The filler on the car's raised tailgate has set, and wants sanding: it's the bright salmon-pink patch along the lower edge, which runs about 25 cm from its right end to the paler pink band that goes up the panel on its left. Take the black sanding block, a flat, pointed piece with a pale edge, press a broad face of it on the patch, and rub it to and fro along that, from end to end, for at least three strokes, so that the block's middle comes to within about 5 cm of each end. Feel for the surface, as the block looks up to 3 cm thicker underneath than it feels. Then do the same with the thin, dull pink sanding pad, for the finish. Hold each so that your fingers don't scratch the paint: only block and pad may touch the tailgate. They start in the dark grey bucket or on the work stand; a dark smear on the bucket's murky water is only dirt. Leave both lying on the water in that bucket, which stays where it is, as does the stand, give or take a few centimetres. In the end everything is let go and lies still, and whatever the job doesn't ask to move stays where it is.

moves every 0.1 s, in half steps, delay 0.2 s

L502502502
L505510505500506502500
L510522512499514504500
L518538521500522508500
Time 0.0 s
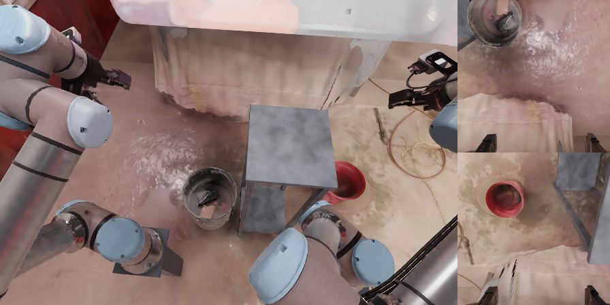C561 R624627362505588548400500509088 L421628379505588548400500510088

L528554529498532511500
L533570534499542515500
L540586539497550517500
L545600542498558521500
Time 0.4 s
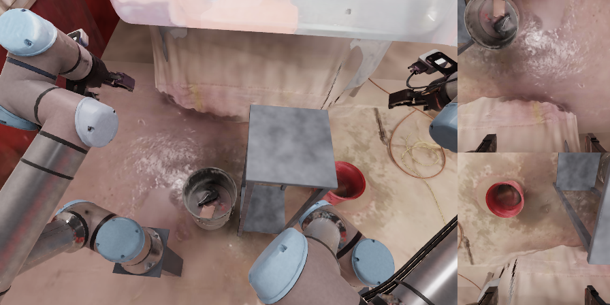C561 R624627362505588548400500509088 L423631382507588547402498518088

L547614542498566523500
L549626542501572524500
L550636537501578524500
L549644531503582524500
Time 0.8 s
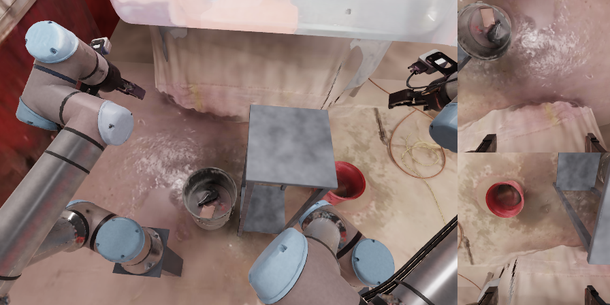C561 R624627362505588548400500509088 L427641386510589545407491537088

L548650526503586524500
L546654518504588524500
L542654508504588524500
L539654501506590523500
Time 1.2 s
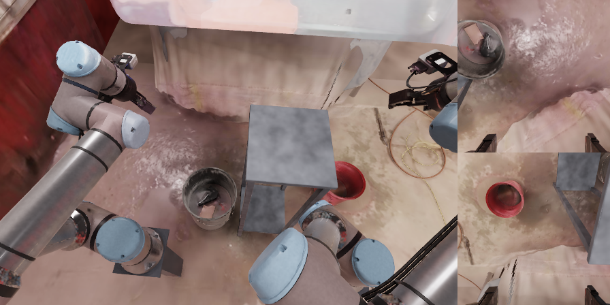C561 R624627362505588548400500509088 L434659391515590541429481568088

L535650491508588523500
L532644484510588520500
L526638477510584519500
L523630469512580518500
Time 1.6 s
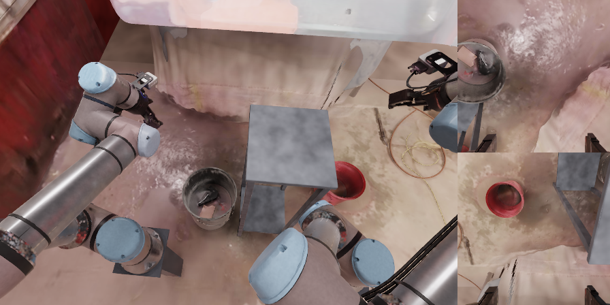C561 R624627362505588548400500509088 L439678392521591536460474588088

L518620466511576516500
L515608462511570514500
L513594463510564512500
L509582464510556510500
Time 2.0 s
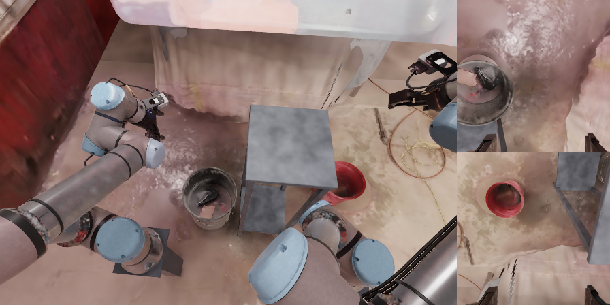C561 R624627362505588548400500509088 L442694389526591533494468595088

L508568468508548509500
L505554473507538507500
L504538479505528505500
L501524485503518504500
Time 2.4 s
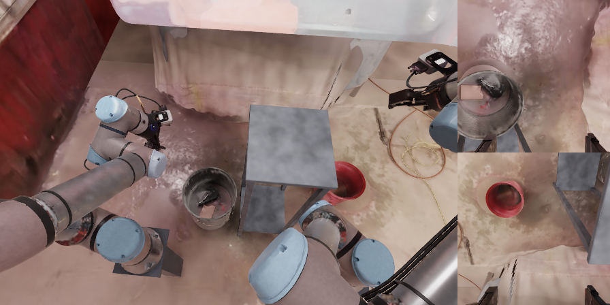C561 R624627362505588548400500509088 L443704384529591530519464592088

L500514492502510502500
L501506496
L500504498
hold
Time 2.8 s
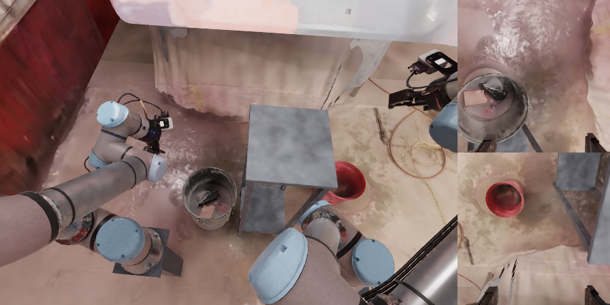C561 R624627362505588548400500509088 L444707383530591528527463589088

L502506502500504500500
L510516508501510504500
L519532517503520507500
L532554529507532513500
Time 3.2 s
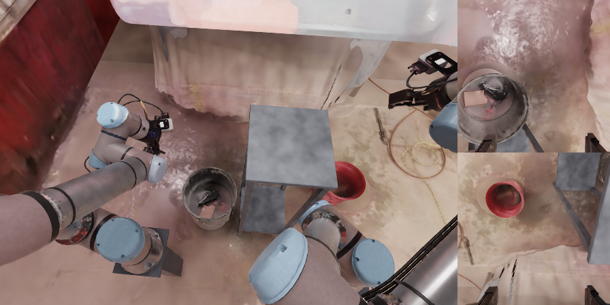C561 R624627362505588548400500509088 L444708382530591528529463588088

L546576540510546519500
L560604546511560524500
L570630546513574528500
L577654542514584532500
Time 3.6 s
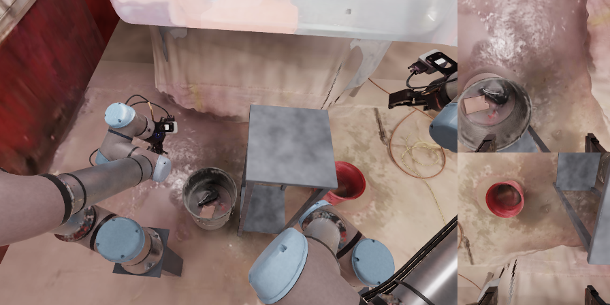C561 R624627362505588548400500509088 L447714385529592527541463583088

L582676535517594535500
L584696523517600537500
L581712507517606537500
L573722490517610537500
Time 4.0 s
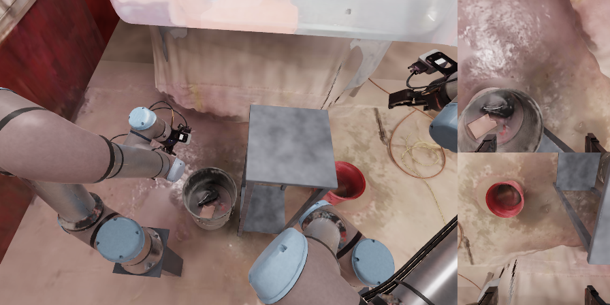C561 R624627362505588548400500509088 L456731390526594523570466562088

L562726474517612537500
L549724458517610537500
L536718444515608536500
L522704435515602534500
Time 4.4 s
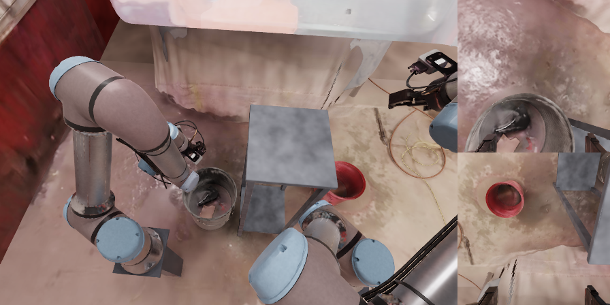C561 R624627362505588548400500509088 L465757390520596519594476522088

L509686431512594530500
L499664431511584526500
L492640436508572523500
L488610445508560519500
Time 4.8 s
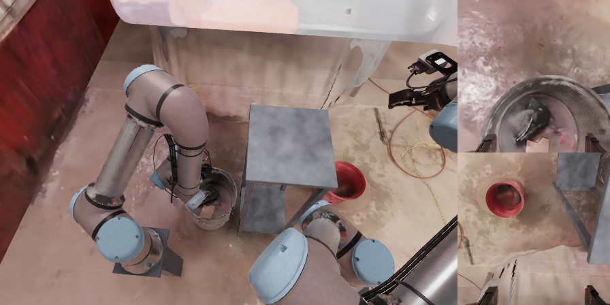C561 R624627362505588548400500509088 L468782383514597517597490479088

L488580459505544513500
L493550475504528509500
L495528487501516506500
L499514494500508502500
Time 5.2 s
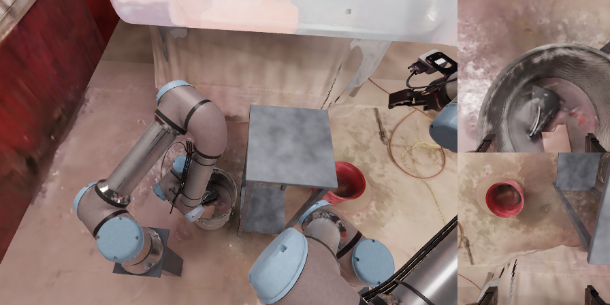C561 R624627362505588548400500509088 L467797376511598517589498454088

L500508498
L502504500
hold
hold
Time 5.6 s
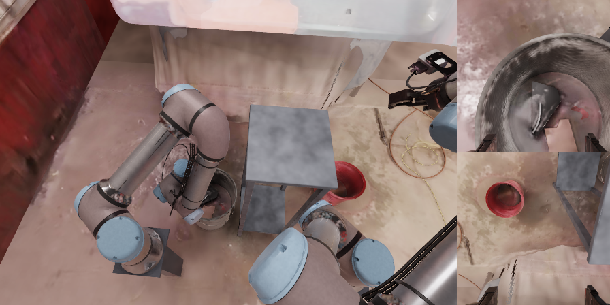C561 R624627362505588548400500509088 L466799375510598517586500449088

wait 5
L503512504
L514548512498500502500
L529600523496500503500
L545658532493500505500
L554708539491502506500
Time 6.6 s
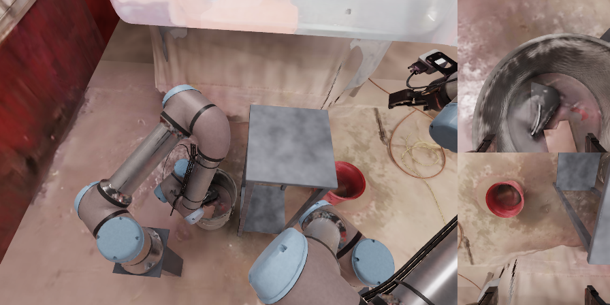C561 R624627362505588548400500509088 L467800375510598517586500449088

L556746536489502506500
L542700527493502505500
L534706520491502506500
L527700511493502505500
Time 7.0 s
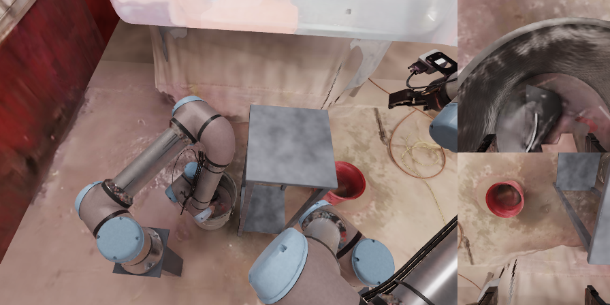C561 R624627362505588548400500509088 L473823380508599513586500449088

L520690506493502505500
L513658504493500503500
L508610500
L504566499
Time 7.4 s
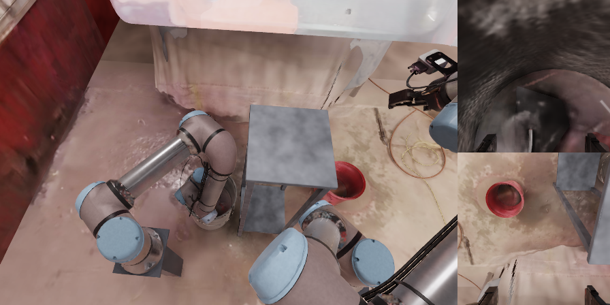C561 R624627362505588548400500509088 L477845382506599511586500448088

L500534498
L500516498
L498508498
hold
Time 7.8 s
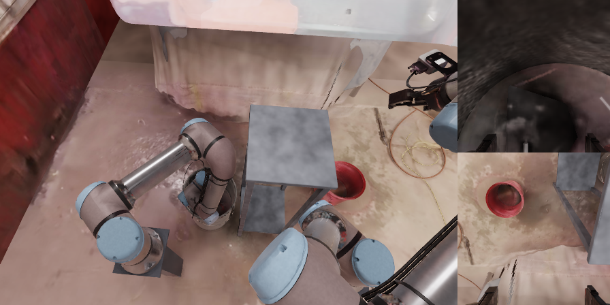C561 R624627362505588548400500509088 L478858382505599508586500448088

hold
hold
hold
hold
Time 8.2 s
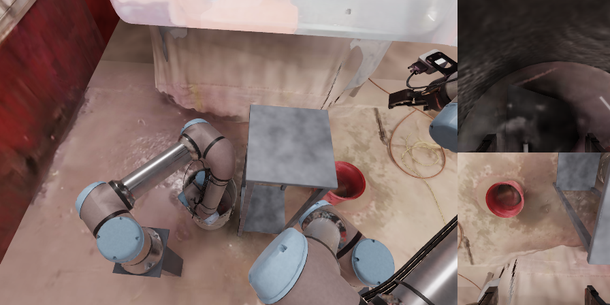C561 R624627362505588548400500509088 L478859382505600508586500449088

L500506502
L501516504
L503522506
L501528506
L501528506
L501522506
L501516504
L500510502500500500490
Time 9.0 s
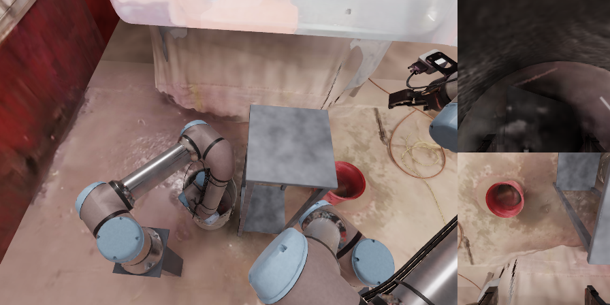C561 R624627362505588548400500509088 L478862382505600508586500449088

L500506500500500500490
L500502500500500500468
L500502500500500500468
L500500500500500500474
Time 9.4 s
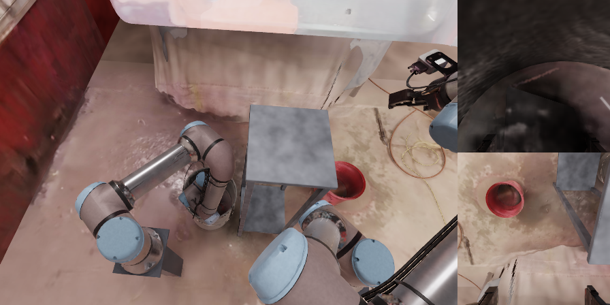C561 R624627362505588548400500509088 L478863382505600508586500449085

L500500500500500500478
L500496500500500500488
L500492500500500500489
L500480500500500500473
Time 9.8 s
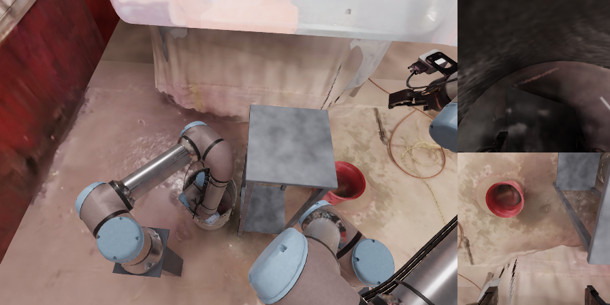C561 R624627362505588548400500509088 L478863382505600508586500449067

L500468498500500500473
L502458500502500500473
L502452498
L502460500
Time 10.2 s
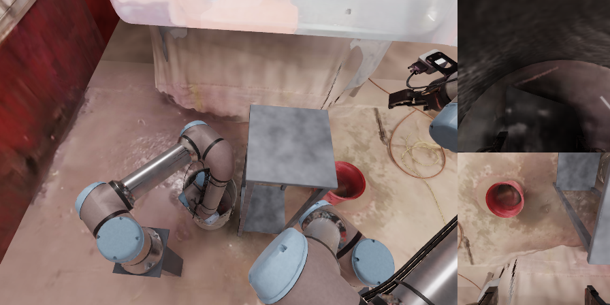C561 R624627362505588548400500509088 L477862382505600508586500449067

L502470500
L502482502
L502488502
L502492502
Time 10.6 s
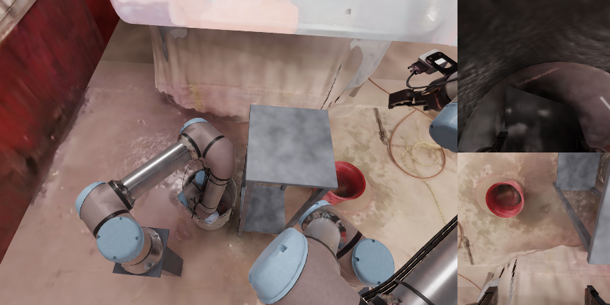C561 R624627362505588548400500509088 L477857382505600508586500449067

L502494502
L502496502
L502498502
hold
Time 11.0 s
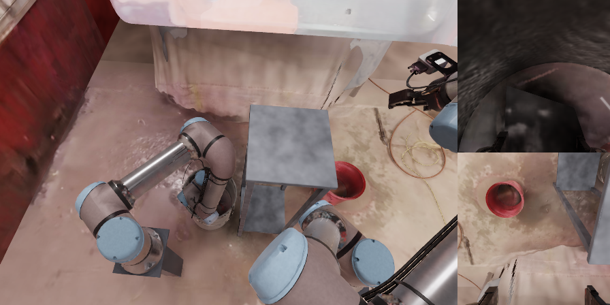C561 R624627362505588548400500509088 L477856382505599509586500449067

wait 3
L500484500
L498440502
L494378499
L484312493
L468258480
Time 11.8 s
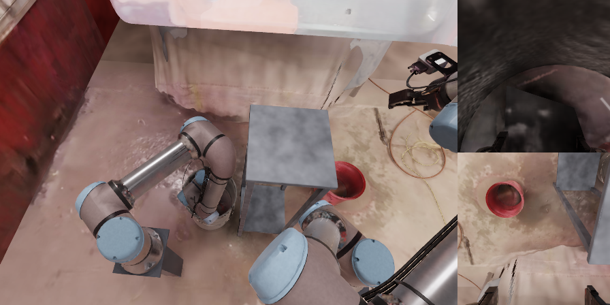C561 R624627362505588548400500509088 L478854382505599509586500449067

L470298481
L455282466
L445284456
L439292448
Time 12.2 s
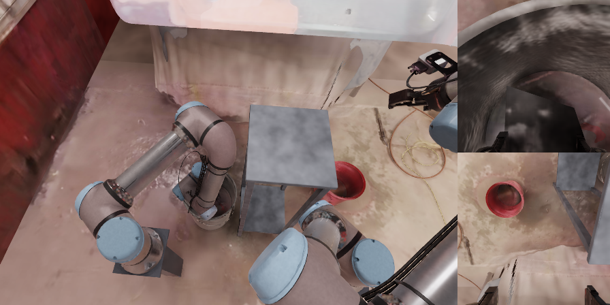C561 R624627362505588548400500509088 L476832381505599509586500449067

L444328452
L458380463
L471428475
L483462487
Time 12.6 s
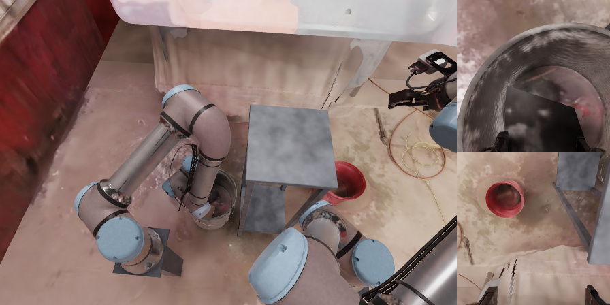C561 R624627362505588548400500509088 L469806376505599509586500449067

L490482492
L495492497
L498498498
hold
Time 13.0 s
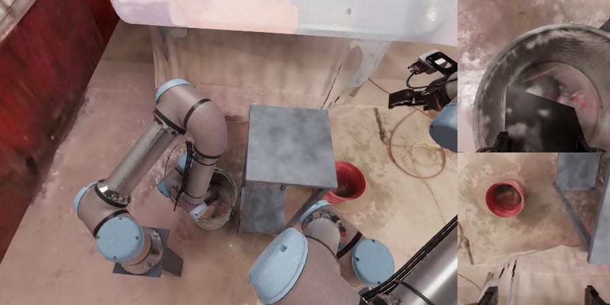C561 R624627362505588548400500509088 L467799374505599509586500449067

hold
L502498502
L507488507500498502490
L517474513503496504490
L529456523503494506490
L542434531505492507490
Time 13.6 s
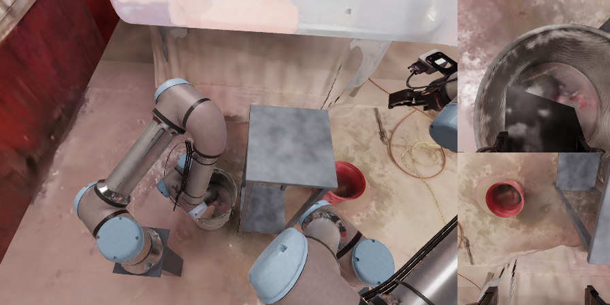C561 R624627362505588548400500509088 L467798374505599509586500449067

L554412537507488507490
L565388541512486508490
L571364541514484508490
L575342539516482509490
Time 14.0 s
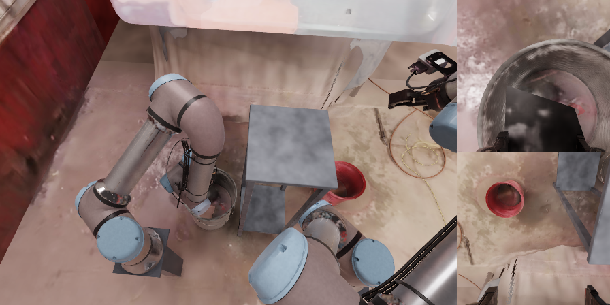C561 R624627362505588548400500509088 L470793376503599510587503451067

L575322532518480509490
L572302523522478508490
L566286514524478508490
L555272502525476505490
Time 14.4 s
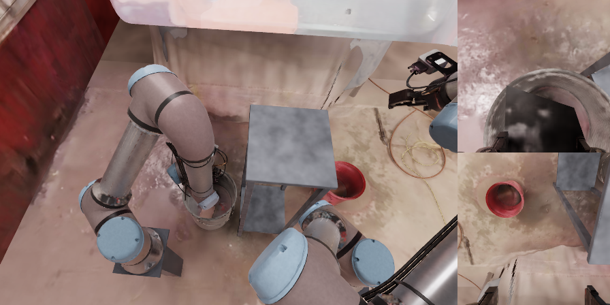C561 R624627362505588548400500509088 L480773382498599517591509459067

L543262490527476503490
L526256479529476503490
L509254470531476500490
L491258461532476498490
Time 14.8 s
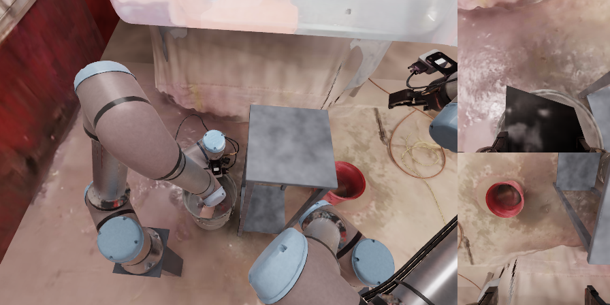C561 R624627362505588548400500509088 L487746383493596527594515469067

L471264457532476496490
L454276452533478492490
L438290451533480490490
L426306453532480488490
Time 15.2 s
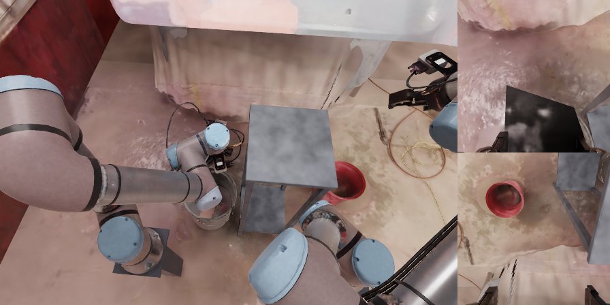C561 R624627362505588548400500509088 L487717379491592538597518481067

L416326455530482488490
L409346460530484486490
L406366465528486487490
L407384473526486485490
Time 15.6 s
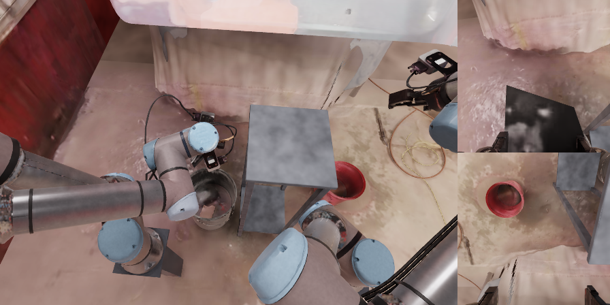C561 R624627362505588548400500509088 L479693373491587549599515492067

L412404478522488486490
L419422483520490486490
L430438487516492489490
L446454492515494491490
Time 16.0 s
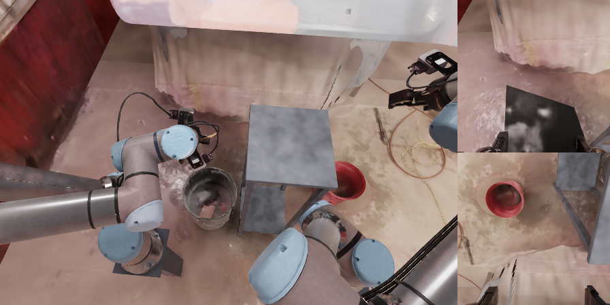C561 R624627362505588548400500509088 L469679369493582557599510498067

L460468495511496494490
L475480499507498495490
L487488498
L494494499
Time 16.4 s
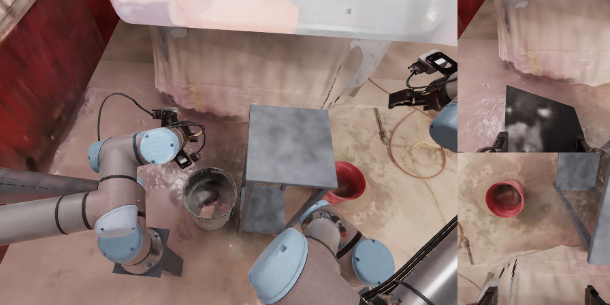C561 R624627362505588548400500509088 L460672368494578562600505502067

hold
hold
hold
L504492501
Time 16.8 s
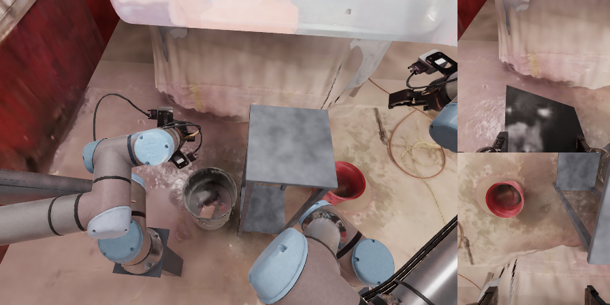C561 R624627362505588548400500509088 L459671368495578563600504502067

L515474505501494496490
L530444510502486489490
L550410517502476479490
L572374525505466471490
L592344533505456462490
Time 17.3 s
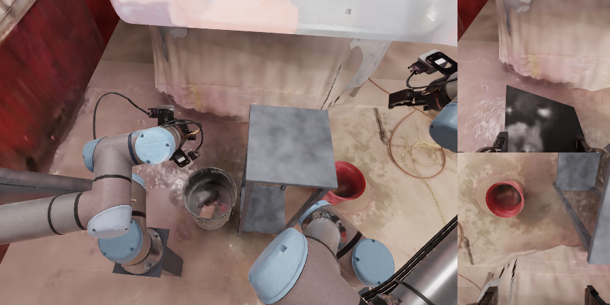C561 R624627362505588548400500509088 L461668368495577563600502505067

L614318543506448454490
L634302552506440448490
L652292561508434444490
L622338550508448454490
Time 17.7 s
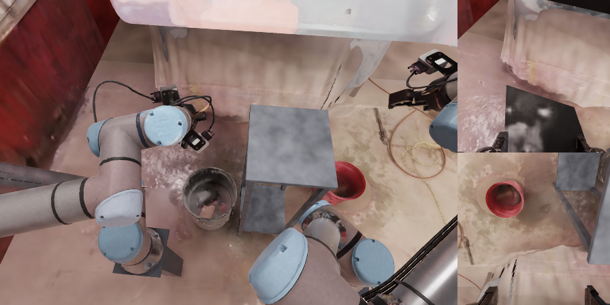C561 R624627362505588548400500509088 L469654371496577564598490518067

L633338556507446452490
L644340562508442448490
L663332575507436442490
L677332584508432437490
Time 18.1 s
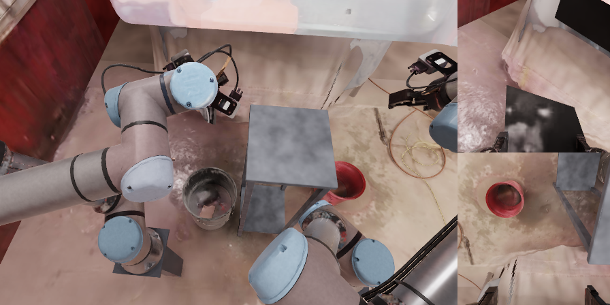C561 R624627362505588548400500509088 L487629378497576565584467542067

L639372567507446452490
L640384571507446450490
L638396573507446450490
L644400581508444448490
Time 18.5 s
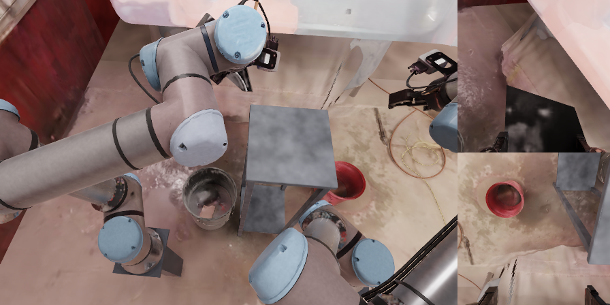C561 R624627362505588548400500509088 L504611386497574567563450559067

L644410583508444448490
L633422581507448452490
L617438571506454456490
L595454559505464464490
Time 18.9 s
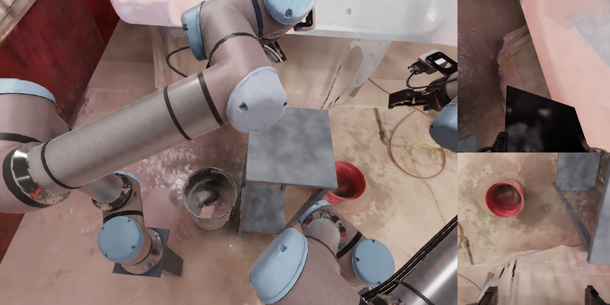C561 R624627362505588548400500509088 L523597395497572569534436569067

L568470546503474473490
L544482530503482483490
L526492519500490490490
L512496512501494496490
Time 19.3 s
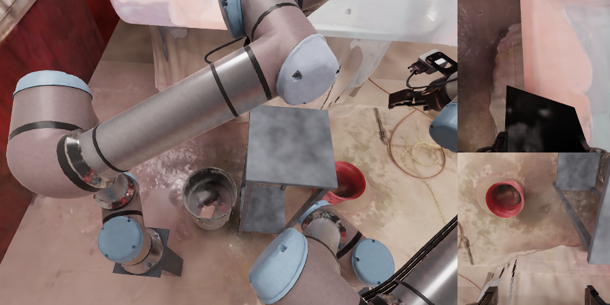C561 R624627362505588548400500509088 L535591402498571570512431571067

L505500507
L503500504
hold
hold
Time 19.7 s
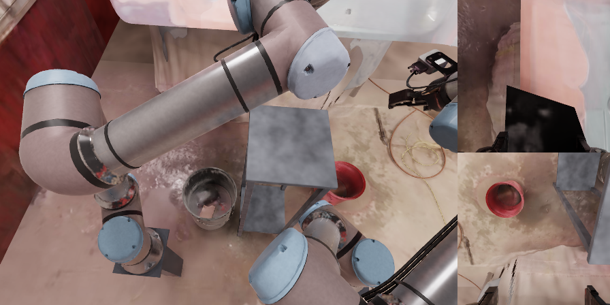C561 R624627362505588548400500509088 L537590404498571570507430571067

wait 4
L500508508
L501514516
L502518522
L504522524
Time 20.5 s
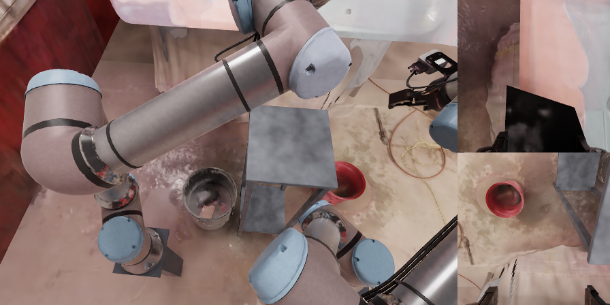C561 R624627362505588548400500509088 L537590405497571570507430571067

L504522524
L504522522
L503520518
L503518516
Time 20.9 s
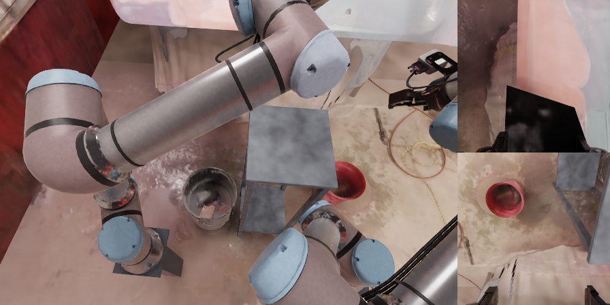C561 R624627362505588548400500509088 L538592407497571571507430571067

L503516514
L503516514
L503514514
L502514512
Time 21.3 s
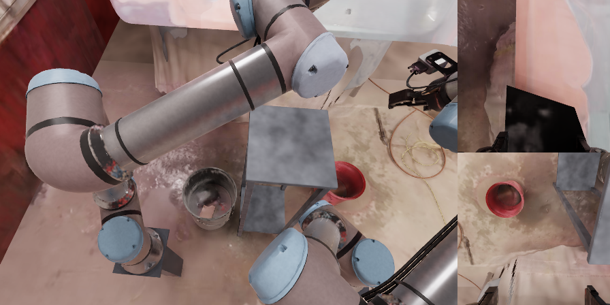C561 R624627362505588548400500509088 L538594410497571571507430571067

L502514512
L502512510
L502512510
L501510508
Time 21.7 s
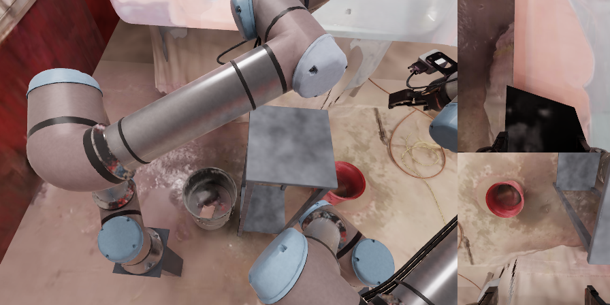C561 R624627362505588548400500509088 L538596411497571571507430571067

L501510508
L503508506
L503508506
L503508506
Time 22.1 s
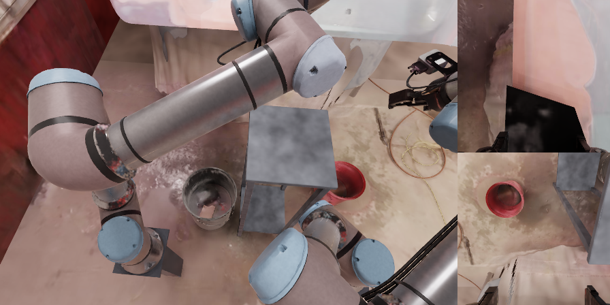C561 R624627362505588548400500509088 L538596412497571571507430571067

L501508506
L501508506
L501508506
L501508506
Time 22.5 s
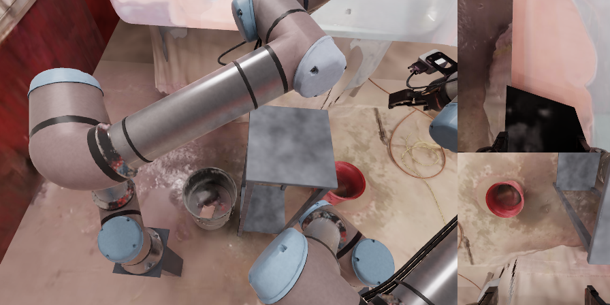C561 R624627362505588548400500509088 L538597413497571571507430571067

L501508506
L501508506
L503508504
L502506502
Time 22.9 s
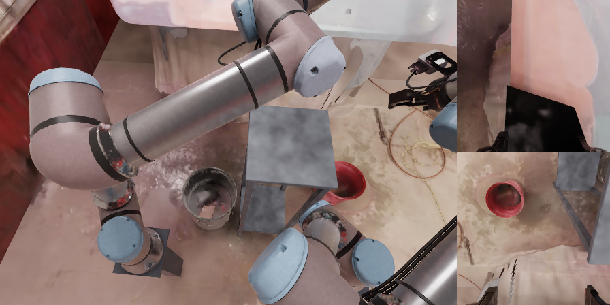C561 R624627362505588548400500509088 L538598414497571571507430571067

L502504500
hold
hold
L500504500
L500504502
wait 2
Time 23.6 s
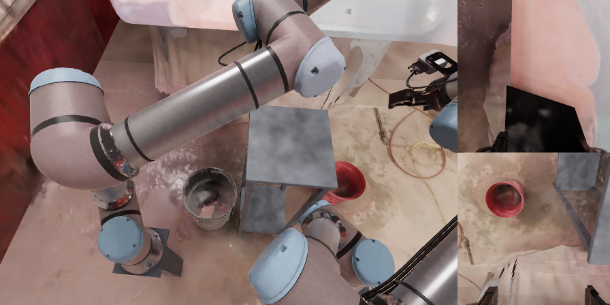C561 R624627362505588548400500509088 L539599414497571570507430571067

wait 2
L500504502
L500504502
L500504502
L500504502
L500504502
L500504502
L500504502
L500504502
L500504502
L500504502
L500504502
L500504502
L500504502
L500504502
L500504502
L500500498
L499494494
L493494495499494506490
L487494496500490510490
L475494499500492510490
L465494500502492510490
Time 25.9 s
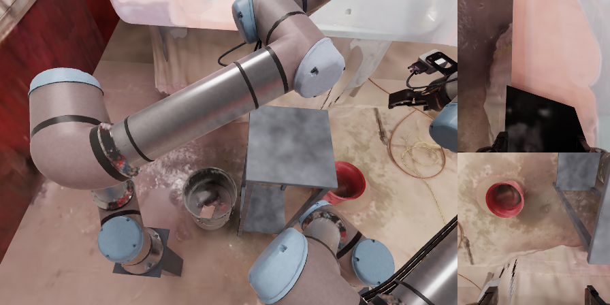C561 R624627362505588548400500509088 L538599414496571570507430571067

L462496503501496506490
L456496504
L450496505
L450496503
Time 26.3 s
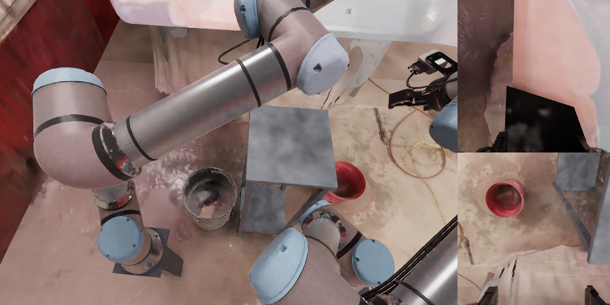C561 R624627362505588548400500509088 L535599414491571570508430571067

L448496504
L448496504
L448498504500498502490
L458498504
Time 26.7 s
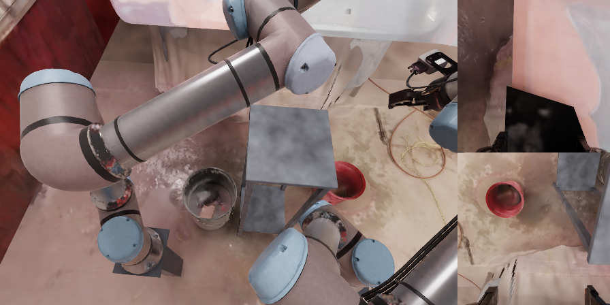C561 R624627362505588548400500509088 L530599415491571570508430571067

L458498504
L456498504
L454496505
L450496505
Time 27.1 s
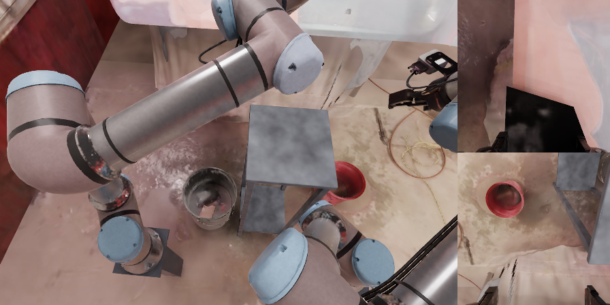C561 R624627362505588548400500509088 L524599415490571570508430571067

L450498505
L448498504
L458498504
L456498504
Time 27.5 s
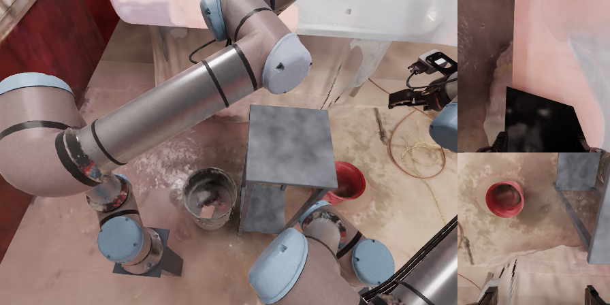C561 R624627362505588548400500509088 L519599416489571570508430571067

L456498504500498502490
L454498505
L452498503
L450498503
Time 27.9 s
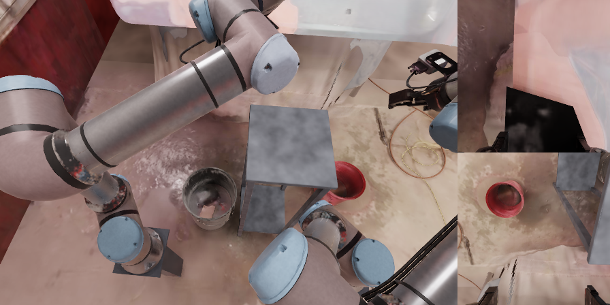C561 R624627362505588548400500509087 L514599416489571570508430571067

L448498504500498502490
L458498504
L458498504500498502490
L456498504501498504490
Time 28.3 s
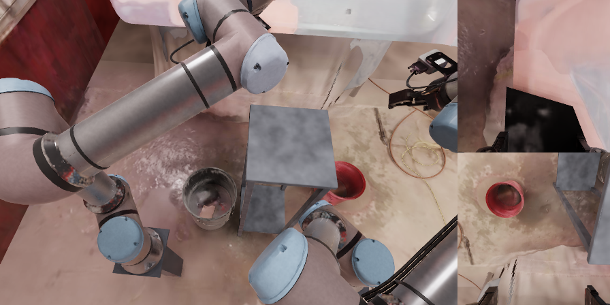C561 R624627362505588548400500509087 L509599417488570570508430571067

L454498503
L450496503503496504490
L448496504
L448496504503496504490
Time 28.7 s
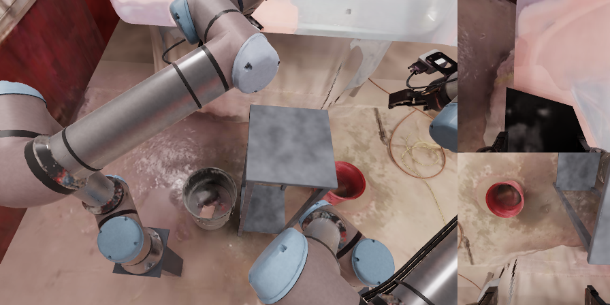C561 R624627362505588548400500509087 L503599417487570570509431572067

L458496504
L456496504
L456496504500498502490
L452496505
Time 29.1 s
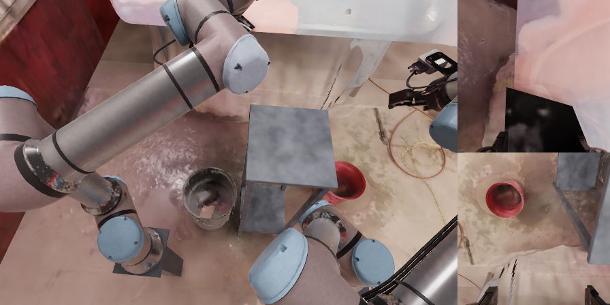C561 R624627362505588548400500509087 L497599418485570570509430571067

L450496505501498504490
L450498503
L450498503501496504490
L458498502
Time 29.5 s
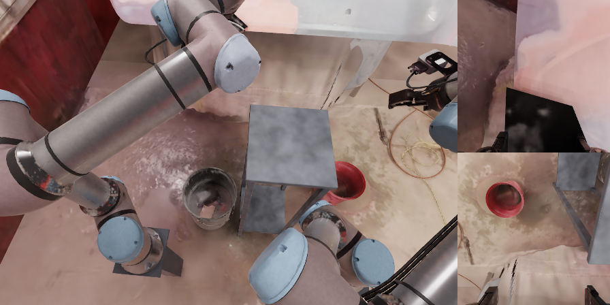C561 R624627362505588548400500509087 L492599418483569570509430571067

L476496503500506490490
L494496499497518476490
L516496499498522468490
L530496496498526466490
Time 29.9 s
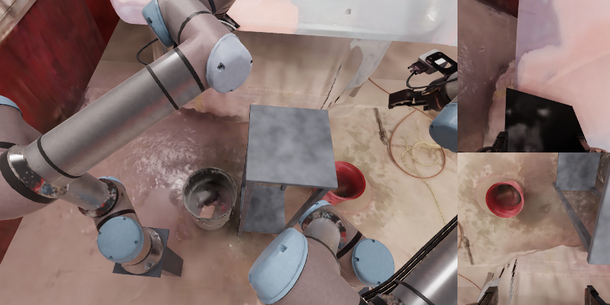C561 R624627362505588548400500509087 L487600419483569570509430571067

L536496497498522470490
L542496496499518476490
L546496495499514482490
L548496495499510486490
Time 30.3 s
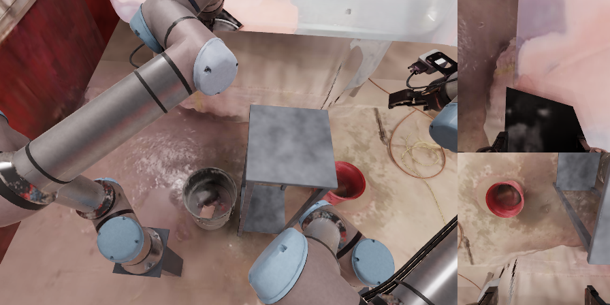C561 R624627362505588548400500509087 L490600419499572570506430571067

L548496495500508488490
L550498495500508490490
L552496494500506490490
L542496496500506492490
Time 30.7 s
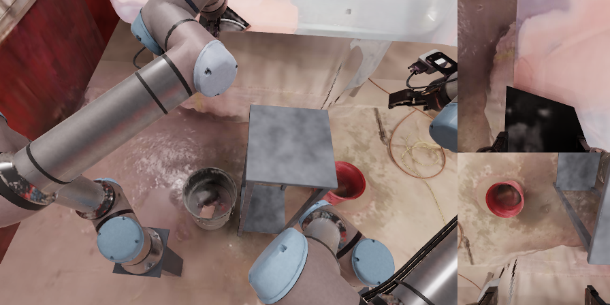C561 R624627362505588548400500509087 L495599418507572569505430571067

L542496496501504494490
L544496496501504494490
L546496495499506494490
L550494495499506492490
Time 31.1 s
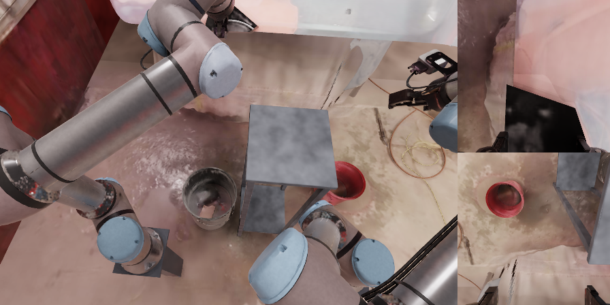C561 R624627362505588548400500509087 L501599418511571569505430571067

L552494494499506492490
L552494494500506492490
L542494494501504494490
L542494494501504494490
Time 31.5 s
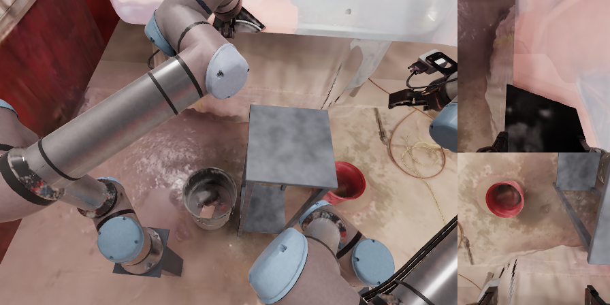C561 R624627362505588548400500509087 L506599417515571569504430572067

L544496494501504494490
L546494493499504494490
L550496495499504494490
L550494495499504492490
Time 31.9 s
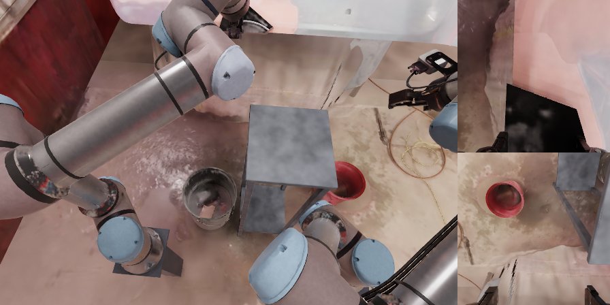C561 R624627362505588548400500509087 L511599417518571568504430571067

L552494494500504492490
L542494494501504494490
L542496494501504494490
L544496494499504496490
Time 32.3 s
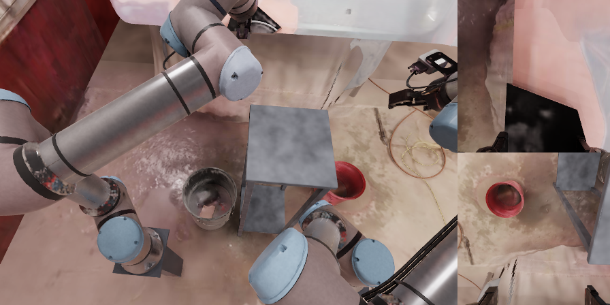C561 R624627362505588548400500509087 L517599416521571568503430572067

L546496495499504496490
L550496495499504494490
L550494495499504494490
L552494494501504494490
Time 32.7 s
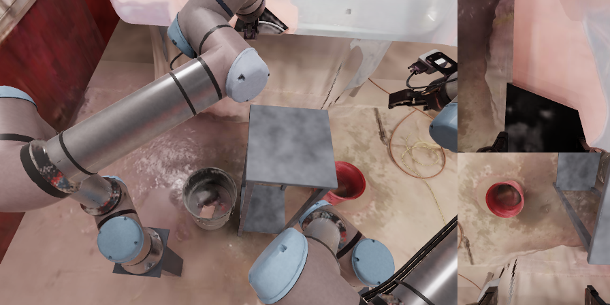C561 R624627362505588548400500509087 L521599415523570567503430572066

L542494496
L542494496
L544496496501504496490
L546496495499504494490
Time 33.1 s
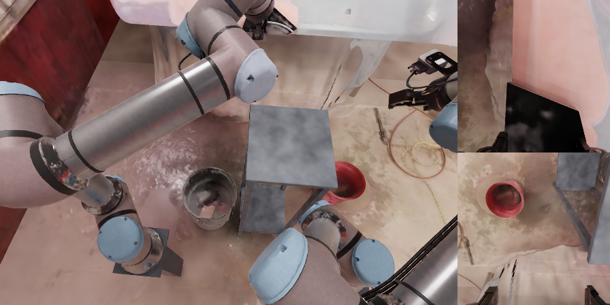C561 R624627362505588548400500509087 L528599415526570567503430572066

L548496495499504494490
L550496495499504494490
L552496494499504494490
L542496494
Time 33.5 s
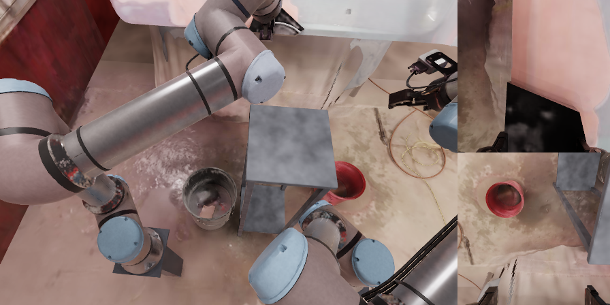C561 R624627362505588548400500509087 L532599415527569567503430572066

L524496496501492508490
L506496499502482522490
L484496501504478530490
L470496502504476532490
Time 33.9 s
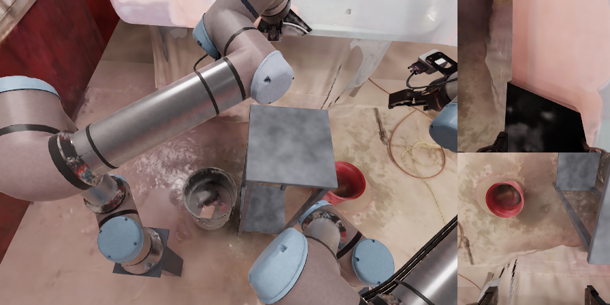C561 R624627362505588548400500509087 L538599414528570566502431572066

L462496503503480528490
L456496504502484522490
L454496505503488516490
L452496503502492510490
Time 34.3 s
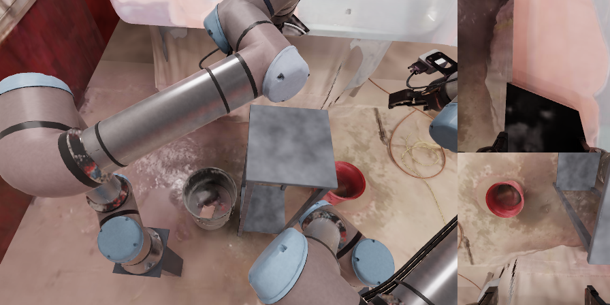C561 R624627362505588548400500509087 L536599414515571568504430572066

L450498503501494508490
L448496504501496506490
L446498504501496506490
L456498504
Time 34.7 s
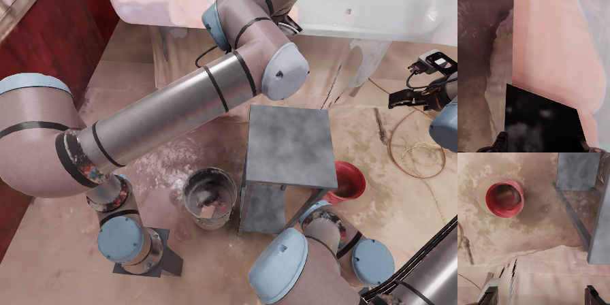C561 R624627362505588548400500509087 L530599415507572570505430571066

L456498504
L456498504501496504490
L452498505
L450498505501496504490
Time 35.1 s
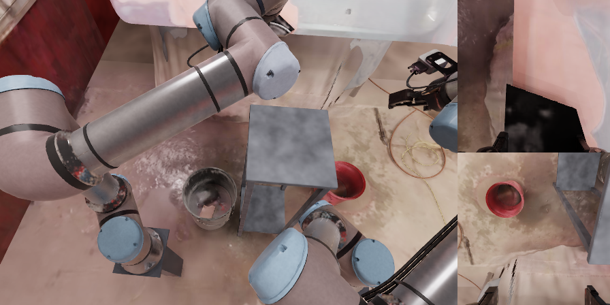C561 R624627362505588548400500509087 L524599415505572570506430571066

L448498506501496506490
L448498504501496506490
L456498504501496504490
L456498504501496506490
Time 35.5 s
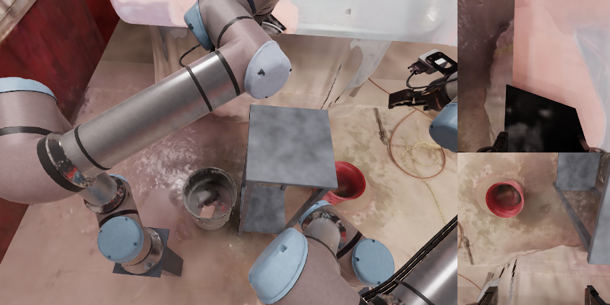C561 R624627362505588548400500509087 L519599416503572570506430571066

L456498504501496506490
L452498505501496506490
L450498503501494506490
L448498504501494506490
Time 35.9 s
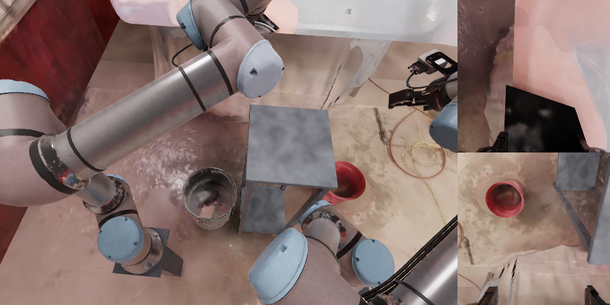C561 R624627362505588548400500509087 L514599416500571570507430571066

L446498504501494506490
L456496504501496506490
L456496504501496506490
L456496504501496506490
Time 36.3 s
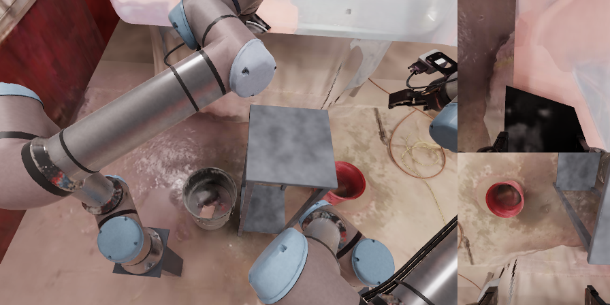C561 R624627362505588548400500509087 L509599417497571570507430571066

L452498505501494508490
L450498503501494508490
L450498503501494508490
L452498503501494506490
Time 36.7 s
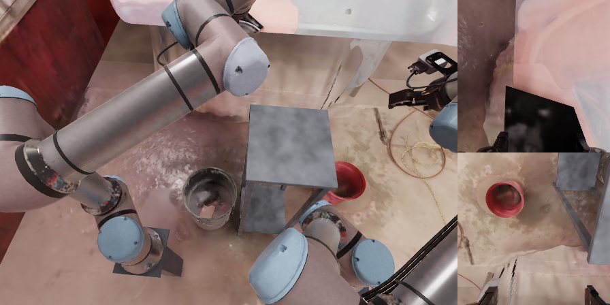C561 R624627362505588548400500509087 L503599417494571570507430571066

L456498504501494506490
L460498504501496506490
L464498503501496506490
L466496502501496504490
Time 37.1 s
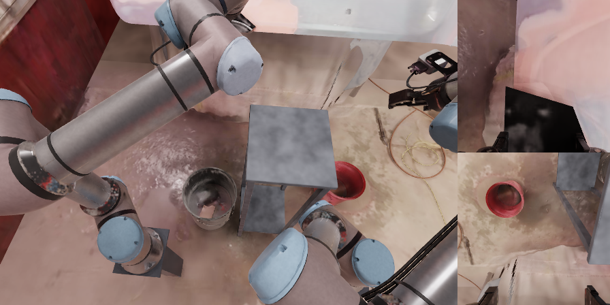C561 R624627362505588548400500509087 L498600418490570570508430571066

L468496502
L472496501501496504490
L474496501
L476498503
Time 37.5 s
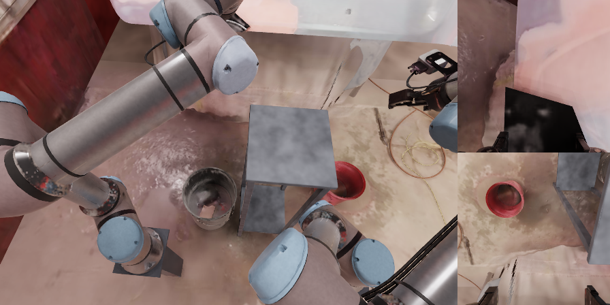C561 R624627362505588548400500509087 L494600418488570570508430571066

L478498502
L480498502501498504490
L482496501
L484496501
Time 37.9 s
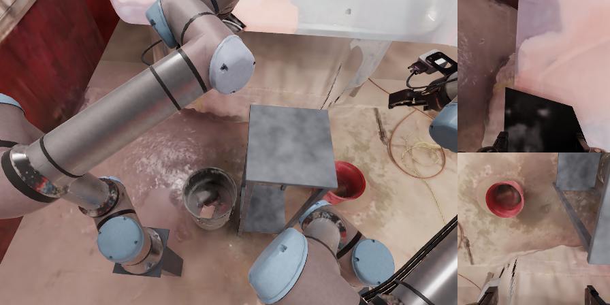C561 R624627362505588548400500509087 L491600418486570570508430571066

L484496501
L486496501
L488496500
L488498500500498502490
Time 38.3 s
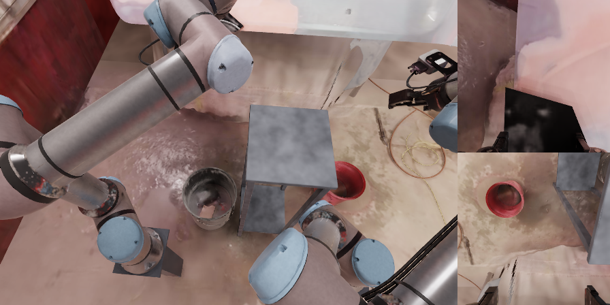C561 R624627362505588548400500509087 L490600419485570570509430571066

L488498500
L488498500
L490498500
L490498500
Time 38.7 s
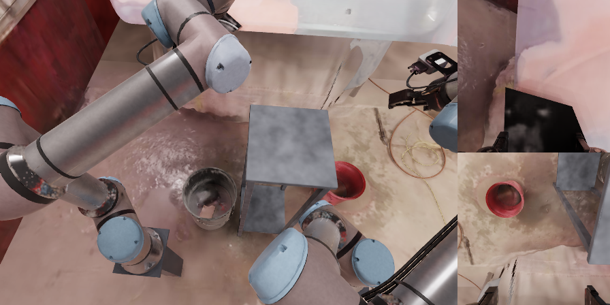C561 R624627362505588548400500509087 L488600419484570570509430571066

L492498500
L492498500500498502490
L492498500
L492498501
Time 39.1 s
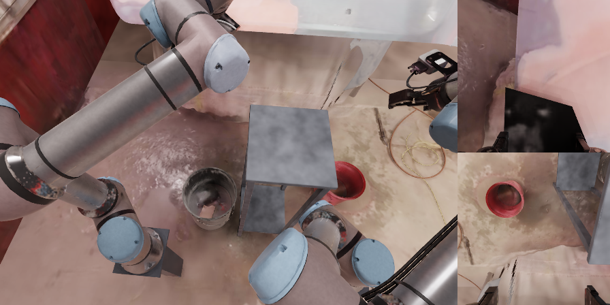C561 R624627362505588548400500509087 L487600419484570570509430571066

L494498501
L496498501
L498496500
hold
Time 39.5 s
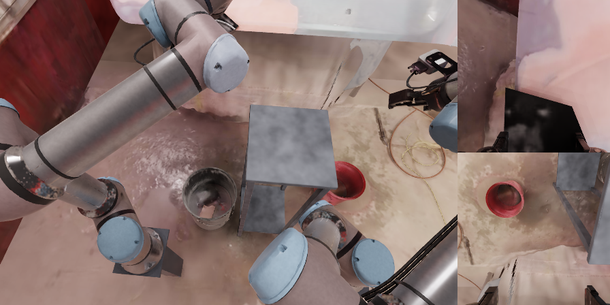C561 R624627362505588548400500509087 L486600419483569570509431571066

hold
L506498499500508488490
L514498499499518474490
L528500497498524468490
L538502497498526466490
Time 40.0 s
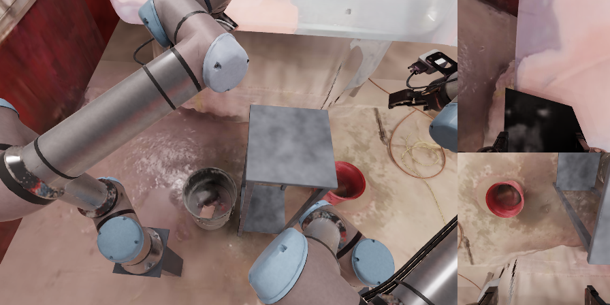C561 R624627362505588548400500509087 L486599419484570570508430571066

L542500496498524470490
L546500495497518476490
L548500495499514482490
L550502495499510486490
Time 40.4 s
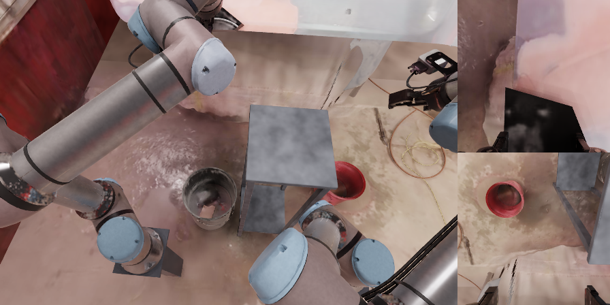C561 R624627362505588548400500509087 L490599419500571570506430571066

L552502496500508490490
L554504496499508492490
L556504495499508492490
L546502495499506494490
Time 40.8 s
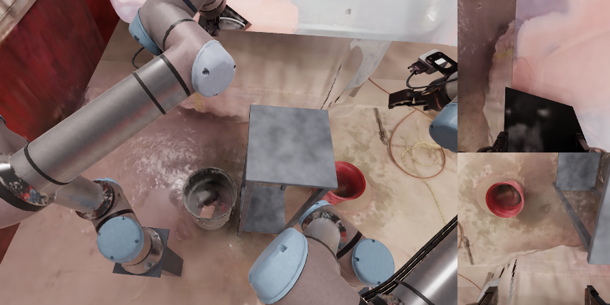C561 R624627362505588548400500509087 L495599418508571570504430571066

L546500495499506492490
L546500495499506492490
L550500495499506492490
L552500494499506492490
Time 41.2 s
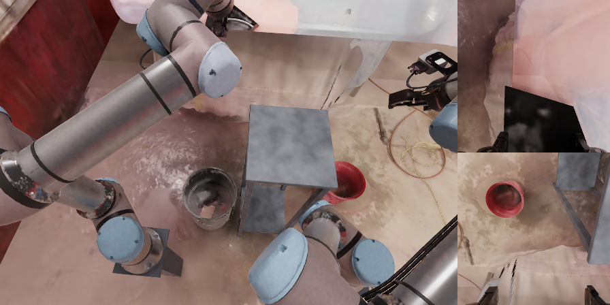C561 R624627362505588548400500509087 L500599418512571569504430571066

L554502494499506492490
L556502493499506492490
L546502495499506494490
L546500495499506494490
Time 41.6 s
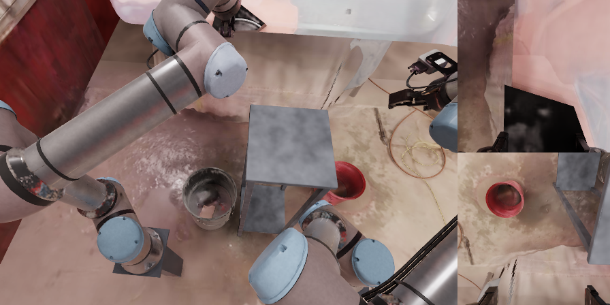C561 R624627362505588548400500509087 L506599417515571569504430571066

L546500495499506494490
L550500495501506494490
L552500494501504494490
L554500494501504494490
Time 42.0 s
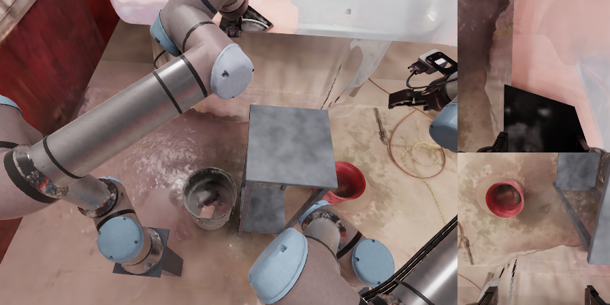C561 R624627362505588548400500509087 L511599417518571568503430572066

L556500493499504494490
L546500493499504496490
L546500493499504496490
L546502493499504496490
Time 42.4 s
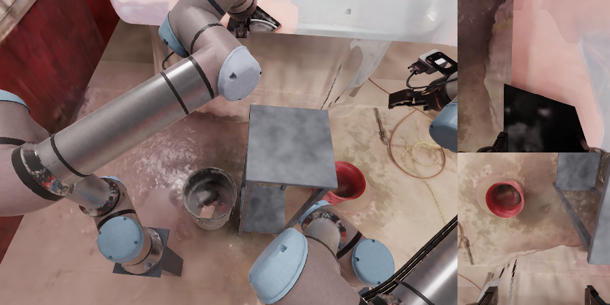C561 R624627362505588548400500509087 L517598416521570568503430571066

L550502495499504496490
L552500494499504496490
L554500494499504494490
L556500493499506494490
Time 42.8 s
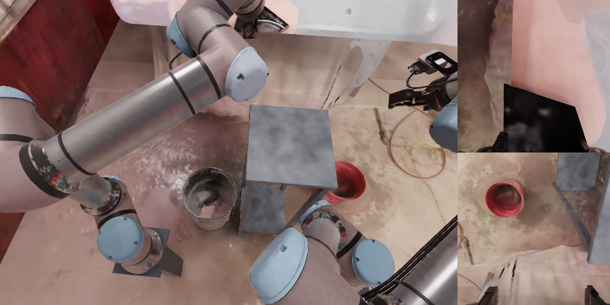C561 R624627362505588548400500509087 L522598416523570568503430571066

L546500495499504496490
L546502495499504496490
L546502495499504496490
L550502495499504496490
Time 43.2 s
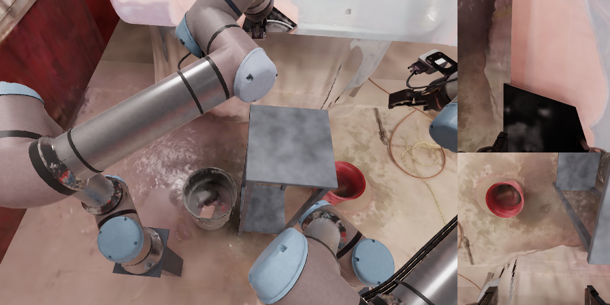C561 R624627362505588548400500509087 L527598415525570567502430572066

L552502494499504494490
L554502494499504494490
L556502493499506494490
L546502493499504496490
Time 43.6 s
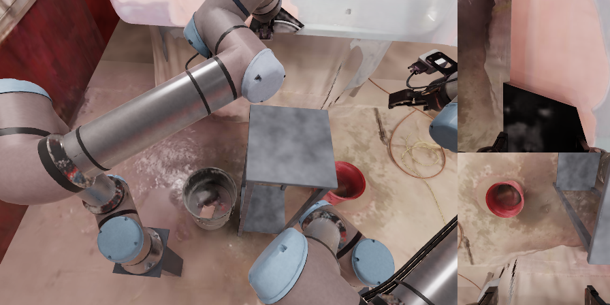C561 R624627362505588548400500509087 L532598415527569567502430572066

L528502495502494510490
L508502499502484522490
L488502500502480530490
L472502501502478532490
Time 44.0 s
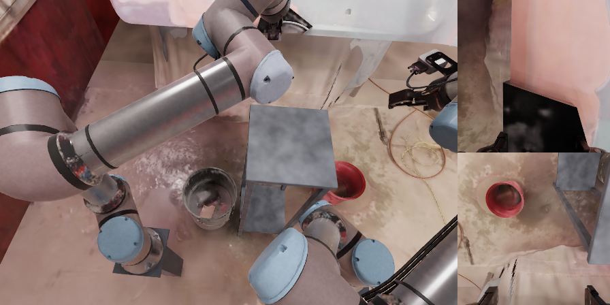C561 R624627362505588548400500509087 L537598414529569566502430572066

L466502502501480528490
L460502502502484522490
L458502504501488516490
L456502504502492512490
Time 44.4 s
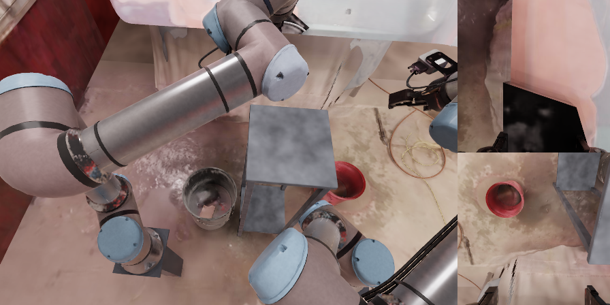C561 R624627362505588548400500509087 L535598414514571569504430571066

L454502503501496508490
L452502503501496506490
L450504503501496506490
L460504504
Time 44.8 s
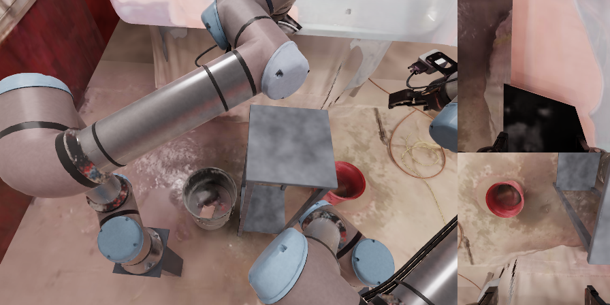C561 R624627362505588548400500509087 L529598415507571570505430571066

L460504504
L458504504499498504490
L456504504
L452504505499498506490
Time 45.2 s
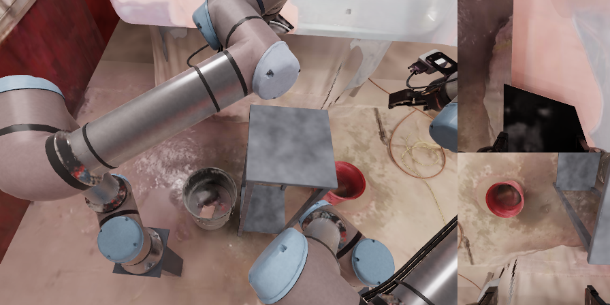C561 R624627362505588548400500509087 L524598415504571570505430571066

L452504503499496506490
L452504503499496506490
L460504504
L460504504501496504490
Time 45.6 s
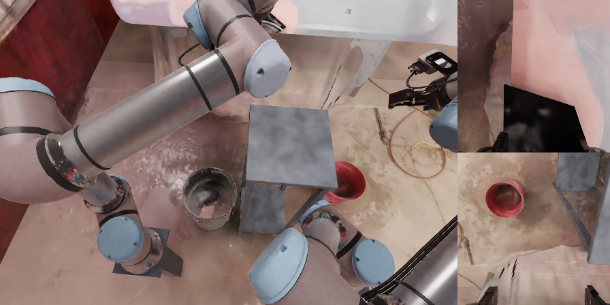C561 R624627362505588548400500509087 L519598416502571570506430571066

L458504504501496506490
L456504504501496506490
L452504505501496506490
L450504505499496506490
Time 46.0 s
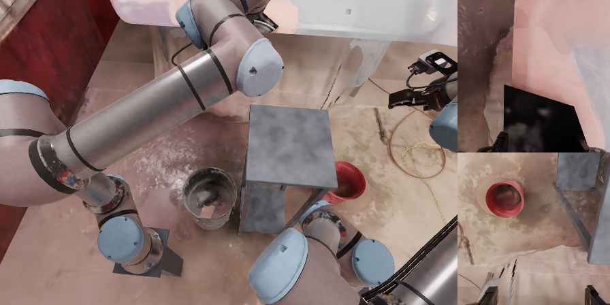C561 R624627362505588548400500509087 L514599416500571570506430571066

L450504505499496506490
L460504504499496506490
L460504504501496506490
L460504504501496508490
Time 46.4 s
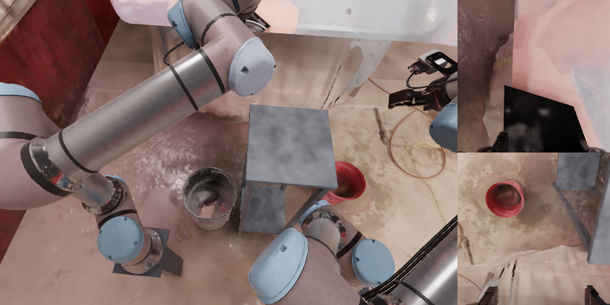C561 R624627362505588548400500509087 L508599417497571570506430571066

L456504504501496508490
L452502505500496508490
L450502503500494508490
L450504503500494508490
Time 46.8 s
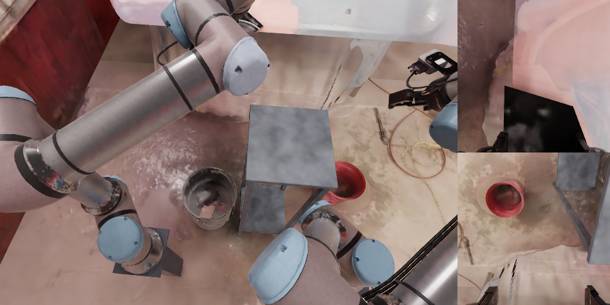C561 R624627362505588548400500509087 L503599417493571570507430571066

L460504504499496506490
L460504504501496506490
L458504504501496506490
L456502504501496508490
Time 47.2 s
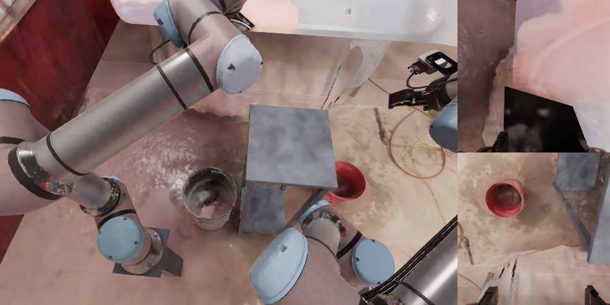C561 R624627362505588548400500509087 L497599418490570570508430571066

L452502503500494508490
L452502503500494508490
L450502503500494508490
L460504504499496506490
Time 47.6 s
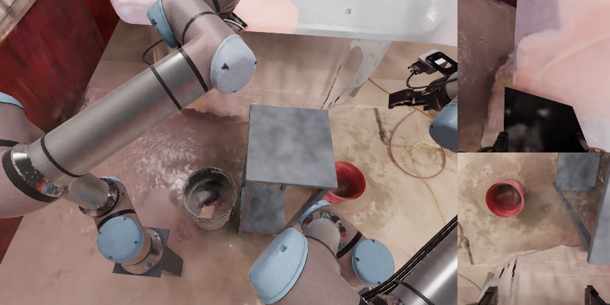C561 R624627362505588548400500509087 L493599418487570570508430571066

L478504502499506492490
L498504500498516478490
L518502499497520474490
L534502496499520474490
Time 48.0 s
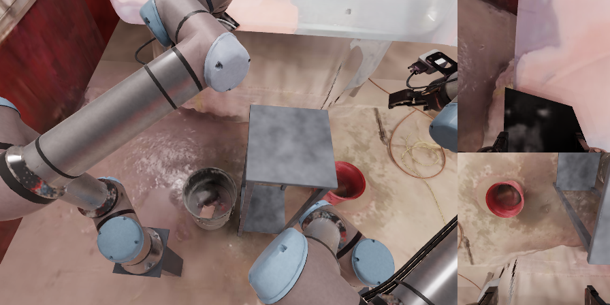C561 R624627362505588548400500509087 L487599419484570570508430571066

L540500496498516480490
L544500496499512486490
L548502495500508490490
L550502495499506492490
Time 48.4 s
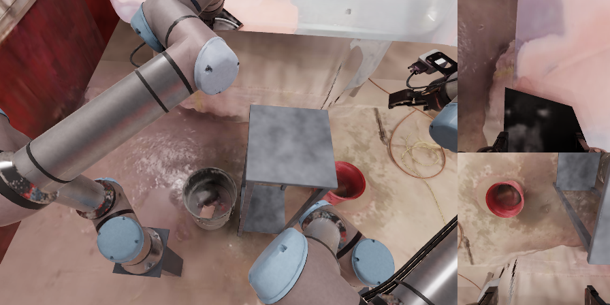C561 R624627362505588548400500509087 L490599419497571570506430571066

L554504494499506494490
L554502496499504496490
L554500496
L546502495
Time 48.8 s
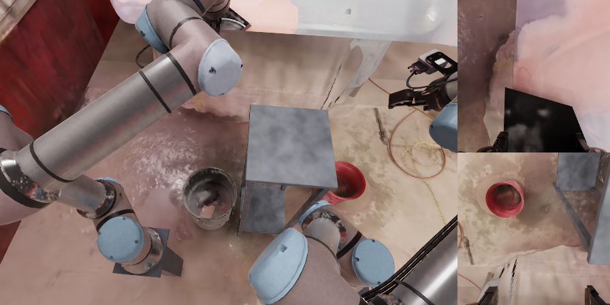C561 R624627362505588548400500509087 L495599418501571570506430571066

L546502495500502498490
L546502495
L548500495499504496490
L550500495
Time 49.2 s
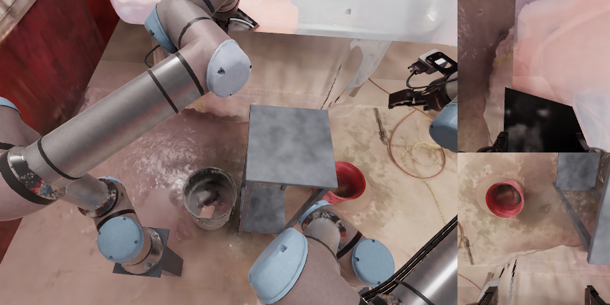C561 R624627362505588548400500509087 L500599418503571570506430571066

L552500494
L554500494
L546502495
L546502495500502498490
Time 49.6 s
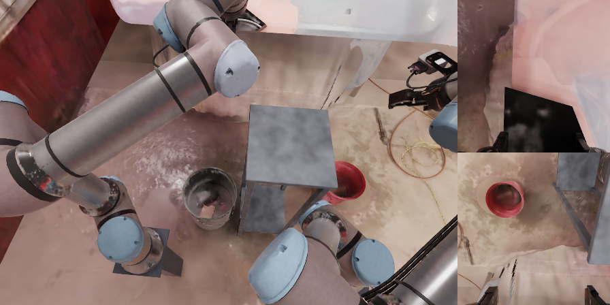C561 R624627362505588548400500509087 L506599417504571570506430571066

L546502495
L548502495
L550500495
L552500494
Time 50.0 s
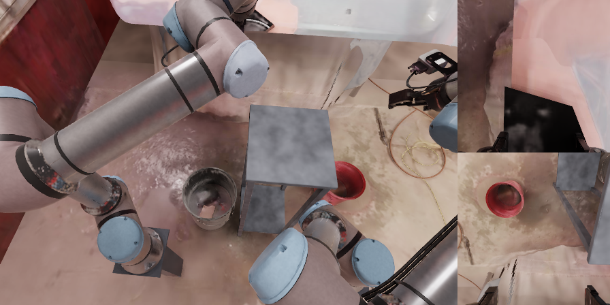C561 R624627362505588548400500509087 L511599417505571570505430571066

L554500494500502498490
L544500496
L544502496
L546502495
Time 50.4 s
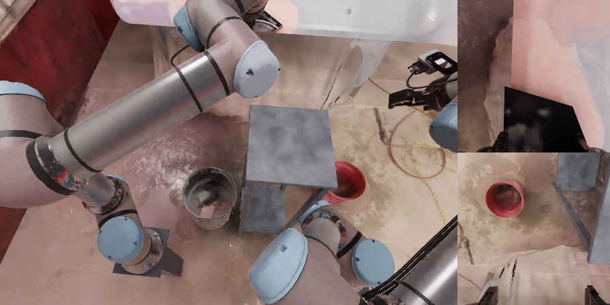C561 R624627362505588548400500509087 L516598416506571570505430571066

L548502495
L552502494
L552502494
L554500494
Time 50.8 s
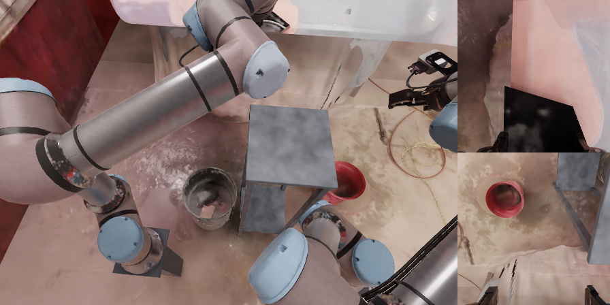C561 R624627362505588548400500509087 L522598416506571570505430571066

L544500494
L544502494
L542502494
L542502496
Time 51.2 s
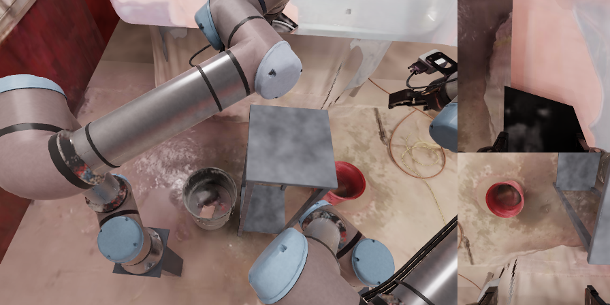C561 R624627362505588548400500509087 L527598415506571570505430571066

L542502496
L540502496
L536502495
L534502496
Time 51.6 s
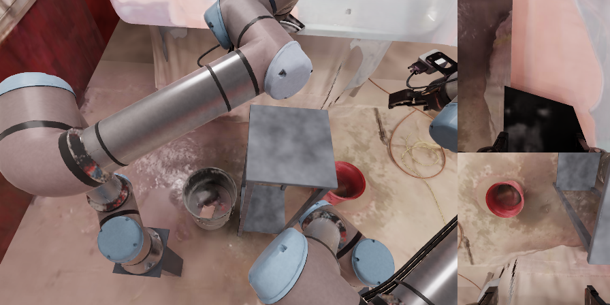C561 R624627362505588548400500509087 L531598415506571570505430571066

L530502496
L528502497
L526502497
L524502497
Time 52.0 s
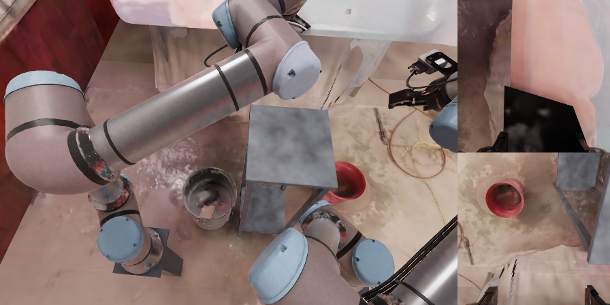C561 R624627362505588548400500509087 L535598414506571570505430571066

L517492491
L511484484
L508474476
L504478481
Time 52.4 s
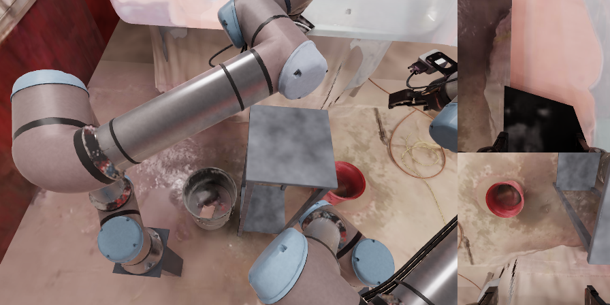C561 R624627362505588548400500509087 L538598414506571570505430571066

L503484485
L502490489
L503494493
L503498495
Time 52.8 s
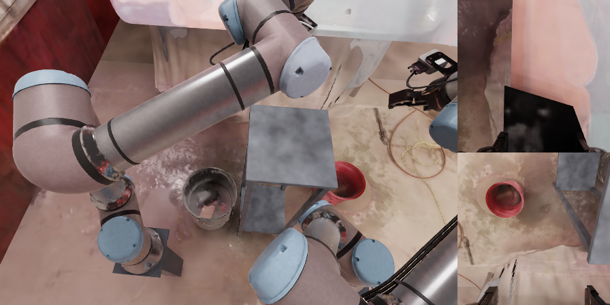C561 R624627362505588548400500509087 L538595412506571570505430571066

L502498498
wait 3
L495500497500502500490
L478500490501506504490
L449502479502512510490
L416506467503520518490
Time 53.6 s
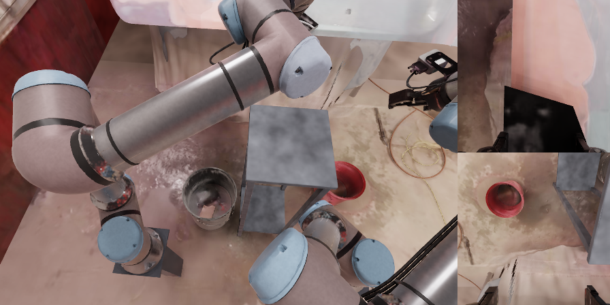C561 R624627362505588548400500509087 L538595411507571570505430571066

L381512453507526525490
L348522441508534533490
L318536433511540539490
L296556425513544544490
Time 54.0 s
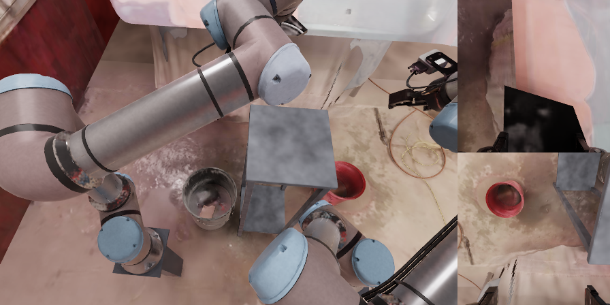C561 R624627362505588548400500509087 L529595408507571570515430569066

L279578420513548548490
L271602417514550550490
L325588436509538539490
L325606438510538541490
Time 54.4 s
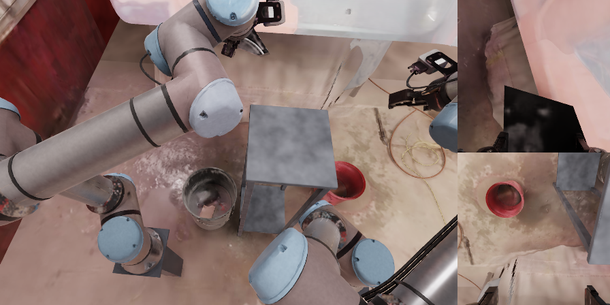C561 R624627362505588548400500509087 L509599400508569572535430563066

L330622439510540543490
L323644438513542546490
L323662438513544548490
L335672444513542546490
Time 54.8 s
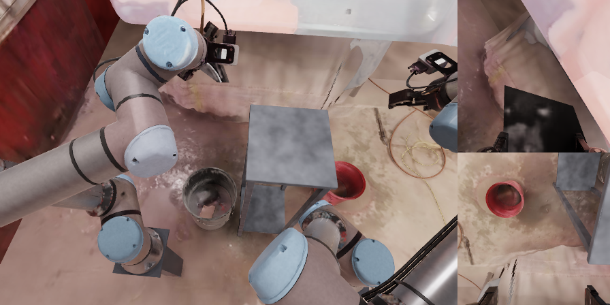C561 R624627362505588548400500509087 L484612391509567574560437550066

L354670450513538544490
L378656460509532539490
L405632469508526531490
L433600480506520523490
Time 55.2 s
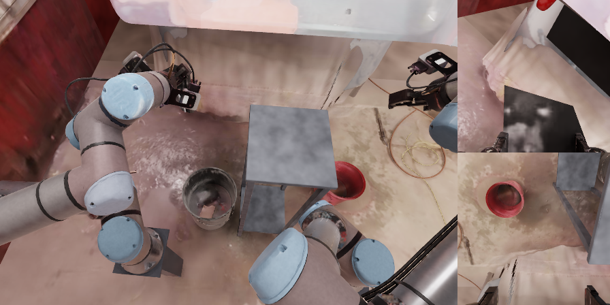C561 R624627362505588548400500509087 L463631384509564576579448534066

L457566488505512515490
L477540494502508510490
L487522496501504506490
L494512499
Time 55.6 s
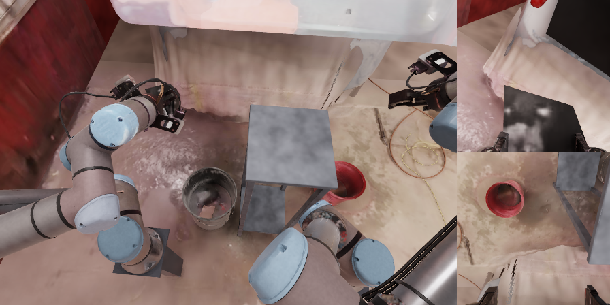C561 R624627362505588548400500509087 L454644380510563577586456525066

L496508499
L498504500
hold
hold
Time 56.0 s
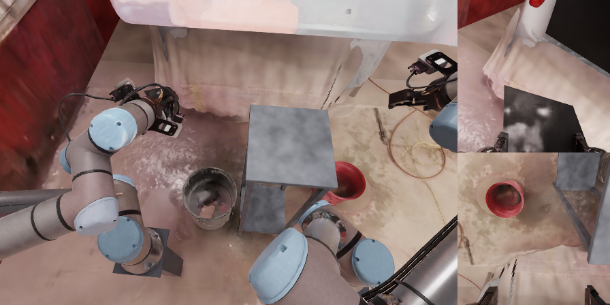C561 R624627362505588548400500509087 L453646380510563577588458524066

L502502502
L513508504498502502490
L525518505495504507490
L543530510494508513490
L560544515491514518490
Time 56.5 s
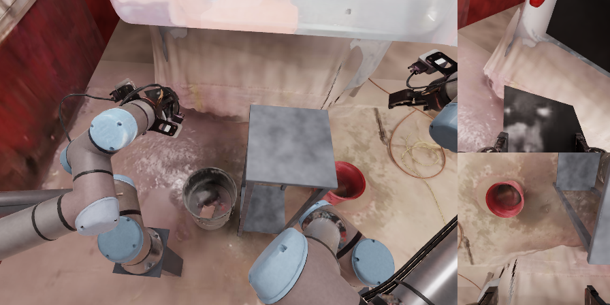C561 R624627362505588548400500509087 L453646380509563577588458524066

L577560520488518523490
L592578525485522527490
L604598531482526532490
L611620536478530535490
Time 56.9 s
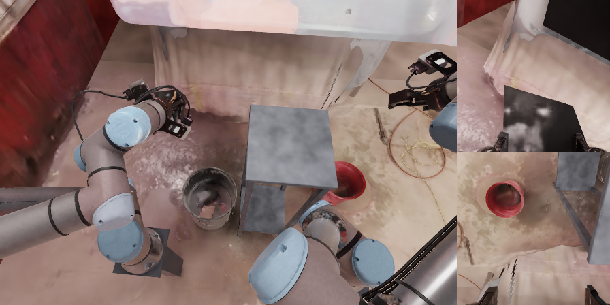C561 R624627362505588548400500509087 L460651382509567574592465520066

L615642539477534537490
L615664539475538537490
L611686540473542538490
L605710539471546538490
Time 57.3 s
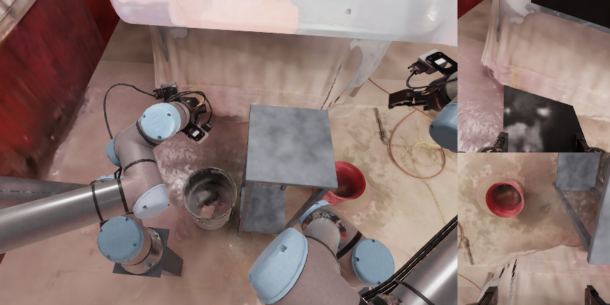C561 R624627362505588548400500509087 L473665386507574567597480512066

L592732535469548539490
L579750530468550537490
L555696520475538527490
L541706515474540525490
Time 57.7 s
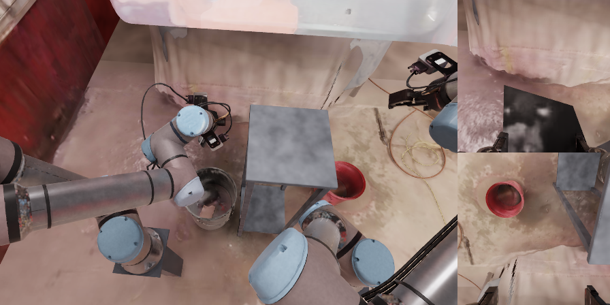C561 R624627362505588548400500509087 L486689391506582556600497495066

L528716507474542523490
L516742499470546524490
L502762489468550522490
L495706487475538517490
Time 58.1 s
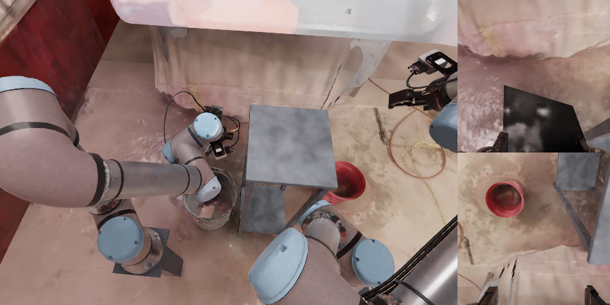C561 R624627362505588548400500509087 L492715393505589546597507477066

L483708477474538515490
L471708467474540513490
L459720455474542511490
L447724445471544510490
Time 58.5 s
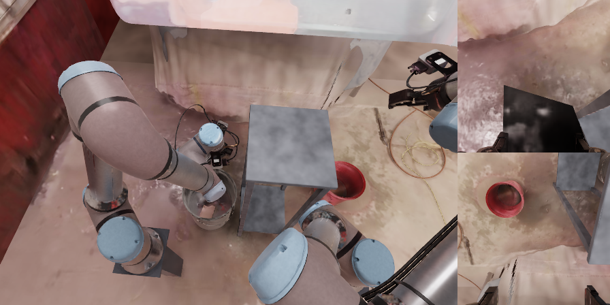C561 R624627362505588548400500509087 L492742392504594534591511459066

L439718434473544507490
L433704427472542505490
L431684424476538503490
L432662423478534502490
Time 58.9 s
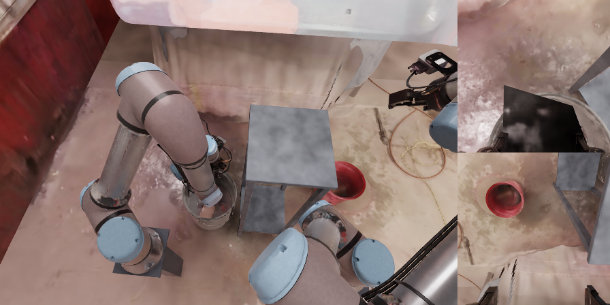C561 R624627362505588548400500509087 L486769386505597522581509442066

L438638428482530501490
L445612435484526501490
L455586445488520500490
L466562460492514500490
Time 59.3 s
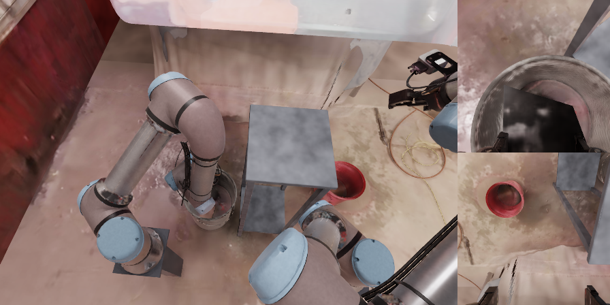C561 R624627362505588548400500509087 L478789377506599512572504430066

L479538474494510499490
L489522484496506499490
L495512493
L497506496
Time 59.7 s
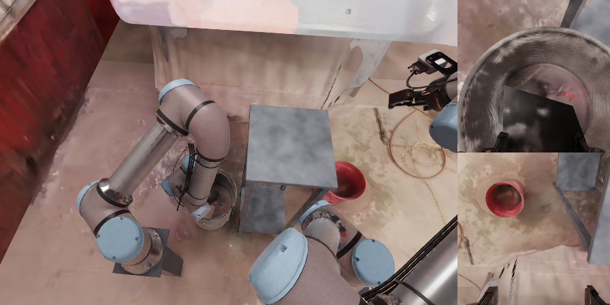C561 R624627362505588548400500509087 L473798372507599507567501425066

hold
hold
hold
hold
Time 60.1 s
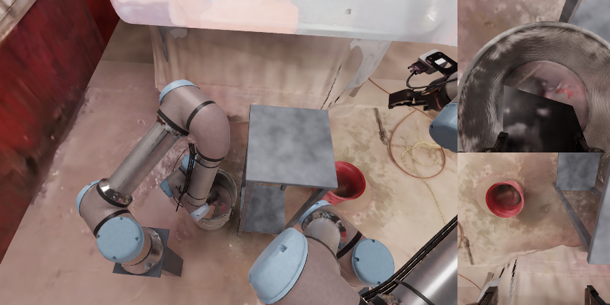C561 R624627362505588548400500509087 L473799371507600506566500425066

hold
L507514505
L518554519
L531612537500502500490
L540676549500504500490
L541732555500506500490
L531696543
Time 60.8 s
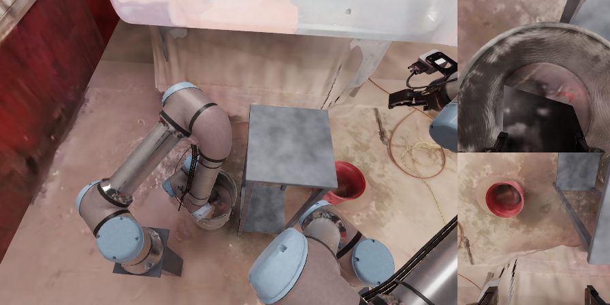C561 R624627362505588548400500509087 L475805373508600506566500424066

L521718535
L511722524500506500490
L501718516
L496684509
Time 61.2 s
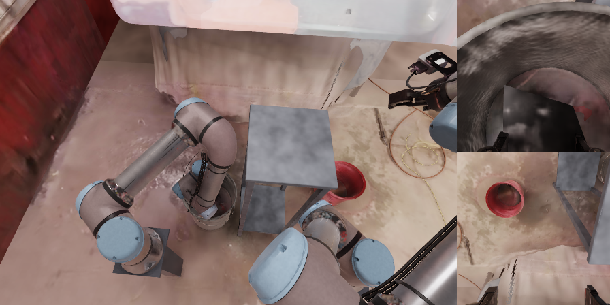C561 R624627362505588548400500509087 L479830379508599506564500423066

L493630503
L494578499
L496542499
L498520498
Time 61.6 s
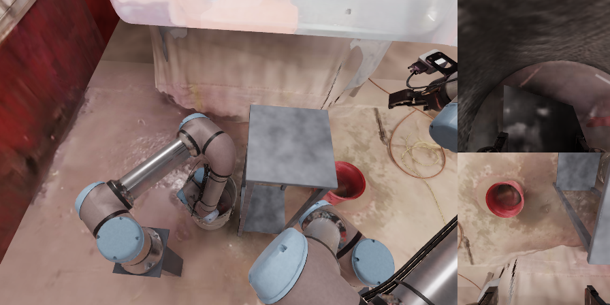C561 R624627362505588548400500509087 L479852381508599506563500422066

L498508498
hold
hold
hold
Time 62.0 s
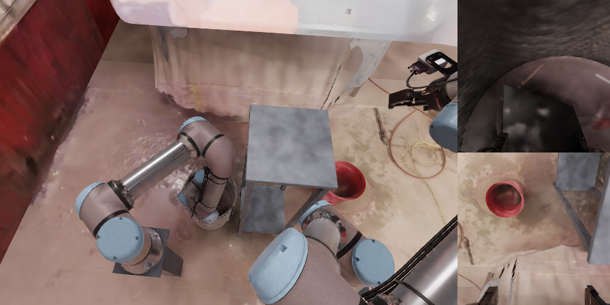C561 R624627362505588548400500509087 L479856381508599506562500422066

L500510500
L500518500
L500526500
L500530502
L500530502
L500522502
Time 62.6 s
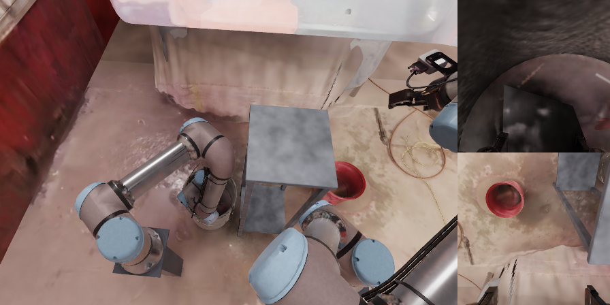C561 R624627362505588548400500509087 L479858380508599506562500422066

L500514500
L502508500500500500517
L502504500500500500517
L502502500500500500517
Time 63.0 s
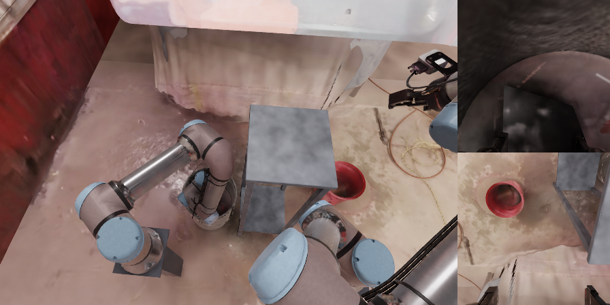C561 R624627362505588548400500509087 L479861381508599506562500422066

L502500500500500500517
L500488500500500500516
L500476498
L498470498
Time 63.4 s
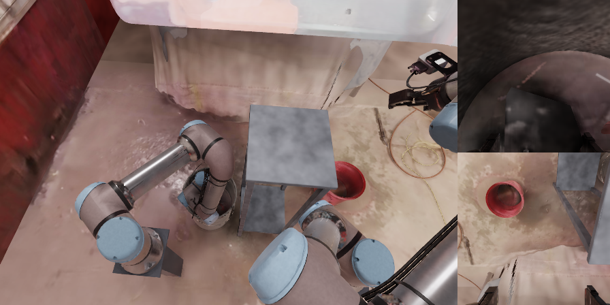C561 R624627362505588548400500509087 L479861381508599506562500422082

L500460500502502500506
L500456500502502500506
L500458500502502500506
L500468500500500500506
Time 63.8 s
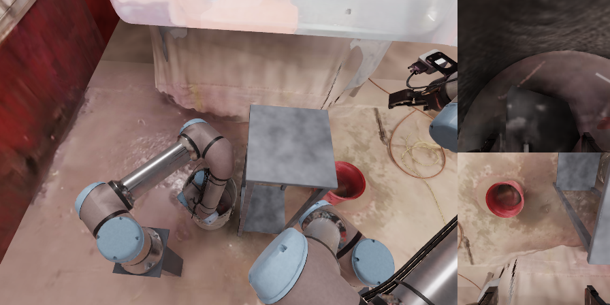C561 R624627362505588548400500509087 L478859380508600506562500422082

L500478502
L500486502
L500492502
L500494502
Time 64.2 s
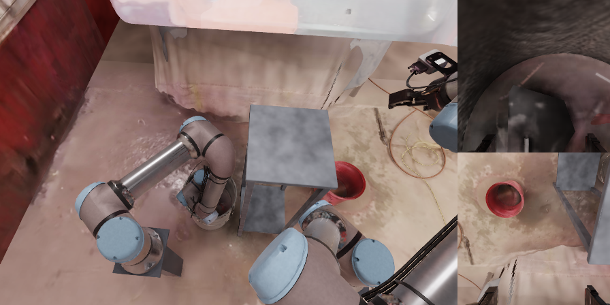C561 R624627362505588548400500509087 L478855380508600506562500422088

L500496502
hold
hold
hold
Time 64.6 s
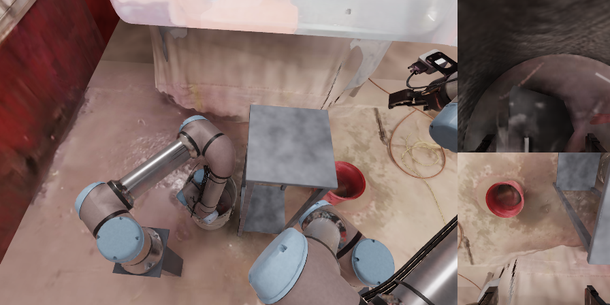C561 R624627362505588548400500509087 L478854380508600506562500422088

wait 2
L499500496498496502500
L497500482491484504500
L491498465478468510500
L486494446467448517500
L480486428458432524500
L476478415453422529500
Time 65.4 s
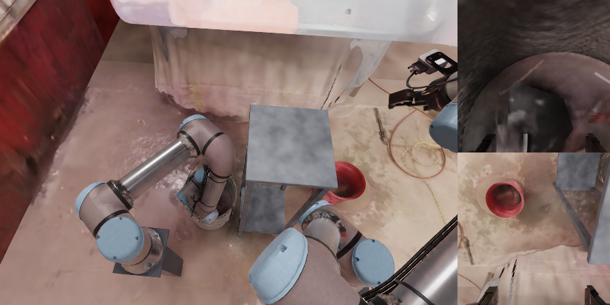C561 R624627362505588548400500509087 L478854378506600502567498426088

L473470411453418533500
L476468417460426534500
L479470435469440528500
L486478456479460520500
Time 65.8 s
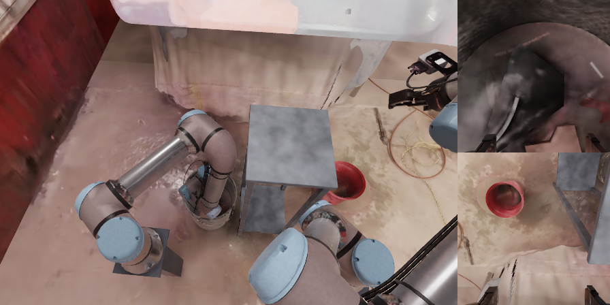C561 R624627362505588548400500509087 L475852371498599487584494446088

L493486473488476512500
L497492486493488507500
L499496492497494505500
hold
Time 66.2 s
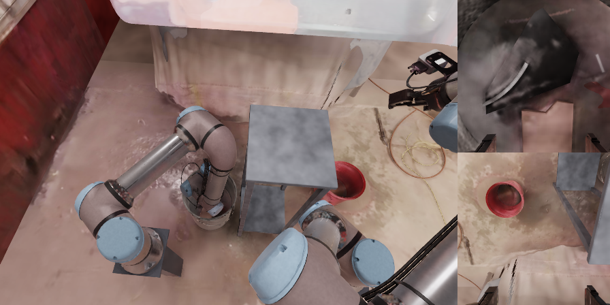C561 R624627362505588548400500509087 L473849363492596473595499469088

hold
hold
hold
hold
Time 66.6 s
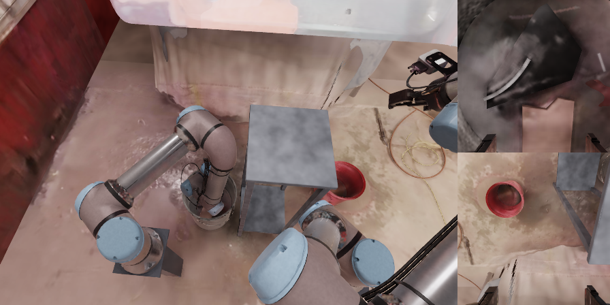C561 R624627362505588548400500509087 L473848362491596472596500471088

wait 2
L502512498502502498500
L505524493506500497500
L508534488507500497500
L507542484508500499500
L509544482510498498500
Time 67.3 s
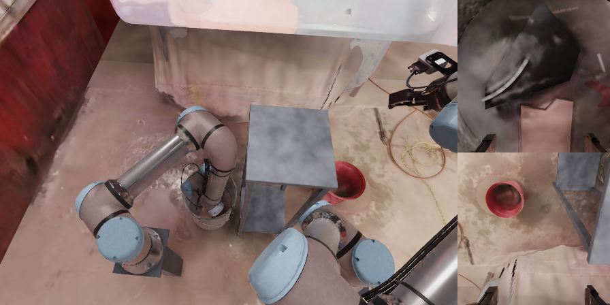C561 R624627362505588548400500509087 L473849362492596473596500470088

L509546482510498498500
L509546482509498496500
L507540484507498497500
L506540487506498497500
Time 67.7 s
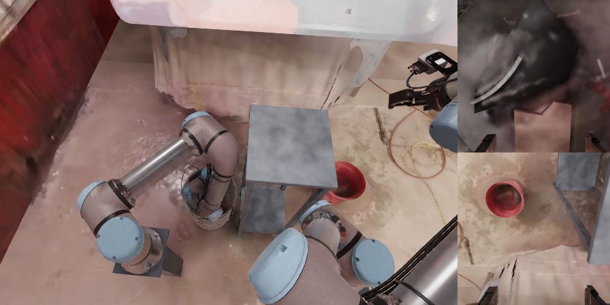C561 R624627362505588548400500509087 L475854360493597476596500471088

L502538487
L500538490
L498536490
L497534493
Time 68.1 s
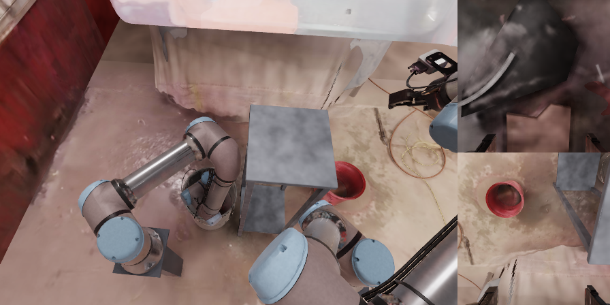C561 R624627362505588548400500509087 L475859359494598479596500471088

L497528493
L497520494
L497512496
L498508498500500502489
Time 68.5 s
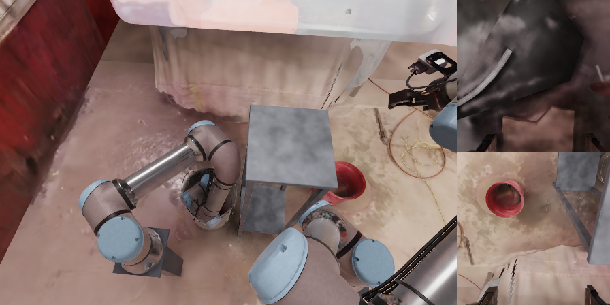C561 R624627362505588548400500509087 L475863358494598479596500472088

L498504498500500502489
L498504498500500502468
L498502498500500500468
L500500498500500500475
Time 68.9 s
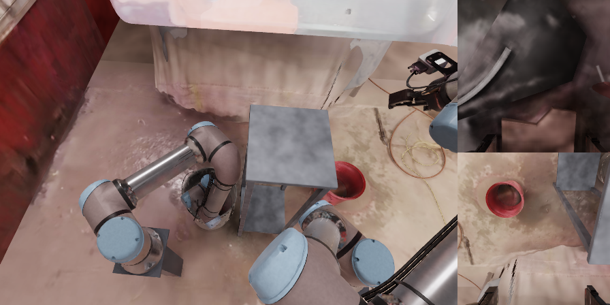C561 R624627362505588548400500509087 L475864358494598479596500472088

L500500500500500500479
L500494500500500500488
L500484500500500500488
L503472506500500500473
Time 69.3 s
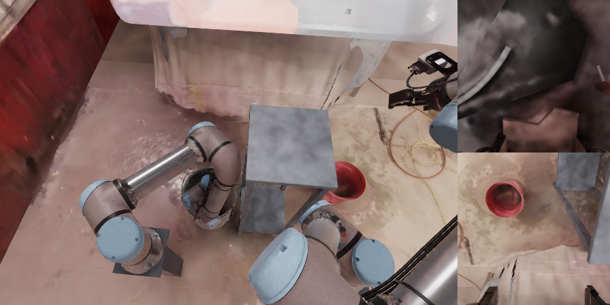C561 R624627362505588548400500509087 L475864357494598479596500472068

L506462509500500500473
L506456511500500500473
L505452513
L504460511
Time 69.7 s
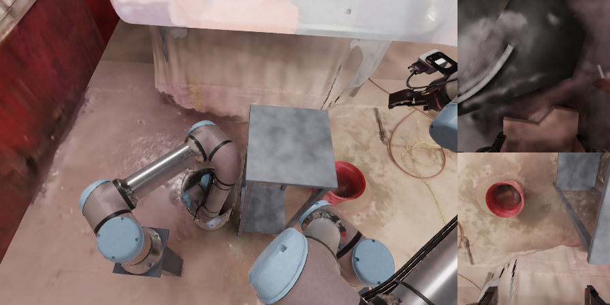C561 R624627362505588548400500509087 L475862357493598479596501472067

L503472507
L503482506
L501490504
L501492504
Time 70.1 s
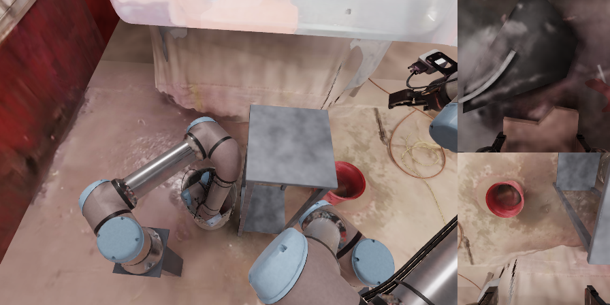C561 R624627362505588548400500509087 L475857358493598479596501472067

L501494504
L501496504
hold
hold
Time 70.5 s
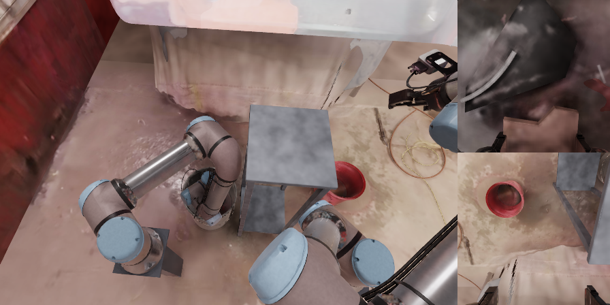C561 R624627362505588548400500509087 L475856359493598479596501472067

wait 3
L503488506
L510454522
L515404548
L518346572
L511294590
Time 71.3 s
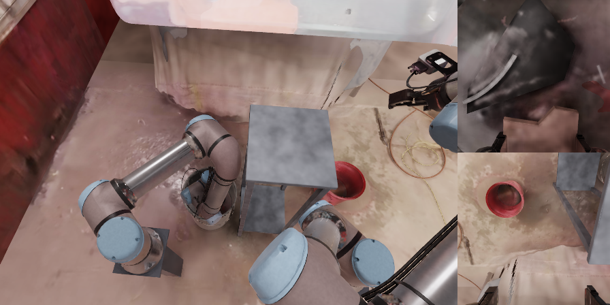C561 R624627362505588548400500509087 L476854360493598479596500472067

L497258592
L491304571
L477298561
L464306548
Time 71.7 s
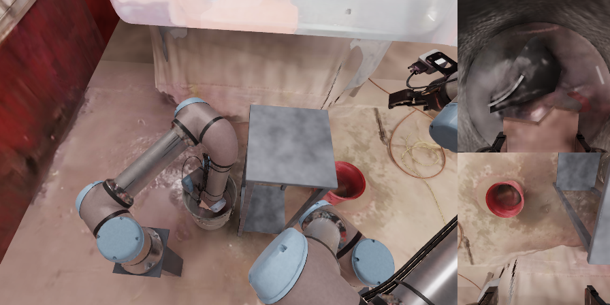C561 R624627362505588548400500509087 L478832370493598479596500472067

L458314536
L460348526
L470394514
L481438508
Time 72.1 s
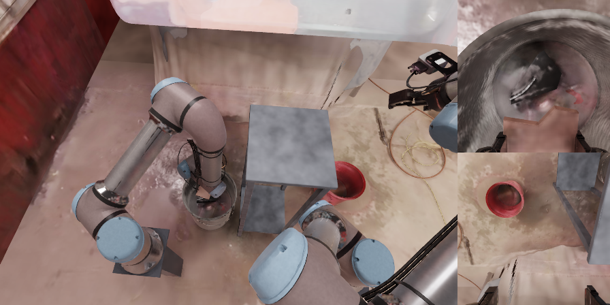C561 R624627362505588548400500509087 L475809376493598479596500472067

L491468504
L494484501
L498494500
hold
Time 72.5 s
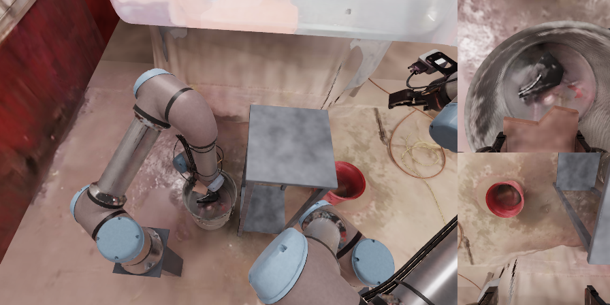C561 R624627362505588548400500509087 L472799378493598479596500472067

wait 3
L503496504
L508482511504496499490
L518458521506492499490
L531430535512486498490
L543398547516480497490
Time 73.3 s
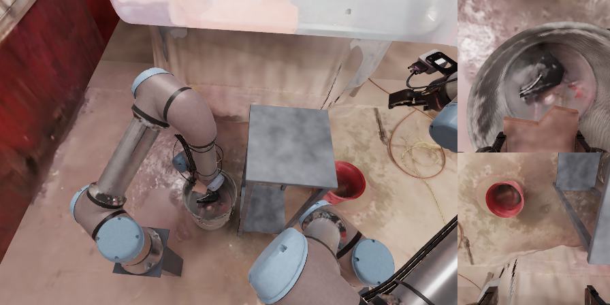C561 R624627362505588548400500509087 L472798378493598479596500472067

L554366557522474496490
L561336564525466493490
L565306565529460490490
L567280563532454488490
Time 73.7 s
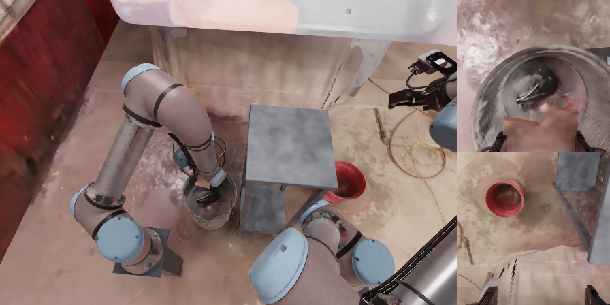C561 R624627362505588548400500509087 L476787383496599485598501480067

L564256557535450483490
L548306540528460487490
L541292533527458483490
L535278524528454478490
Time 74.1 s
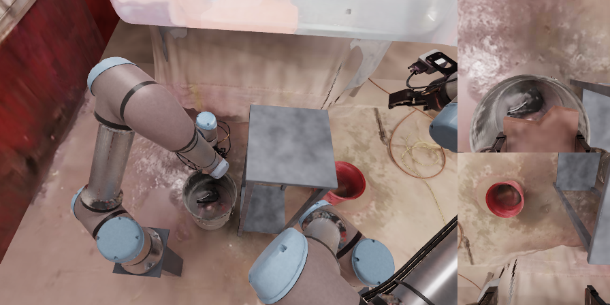C561 R624627362505588548400500509087 L484762391502600498600498497067

L527248515530446474490
L520296508524456477490
L510282498525452473490
L499272486525450469490
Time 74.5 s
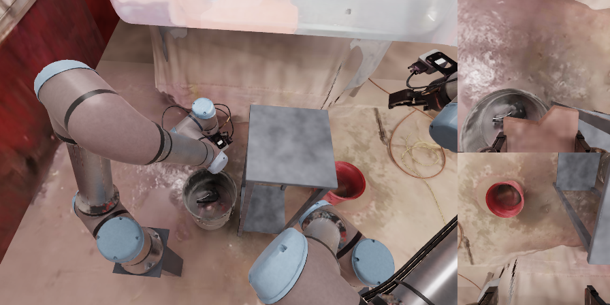C561 R624627362505588548400500509087 L488739395508599509599491513067

L487250474527444462490
L485300474521454470490
L473296464520452464490
L461298455519450460490
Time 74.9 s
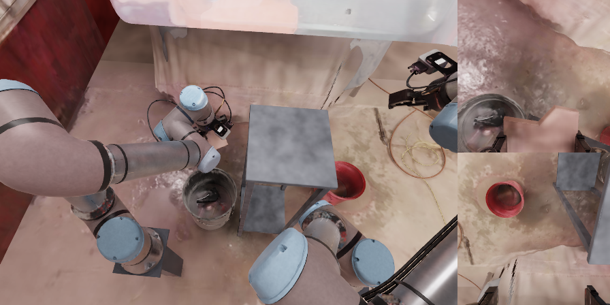C561 R624627362505588548400500509087 L489708394518595525591474534067

L448288443520446454490
L434284433519444448490
L423294425518444444490
L414312423515446442490
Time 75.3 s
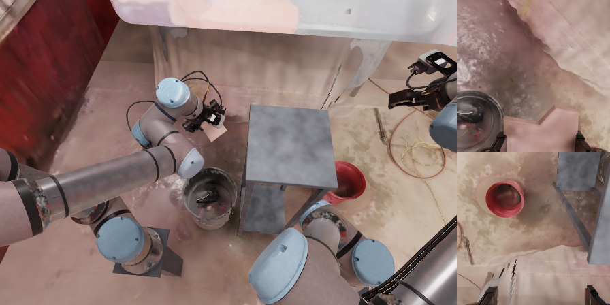C561 R624627362505588548400500509087 L486686390525590536579460547067

L410332421511450441490
L408354424510454443490
L411376427506460446490
L416396434505464450490
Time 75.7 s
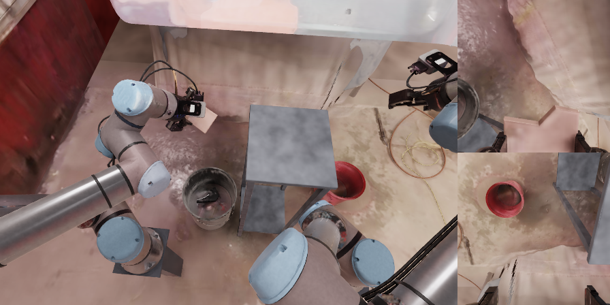C561 R624627362505588548400500509087 L475659380536578550551438560067

L424416441504470455490
L434434452503474461490
L448452461502480469490
L462468473502486477490
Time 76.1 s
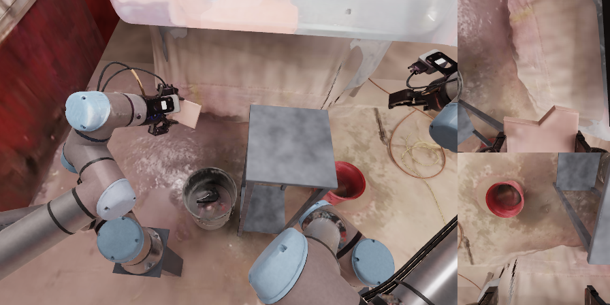C561 R624627362505588548400500509087 L465645372543568559527428564068

L476480482499492486490
L488490490500496492490
L495496495
hold
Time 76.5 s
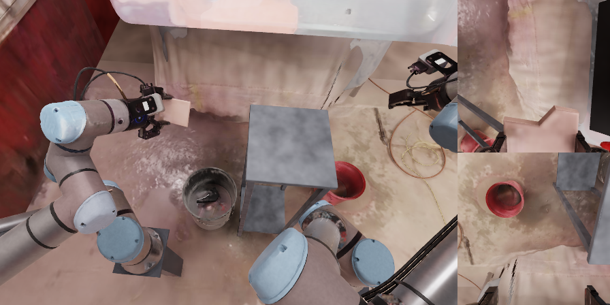C561 R624627362505588548400500509087 L460640369546563562515425565068

hold
hold
hold
hold
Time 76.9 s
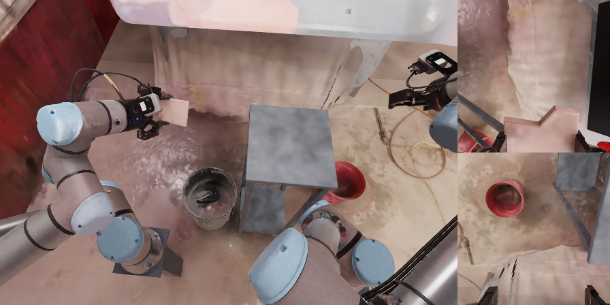C561 R624627362505588548400500509087 L459640368547563563513425565067

L505492503
L517470515498498500490
L537440532496494501490
L565404553494492503490
L597372573494488503490
L632348595493486503490
L666336615493484505490
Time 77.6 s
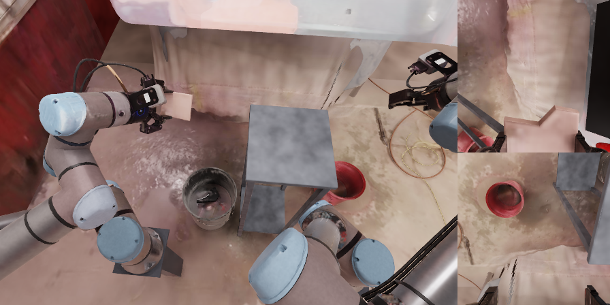C561 R624627362505588548400500509087 L463634371545563563512426566067

L640372594494488503490
L664378603495486505490
L688386611495486505490
L723392623495484505490
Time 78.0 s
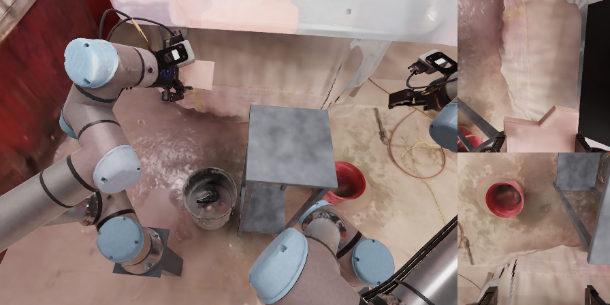C561 R624627362505588548400500509087 L477617382541566563510428569067

L684418599497486505490
L698434601497486505490
L704450598499486504490
L714464596499486504490
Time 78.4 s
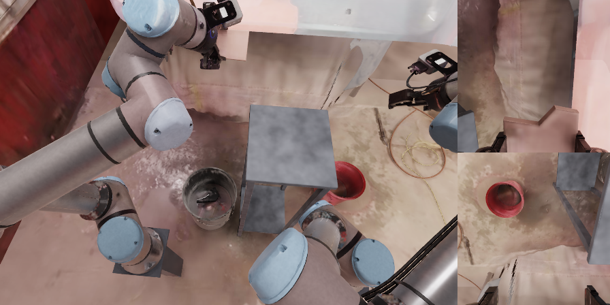C561 R624627362505588548400500509087 L502603396536568564507430571068

L711478590498488502490
L685490575498490502490
L641498557498492502490
L592502535
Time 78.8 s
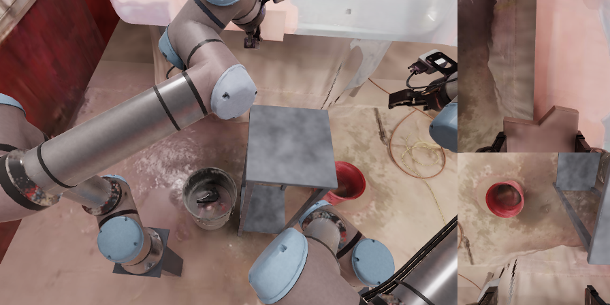C561 R624627362505588548400500509087 L527598407531569566504430571068

L555502520
L529502511
L513502506
L507500505
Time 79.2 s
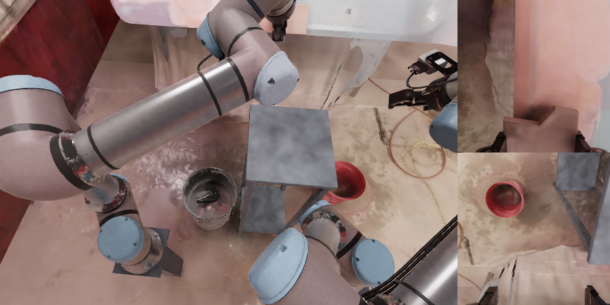C561 R624627362505588548400500509087 L540598412529569566502431572068

L503500504
hold
hold
hold
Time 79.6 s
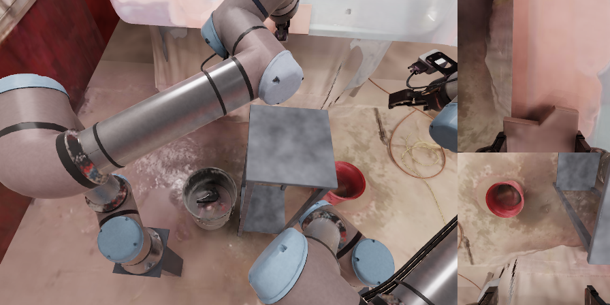C561 R624627362505588548400500509087 L541598413528569566502431572068

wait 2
L498502500
L498504502
L500506502
L501506504
L501508504
L501508504
L501510504
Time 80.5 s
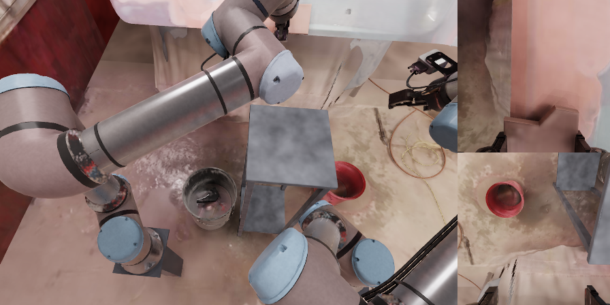C561 R624627362505588548400500509087 L541598414528569566502431572067

L503508504
L503508504
L503508504
L503510504
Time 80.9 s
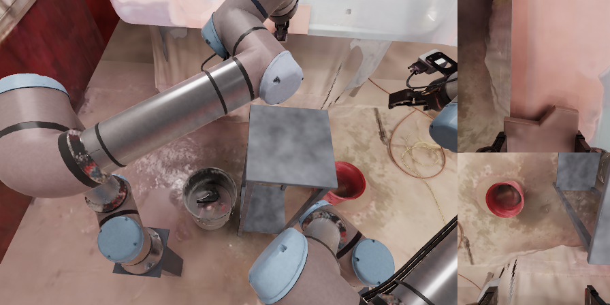C561 R624627362505588548400500509087 L541599414528569566502430572067

L501508504
L500506502
L502504502
L502504502
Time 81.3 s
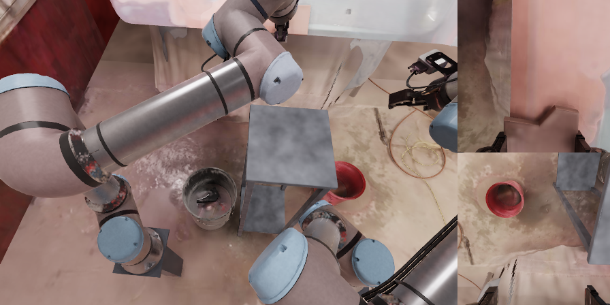C561 R624627362505588548400500509087 L541599415528569566502430572067

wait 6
L500504500
L500504500
L500504500
L500504500
L500504500
L500504500
L500504500
L500504500
L500504500
L500504500
L500504500
L500504500
L500504500
L500504500
L500500498
L499496494
L493496495501494508490
L487496494501488516490
L475496497501486518490
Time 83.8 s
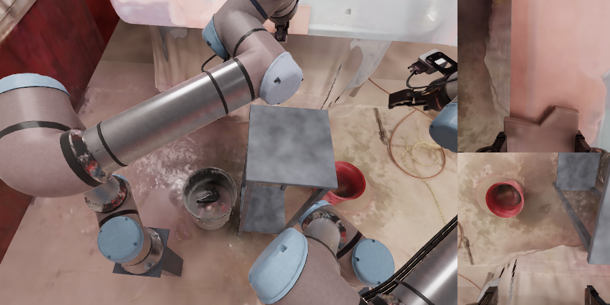C561 R624627362505588548400500509087 L542600415528569566502430572067

L467496500503488516490
L462498501502492512490
L458498502501494508490
L454496503501496504490
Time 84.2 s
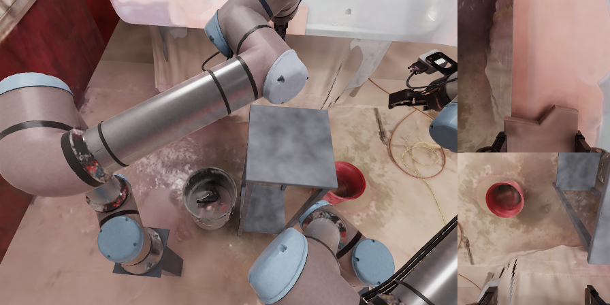C561 R624627362505588548400500509087 L539599415521571568503430572067

L450498503
L448498504
L448498504
L448500504500498502490
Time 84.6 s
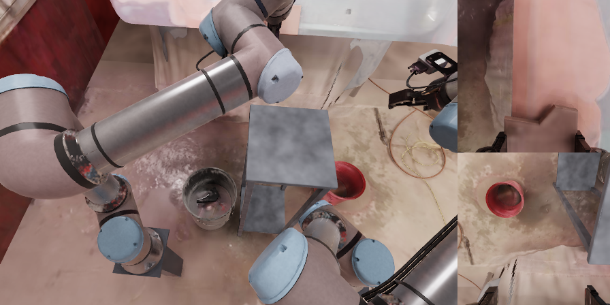C561 R624627362505588548400500509087 L534599415518571568504430571067

L458498502
L458500502
L456500502
L454500503
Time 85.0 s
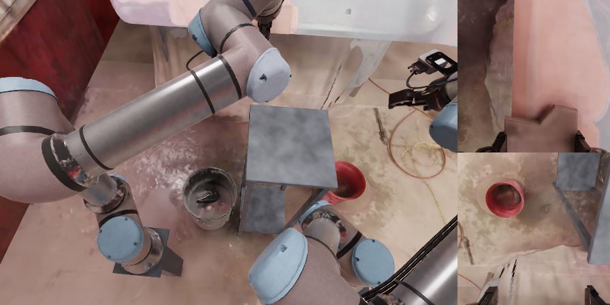C561 R624627362505588548400500509087 L528599415517571568504430571067

L452500503500500502490
L450500503
L450500503
L458498504
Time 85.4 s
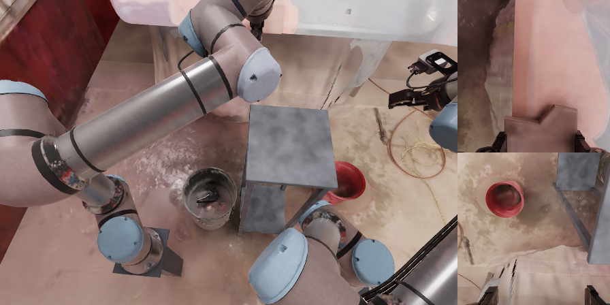C561 R624627362505588548400500509087 L523600416516571569504430571067

L458498504500498502490
L458498504
L454500505
L452500503501498504490
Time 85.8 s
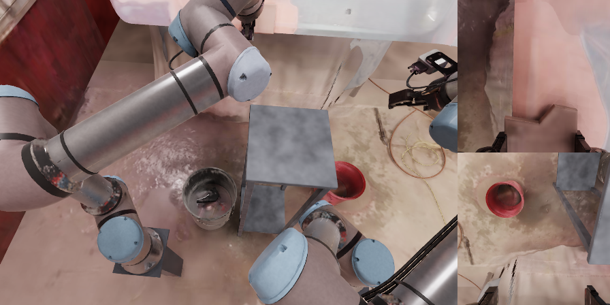C561 R624627362505588548400500509087 L518600416516571569504430571067

L450500503
L450500503501496504490
L458500504
L458500504
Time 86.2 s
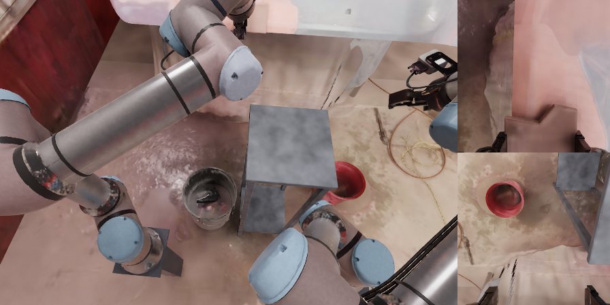C561 R624627362505588548400500509087 L512600417514571569504430571067

L456500504501496504490
L452500503
L450500503
L448500504501496504490
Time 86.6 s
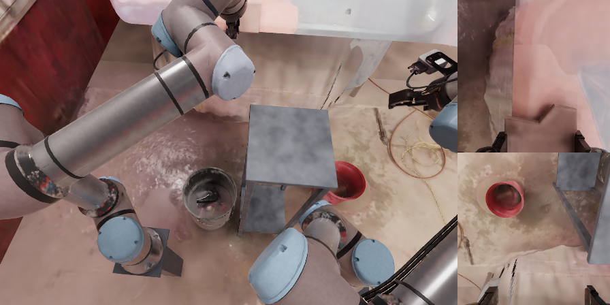C561 R624627362505588548400500509087 L507600418512571569504430571067

L448500504501496506490
L458500502
L458500502
L456500502501498504490
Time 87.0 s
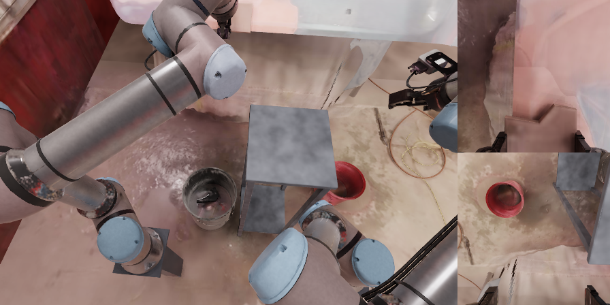C561 R624627362505588548400500509087 L501600418510571570504430571067

L454500503499498504490
L450500503499496504490
L450500503
L450500503501496504490
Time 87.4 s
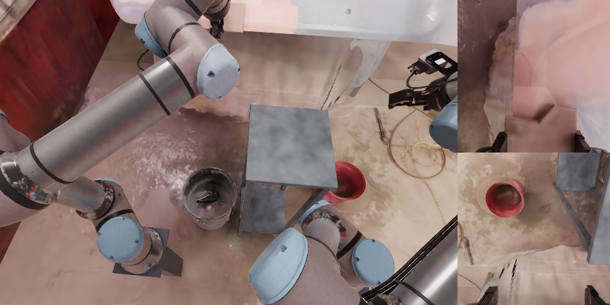C561 R624627362505588548400500509087 L496600419508571570505430571067

L458500502
L478500500500508490490
L496498499500518478490
L516498497498522470490
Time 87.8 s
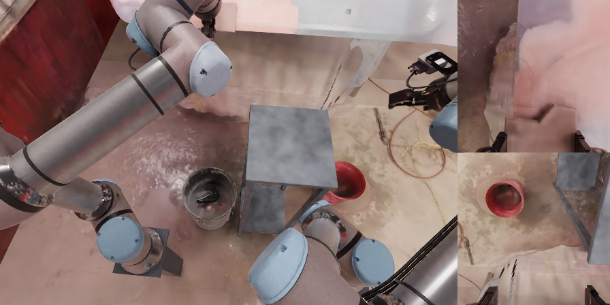C561 R624627362505588548400500509087 L491600419506571570505430571067

L532496496498524468490
L538496495498524470490
L544496494497518476490
L546496493499514482490
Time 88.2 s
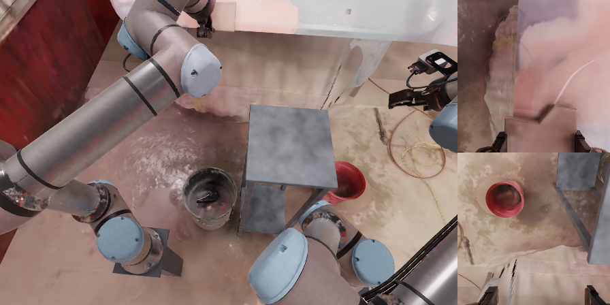C561 R624627362505588548400500509087 L492601419519571568503430571067

L548498493499510486490
L550498495500508490490
L552500494498508490490
L554500494499506492490
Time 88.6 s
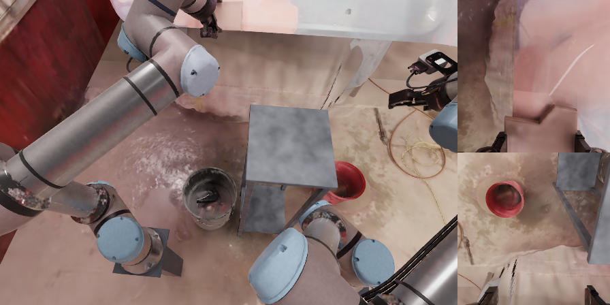C561 R624627362505588548400500509087 L496600419529569566502430572067

L544500494499506494490
L544498494499504494490
L546496493499504494490
L548496493501504494490
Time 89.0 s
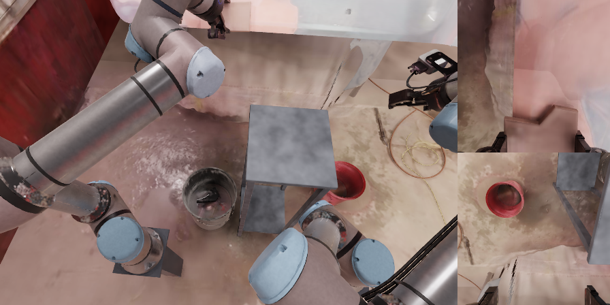C561 R624627362505588548400500509087 L502600418533568565501431572067

L552496494501506494490
L554496494500506492490
L554496494499506492490
L544498494499504494490
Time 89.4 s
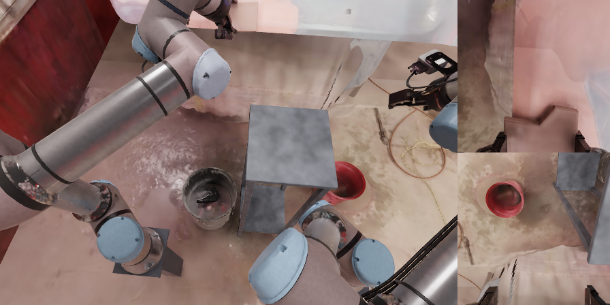C561 R624627362505588548400500509087 L507600418536567565501430572067

L544498494499504494490
L544498494499504496490
L548498493499504494490
L551496492499504494490
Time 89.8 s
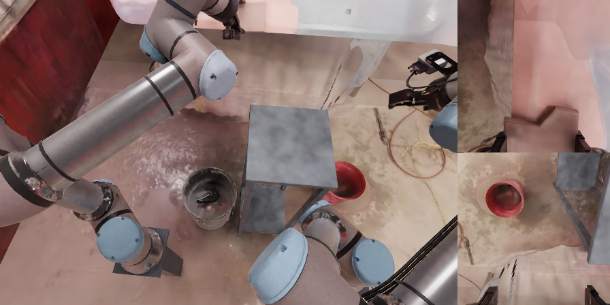C561 R624627362505588548400500509087 L513600417539567564501431572067

L553496492499504494490
L553496492499504494490
L544496494
L544498494
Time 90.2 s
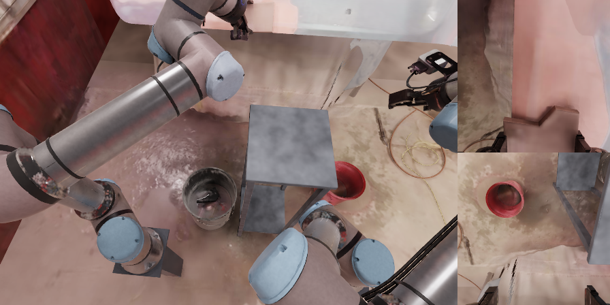C561 R624627362505588548400500509087 L518600416541566563500431572067

L544498494501504496490
L548498493
L550498495
L552498494499504496490
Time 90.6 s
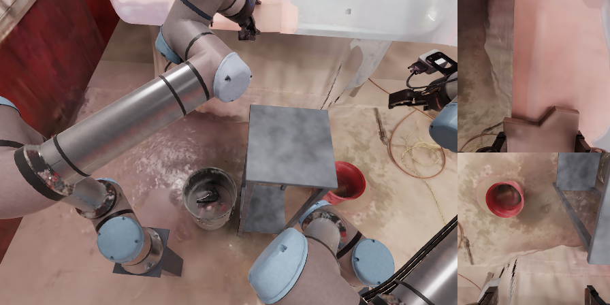C561 R624627362505588548400500509087 L524600416543565562500431572067

L552496494
L544496494
L544498494499504496490
L546498493499504496490
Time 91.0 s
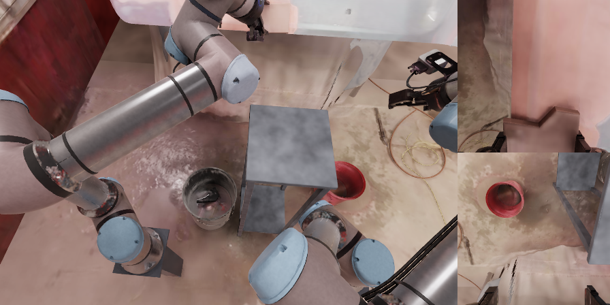C561 R624627362505588548400500509087 L529599415545565562500431572067

L548498493501504494490
L552498494501504494490
L552498494499504494490
L554498494499504494490
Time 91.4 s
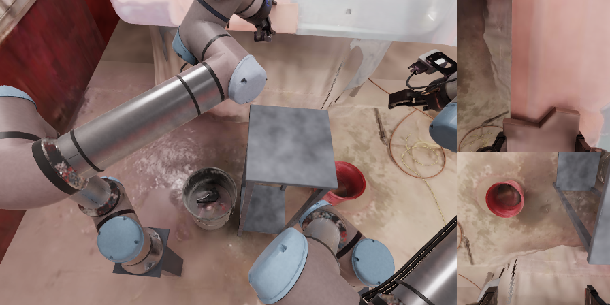C561 R624627362505588548400500509087 L534599415547564561500431572067

L544498494
L524498496500492510490
L506498497502482522490
L485500499504478530490
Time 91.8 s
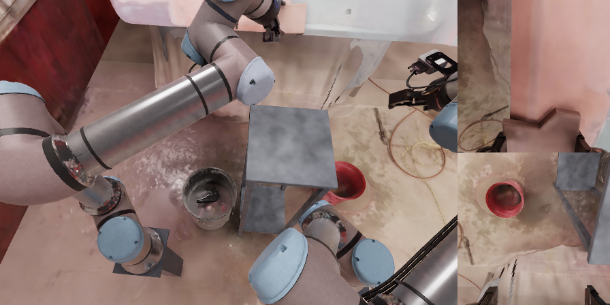C561 R624627362505588548400500509087 L540599415549563560499431573067

L470498502504476532490
L464498501503480528490
L458498502502484522490
L454498503501488516490
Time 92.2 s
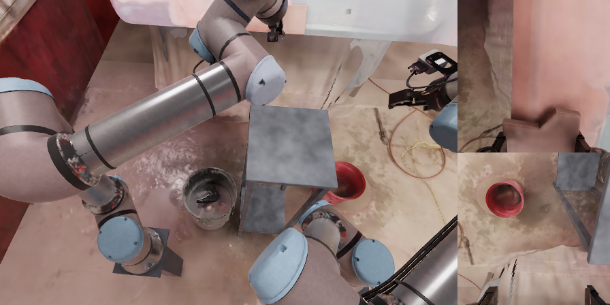C561 R624627362505588548400500509087 L539599415537567564501431572067

L452498503500492510490
L450496503501494508490
L448496504501496506490
L448498504
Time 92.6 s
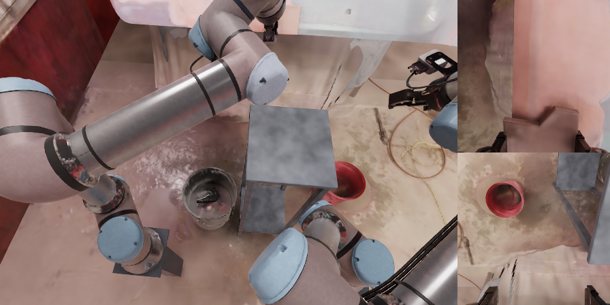C561 R624627362505588548400500509087 L534600415528569566502430572067

L458500502
L456500502501498504490
L456500502
L454500503501496504490
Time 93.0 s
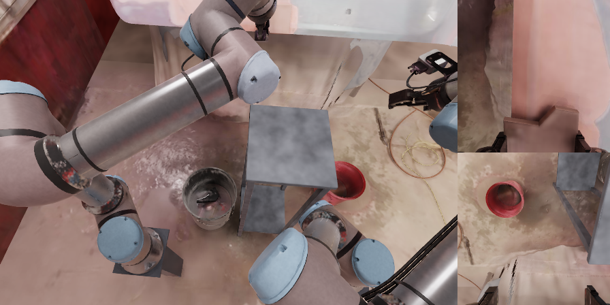C561 R624627362505588548400500509087 L528600415526570567503430572067

L452500503
L450500503501496504490
L448500506501496506490
L456500504
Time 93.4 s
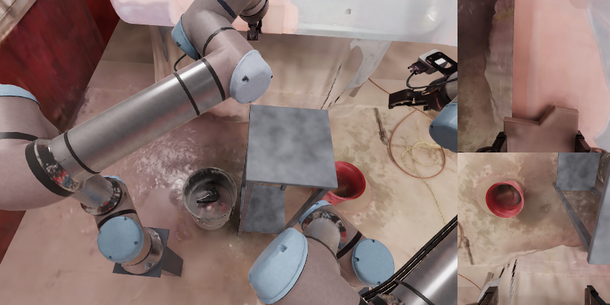C561 R624627362505588548400500509087 L523600416524570567503430572067

L456500504501496504490
L456500504501496504490
L452500505501496506490
L450500503499496506490
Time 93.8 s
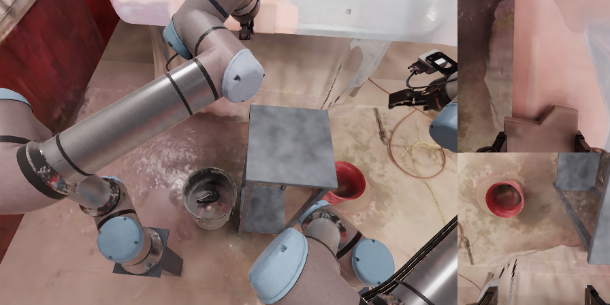C561 R624627362505588548400500509087 L518600416522570568503430571067

L448500504499496506490
L448500504499496506490
L458500504501496504490
L458500504501496506490
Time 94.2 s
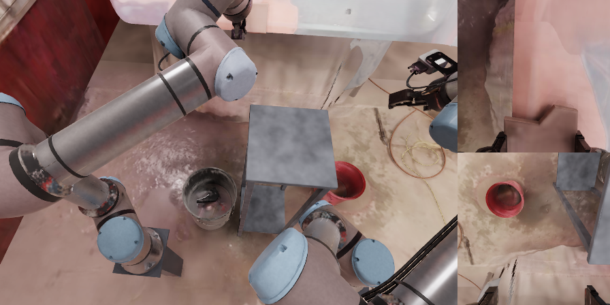C561 R624627362505588548400500509087 L512600417519571568504430571067

L456500504501496506490
L452500503501494506490
L450500503501494506490
L450500503501494506490
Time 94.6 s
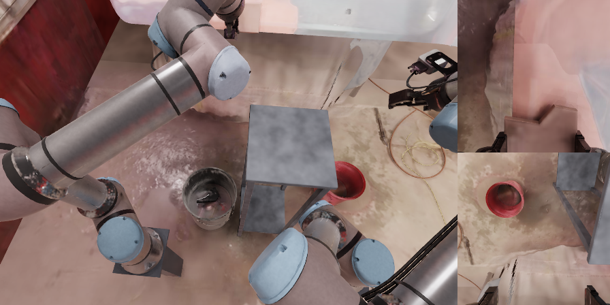C561 R624627362505588548400500509087 L507600418517571568504430571067

L454500503501494506490
L458500504501496506490
L460500504501496506490
L464500503501496506490
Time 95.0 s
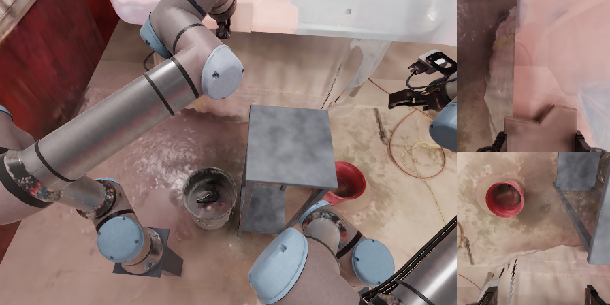C561 R624627362505588548400500509087 L502600418513571569504430571067

L466500502501496506490
L470500502
L472500501
L474498501501498504490
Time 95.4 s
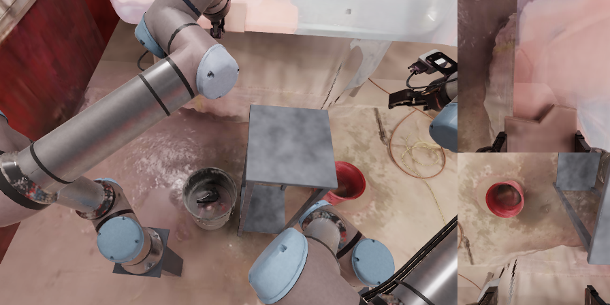C561 R624627362505588548400500509087 L498600419511571569505430571067

L478498500
L480498500
L482498501500498502490
L482498501
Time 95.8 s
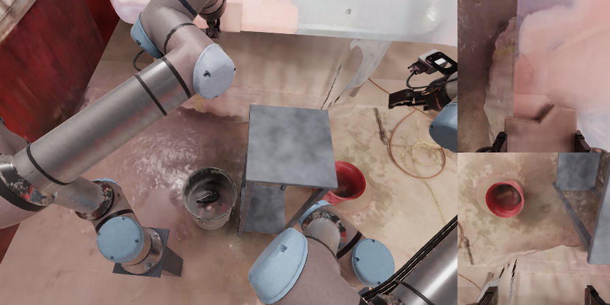C561 R624627362505588548400500509087 L495600419509571570505430571067

L484498501500498502490
L486498501
L486500501
L488500500500498502490
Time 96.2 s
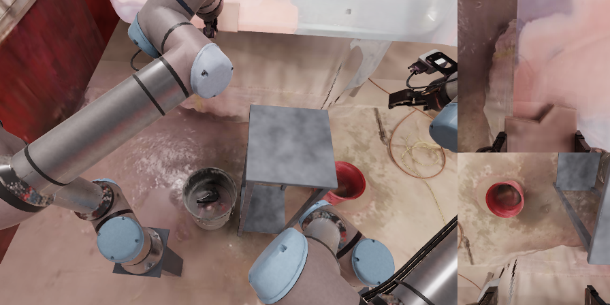C561 R624627362505588548400500509087 L493600419508571570505430571067

L488500500
L488498500
L489498498
L489498498500498502490
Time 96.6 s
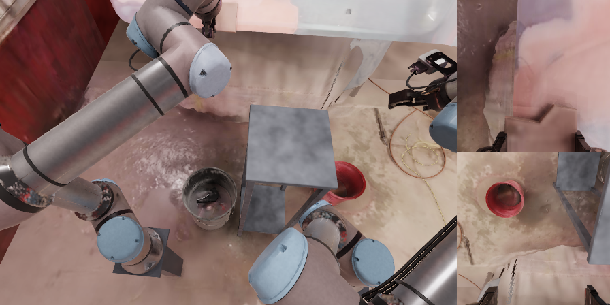C561 R624627362505588548400500509087 L492601419508571570505430571067

L489498498
L490498500
L490498500
L490498500
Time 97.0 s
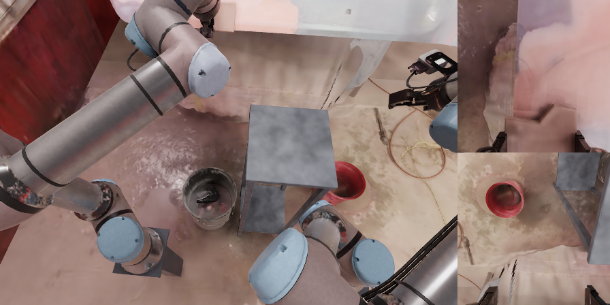C561 R624627362505588548400500509087 L491601419507571570505430571067

L490498500
L492498500
L494498499
hold
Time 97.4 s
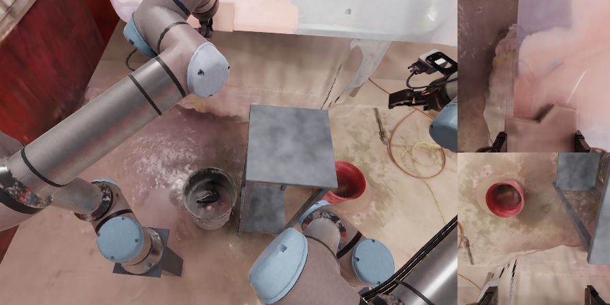C561 R624627362505588548400500509087 L489601419506571570505430571067

hold
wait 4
L508500499498508490490
L516500499497518476490
L528500499496522470490
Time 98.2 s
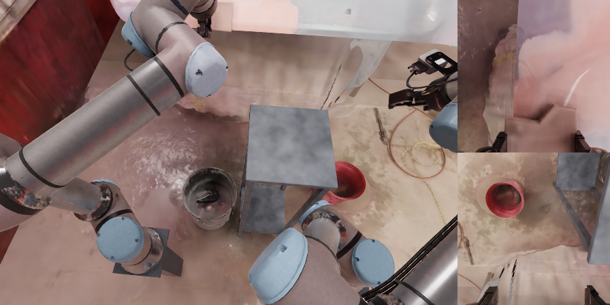C561 R624627362505588548400500509087 L489600419506571570505430571067

L538500497498526468490
L542500496498524470490
L546500495499518476490
L546500495499514482490
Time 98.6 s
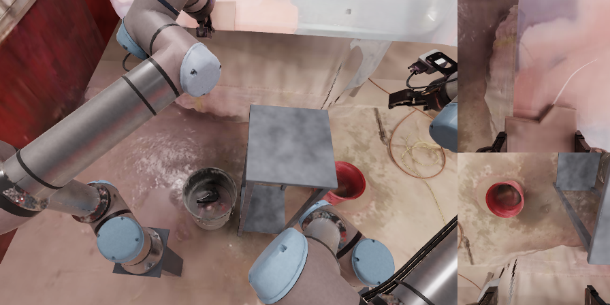C561 R624627362505588548400500509087 L492600419519571568503430571067

L548500497500510488490
L550502497498508490490
L552502496499506492490
L554502496499506492490
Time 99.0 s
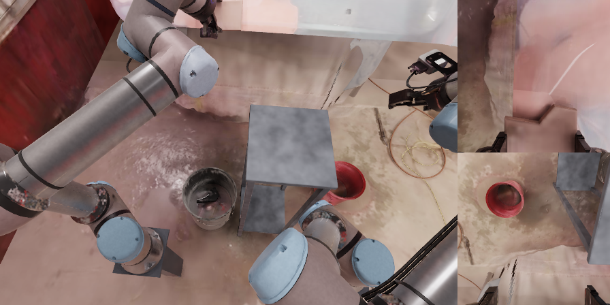C561 R624627362505588548400500509087 L497600418530568566502430571067

L544502498499504494490
L544502498499504494490
L546502495499504494490
L548500495499506494490
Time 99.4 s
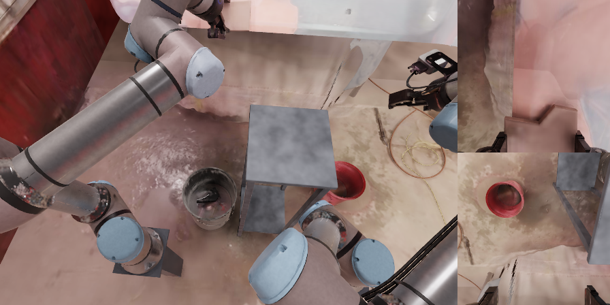C561 R624627362505588548400500509087 L502600418534568565501430572067

L552500494499506494490
L554500496499506494490
L554500496499506494490
L544502498499504496490
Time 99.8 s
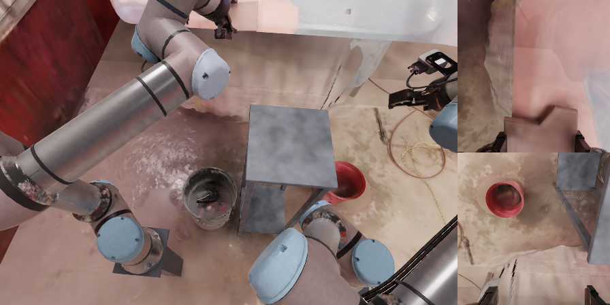C561 R624627362505588548400500509087 L507600417537567565501430572067

L544502496499504496490
L546502495
L548500495499504496490
L552500496499504494490
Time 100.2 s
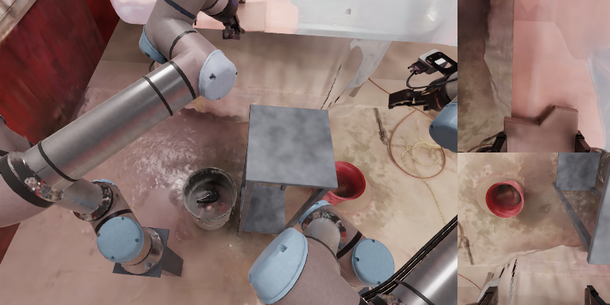C561 R624627362505588548400500509087 L513600417539566564501431572067

L552500496499504494490
L554500496499504494490
L544500496
L544502496
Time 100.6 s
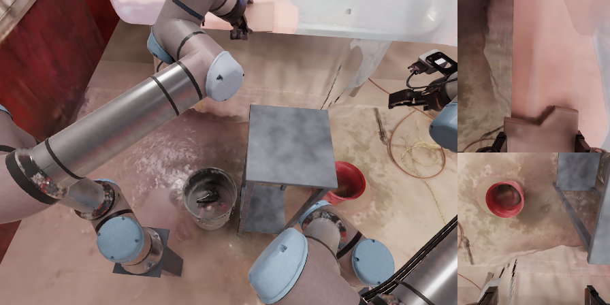C561 R624627362505588548400500509087 L518599416542566563500431572067

L546502495499502496490
L548502495
L550500497499502496490
L552500496
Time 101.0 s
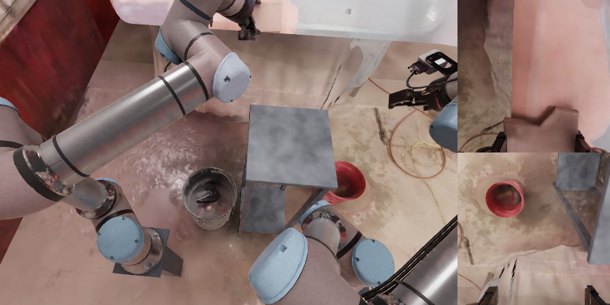C561 R624627362505588548400500509087 L523599416543565562500431572067

L552500496499504496490
L544502498
L544502498
L546502495499504496490
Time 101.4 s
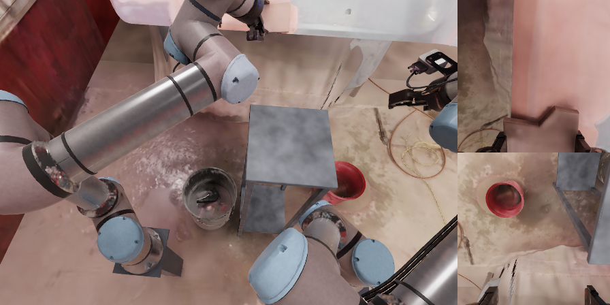C561 R624627362505588548400500509087 L529599415545564562499431572067

L548502495
L552502496499504496490
L552502496
L554502496499504496490
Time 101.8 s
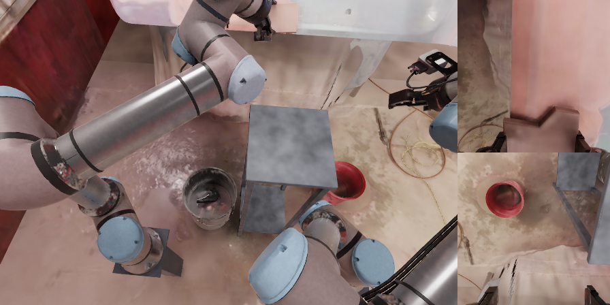C561 R624627362505588548400500509087 L533599415547564561499431572067

L544502496
L526502497500494510490
L508504499502484522490
L486504503502478530490
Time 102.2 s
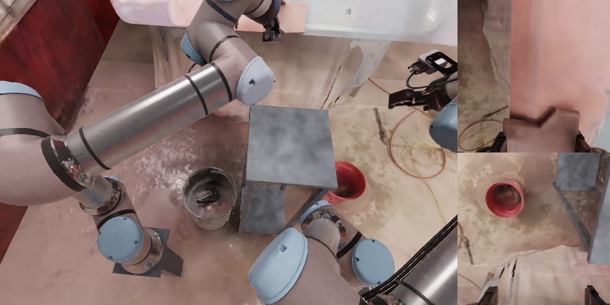C561 R624627362505588548400500509087 L540599414549563560499431572067

L470502504502476532490
L464502505504478530490
L458500504502484522490
L456500504503488516490
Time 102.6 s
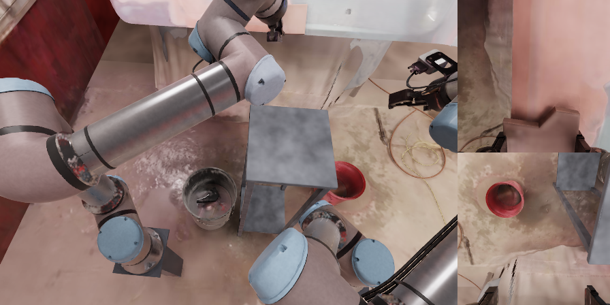C561 R624627362505588548400500509087 L539599414537567564501431572067

L454502505502492510490
L452500505501494508490
L450502505501496506490
L448502506499496506490
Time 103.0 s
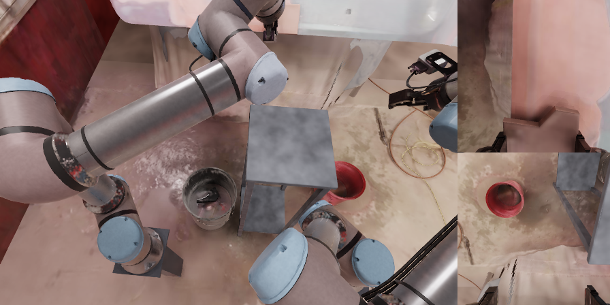C561 R624627362505588548400500509087 L534599415528569567502430572067

L458502506
L458504506
L456504506501496504490
L454504505
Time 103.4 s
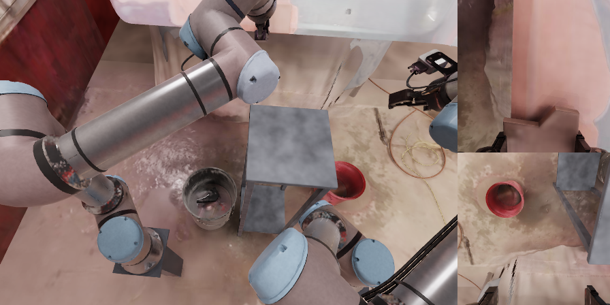C561 R624627362505588548400500509087 L528599415526570567503430572067

L452504505501496506490
L450504505501496506490
L448504506501496506490
L458504506
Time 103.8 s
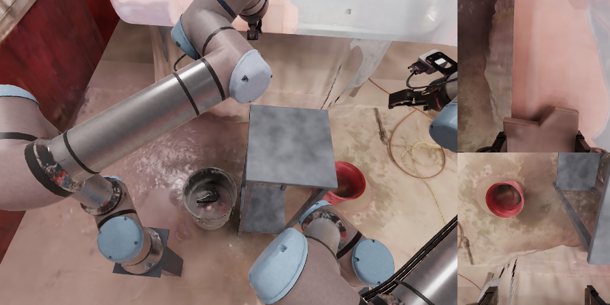C561 R624627362505588548400500509087 L524599416525570567503430571067

L456504506499496504490
L456504506499496506490
L454504507499496506490
L452504505499496506490
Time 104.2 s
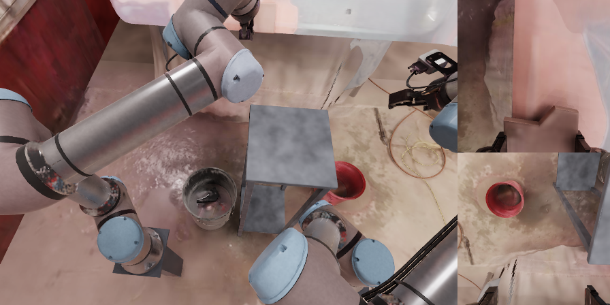C561 R624627362505588548400500509087 L518599416522570568503430571067

L450504505501496506490
L448504506501496506490
L456504506501496506490
L456504506501496506490
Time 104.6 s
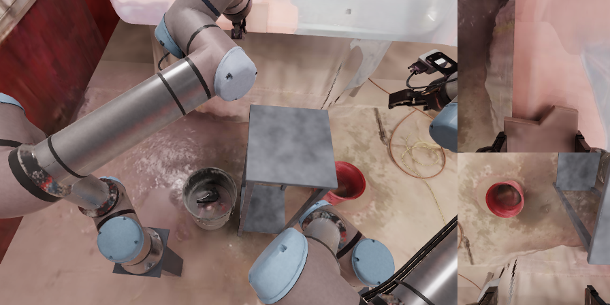C561 R624627362505588548400500509087 L512600417520571568503430572067

L456504506501496506490
L454504507500494508490
L450502505500494508490
L450502505500494508490
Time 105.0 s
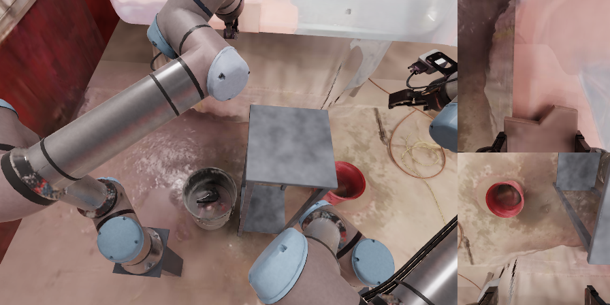C561 R624627362505588548400500509087 L507600417517571569504430571067

L448502506500494508490
L458504506501496506490
L458504506501496508490
L456504506501496508490
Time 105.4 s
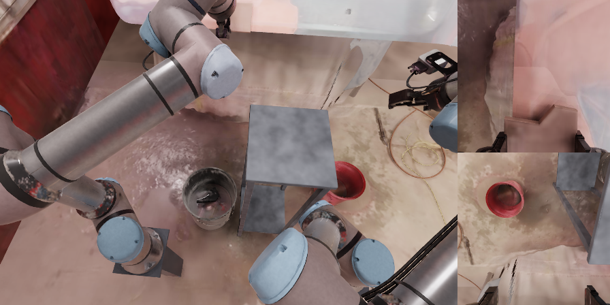C561 R624627362505588548400500509087 L501600418514571569504430571067

L454502505501494508490
L450502505500494508490
L448502506500494508490
L448502506500494508490
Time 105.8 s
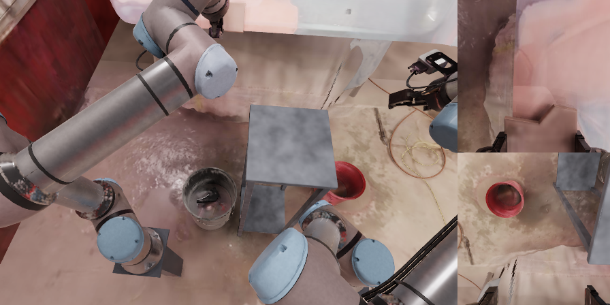C561 R624627362505588548400500509087 L496600418510571570505430571067

L458502504499494506490
L476502503499504494490
L494502501498514480490
L516502499499518476490
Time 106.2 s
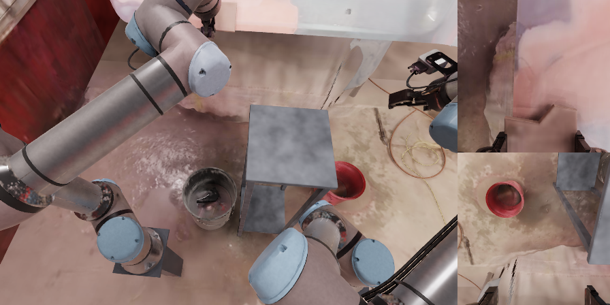C561 R624627362505588548400500509087 L491600419507571570505430571067

L532500498499518476490
L538500497500516480490
L544500496499512486490
L546500495498508490490
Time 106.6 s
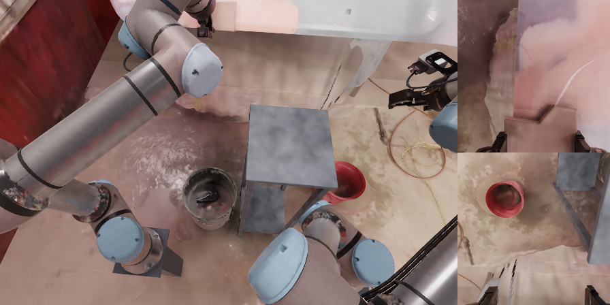C561 R624627362505588548400500509087 L492600419517571569504430571067

L548500497499506494490
L552502496499504496490
L554500496
L554500496499502496490
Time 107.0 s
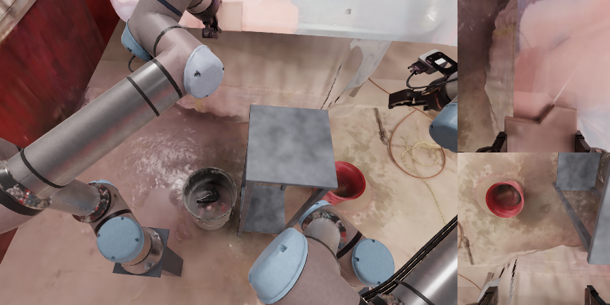C561 R624627362505588548400500509087 L496600418523570568503430571067

L544500498
L544500498
L544500498500502498490
L546500497
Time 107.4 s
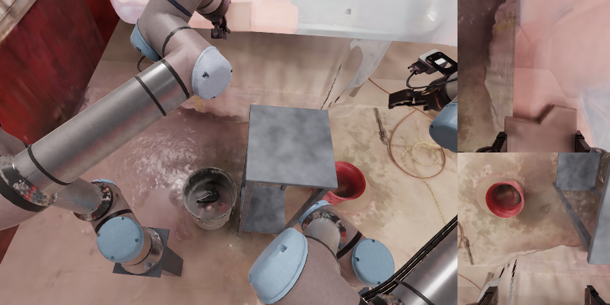C561 R624627362505588548400500509087 L502600418525570567503430572067

L550500497500502498490
L552500496
L552500496500502498490
L544500496
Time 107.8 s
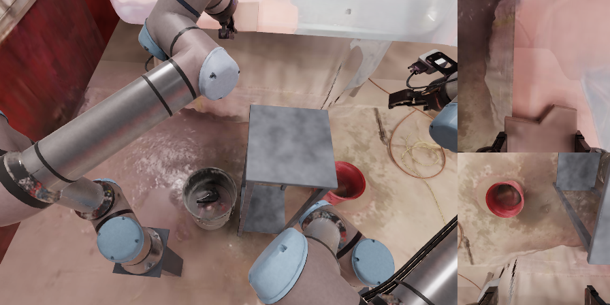C561 R624627362505588548400500509087 L507600417526570567502430572067

L544500496
L544500496
L546500495
L550500497500502498490
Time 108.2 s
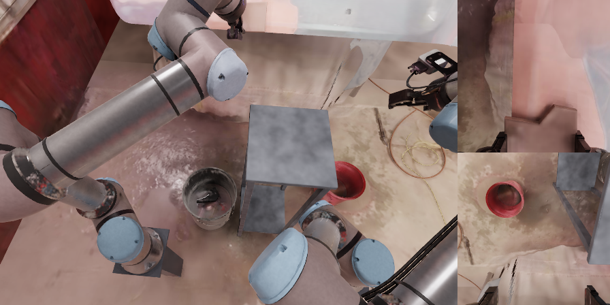C561 R624627362505588548400500509087 L513600417527569567502430572067

L550500497
L552500496
L544500496
L544502496
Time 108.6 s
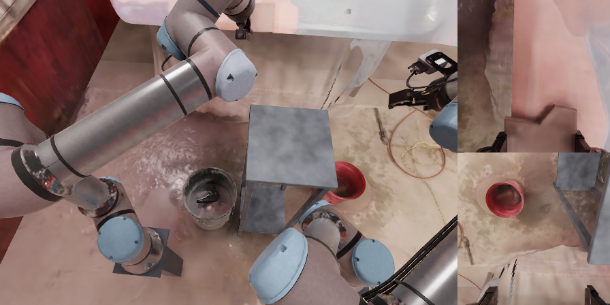C561 R624627362505588548400500509087 L517600416528569567502430572067

L544502496
L548502495
L550502497
L552502496
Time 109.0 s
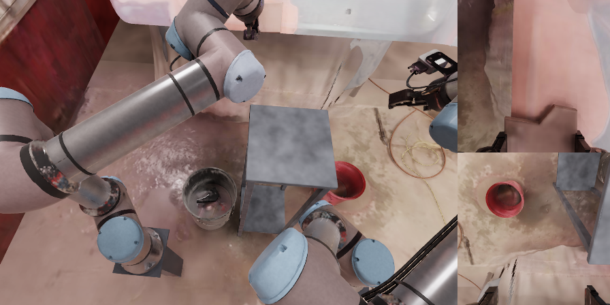C561 R624627362505588548400500509087 L523599416528569566502430572067

L552502496
L544502496
L542502496
L542502496
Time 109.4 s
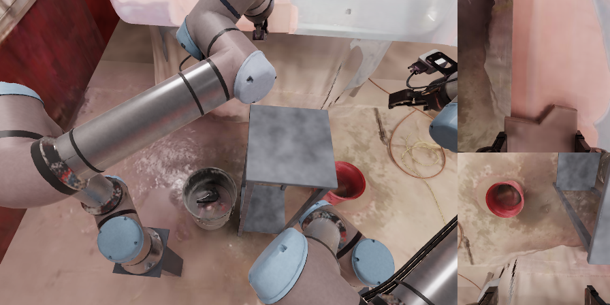C561 R624627362505588548400500509087 L529599415528569566502430572067

L540502496
L540502496
L538502497
L536502497
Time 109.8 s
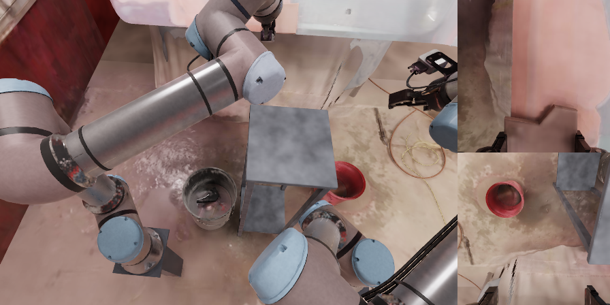C561 R624627362505588548400500509087 L533599415528569566502430572067

L532502498
L530502498
L528502499
L526502499
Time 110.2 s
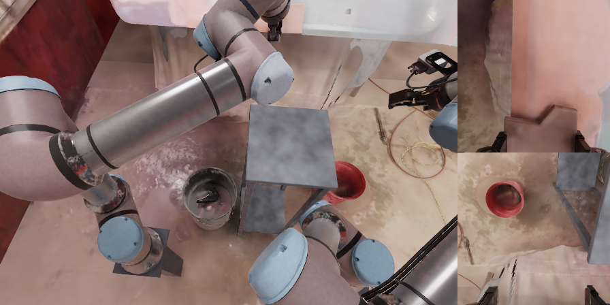C561 R624627362505588548400500509087 L538599415528569566502430572067

L522502498
L517492491
L512482486
L506474478
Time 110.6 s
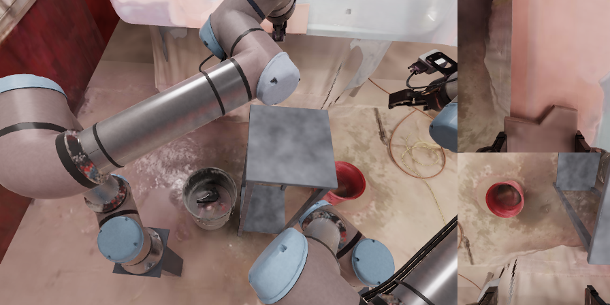C561 R624627362505588548400500509087 L540599414528569566502430572067

L503476483
L502482487
L500488492
L501494496
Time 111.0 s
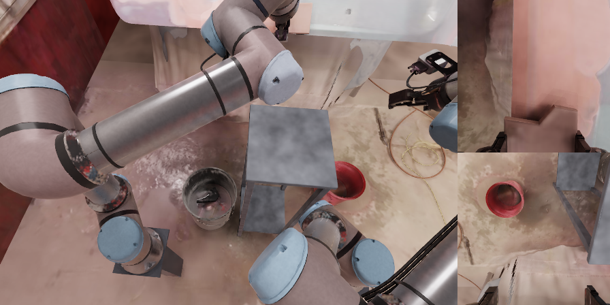C561 R624627362505588548400500509087 L541597412528569566502430572067

L502496498
hold
hold
hold
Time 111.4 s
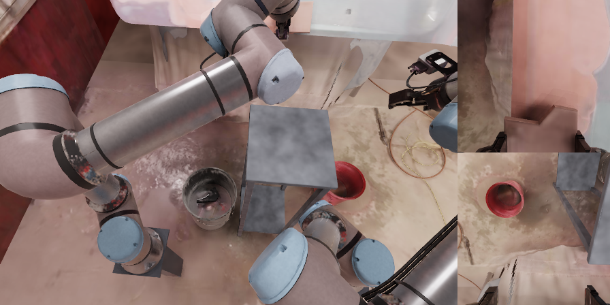C561 R624627362505588548400500509087 L541596412528569566502430572067

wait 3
L489502498
L463500489500502500490
L421502472500506500490
L371504453500508498490
L322514432500512498490
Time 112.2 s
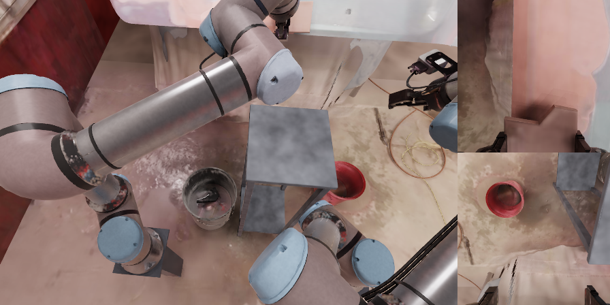C561 R624627362505588548400500509087 L540596411528569566503430572067

L282530411500516498490
L251552391500518500490
L302548411500514500490
L295572398502516500490
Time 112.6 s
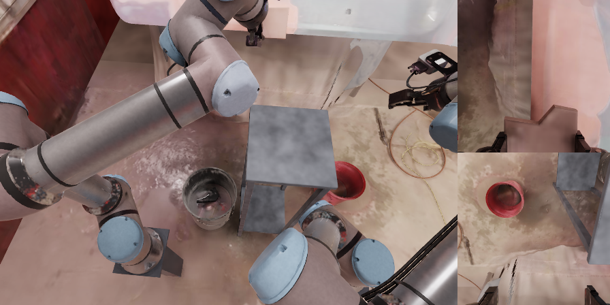C561 R624627362505588548400500509087 L521597404532569565505430572067

L292596389502518500490
L336582409502514500490
L328606398502516500490
L331628392504516497490
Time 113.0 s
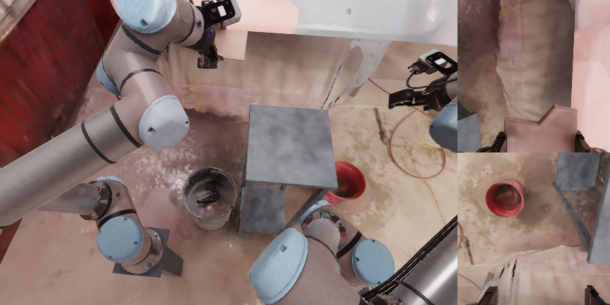C561 R624627362505588548400500509087 L495604392536569563510430571067

L330652386504518497490
L369626409504514497490
L382632415504514499490
L402626423506512499490
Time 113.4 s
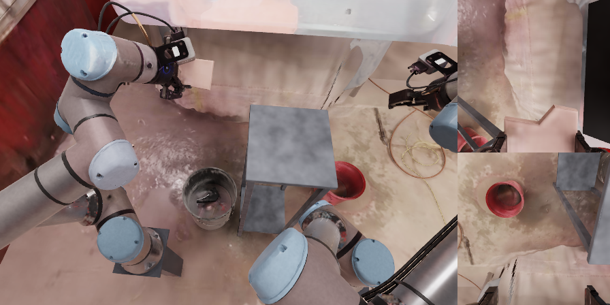C561 R624627362505588548400500509087 L475618379541568561514429569067

L416618433506512499490
L435598447504510499490
L457568465502506500490
L476542480
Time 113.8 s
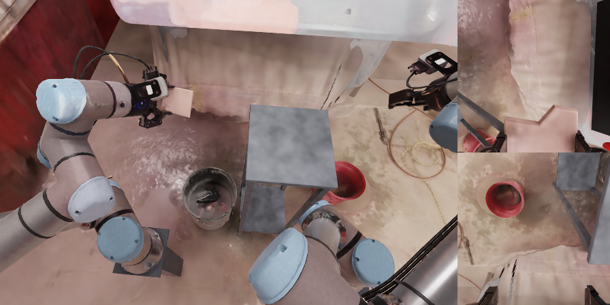C561 R624627362505588548400500509087 L462633370545566560518428567067

L488522490
L495512495
L497506496
L498504498
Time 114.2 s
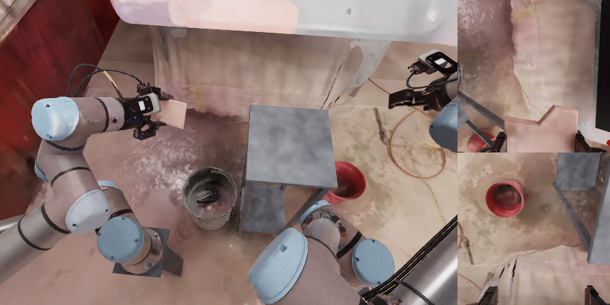C561 R624627362505588548400500509087 L458639366546566560519427566067

hold
L502504502
L509508506499502504490
L521516514500506508490
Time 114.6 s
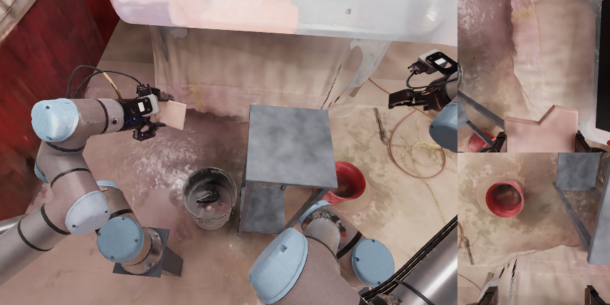C561 R624627362505588548400500509087 L458639366546566560519427566067

L537528523497510515490
L551542535496514521490
L565558545495518525490
L578574554493522530490
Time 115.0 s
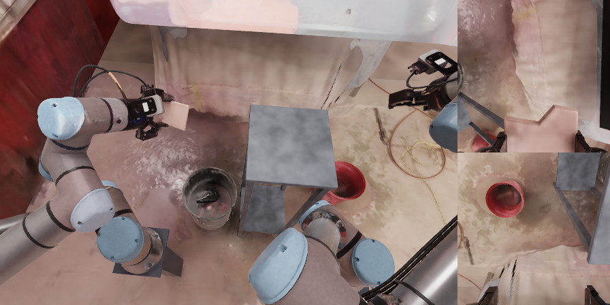C561 R624627362505588548400500509087 L460642367545568558523428566067

L587594563490526534490
L595616570489530539490
L598638575485534541490
L598664579484538544490
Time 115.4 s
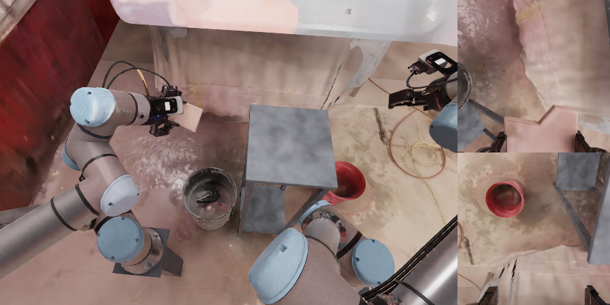C561 R624627362505588548400500509087 L469650373541574553537434565067

L595688580482540544490
L588712577480542545490
L579736571478544543490
L557686552482534532490
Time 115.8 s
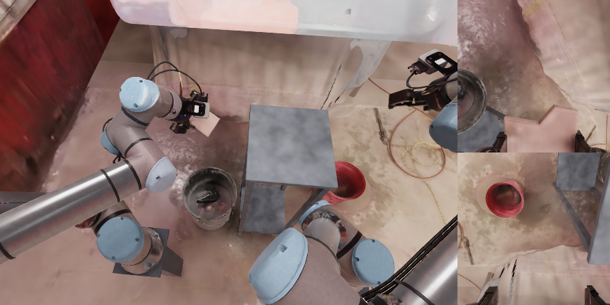C561 R624627362505588548400500509087 L480669382534584542557446562067

L547702544479536530490
L535718536477538529490
L526750528473542530490
L518702519478534523490
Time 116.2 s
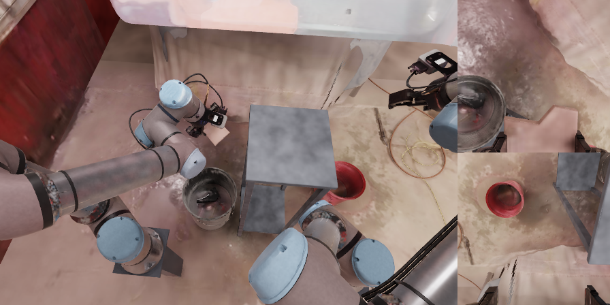C561 R624627362505588548400500509087 L488694389525592529574462555067

L506720509476536523490
L494732499475536521490
L483756487472540522490
L483706485477530517490
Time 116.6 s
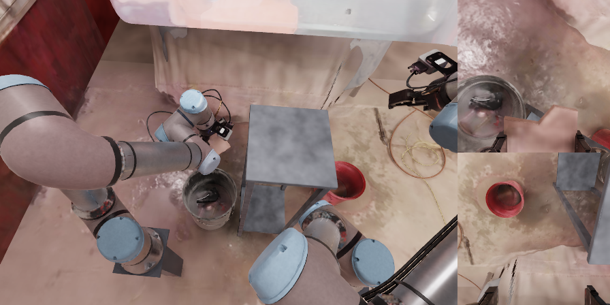C561 R624627362505588548400500509087 L491718392519597518585475547067

L472714473476532515490
L462714462474532513490
L450726450472534513490
L441730438472534511490
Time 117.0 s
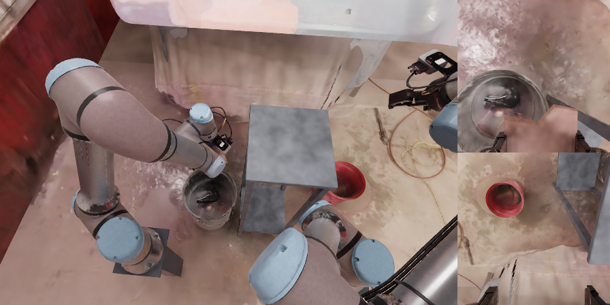C561 R624627362505588548400500509087 L489748390512599503593487535067

L436720429471532510490
L433702425473528507490
L437676426477524506490
L443648434478520504490
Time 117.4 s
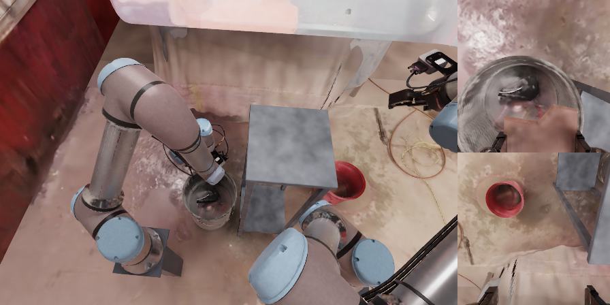C561 R624627362505588548400500509087 L482775383507599490597496522067

L453616444484516503490
L464584458488512502490
L477554474492508501490
L487532486496504501490
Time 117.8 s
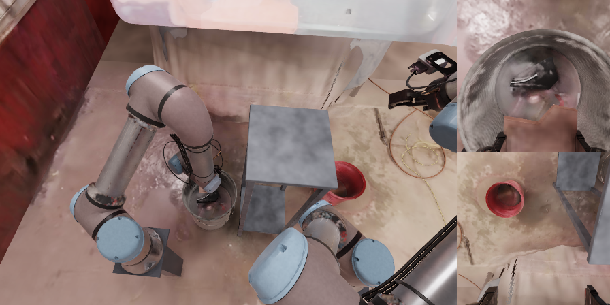C561 R624627362505588548400500509087 L475793375503598481599499514067

L495516493
L498508498
L500504500
hold
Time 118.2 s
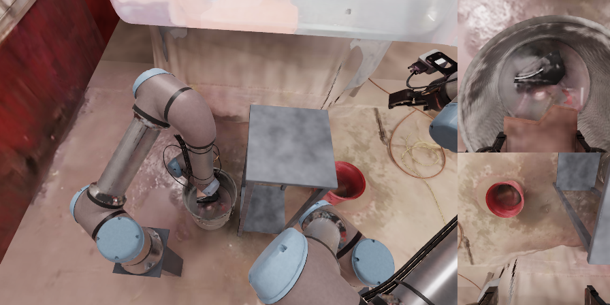C561 R624627362505588548400500509087 L473798372502598479599500511067

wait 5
L504512499
L514548499500504500490
L528600497500508500490
L538660487500512500490
L542714474500516500490
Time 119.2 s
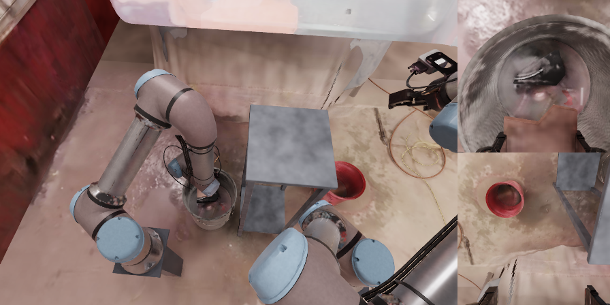C561 R624627362505588548400500509087 L473799373502598479599500511067

L536754454500520500490
L524706457500516500490
L510714443500516500490
L496706434500516500490
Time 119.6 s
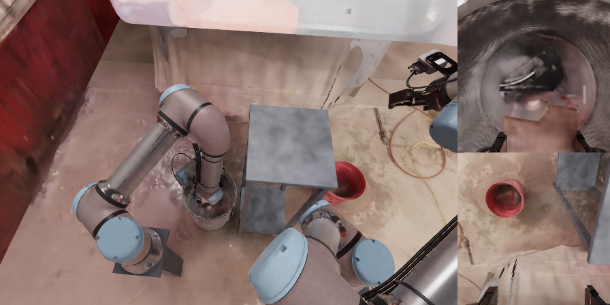C561 R624627362505588548400500509087 L478823370501598478600500505067

L487696429500514500490
L484662436500512500490
L485612452500508500490
L488568470
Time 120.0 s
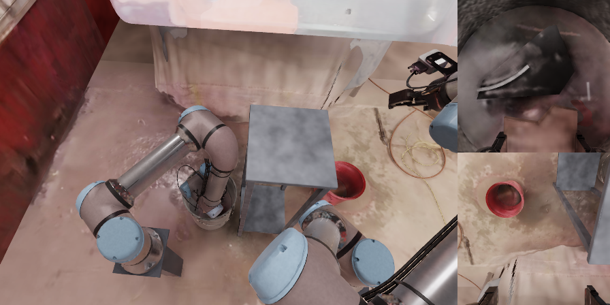C561 R624627362505588548400500509087 L479848363500598478600500499067

L493534483
L497516493
L499508496
L502504498
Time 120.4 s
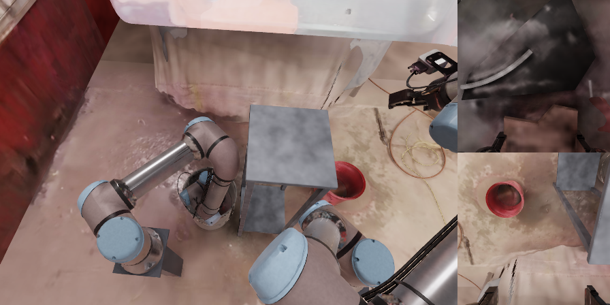C561 R624627362505588548400500509087 L477858359499598478600500496067

hold
hold
hold
L500508500
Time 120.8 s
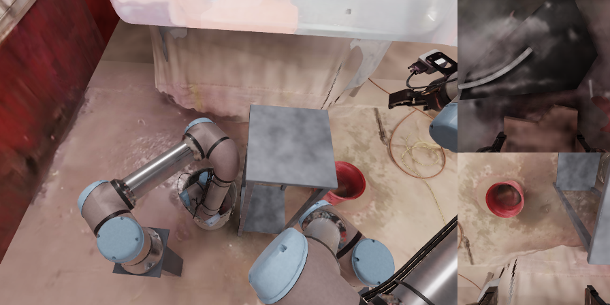C561 R624627362505588548400500509087 L477859358499598478600500496067

L500516500
L500522500
L498524500
L498518500
L498512500
L498508500500500500515
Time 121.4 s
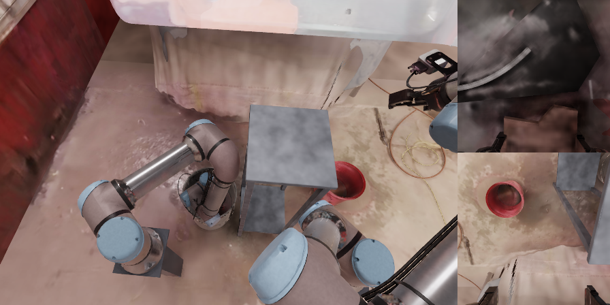C561 R624627362505588548400500509087 L477862358499598478600500496067

L498504500500500500515
L498502500500500500515
L498500500500500500515
L498486502500500500515
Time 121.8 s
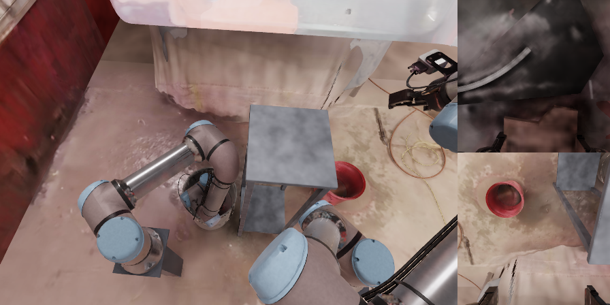C561 R624627362505588548400500509087 L477863358499598478600500496067

L501474506
L501470506
L504460509500500500506
L502458512500500500506
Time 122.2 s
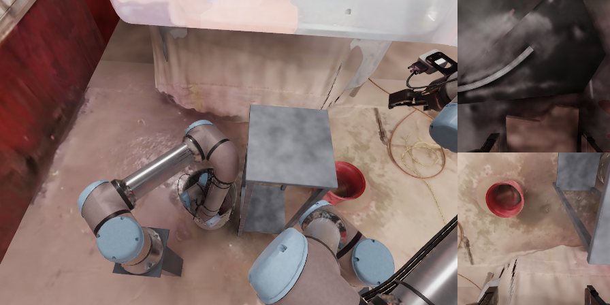C561 R624627362505588548400500509087 L477862358499598478600500496082

L502460510500500500506
L501468508500500500506
L501478506
L503486504
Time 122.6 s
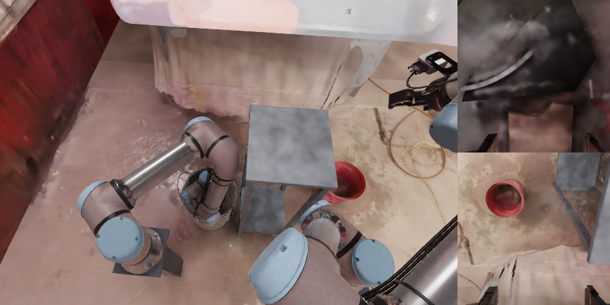C561 R624627362505588548400500509087 L477858359499598478600500496087

L503492504
L503494504
L502496502
hold
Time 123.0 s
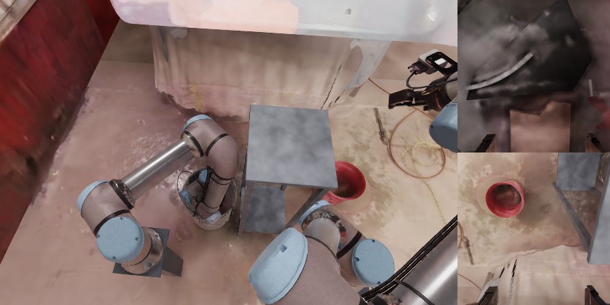C561 R624627362505588548400500509087 L477856360499598478600500496088

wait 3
L503488506
L508454523
L516404544
L516348564
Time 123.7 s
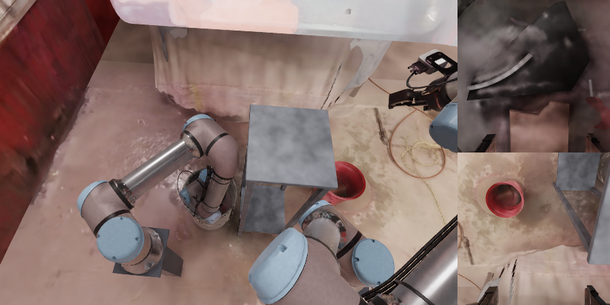C561 R624627362505588548400500509087 L477855360499598478600500496088

L513296577
L500260577
L495306558
L482300546
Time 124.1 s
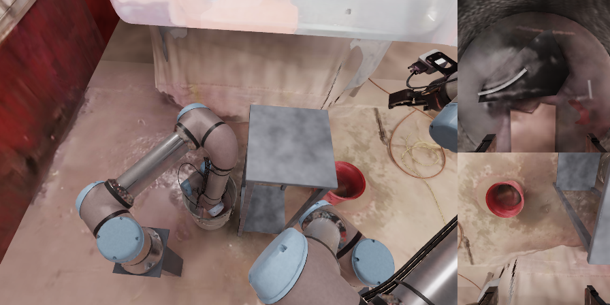C561 R624627362505588548400500509087 L480839367499598478600500496088

L470308534
L464318525
L467350517
L473398509
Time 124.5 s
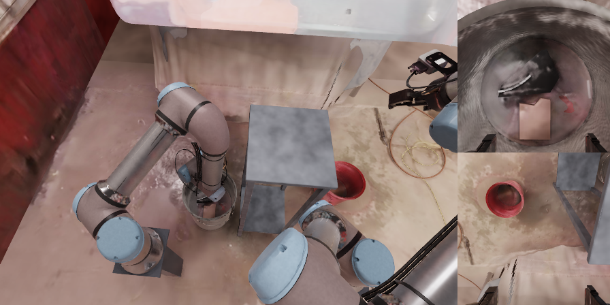C561 R624627362505588548400500509087 L479817373499598478600500496088

L482440503
L490470502
L494486501
L498494500
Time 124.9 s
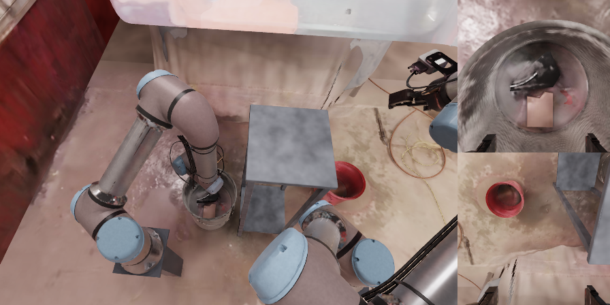C561 R624627362505588548400500509087 L475800375499598478600500496088

hold
hold
hold
hold
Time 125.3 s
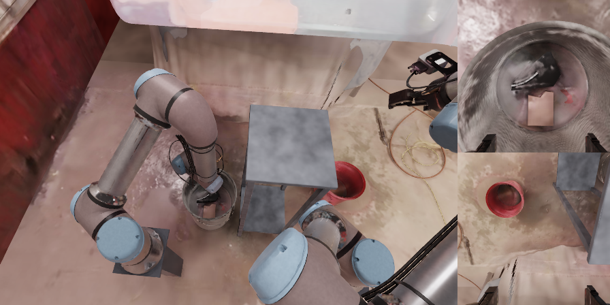C561 R624627362505588548400500509087 L475798375499598478600500496088

hold
hold
hold
hold
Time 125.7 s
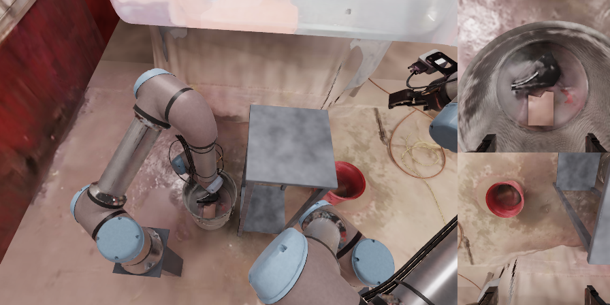C561 R624627362505588548400500509087 L475798375499598478600500496088

hold
hold
hold
hold
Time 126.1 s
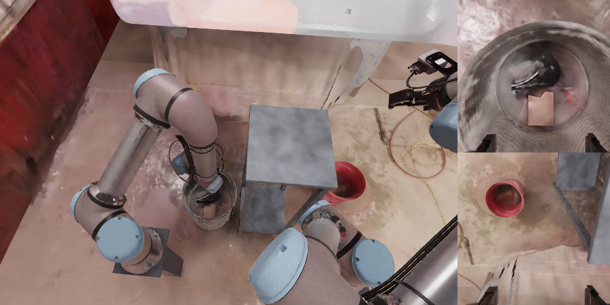C561 R624627362505588548400500509087 L475798375499598478600500496088

hold
hold
hold
hold
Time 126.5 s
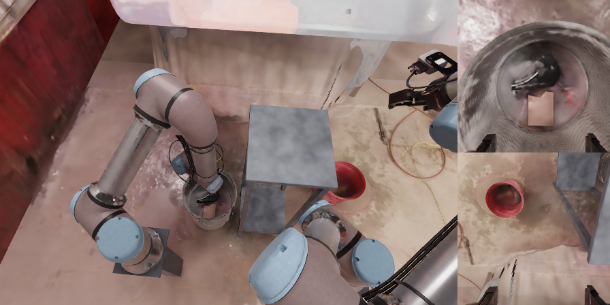C561 R624627362505588548400500509087 L475799375499598478600500496088

done
